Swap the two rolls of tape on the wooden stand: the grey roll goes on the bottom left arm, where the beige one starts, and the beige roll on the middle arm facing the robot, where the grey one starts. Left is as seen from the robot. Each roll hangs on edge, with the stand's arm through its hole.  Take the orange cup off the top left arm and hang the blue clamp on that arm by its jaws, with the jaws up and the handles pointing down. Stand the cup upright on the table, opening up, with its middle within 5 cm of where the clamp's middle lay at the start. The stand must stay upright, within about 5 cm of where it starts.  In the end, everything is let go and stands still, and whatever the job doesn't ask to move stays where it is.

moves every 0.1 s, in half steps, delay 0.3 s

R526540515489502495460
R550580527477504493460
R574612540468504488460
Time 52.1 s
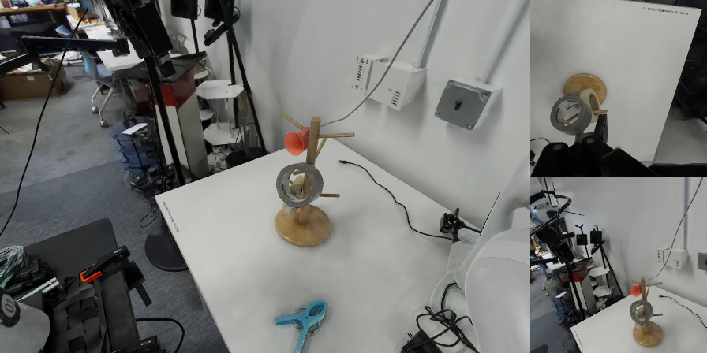C539 R452541366513596523436490576087e351480276

R589630546464506487469
R598634551465504483478
R602630553465504481487
R604620554469502478500
R605614558472502476500
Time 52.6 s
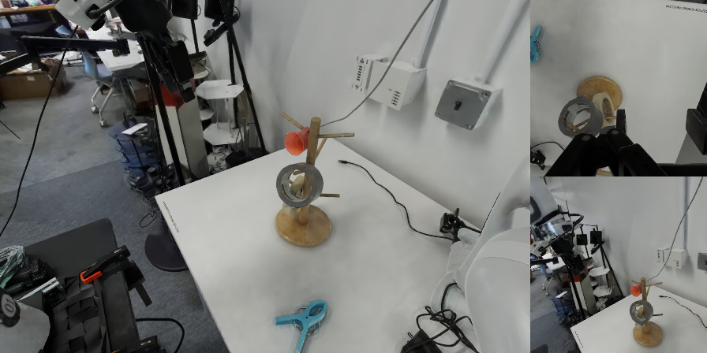C539 R460557371518598509437504577053e359475286

R607608560478498471500
R607608562483496466500
R605596558492490459500
R601586557500484456500
R587560547510480454500
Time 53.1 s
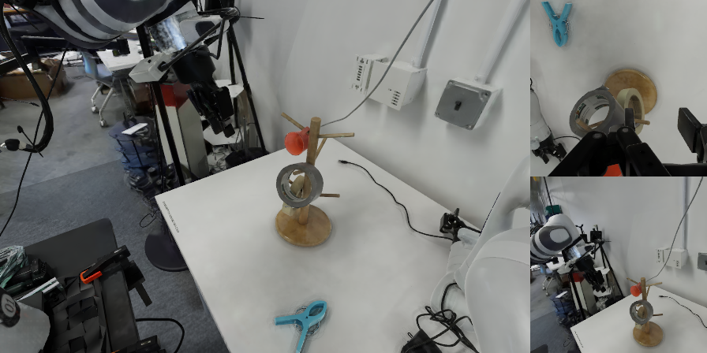C539 R477580378534593490440530574044e380472304

R572538539516476453500
R556510527522474457500
R543492518527474458500
R531478508529472460500
R520470501531470461500
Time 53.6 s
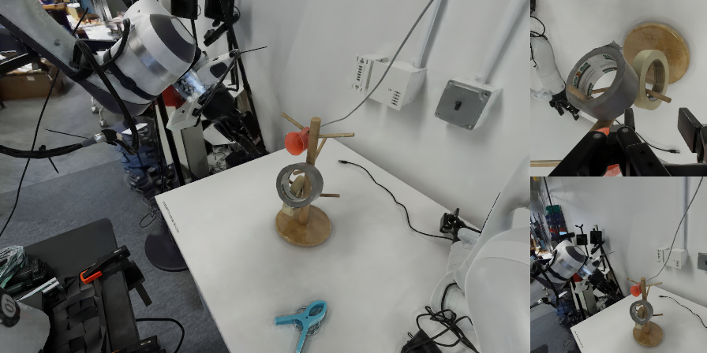C539 R493594386561579496443548567044e398475313

R511464494533470463500
R507456491534468465500
R501460490525478476500
R496466488516488486500
R495472491507496491500
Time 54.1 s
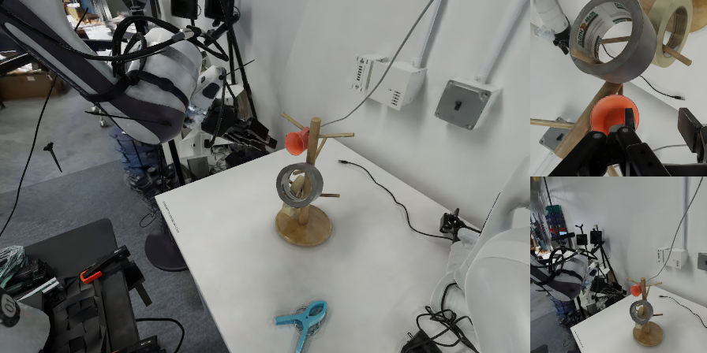C539 R499592388578560518444552564044e400475312

R495476493505498493500
R495480495503500494500
R495482495
R497484494
R497488496
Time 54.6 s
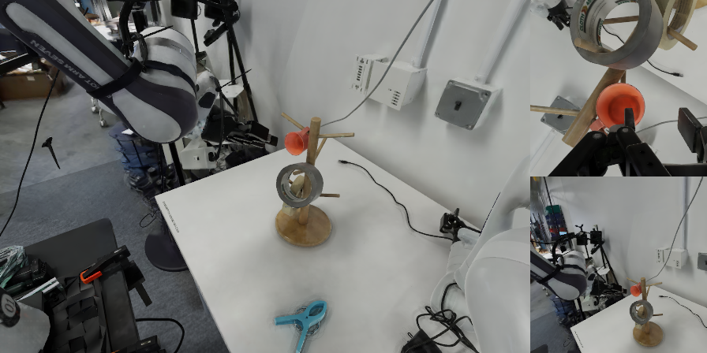C539 R500590388580552531442550564044e398474311

R498492500
hold
hold
R500504502
R500504502
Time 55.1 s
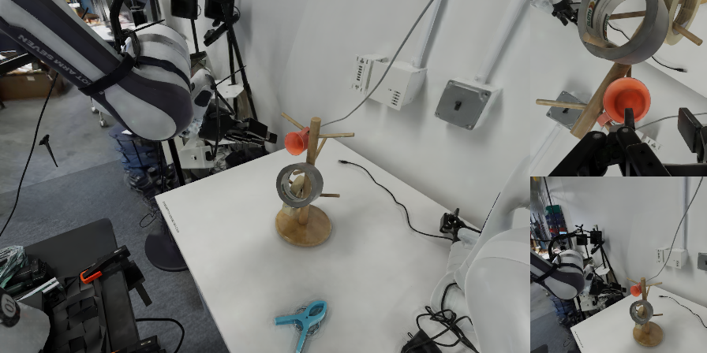C539 R499587387581549532444551565044e396474310

R502504502
R502504502
R502504502
R502504502
R502504502
R502504502
R502504502
R502504502
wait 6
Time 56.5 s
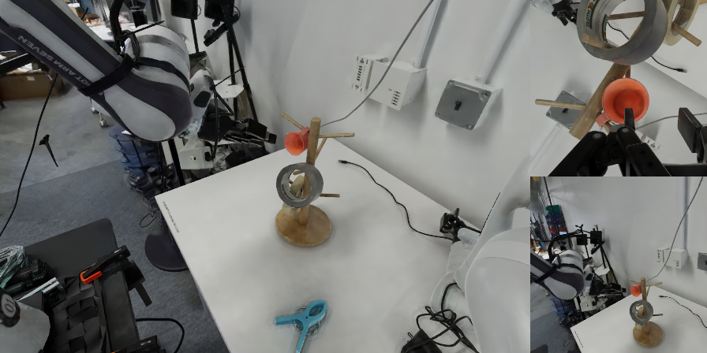C539 R499588387581549532444551565044e396474310

hold
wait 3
R536522515
R575546532
R581552533
R577556528
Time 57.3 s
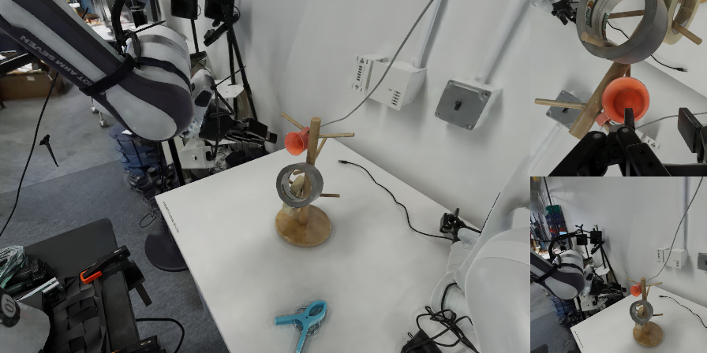C539 R499587387581549532444551565044e397474311

R551544515
R531524508
R516506502
R510496497
R505494495
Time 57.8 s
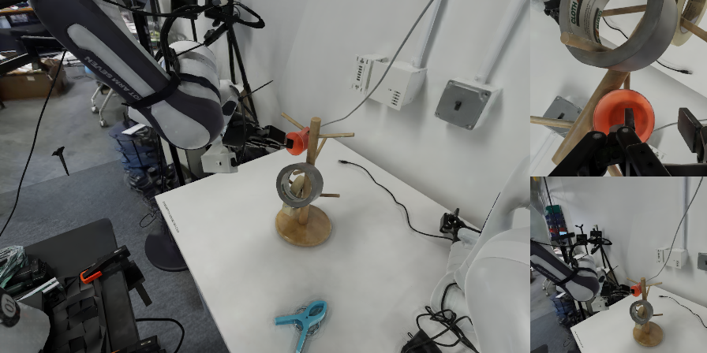C539 R510595392581549532444550566044e409478315

R503496494
R503496494496498501460
R501496494496500501460
R499496496496500501460
R496498499498500502468
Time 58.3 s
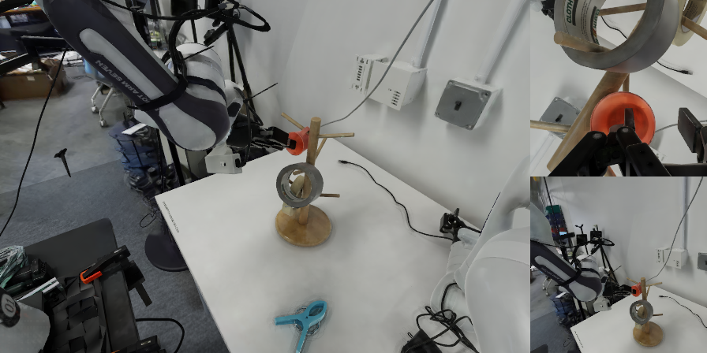C539 R511595393581549532444550566042e411479316

R496498499498500502477
R494498499500500502487
R494500499500500502495
R495502497500502502495
R495496497500502502495
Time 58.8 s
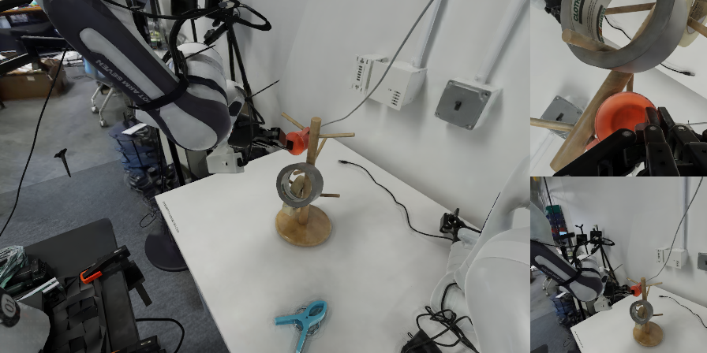C539 R512595392581549532444551565005e411479315

R495492495
R495488495
R495484495
R484482502
R475480509
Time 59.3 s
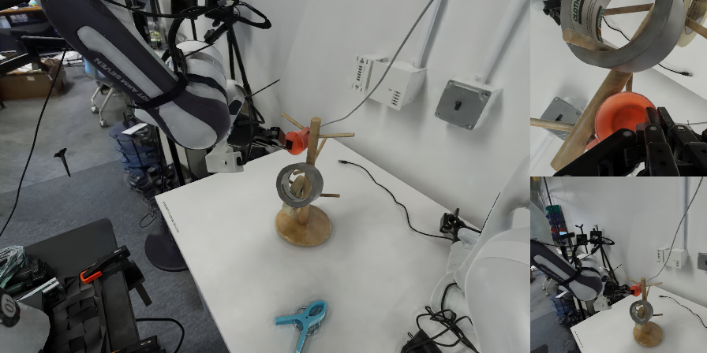C539 R511594392581550532443551565005e410479315

R466480517
R460480518
R458480518
R458480516
R460480516
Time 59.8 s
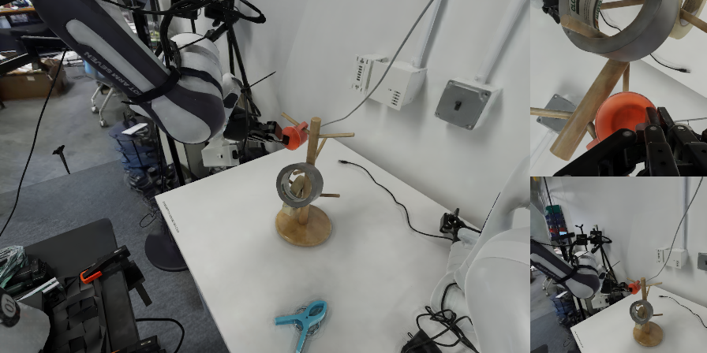C539 R509592394580550532443550565005e408478315

R459480514
R461480513
R461480513
R461480513
R461480513
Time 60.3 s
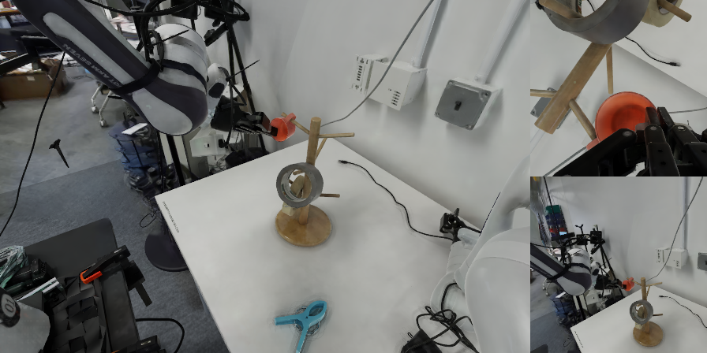C539 R502589399580551532442550565005e403476315

R463482513
R465482513499502494495
R476486505499502494495
R488490498499504494495
R497494490497504494495
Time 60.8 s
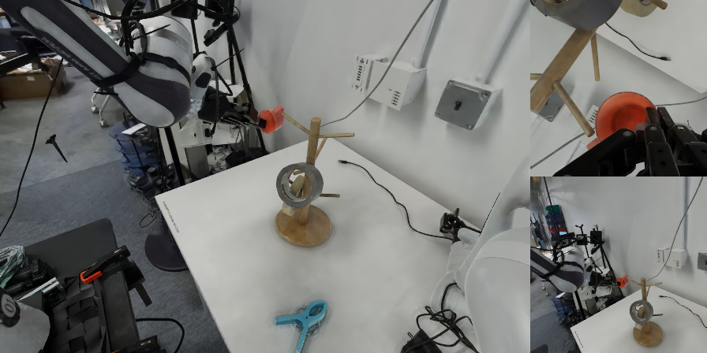C539 R495586403579552533441549564005e399475314

R501496490497504494495
R501498490497504494495
R501498490499504494495
R501498492499504494495
R499498494
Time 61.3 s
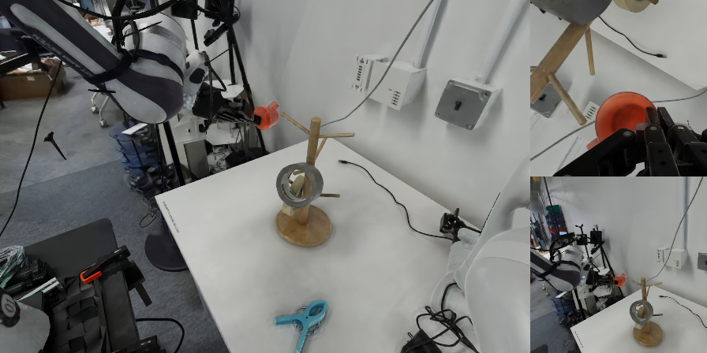C539 R492584405579552533441549564005e397475314

R499496496
R502498498
hold
hold
hold
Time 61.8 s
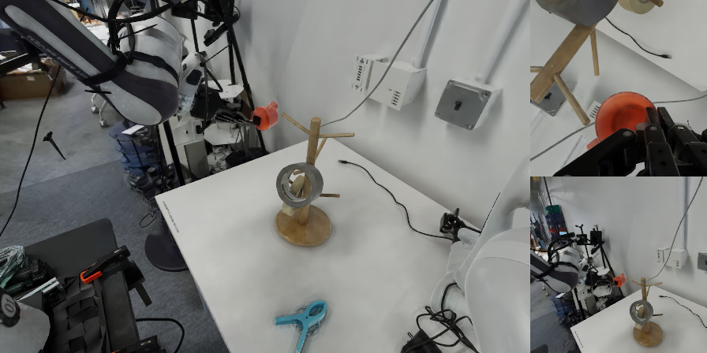C539 R492584404581550532443551565005e397475314

hold
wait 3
R482516486492508515495
R461532469484516530495
R445546455475518542495
R436548448472518546495
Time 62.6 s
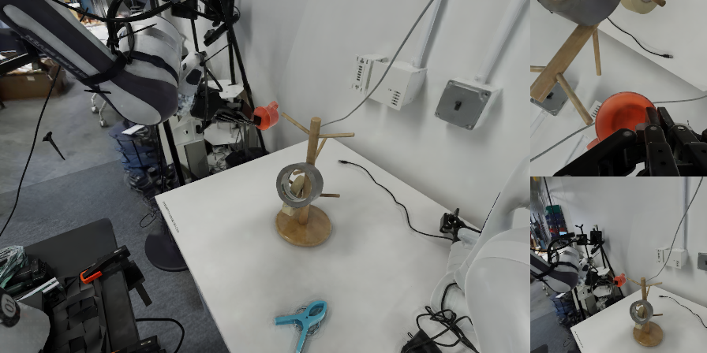C539 R492584403581550531444551565005e396474313

R434552446470516548495
R434554444471514550495
R436562446473512550495
R440566446470512548495
R444574443468512547495
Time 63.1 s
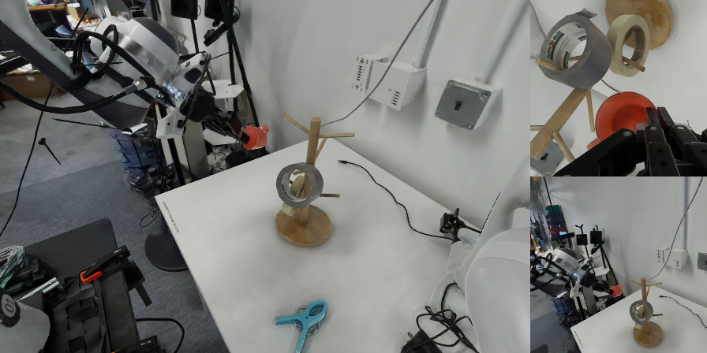C539 R483594394567573509442546567005e395474313

R446580447468512549495
R449592452469510551495
R456600456469508553495
R464610460469506555495
R471616464469506555495
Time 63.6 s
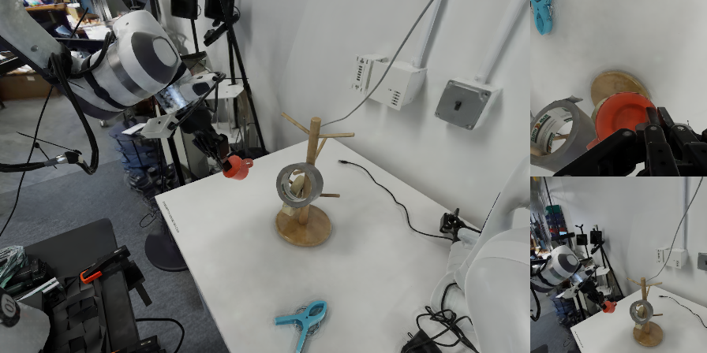C539 R472607381541590487436539566005e396475314

R479628465469504557495
R485636464469502557495
R489646463470502559495
R493652463470502559495
R501616480479500541495
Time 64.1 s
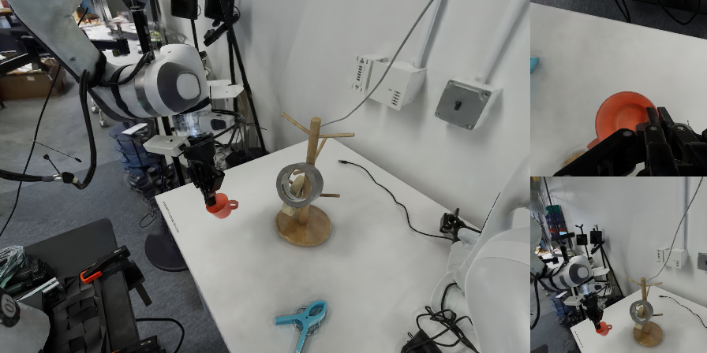C539 R462625369508593466428530563005e410481321

R510576497489500526495
R515538508496500513495
R516510512
R517498510
R513498508
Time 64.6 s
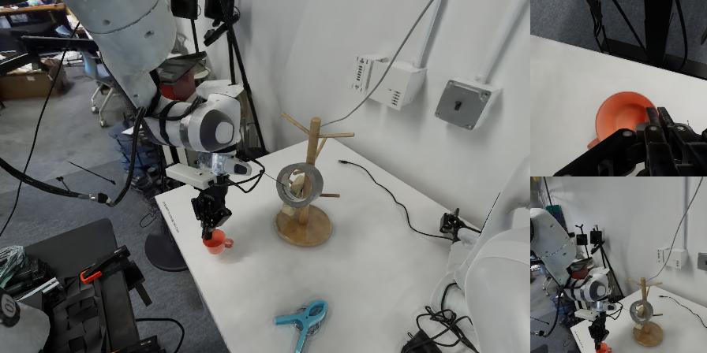C539 R458646362483587453422518560005e429495328

R509502505
R504506501
R502508500
R502506500
R502504500
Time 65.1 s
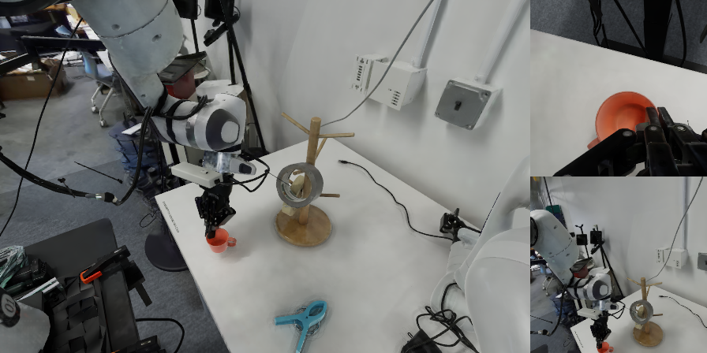C539 R460646363482586453422517560005e431497329

hold
hold
hold
hold
hold
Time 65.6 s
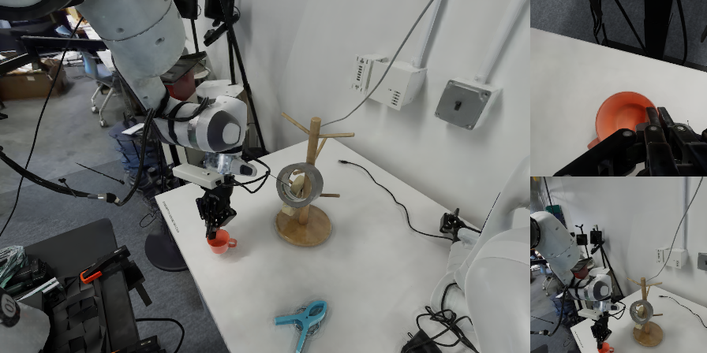C539 R460647363482586452422517560005e431498330

R498514498499498496495
R498528498499498494495
R498538498499498494495
R502544500501498492495
R506536501503498492495
R510528503503500492495
R513518504503500490495
R515512506503500490495
R513510506503500490539
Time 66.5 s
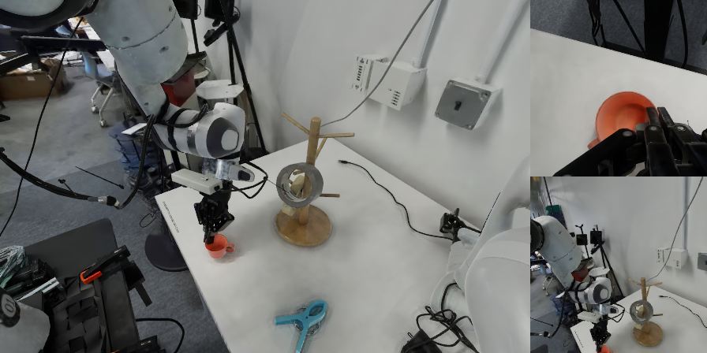C539 R458650363481585451421517559005e432500332

R513510506503500490539
R508510503503500492537
R502508502501500496528
R500466500500500498520
R498422500500500498511
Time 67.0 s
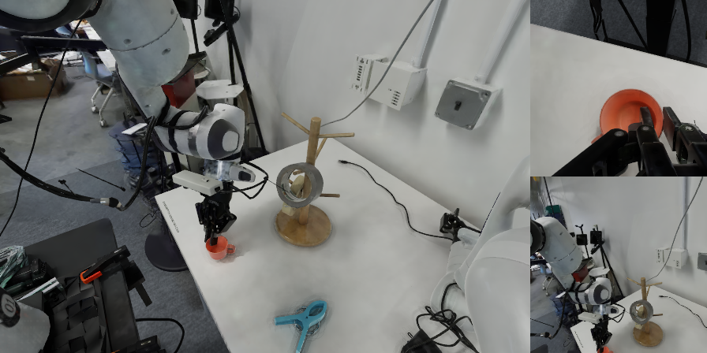C539 R460652363484586451422519559020e432500332

R509418525500506482515
R516422546495514466512
R518446560494518456512
R523472565491520449500
R535488566491522447500
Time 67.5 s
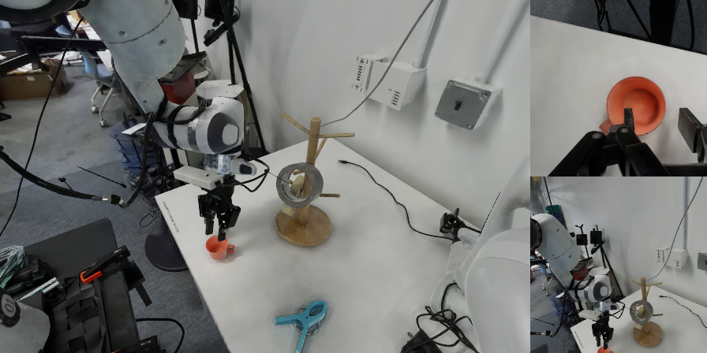C539 R463648367489588453424523561048e430499333

R547498566493524447500
R558502567495524446500
R565502564495526446500
R571500559495526446500
R573496559494526444500
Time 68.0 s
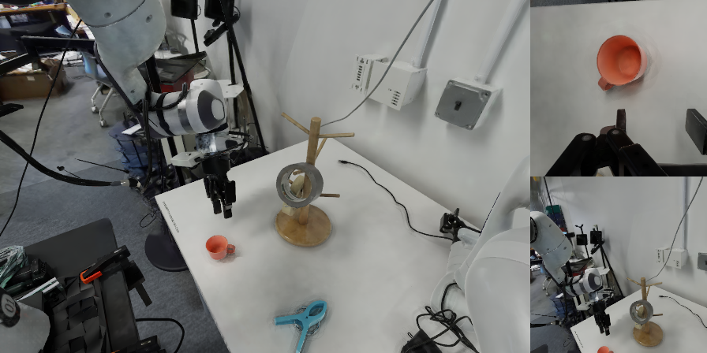C539 R468643380512587452444546569057e423498340

R576492556494526444500
R578490554494528444500
R582486551496528444500
R587484549496528444500
R591482544498526444500
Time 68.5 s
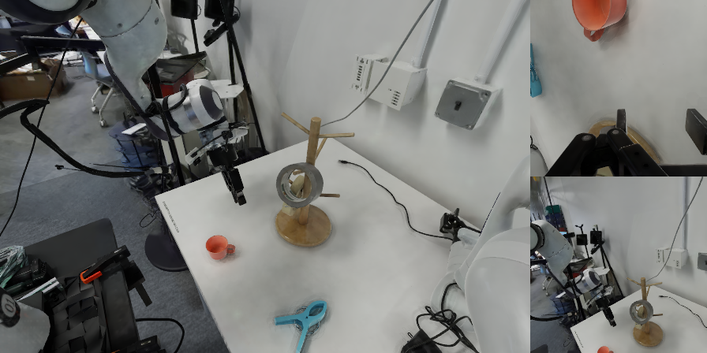C539 R480643392535579449475560576057e419506350

R595478542499526446500
R598476537501526445500
R599472533501526445500
R603470530500528443500
R603468530502528443500
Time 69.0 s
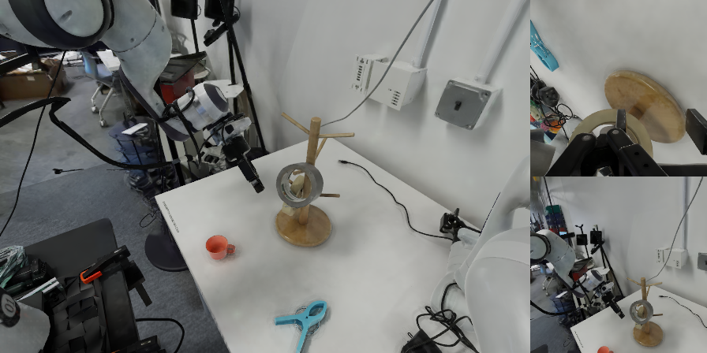C539 R495640401552565445509560579057e417517360

R574480522499520460500
R542492512497512478500
R516500502495508491500
R505498495495506497500
R501494492494506499500
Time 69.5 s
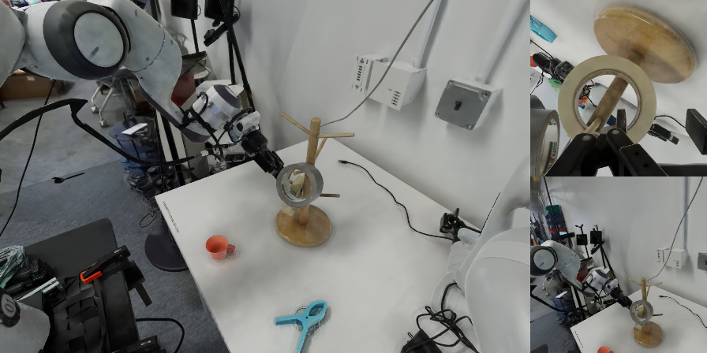C539 R512634407563549440537549579057e416530366

R498492488494506501500
R499496490494504501500
R497500492
R497504496
R496504499
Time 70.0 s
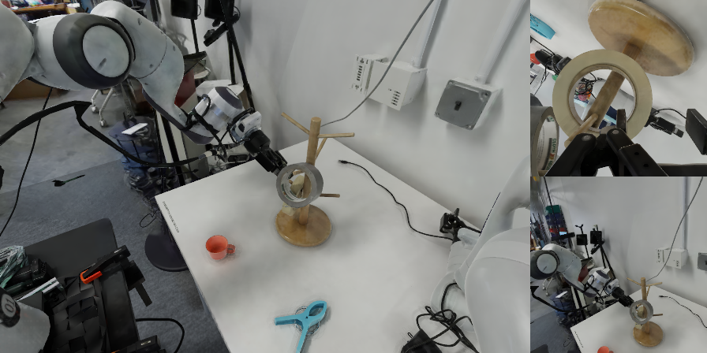C539 R514634408564545438541548577057e416534368

R496502501
hold
hold
hold
R496502499
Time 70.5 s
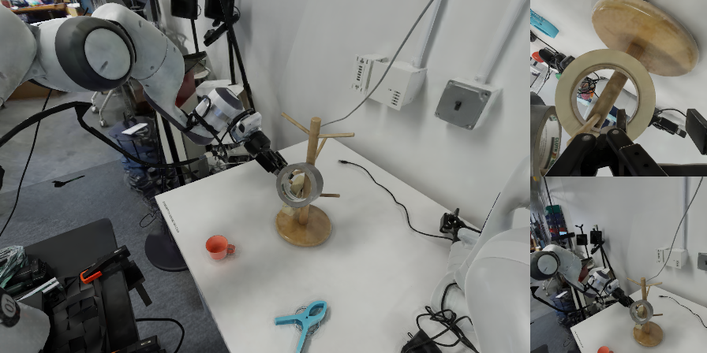C539 R514634407563544437542550576057e417535368

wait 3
R526522468
R554544438503502504500
R559548433
R557546444
R536528471
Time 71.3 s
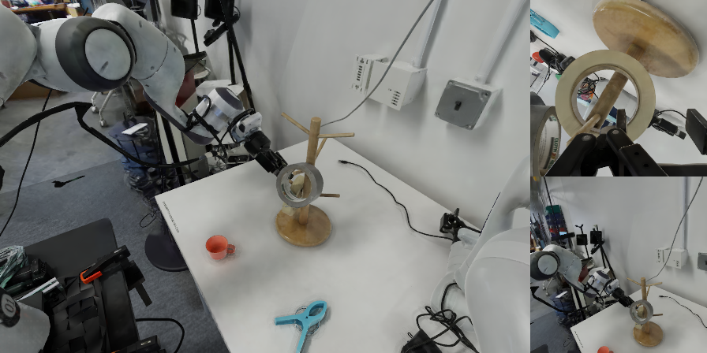C539 R514635406563545436542550576057e417536367

R519514493502492500500
R507504507502492498500
R505502509502492498500
R507502507502492498460
R509502505502492498460
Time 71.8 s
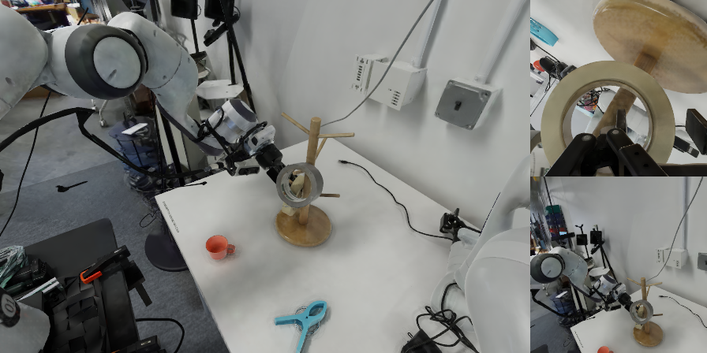C539 R521641397559546434543551575057e422537365

R508500501502494498460
R508498499500494498460
R504496499500496498465
R500494500500498498474
R496500501502500500479
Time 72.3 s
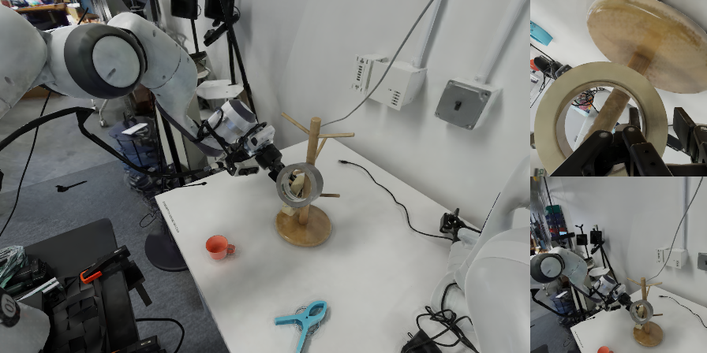C539 R522641398561547436541550576031e422537365

R496500501502500500479
R499488508502502500479
R502476516
R482460531507502507490
R464448543510502515490
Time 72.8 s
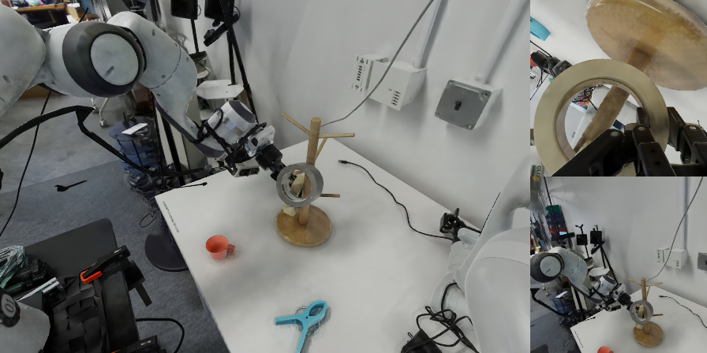C539 R523641398562546437540551577021e421536365

R436440551516504526490
R414436550519504536490
R401436546520504542490
R399436542520504546490
R394450535521500550490
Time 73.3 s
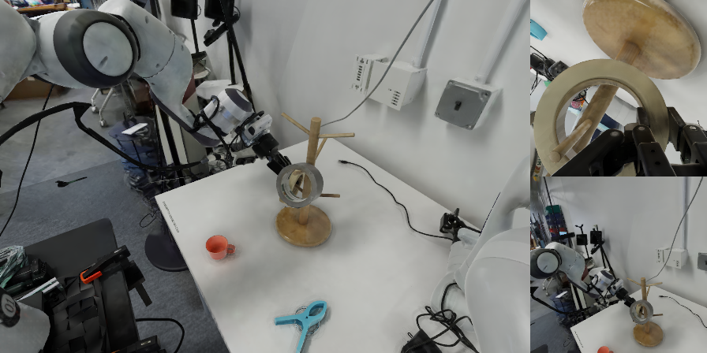C539 R518635405561553441537547580021e420531365

R391462529520498554490
R389494515516492558490
R391520503515488563490
R396540494513484563490
R400548492513482565490
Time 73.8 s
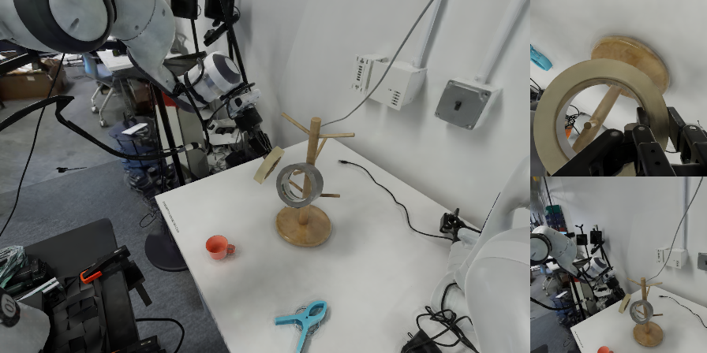C539 R499625416545573449525545586021e417516360

R406546493513480563490
R409544496515480563490
R413540500517480562490
R418538503519480562490
R426538504521480562490
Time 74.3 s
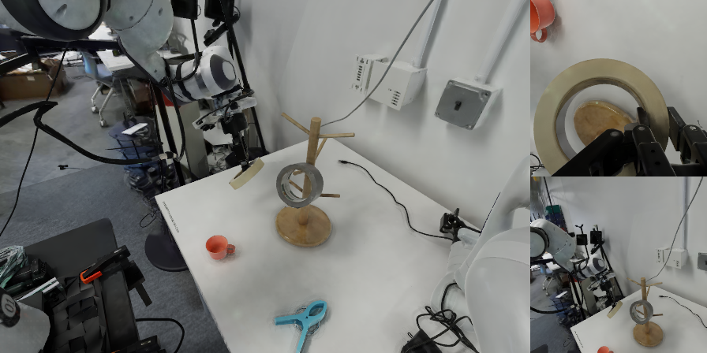C539 R480634416520589458498543590021e420510353

R432538507523480561490
R439542508524480559490
R443548514526480559490
R450552517528480559490
R452554519529480561490
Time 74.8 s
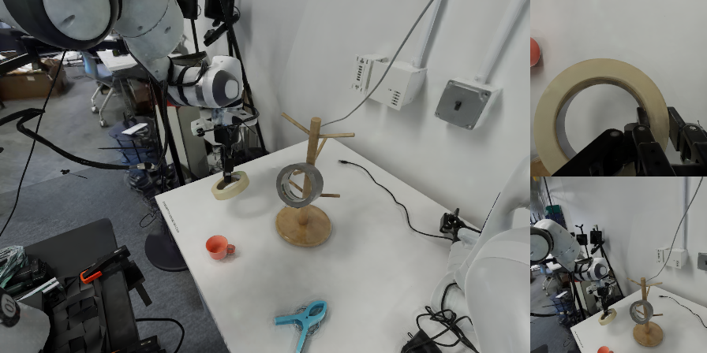C539 R465642415492594468472529592021e427510348

R471538522522488545490
R489522524516496530490
R502506528510500517490
R504496532510502511490
R506492531507504509490
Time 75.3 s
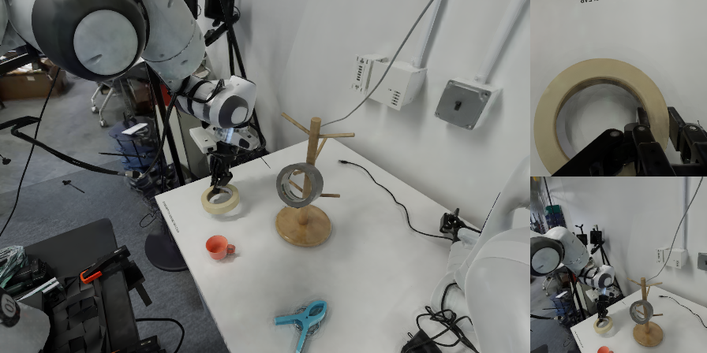C539 R455651413468592476454507589021e435515344

R508492527507504509490
R511496521505504507490
R510498511503504506490
R505500503
hold
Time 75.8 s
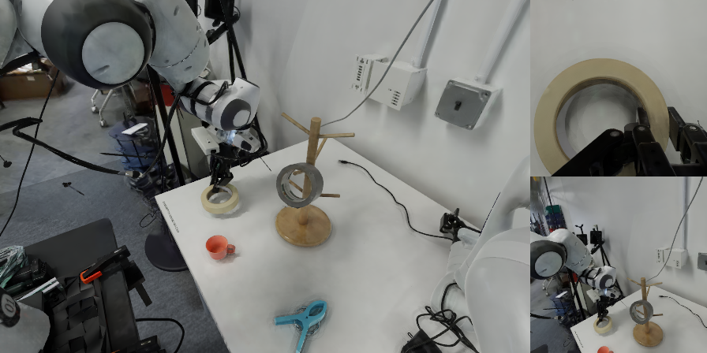C539 R454651416464591480454501589021e437517344

R497498496
R496496499
R498496498
R500496498
hold
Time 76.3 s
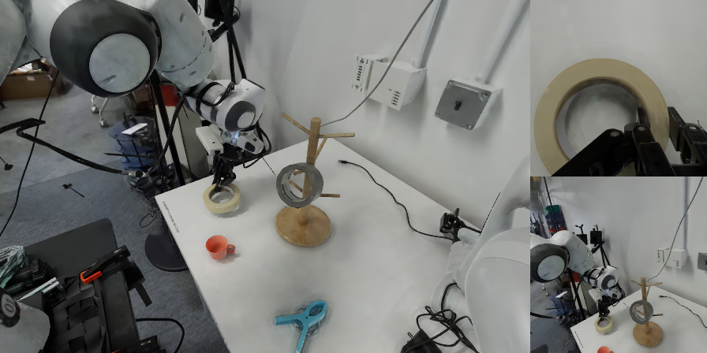C539 R456651417462591482455499589021e438519344

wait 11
R499500496
R497502496
R497502496
R496502499
hold
hold
hold
hold
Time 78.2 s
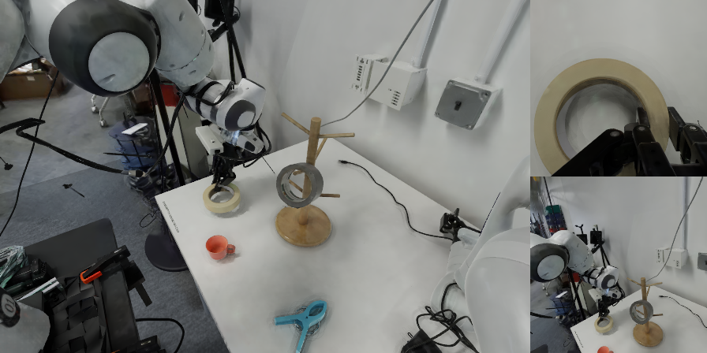C539 R455651417462590481455500589021e438518344

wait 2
R502516502498500502490
R502530502495498505490
R502540502495498505490
R501546506
R504538512
R506528513
R508520513
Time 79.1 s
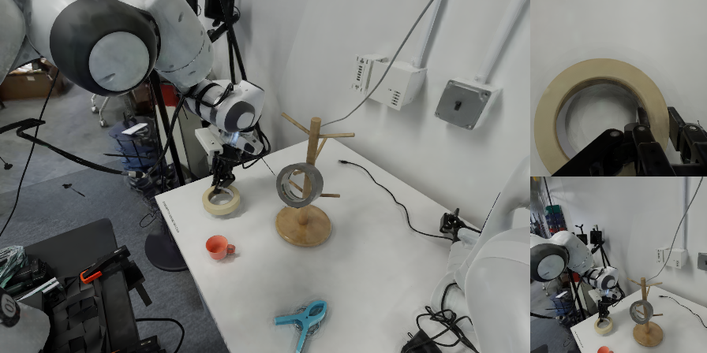C539 R455653415462590479455502589021e438519344

R508514513
R508512511500498502535
R505512509500498502535
R503510508500498502534
R503508504502498502526
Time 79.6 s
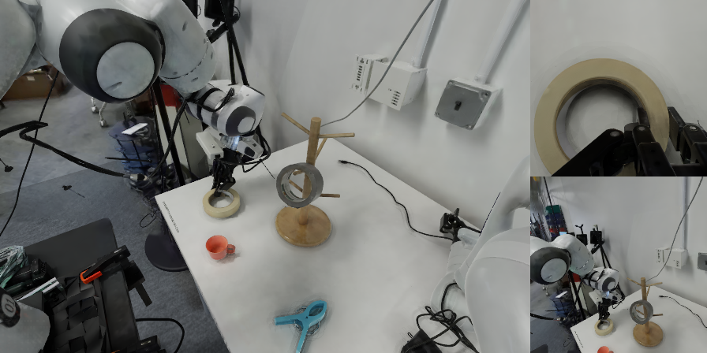C539 R455656416461590478455502589021e438522346

R502466500502498500518
R501424496502498500509
R503394465507492495495
R505374433513486490493
R505372388518478483494
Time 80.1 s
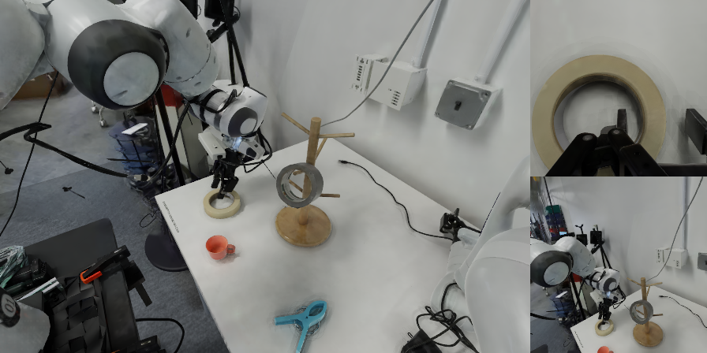C539 R456656417460589478455502589056e438522346

R504378354521474477500
R504390338526474472500
R503400330526474470500
R504404326530474468500
R507404327532474465500
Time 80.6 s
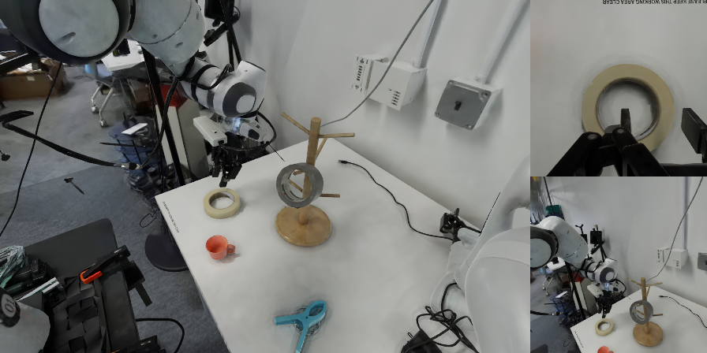C539 R460637409468593483446497584050e433505336

R513404331535478463500
R520406334535480461500
R532410338537482459500
R543414343538484456500
R559424355540490454500
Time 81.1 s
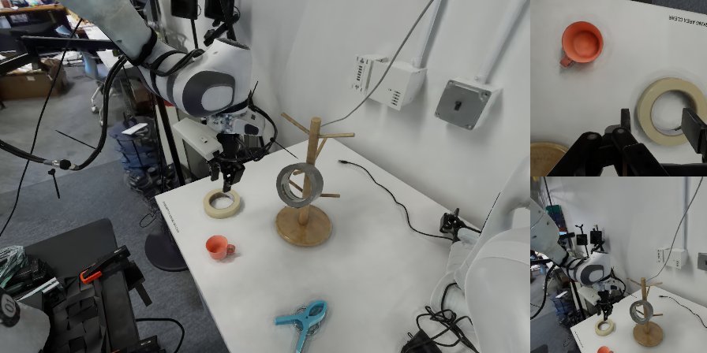C539 R467621385485599499432490573050e416482317

R572432363542494454500
R585444381542498456500
R591456399543502458500
R600472422543506462500
R606484437542512466500
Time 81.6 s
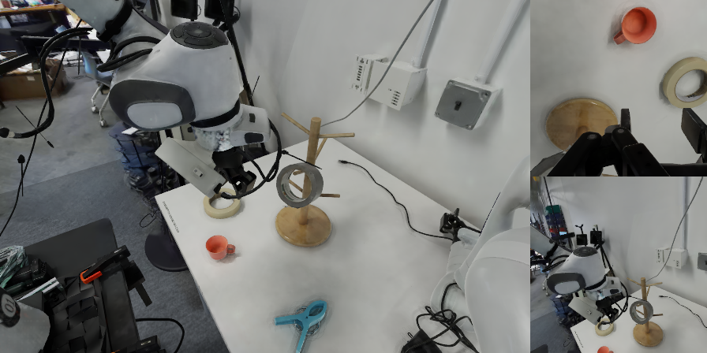C539 R479606364504596528424485563050e394473308

R619498457542516470500
R626510477545518476500
R634524490546520480500
R638534491546522482500
R601536484529516488500
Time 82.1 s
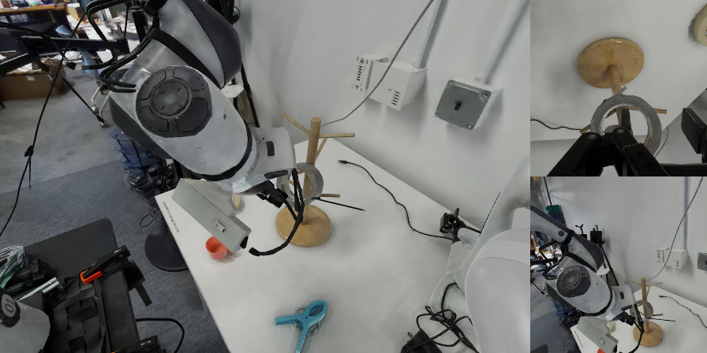C539 R498599355525578557424480561050e397473304

R560536478513512494500
R525528478502508498500
R503514481498506500500
R495508478496506501500
R491508477496506501500
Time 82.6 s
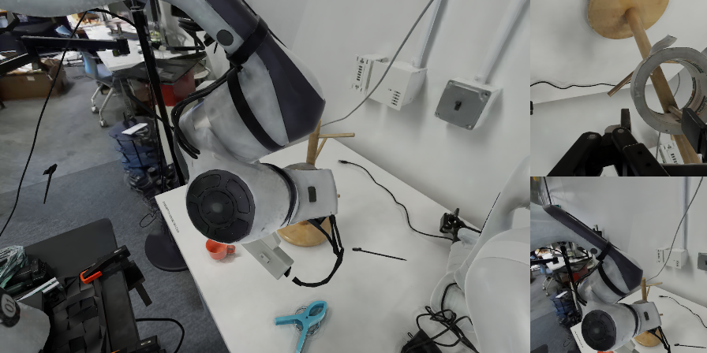C539 R518602357536560571426471561050e414479304

R489510477496506501500
R489510477496504501500
R487508482
R490502489
R493496495
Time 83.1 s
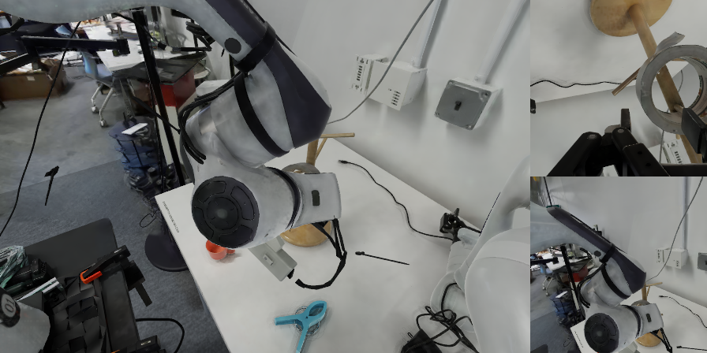C539 R519602356538559571427471562050e415479304

R496494501
R498494502
R499496504
hold
hold
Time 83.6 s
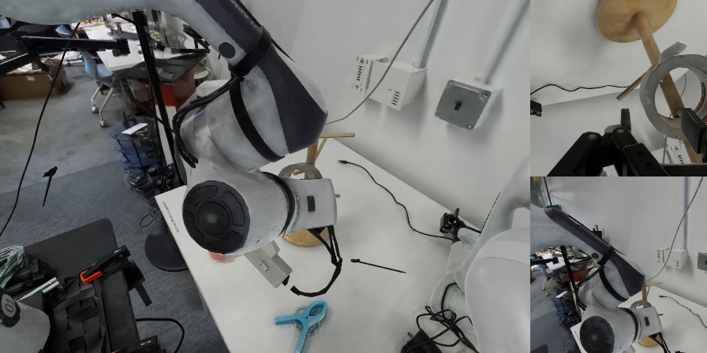C539 R518603354538560570428472563050e415479304

hold
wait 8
R520534532
R539564563498502502500
R544572571
R543572567
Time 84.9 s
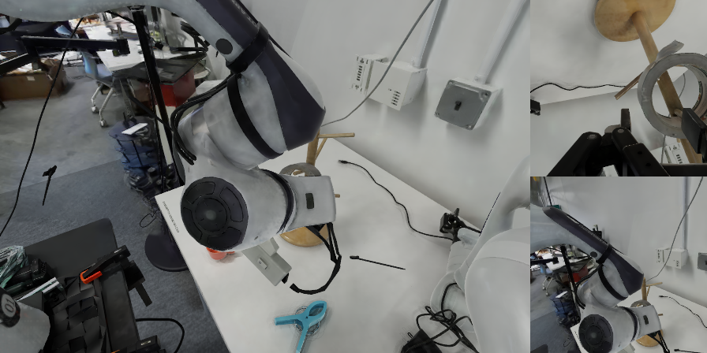C539 R517603354538560570428472563050e414479304

R536552541
R531530520
R525514507
R520504501499498494500
R516502502499498494460
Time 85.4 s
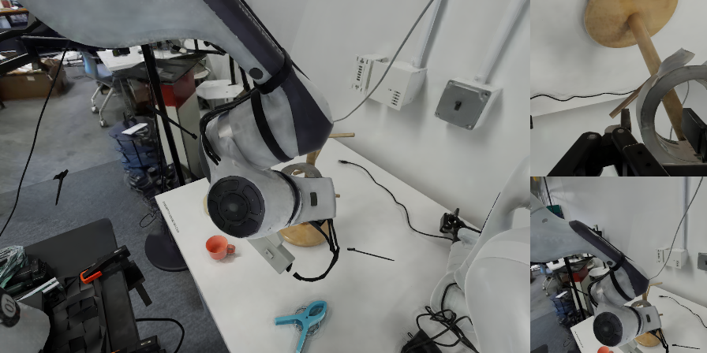C539 R521612364537561570429470564050e423484308

R514504500499498494460
R510504501497498496460
R508506499498500498462
R504504499500500500471
R502504500500500500480
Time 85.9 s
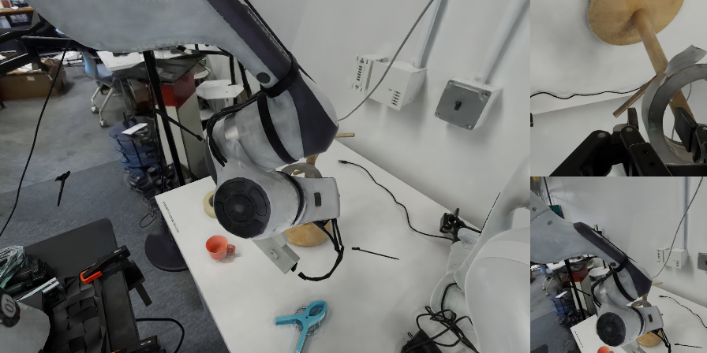C539 R523612365538561570429472564033e425485308

R498506500500500500485
R496506501500500500486
R494490497500500500486
R491474495
R478454475497502505490
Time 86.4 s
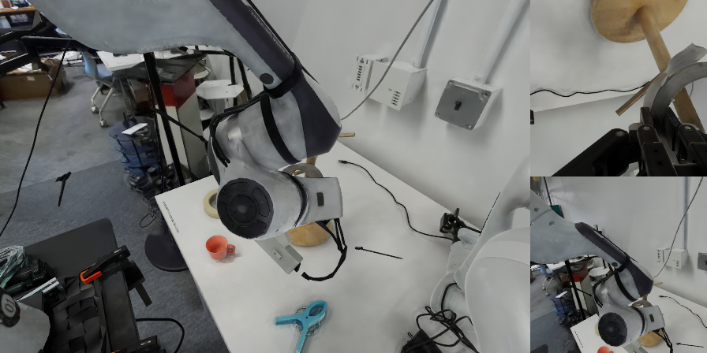C539 R524612365539561569428472564015e425485308

R463434455493504507490
R442414431489508510490
R424400416487510512490
R411392409487510512490
R405392408490512514490
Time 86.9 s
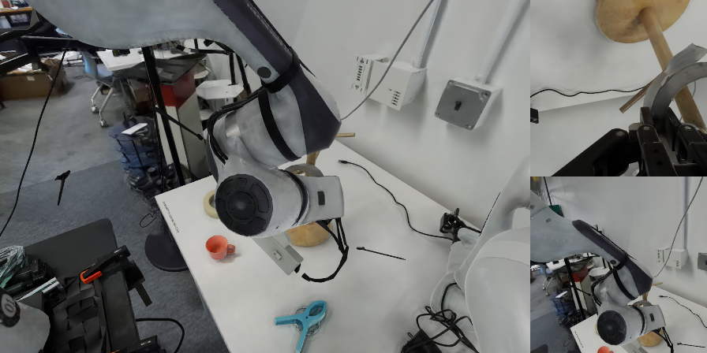C539 R524610362539563567429473566015e422484308

R393408438483508523490
R381428470476504534490
R377456517468500543490
R405472529474500534490
R406488551471500538490
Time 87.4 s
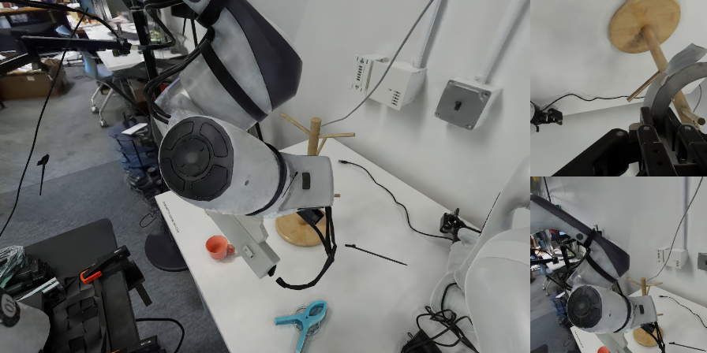C539 R515598348538570560435475571015e406475304

R407502561465502541490
R399512572460504548490
R397516589458510548490
R404518594456518544490
R422524592456528534490
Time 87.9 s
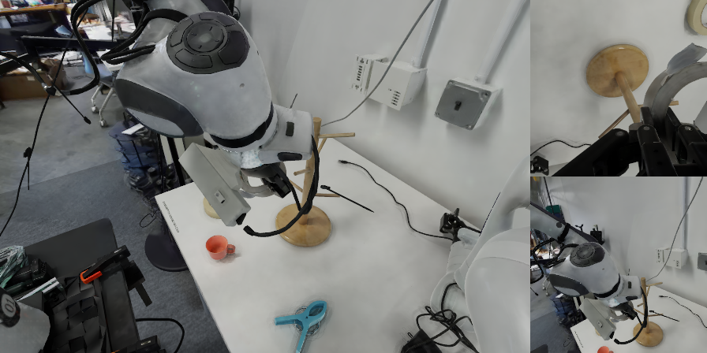C539 R498594356515588544439473575015e394473304

R437532587459536524490
R458540578463546507490
R471546571465552495490
R490544558469556482490
R501540550476556471490
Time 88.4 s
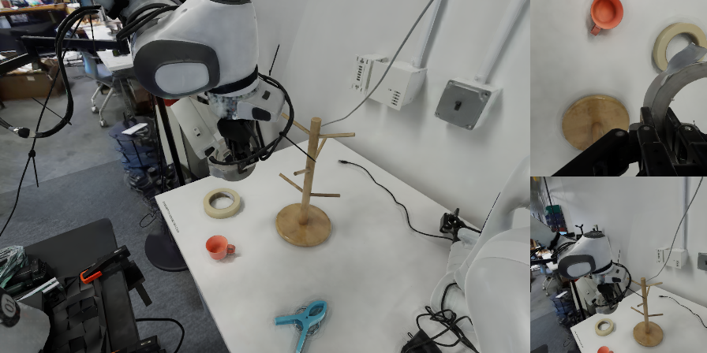C539 R481599376499598521454481587015e396474309

R514536541481556462490
R521534533484556456490
R528530526488554453490
R533526522489552451490
R539524519493552447490
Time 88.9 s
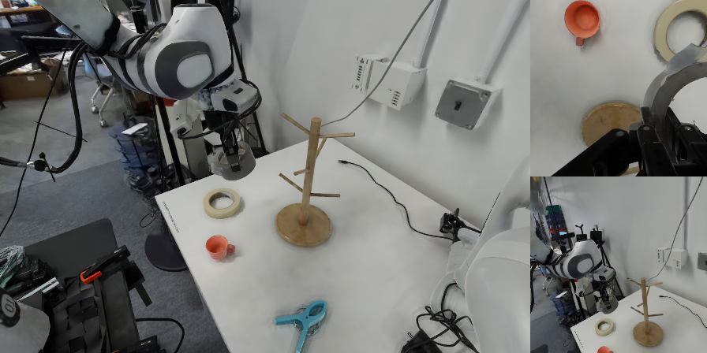C539 R478608387515599501482501598015e404477315

R544522514490552443490
R550518509490550441490
R552514511490550439490
R554512513492548439490
R556510512494546438490
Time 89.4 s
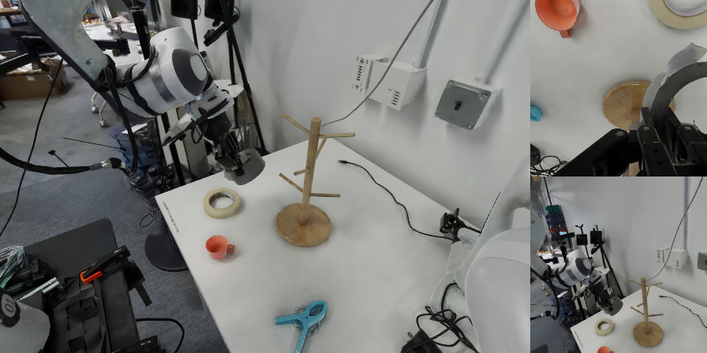C539 R481616392540590487513509599015e409481324

R550502511495532452490
R541492506497520466490
R536482501501512478490
R534472495502508482490
R529468492500504484490
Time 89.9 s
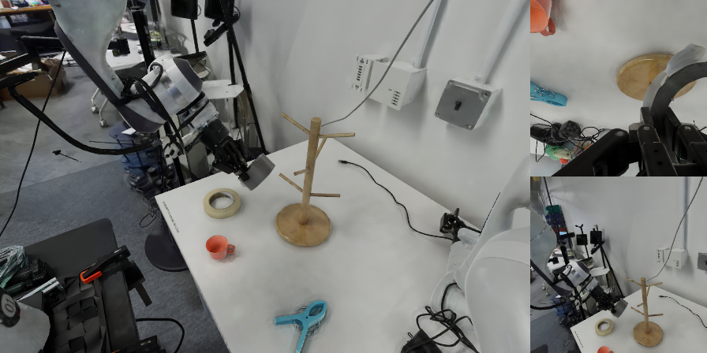C539 R485622394559575469539507592015e412489336

R525468491500504486490
R515474492501502490490
R507482493501502494490
R501486494
R499490494
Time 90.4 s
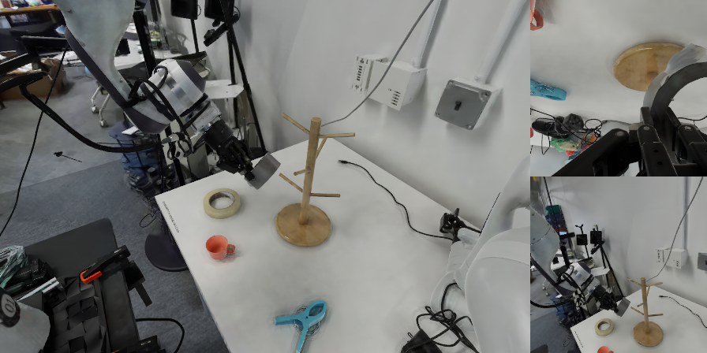C539 R488621395562571467543505590015e414491338

R495496495
R495500495
R493502495
R495502497
R496502499
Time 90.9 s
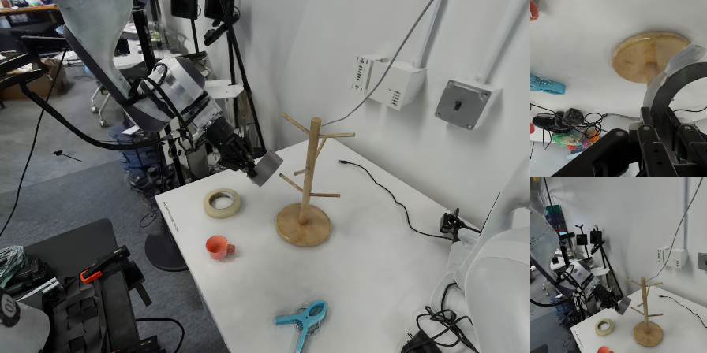C539 R490619395564570467543503590015e413490338

hold
hold
hold
hold
hold
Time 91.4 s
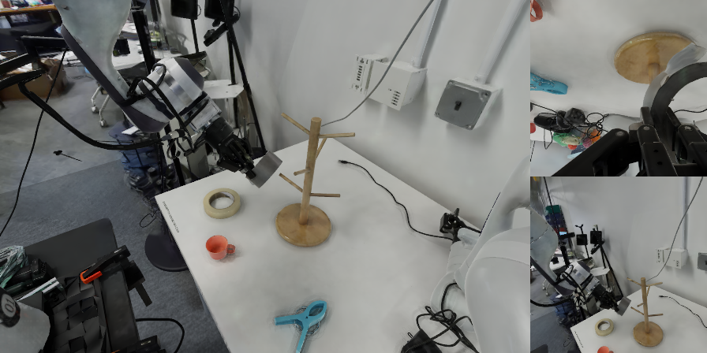C539 R489619394564570467543504590015e413490338

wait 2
R530518484499506490490
R558534466497512480490
R582552450494518471490
R595568445493522467490
R576572465494518475490
R555570488495512480490
R531548508494506489490
R520528515495502491490
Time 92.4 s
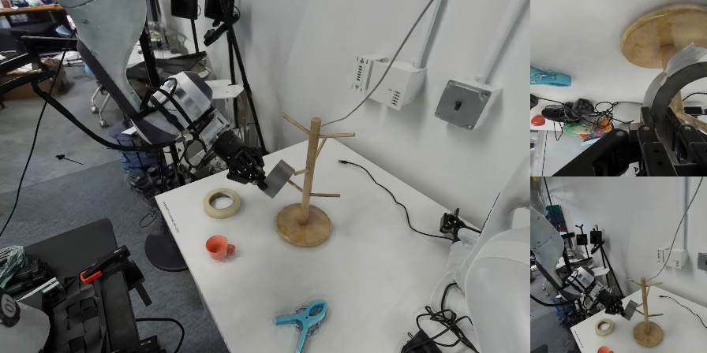C539 R498624385569561461551498586014e417494340

R514512516495502493490
R512504513497500494490
R511504509495500495536
R511504505495500495536
R511506505495500497535
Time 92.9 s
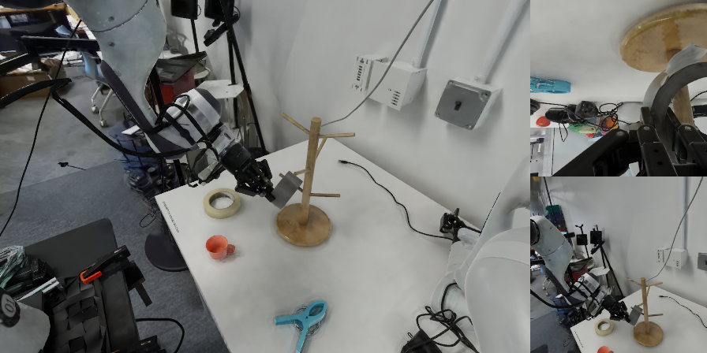C539 R502631384570558458554496584014e421500345

R505510505498500498526
R474490520498500500518
R446466534500500500509
R431456538495490511507
R422452533493482521506
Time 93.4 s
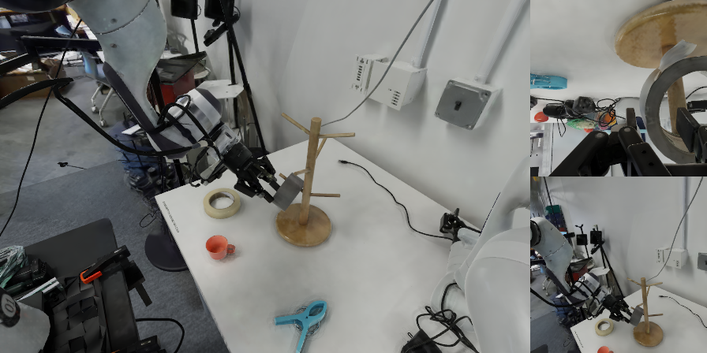C539 R504630385571555457553496584045e420501346

R439464508487474534506
R456476486483468541500
R466492476482462547500
R470504474483460551500
R468508476485458553500
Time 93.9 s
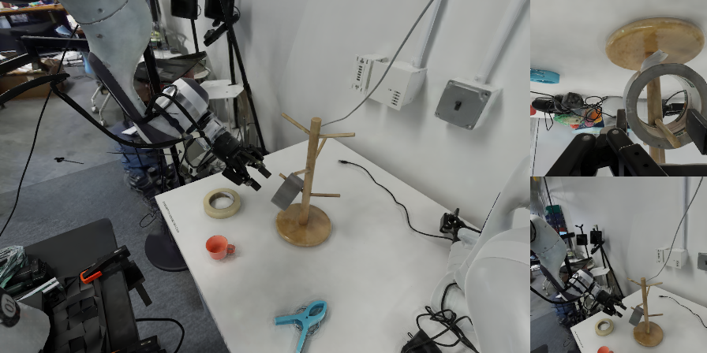C539 R496626394573557462544503590057e416499346

R465508483485458553500
R460506487487458552500
R458504492487458552500
R455506496489458552500
R455506498489458552500
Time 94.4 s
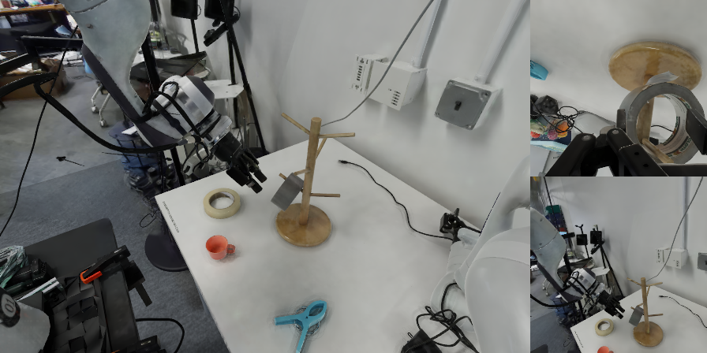C539 R494628392565571471518523596057e417494339

R456506500491458552500
R456506502491458552500
R456506504493460551500
R457508508493460551500
R455510512495460551500
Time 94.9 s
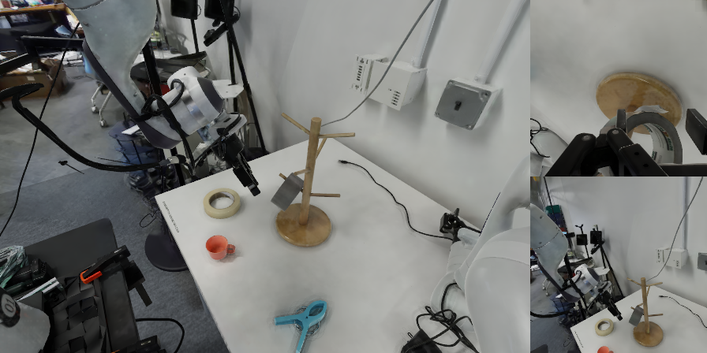C539 R490632392548584477486534593057e420492334

R458514518497460551500
R461518524497460553500
R465520525495460553500
R465522525493462553500
R465520527493464553500
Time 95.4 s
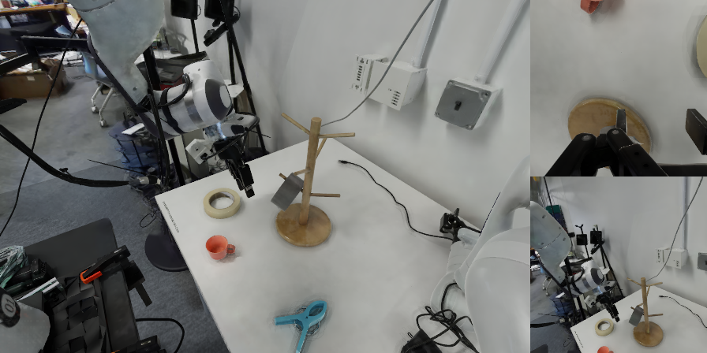C539 R483635393526594479455532584057e425493331

R464520531495464553500
R462520533495464553500
R462520535495466555500
R462520535495466555500
R474512532500476542500
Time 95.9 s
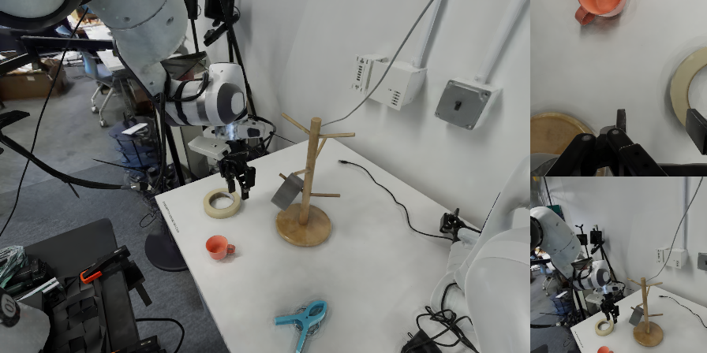C539 R476639395502597475430520568057e432500330

R486504528504488528500
R495496521506496517500
R496486515508498511500
R495482511507498509500
R495480509507500509500
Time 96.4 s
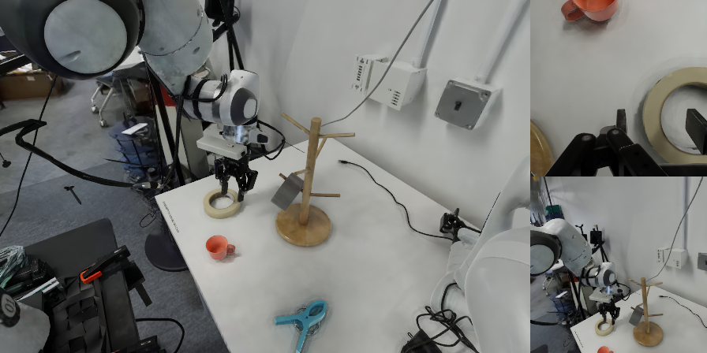C539 R471645398485594468417505555057e439509333

R497482506505500505500
R500486502
R498492498
R497494496
R497496496
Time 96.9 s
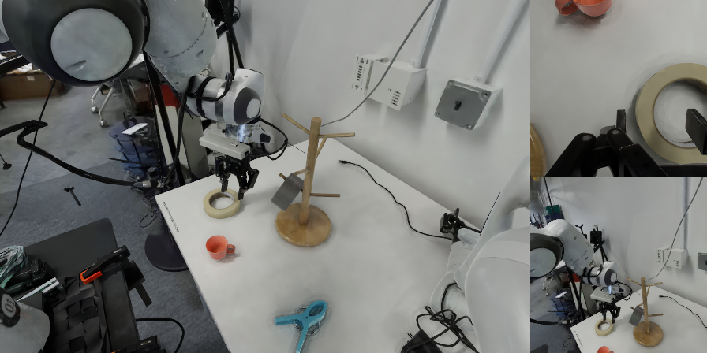C539 R471643400481594471416500555057e440510332

R497496496
R497496494
R497498494
R497500496
hold
hold
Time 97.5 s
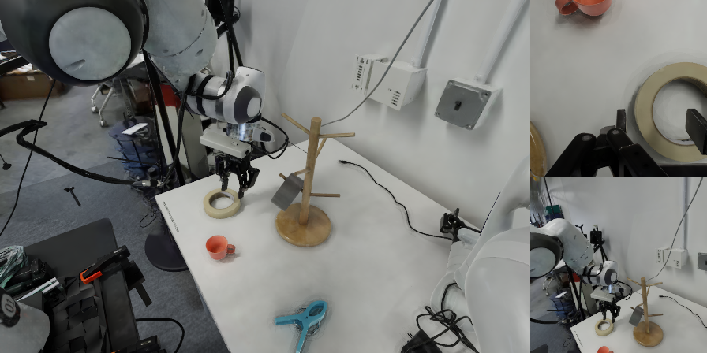C539 R471643400481594471416500555057e440510332

hold
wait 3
R505548495
R509592491
R509602495
R506600503
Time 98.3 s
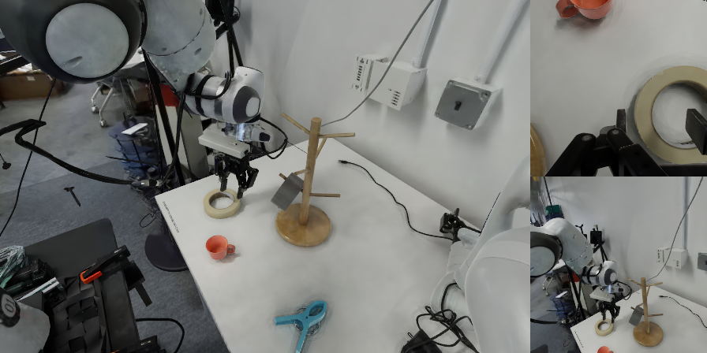C539 R471643399481594471416500554057e440510332

R508572511
R512544516
R517524518
R519516518
R518516516501498496460
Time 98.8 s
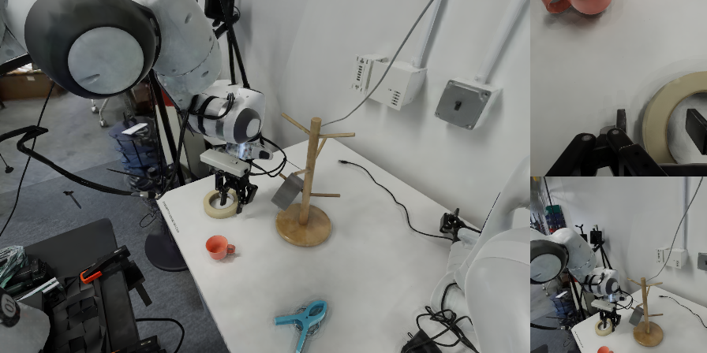C539 R469655396479593470417499555057e442515335

R516516514501498496460
R512518513502498498460
R507516509500500500460
R503512508500500500465
R501506504500502500474
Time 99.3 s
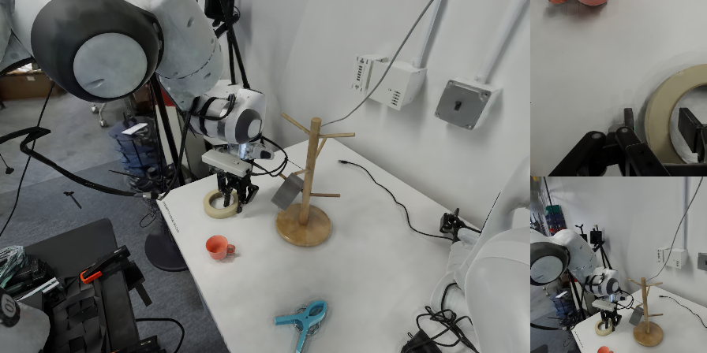C539 R471655397481594470416500555040e442516335

R498502502500502500479
R498502502500502500479
R497466496500502500479
R499430492502504498490
R498394458505512491490
R497362422506518487490
R494346382510524483490
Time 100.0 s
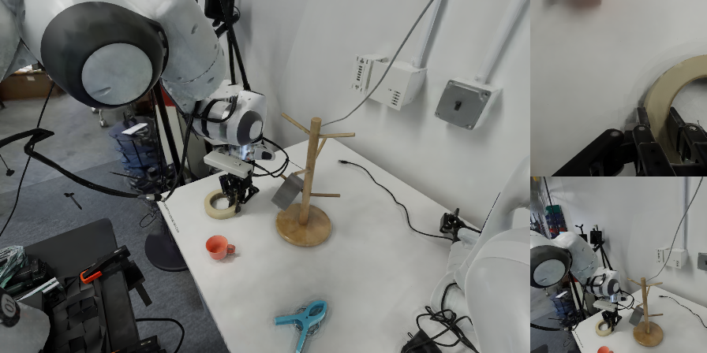C539 R472657399481594471416500554021e443516335

R487342359513528480490
R483344345515530478490
R478350341517530477490
R482356343521528477490
R489362346527526474490
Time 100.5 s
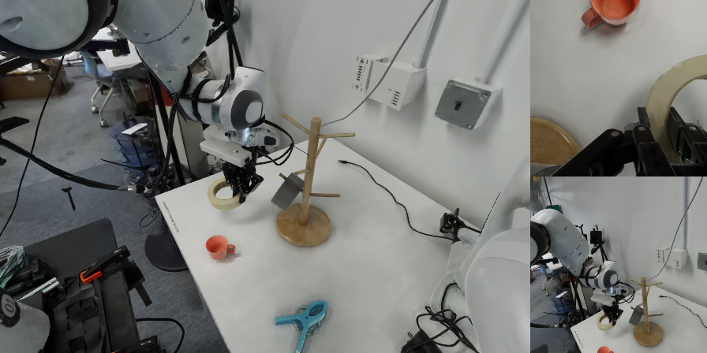C539 R477638390487597479423503563021e435500324

R503368348533524473490
R517374348538522471490
R532390362544518468490
R542404377546514467490
R551428400548510469490
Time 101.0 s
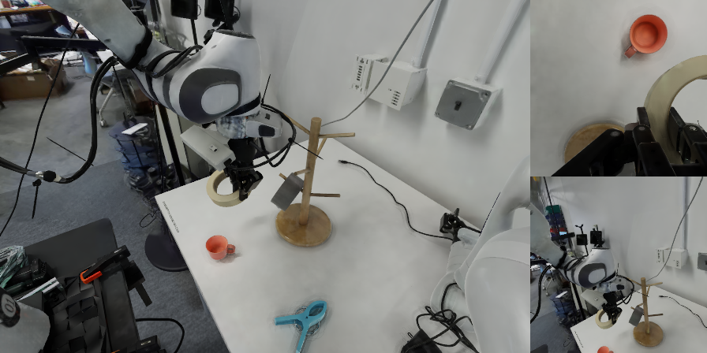C539 R482614369498600500436499577021e411478310

R558446423551506471490
R564468449553500473490
R570482468555496474490
R579498485555492476490
R589508502558490478490
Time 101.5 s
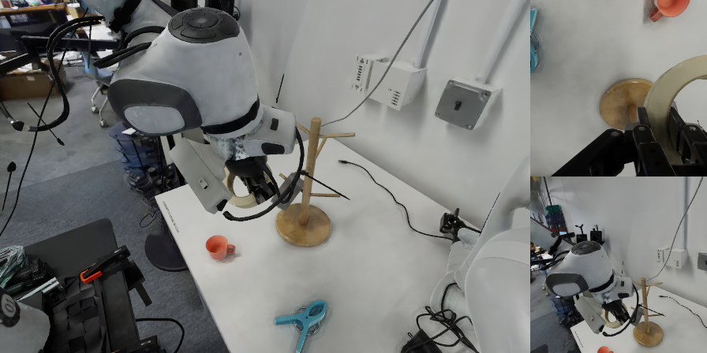C539 R493600352515594532442482579021e393473305

R599514517560486480490
R606516522562486479490
R585510515546490484490
R560504508528496486490
R533492508515498490490
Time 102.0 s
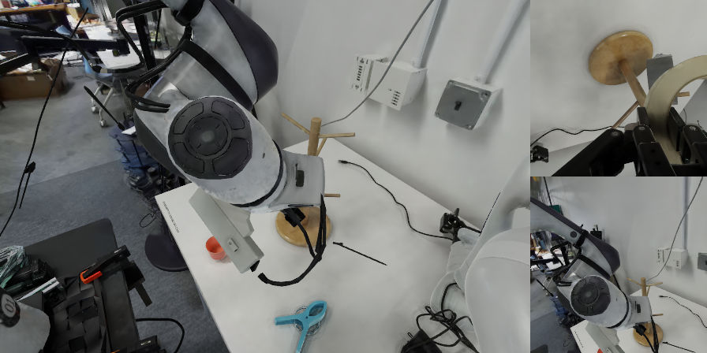C539 R506600350523575562435464567021e404475303

R516478512511500490490
R508470511509500493490
R503472508509500493490
R499478504507500495490
R496484499
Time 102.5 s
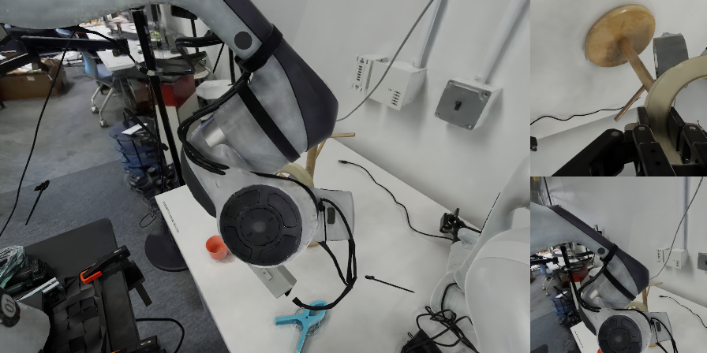C539 R515605350523566572432458560021e416479301

R495490495
R493494493
R491500493
R491502495
R494502497
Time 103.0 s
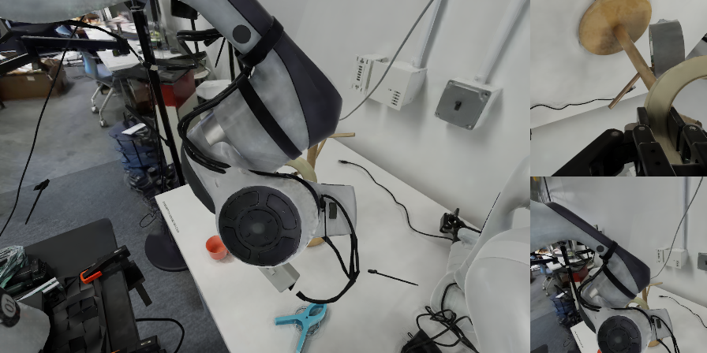C539 R516601352525562574430458558021e416479301

hold
hold
hold
hold
R517516522
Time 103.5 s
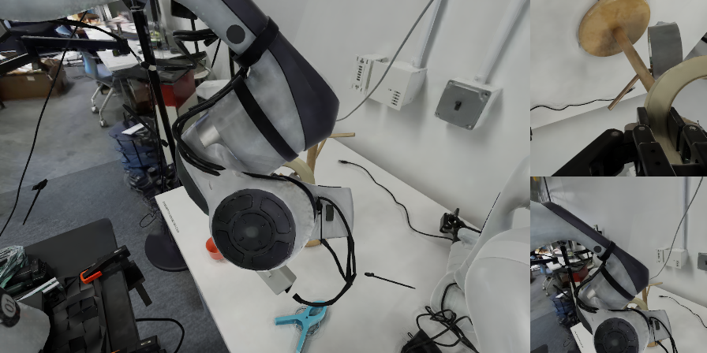C539 R515601351525562574431458558021e415479301

R532530542
R547546560
R559560575
R566574572
R568580567
R555576545
R542568525
R532552510
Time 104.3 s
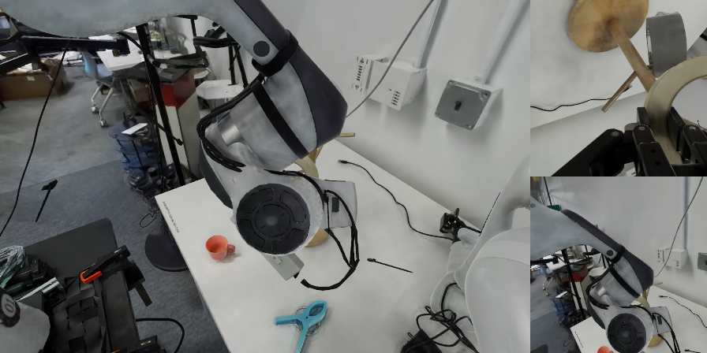C539 R519605360524561576430456557021e422482303

R527536504
R523524503
R521518503
R521516503494502499535
R518518502494502499535
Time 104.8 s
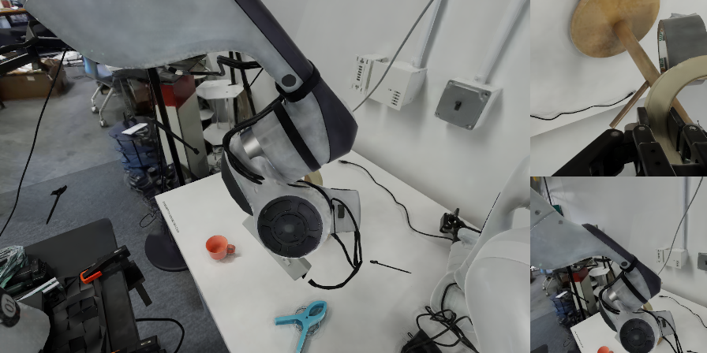C539 R523613364523561576430456556021e429487304

R515516504496502501535
R509516505496500501526
R492490475498500502518
R482462444498500502509
R472454417485500508532
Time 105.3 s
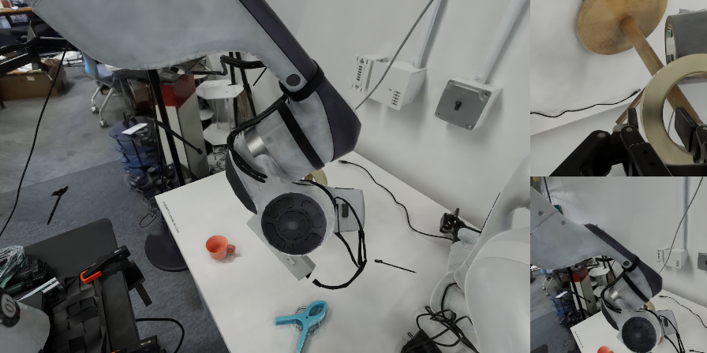C539 R525613364524562575430458558043e430488304

R462452400474498514531
R455472409461498522531
R453494424453500527524
R455520434447502527516
R455540436445504528508
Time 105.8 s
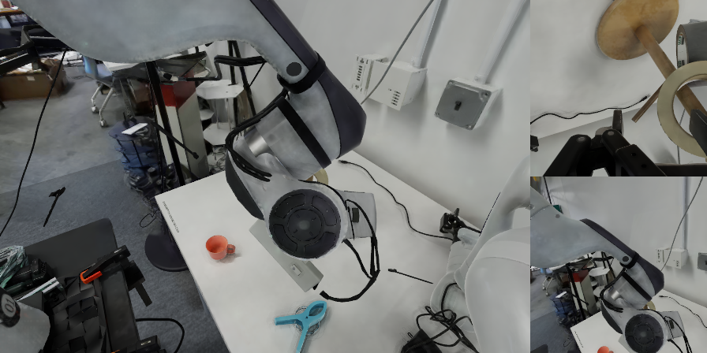C539 R526612354523568570431461561067e428486303

R457554425443504528500
R460564413444504530500
R466576400444504530500
R469584391443506528500
R474594384443506528500
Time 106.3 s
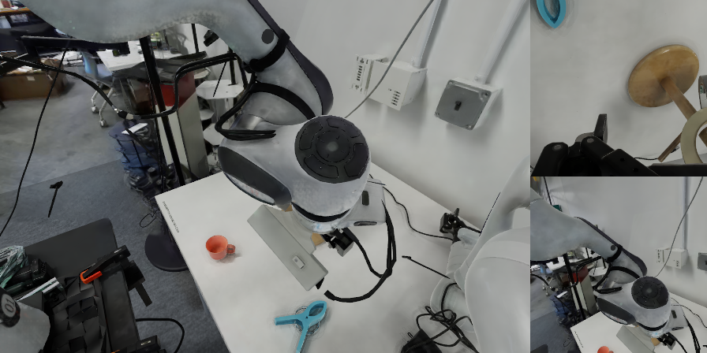C539 R522616343511589544435473571087e425485306

R474600382443506528500
R475606376444506530500
R472608371444506532500
R480576402457506524500
R487542433472506518500
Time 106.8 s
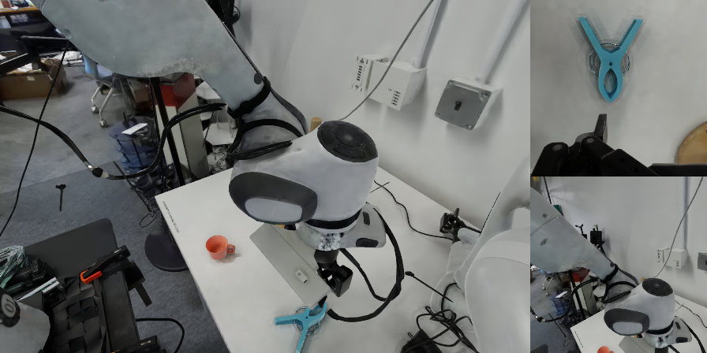C539 R518632325498599511439490578087e431490311

R489512461484506512500
R488492473489504510500
R485484476491504509500
R481484476493504509500
R481488480495504507500
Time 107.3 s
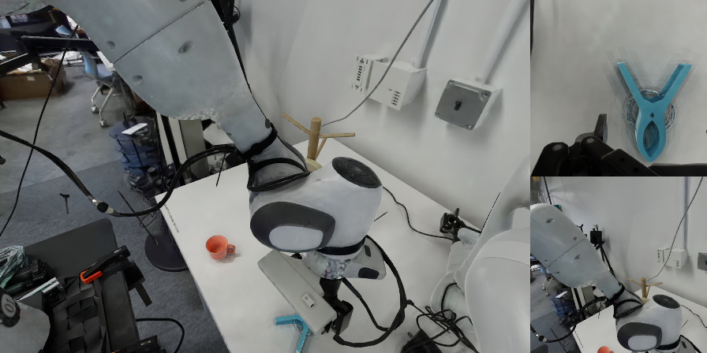C539 R517646313489599493439499580087e439499317

R484490488497504505500
R487492496
R490494501
R492496503
R494498501
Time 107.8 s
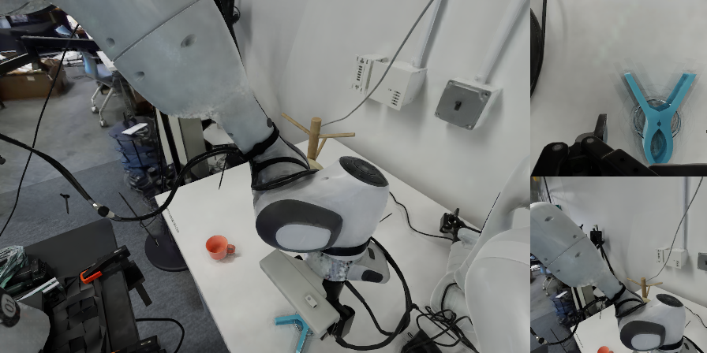C539 R516644310486598489441500581087e439499317

R494500499
R496500499
hold
hold
hold
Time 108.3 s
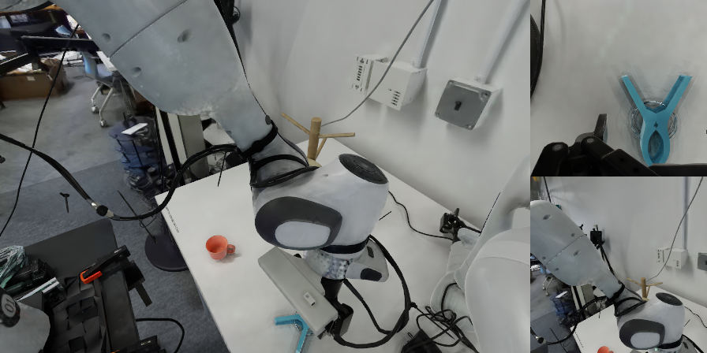C539 R515644311485598489441500581087e438498317

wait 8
R490554499
R476606499502498500500
R474616500
R478612501
R492576503
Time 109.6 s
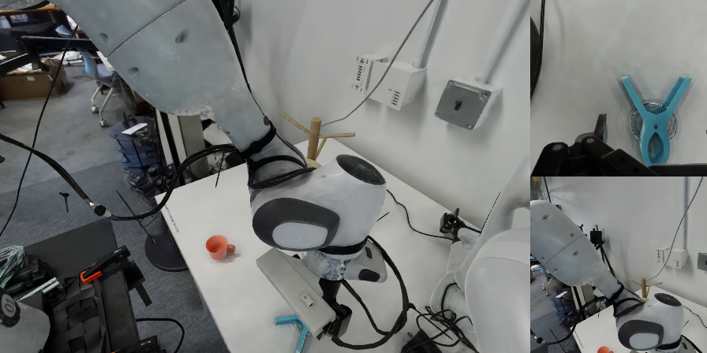C539 R514645310486598489441501581087e438499317

R503542506
R511520509
R514510512506502499500
R512510513506502499460
R510510513506502499460
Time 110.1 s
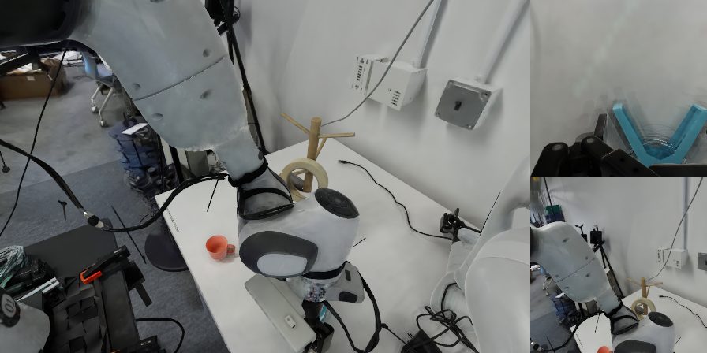C539 R509659309485598487440502580087e443505319

R507510509506500501460
R507510505504500501460
R502512500502500502460
R498514498500500502460
R492514501498500502460
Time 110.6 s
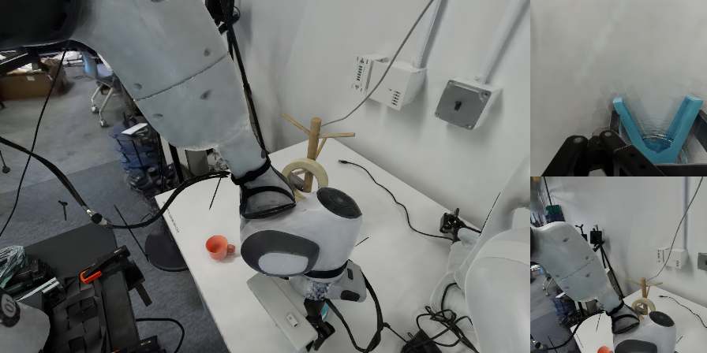C539 R511659310486599489441501581062e443505318

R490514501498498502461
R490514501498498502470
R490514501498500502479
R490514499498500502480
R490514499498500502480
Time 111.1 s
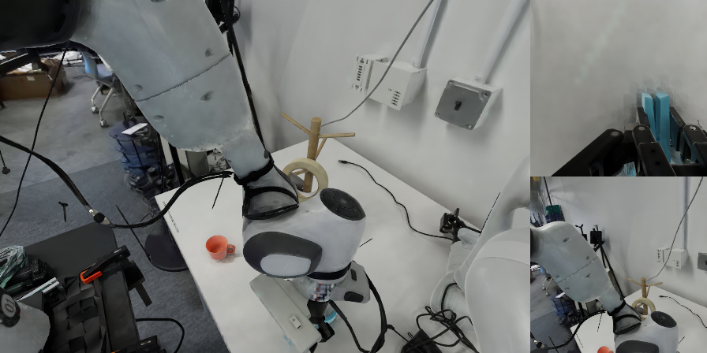C539 R512658310487599490441500581021e444505318

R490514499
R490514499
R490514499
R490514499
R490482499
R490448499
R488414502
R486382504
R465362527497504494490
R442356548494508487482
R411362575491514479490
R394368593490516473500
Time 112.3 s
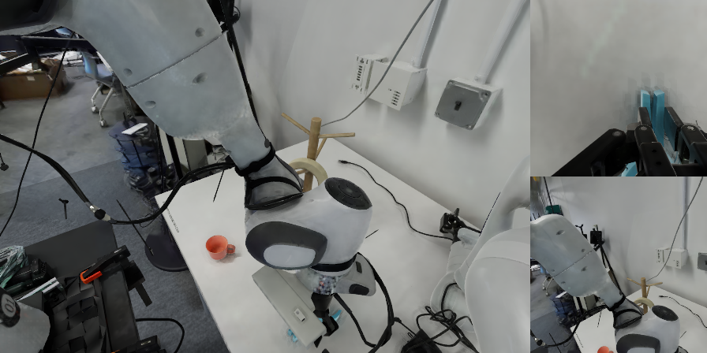C539 R514651311488599491441500581014e440501317

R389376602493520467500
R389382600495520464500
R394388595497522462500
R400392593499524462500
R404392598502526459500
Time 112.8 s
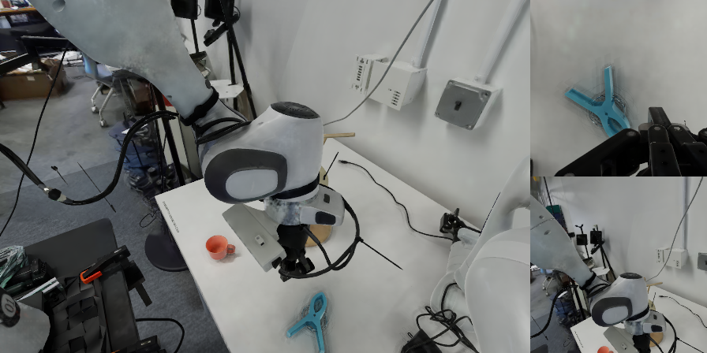C539 R505630328502599487448512584000e421485318

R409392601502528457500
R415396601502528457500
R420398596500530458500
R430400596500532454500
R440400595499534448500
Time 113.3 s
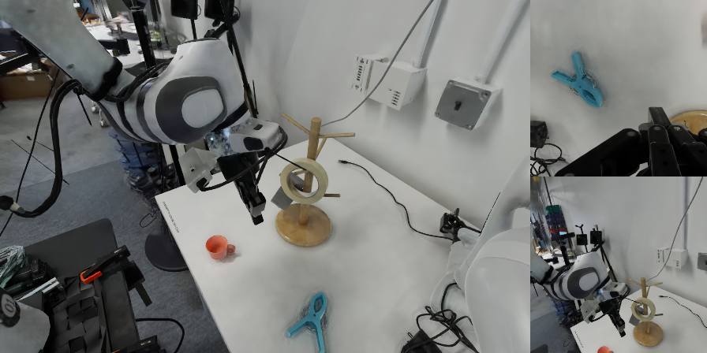C539 R491612350525595484464525590000e401475311

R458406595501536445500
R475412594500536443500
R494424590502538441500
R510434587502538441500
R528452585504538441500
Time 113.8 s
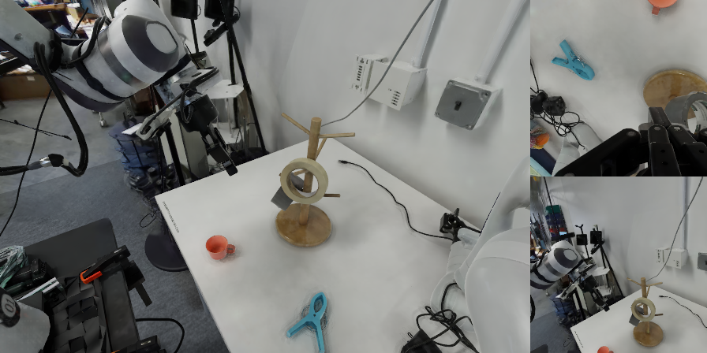C539 R478597372547586478488530594000e392473307

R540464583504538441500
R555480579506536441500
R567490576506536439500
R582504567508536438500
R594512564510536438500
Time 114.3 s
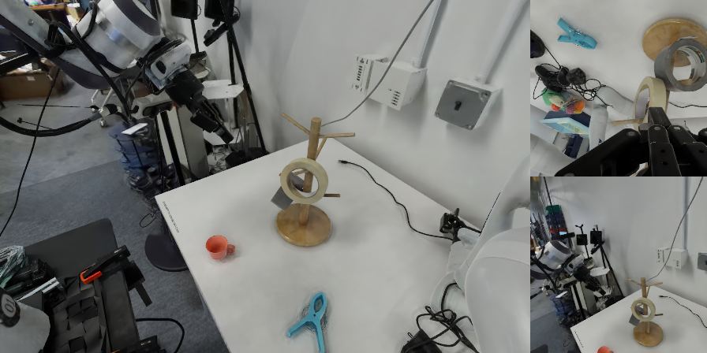C539 R476587387565569468518527595000e392475318

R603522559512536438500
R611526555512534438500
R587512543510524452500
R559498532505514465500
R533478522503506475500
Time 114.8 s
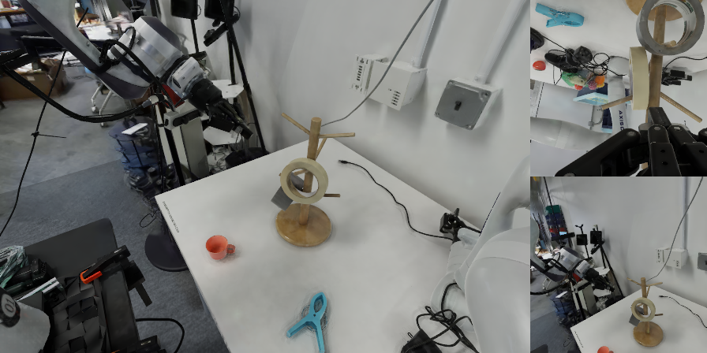C539 R489592398574550456545512589000e398485339

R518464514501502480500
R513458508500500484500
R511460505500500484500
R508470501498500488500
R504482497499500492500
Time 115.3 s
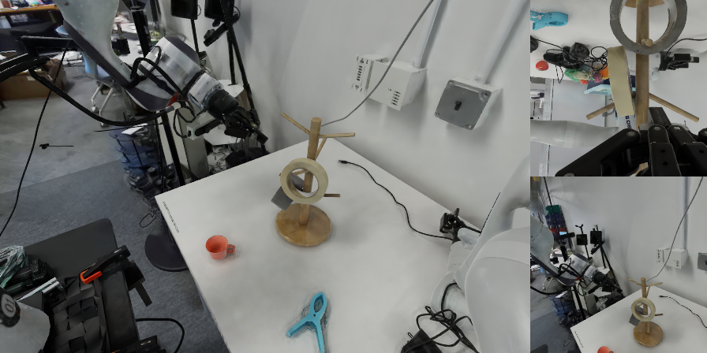C539 R496597402576542451553503585000e403495350

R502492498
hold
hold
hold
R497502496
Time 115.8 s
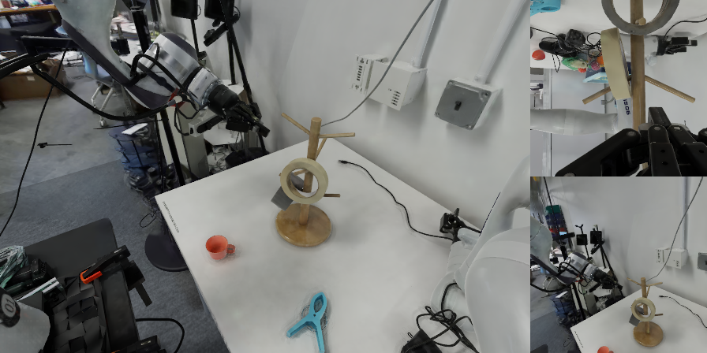C539 R498592403578537450553500585000e402495350

R498502498
hold
hold
R498502498
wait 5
R498512472496490517540
R496522442492480531540
R497532418490470546540
R501530401489464554540
R498526397490462556540
R494526398489462554540
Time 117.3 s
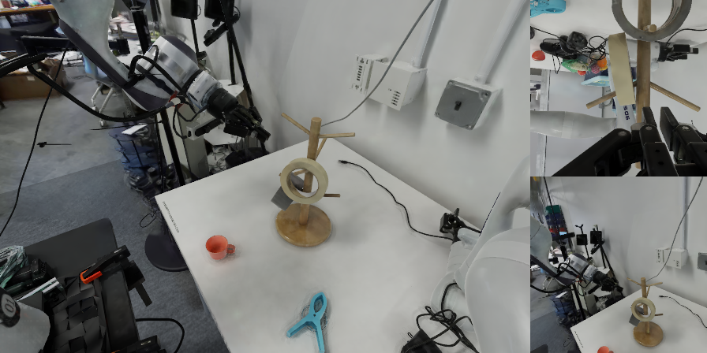C539 R497595399578541452550506586016e402493347

R490526400489462554540
R491530404489460554540
R493532406489460552533
R495532406489460552524
R497534407491462552516
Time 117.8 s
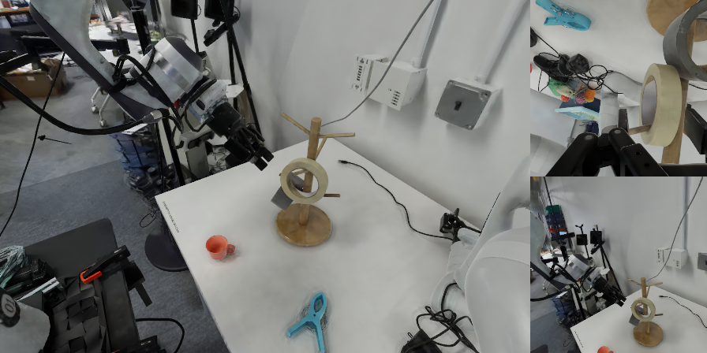C539 R498602380569562463526526593058e403482331

R498534411491464552508
R502534413493464553500
R504536415493462553500
R511536416495462551500
R515536417496462547500
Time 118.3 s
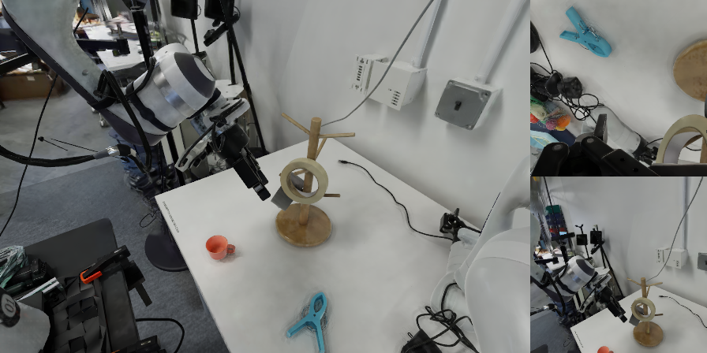C539 R498610362554579471493538592087e404478320

R521540416496460547500
R527544416496460547500
R535552416498458547500
R541558420500458544500
R552564424502458542500
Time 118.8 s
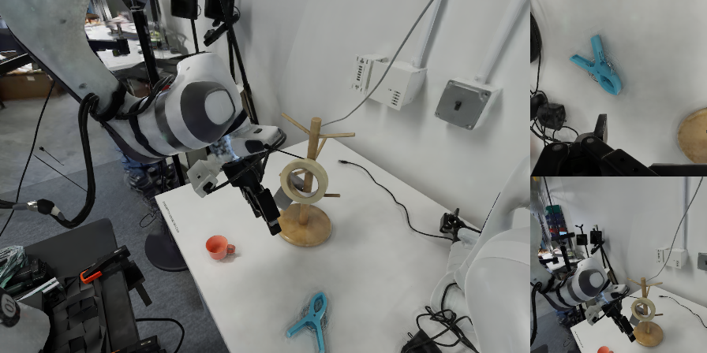C539 R498617343532591475460537584087e408478314

R565568427502456542500
R577576427503456540500
R586582424506454542500
R599590428509454539500
R610596430513454539500
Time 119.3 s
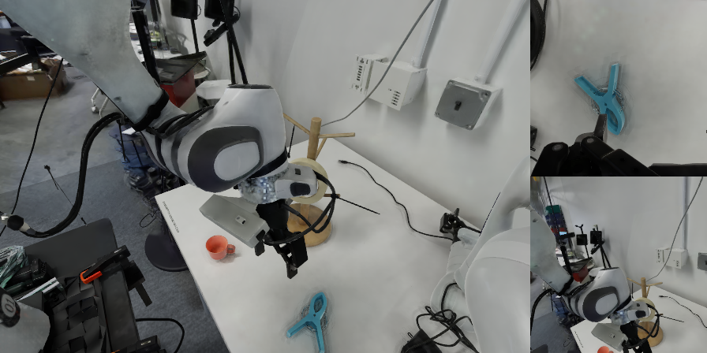C539 R502627325510597479431522568087e418482312

R591574457512468527500
R566552483510482517500
R541528506507494507500
R527512519505498505500
R521502517
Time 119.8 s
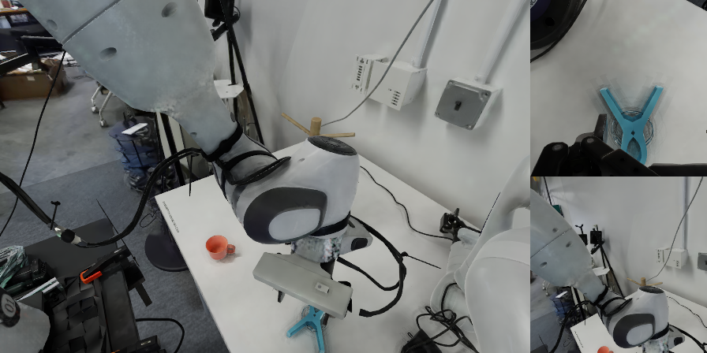C539 R515640310494598482412503547087e435493308

R518498512
R517502504
R510504499
R506508497
R501506496
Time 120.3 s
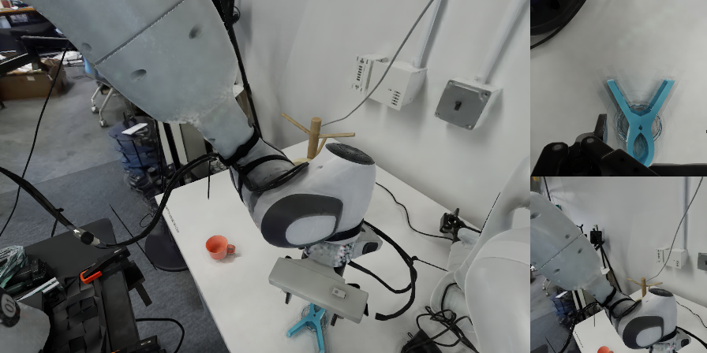C539 R518642312492598484411500545087e439496307

R499502496
hold
hold
hold
hold
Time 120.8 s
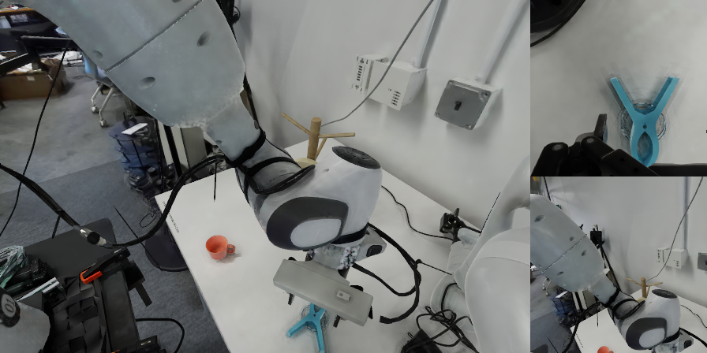C539 R519643312491598484411499546087e440498307

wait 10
R496500499
R496502499
R495556491502498500500
R493610481
R497624480
R503622481
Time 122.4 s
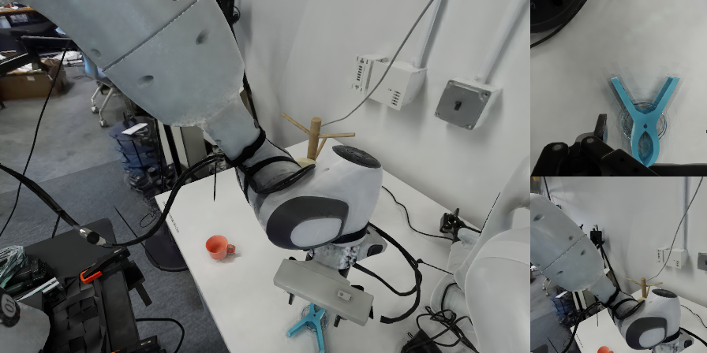C539 R519643312491598484411499546087e441498307

R513586488
R522550495499498494500
R524530499499498494500
R522528499
R522528497
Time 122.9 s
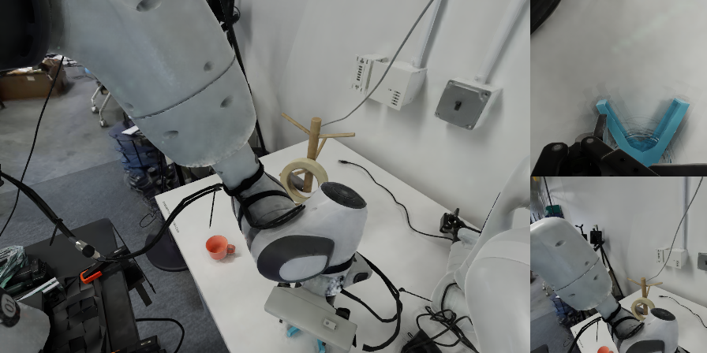C539 R515657309489598485411497546087e446504307

R520528497
R518526498
R514516498
R510504499
R506494499
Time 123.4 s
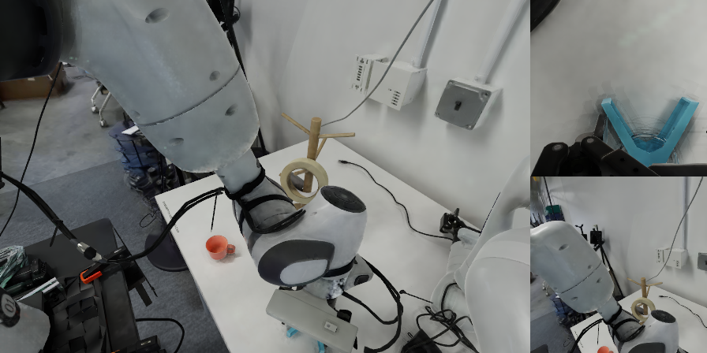C539 R516659309491599486411498546087e447506307

R502490500
R498490500
R496492501
R494492499
R494492499
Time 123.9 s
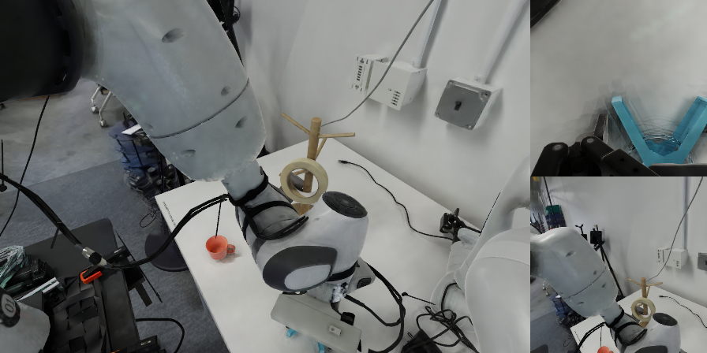C539 R519662309492599485410500544087e449508308

R494492499
R494494499
R492494499
R490496499
R490498499
R494498499
R496500501
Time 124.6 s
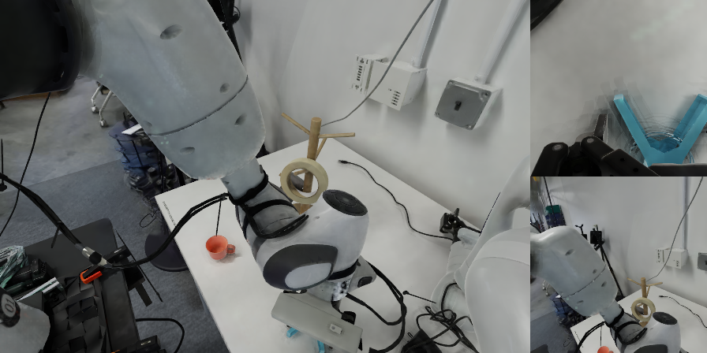C539 R519661309493599485411500545087e448508308

hold
hold
hold
R500500500500500500485
R500500500500500500485
R500498500500500500475
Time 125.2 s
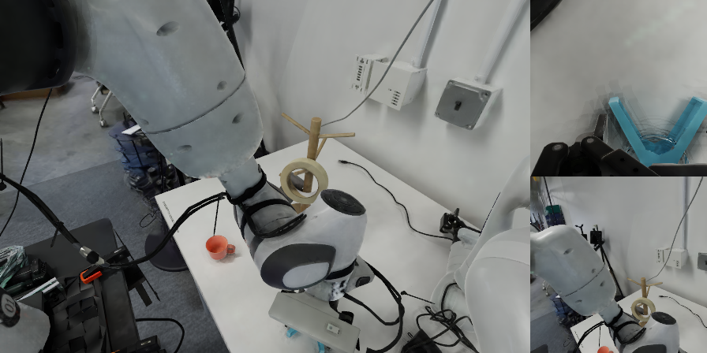C539 R518661309492599485411500545087e448508308

R500496500500500500484
R500496500500500500474
R500496500500500500481
R498498500500500502476
R498500500500500502486
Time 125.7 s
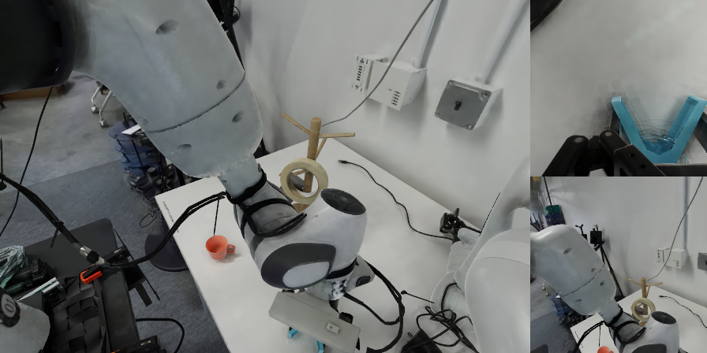C539 R518660309492599485411500545061e448507308

R498500500500500500474
R500502502502500500482
R498504502502500500469
R498504502502500500478
R498504502502500500480
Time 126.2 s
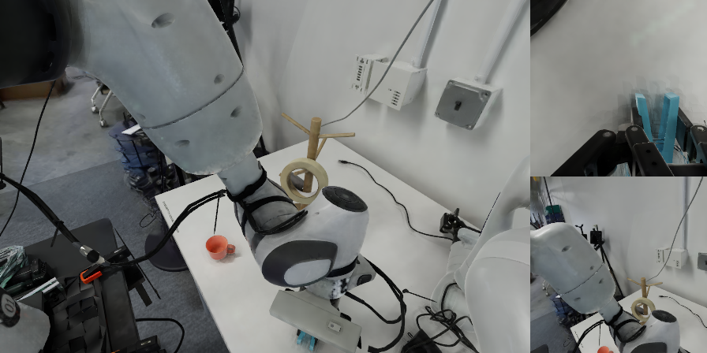C539 R518659309492598484411500545026e447507308

R498504502502500500480
R498504502502500500480
R498504502
R498504502
R498504500
R498504502
R498504500
R498504500
R498504500
R498504500
R498504500
R498504500
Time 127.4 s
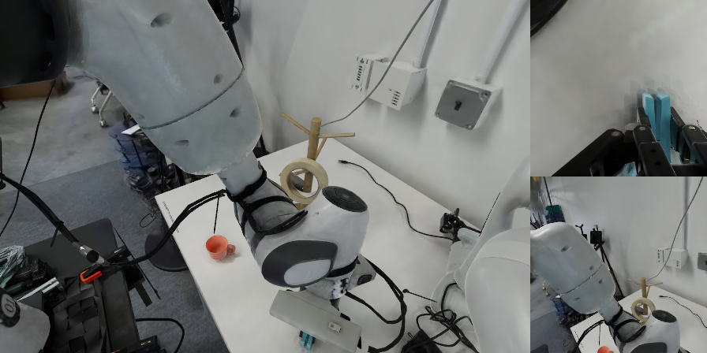C539 R518659309492599485411500545020e447506307

R498504500
R498504500
R496470503
R497434505
R479402525497502490490
R464374545493506481490
R439362573490510469490
R422360592486512459490
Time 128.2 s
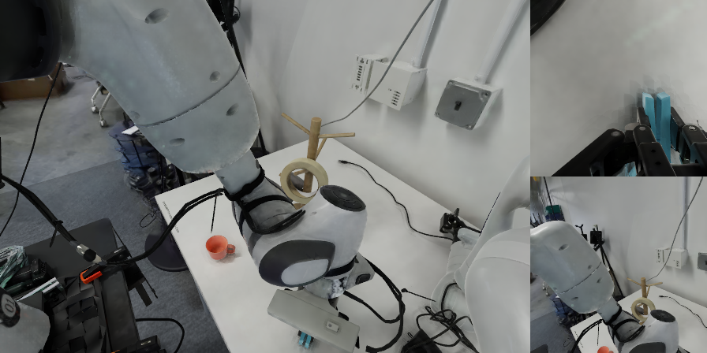C539 R517657309493599485411500545020e445504308

R411368601486516456490
R409372601490518453490
R417376600493520450490
R425376599495522448490
R433378600499526448490
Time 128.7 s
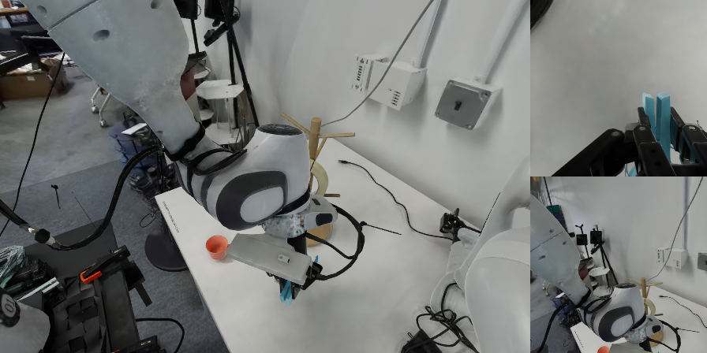C539 R506638324510597479415520549020e427489314

R439376599499528446490
R451376598498532444490
R461378596500534441490
R473384599504536441490
R481390597506536439490
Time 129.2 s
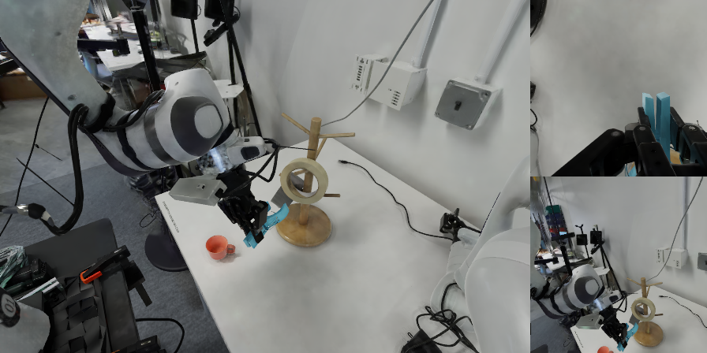C539 R490621345535590473431544558020e406478316

R493398596508536440490
R505402598510536440490
R518412599514536440490
R524420600518536439490
R534434598520538443490
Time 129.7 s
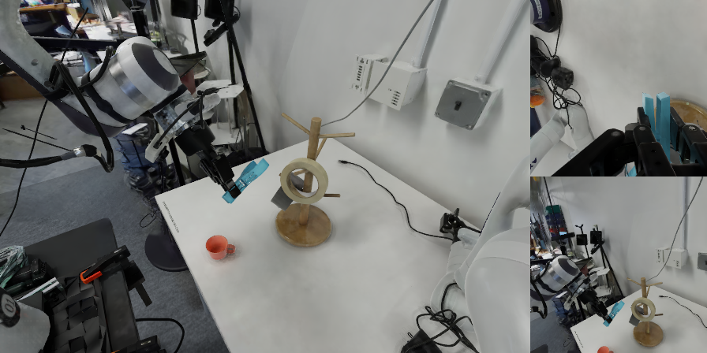C539 R479606363555577466461559571020e395474314

R537444596521538445490
R545452595523538444490
R551458594525536444490
R555466591527536446490
R558470587529534446490
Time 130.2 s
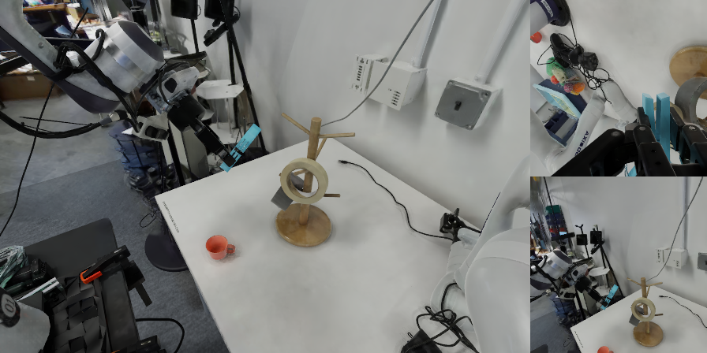C539 R478595377567562460497556583020e394476321

R564476584531534447490
R568478582533534447490
R571482579535534447490
R575484576535532447490
R575486575535532449490
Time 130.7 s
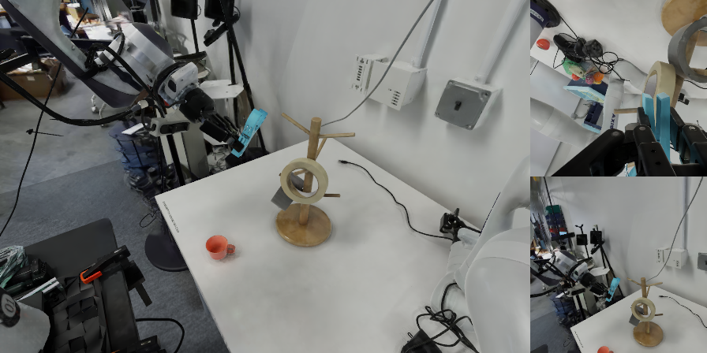C539 R484593389573551455528536589020e397482334

R575486573535532449490
R559482559525522458490
R542478545514514470490
R529474532505508479490
R520468526502504484490
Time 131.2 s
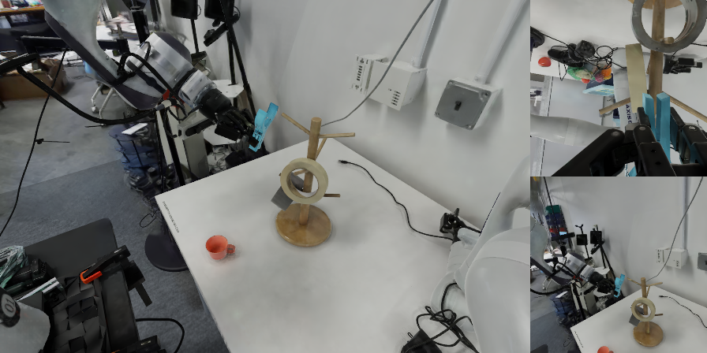C539 R493595398576544451551506586020e401491345

R517464524500502486490
R515466520500502486490
R513472518498502488490
R508486513499500492490
R507496507
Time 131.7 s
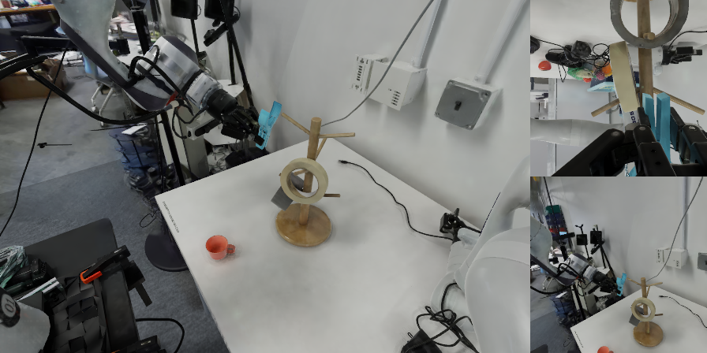C539 R496595401576541450555499583020e402494349

R504502501
R504502497
hold
hold
hold
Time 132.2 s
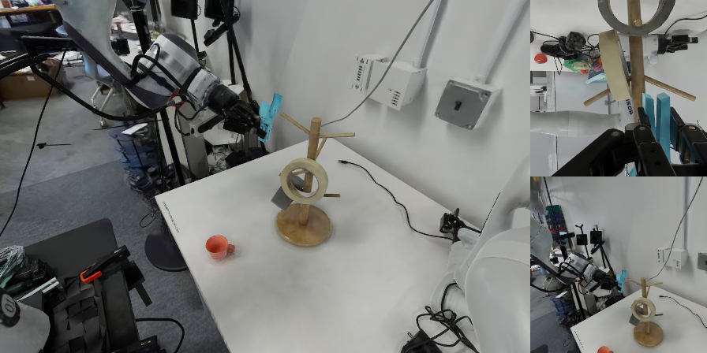C539 R498593403578537450555497583020e401496351

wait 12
R497502496
R497502496
R516512484
R536522471498502502490
R553530460
R565536459
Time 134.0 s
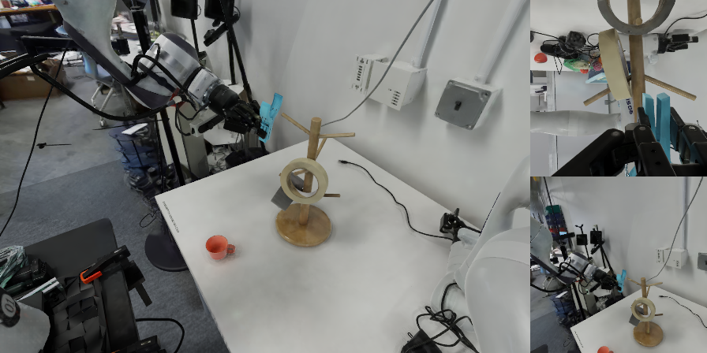C539 R498592403578537450555496583020e401496351

R562536465500500502490
R553534475
R535528491
R521520503
R511514509500498498540
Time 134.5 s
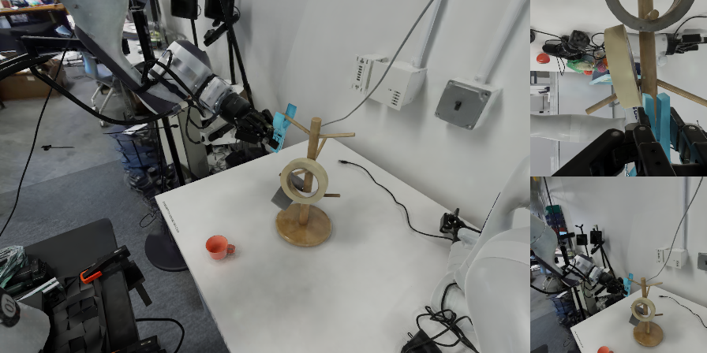C539 R506596394576538448557498582020e405496350

R510512511500498498540
R510510511500498498540
R510508511500498498540
R509506509500500498540
R507502507500500498540
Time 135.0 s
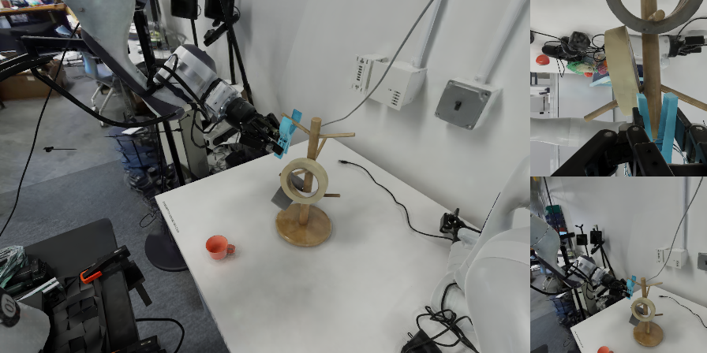C539 R508598393576538448557498582034e406496350

R505500505500500498532
R500500502500502500524
R468488518500502500515
R440474536500502500507
R414478534503504510500
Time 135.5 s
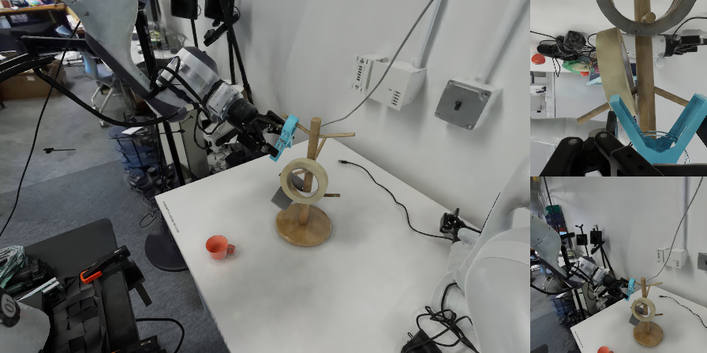C539 R510598394577537448556498583076e406498351

R396488518507508519500
R411520472511510535500
R434544430513510549500
R448564400518510556500
R451574390524508559500
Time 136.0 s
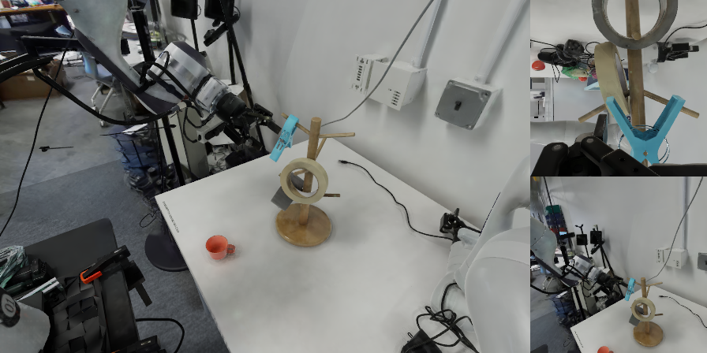C539 R500598402576541450556497583087e404497351

R439572391528506559500
R423568397532504558500
R408564406534502556500
R401560409536502554500
R395556413537502551500
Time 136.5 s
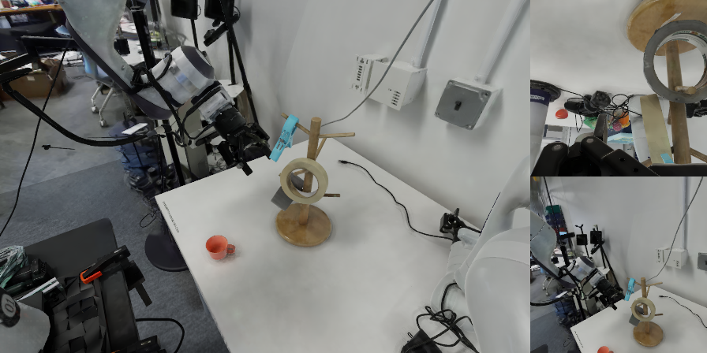C539 R495613388558567453560504580087e406491343

R392552416539504549500
R390548418541504547500
R388546420543504547500
R388544422544504544500
R389542424544502542500
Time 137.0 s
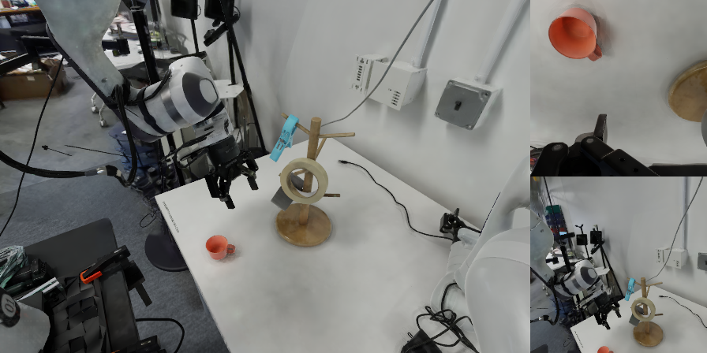C539 R482628374532590470560505580087e409484331

R418522445530502528500
R445502465518500516500
R466488487509498505500
R476480499506498503500
R478480499
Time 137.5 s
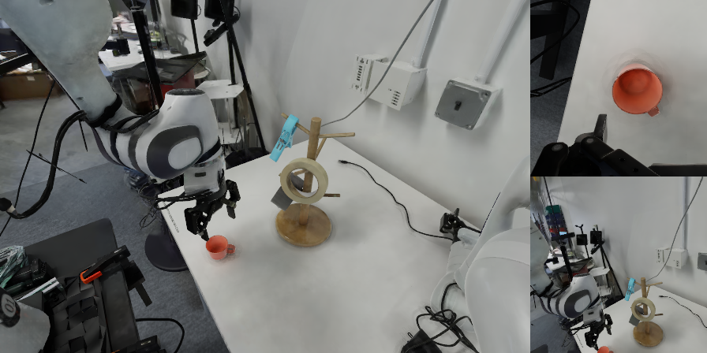C539 R467639361507599493562501578087e412482322

R481482495
R485484492
R491490491
R495494495
hold
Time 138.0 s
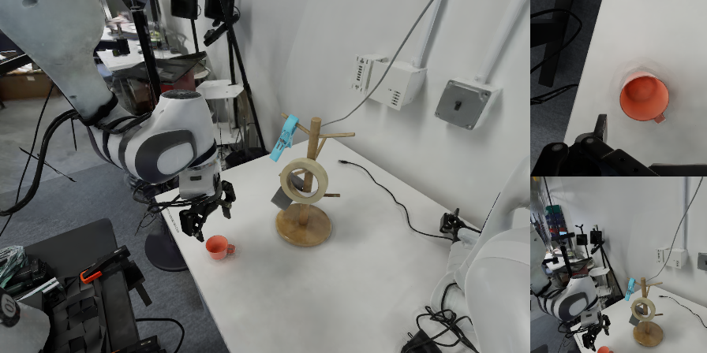C539 R464638361505600496561500579087e411481320

hold
R500504502
R500504502
R502504502
R502504502
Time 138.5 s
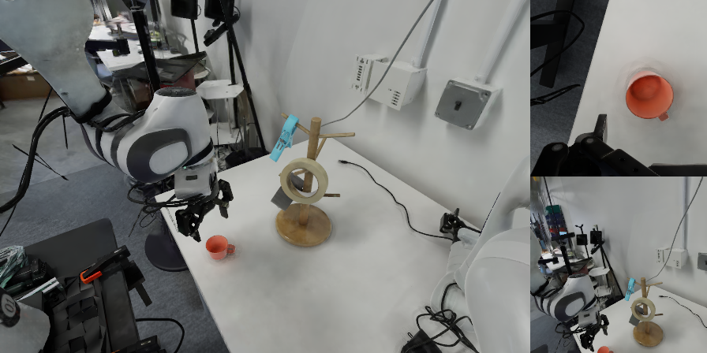C539 R463637360505600497561500579087e409480318

R502504502
R502504502
R502504502
R502504502
R502504502
R502504502
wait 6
R502552500
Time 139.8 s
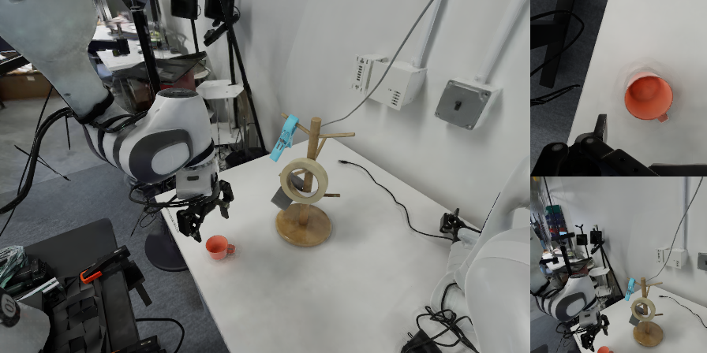C539 R463637361505600497561500579087e411481320

R506606499
R508616501
R510610503
R511574507
R513538508
R512512511501500494500
R509498509503500494500
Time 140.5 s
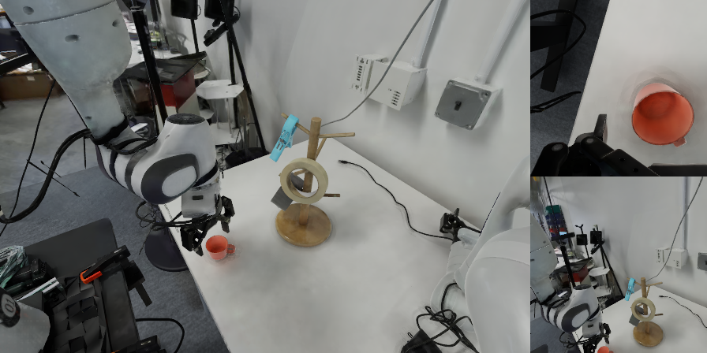C539 R463651359503600495561502579087e419487327

R507494507503500494460
R505494503503500494460
R502496502501500496460
R498498500502500498460
R496498499502500500460
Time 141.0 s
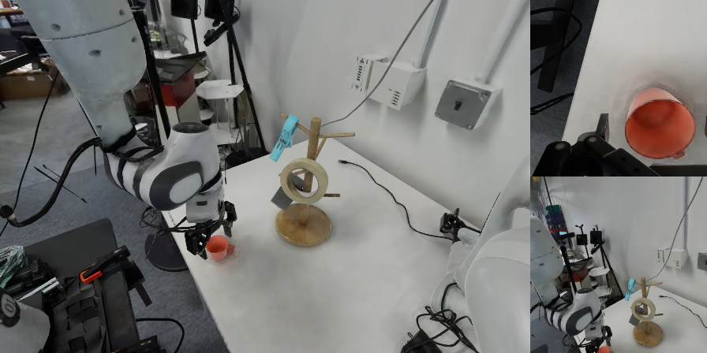C539 R464654361504600495561502579080e422491330

R495498497502500500460
R495500497500500500460
R495500497500500500460
R506472487498500502490
R517444477496500503490
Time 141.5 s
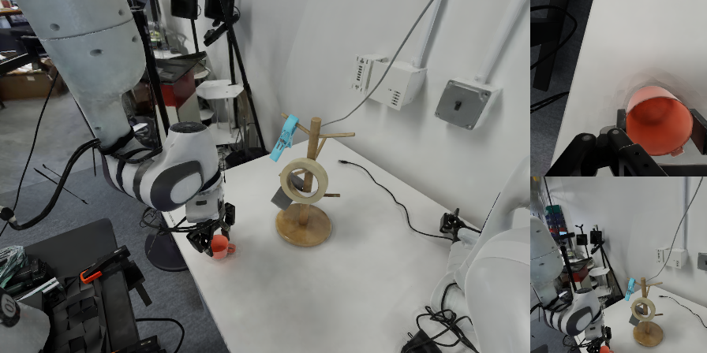C539 R465654361505600496561500579056e421491330

R555446444489500508490
R589452415485498510490
R615468397484498512490
R628484392486498512490
R631494395489498512490
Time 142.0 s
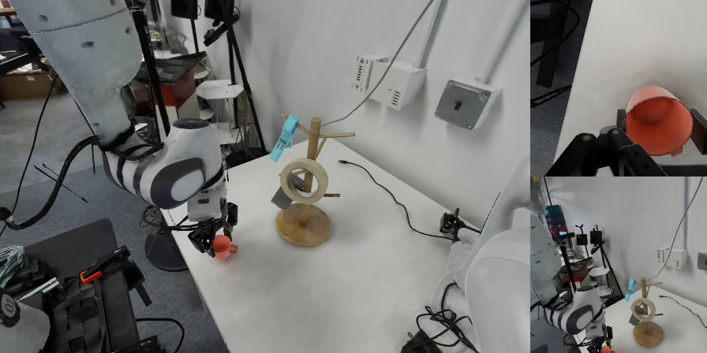C539 R468650357505600494562502578056e421489327

R630504401491498509490
R628510406499496506490
R629514408505496503490
R630516405512496498490
R632516405516496496490
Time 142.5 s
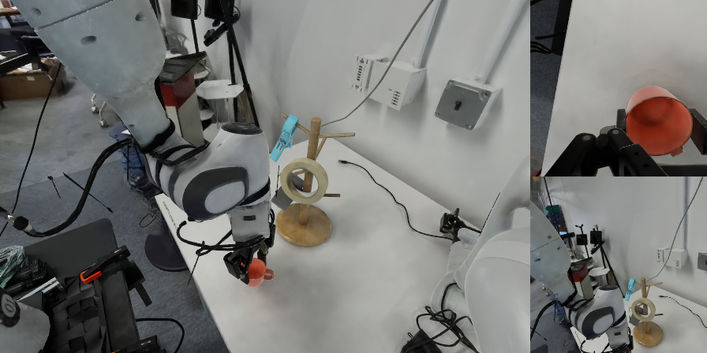C539 R491645335503599486563509577056e427489317

R608528431516496496490
R581542459516496496490
R550550493512496498490
R530552514510496501490
R519540524506496501490
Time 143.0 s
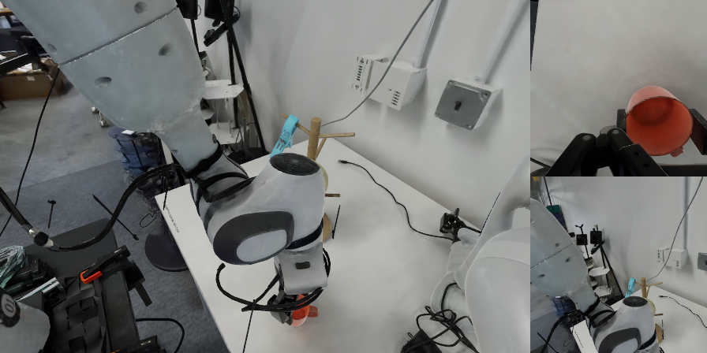C539 R512646314506599490563504578056e436494309

R517526522506496501490
R517514518506498501490
R516506514
R516504512504498501524
R514504512504498501524
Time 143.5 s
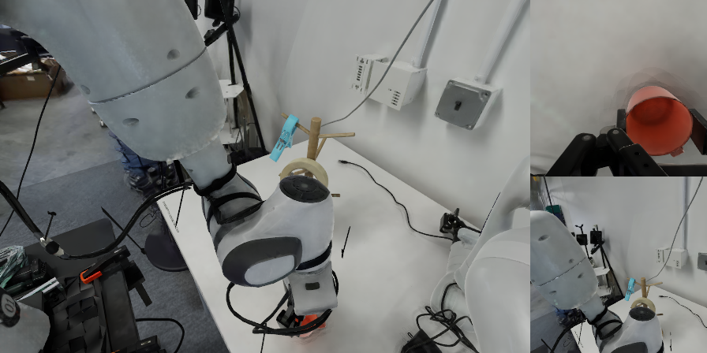C539 R515653313507599492562502578056e441499307

R510506511504498501524
R505506505502498502517
R502470502502498502508
R500430498
R497394496
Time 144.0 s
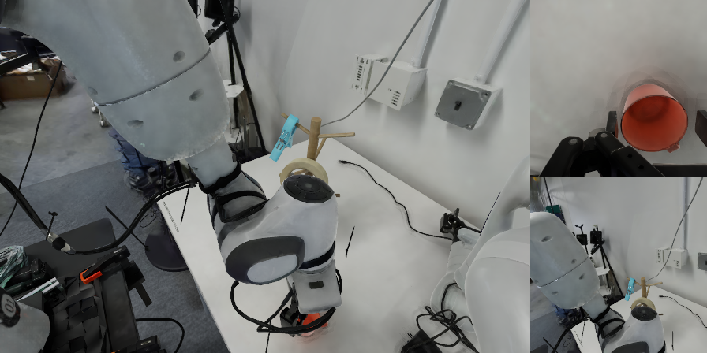C539 R517653315507600494562500579076e441499307

R489366495
R483388496
R473424496
R467462494
R467486492
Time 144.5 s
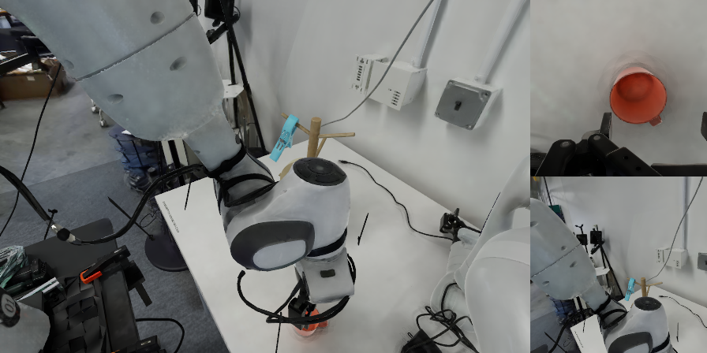C539 R521643316508600496561498579080e438495306

R471494492
R475492493
R481488495
R486486498
R492488499
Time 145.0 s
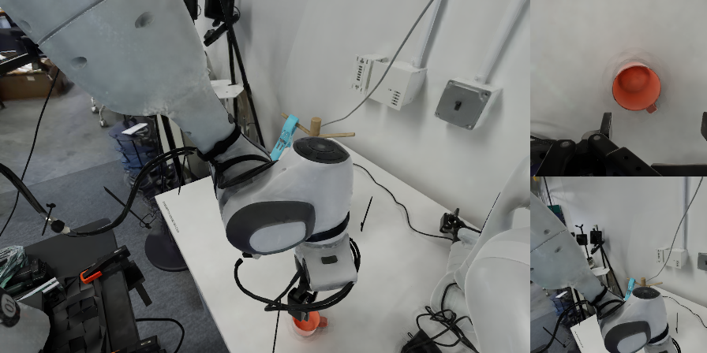C539 R519637315508600496561499579080e433491305

R496492501
hold
hold
R502504500
R504504499
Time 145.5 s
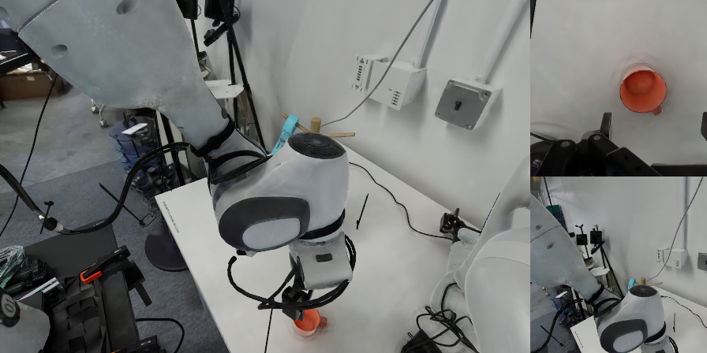C539 R517635315507600495561500579080e431489305

R504504499
R504504499
R504504499
R504504499
R504504499
R504504499
R504504499
R504504499
R504504501
R504502501
R506500501
R506500501
R504500501
hold
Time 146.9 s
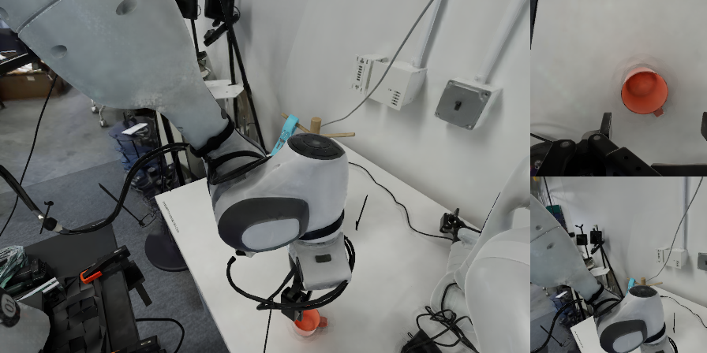C539 R517635315506600495561500579080e431489305

hold
hold
hold
hold
hold
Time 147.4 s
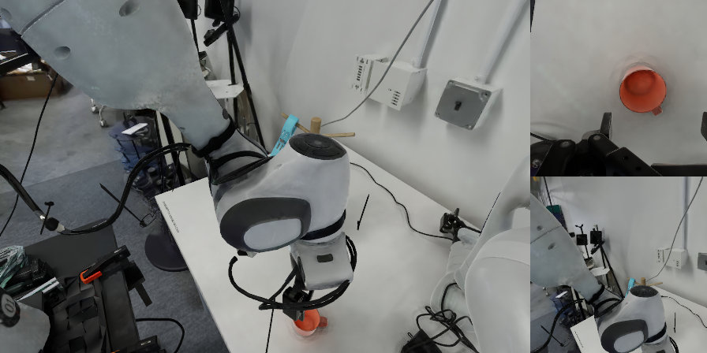C539 R517635315507600495561500579080e432489305

hold
hold
hold
hold
hold
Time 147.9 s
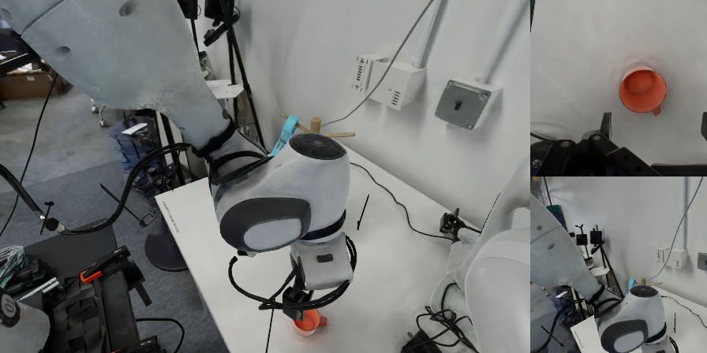C539 R517635315507600495561500579080e432489305

hold
hold
hold
hold
hold
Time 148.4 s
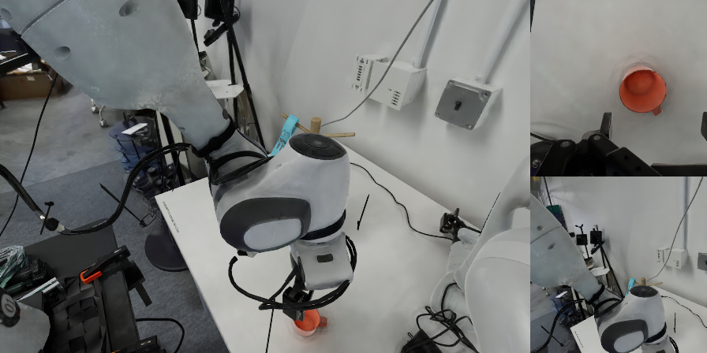C539 R517635315507600495561500579080e432489305

done
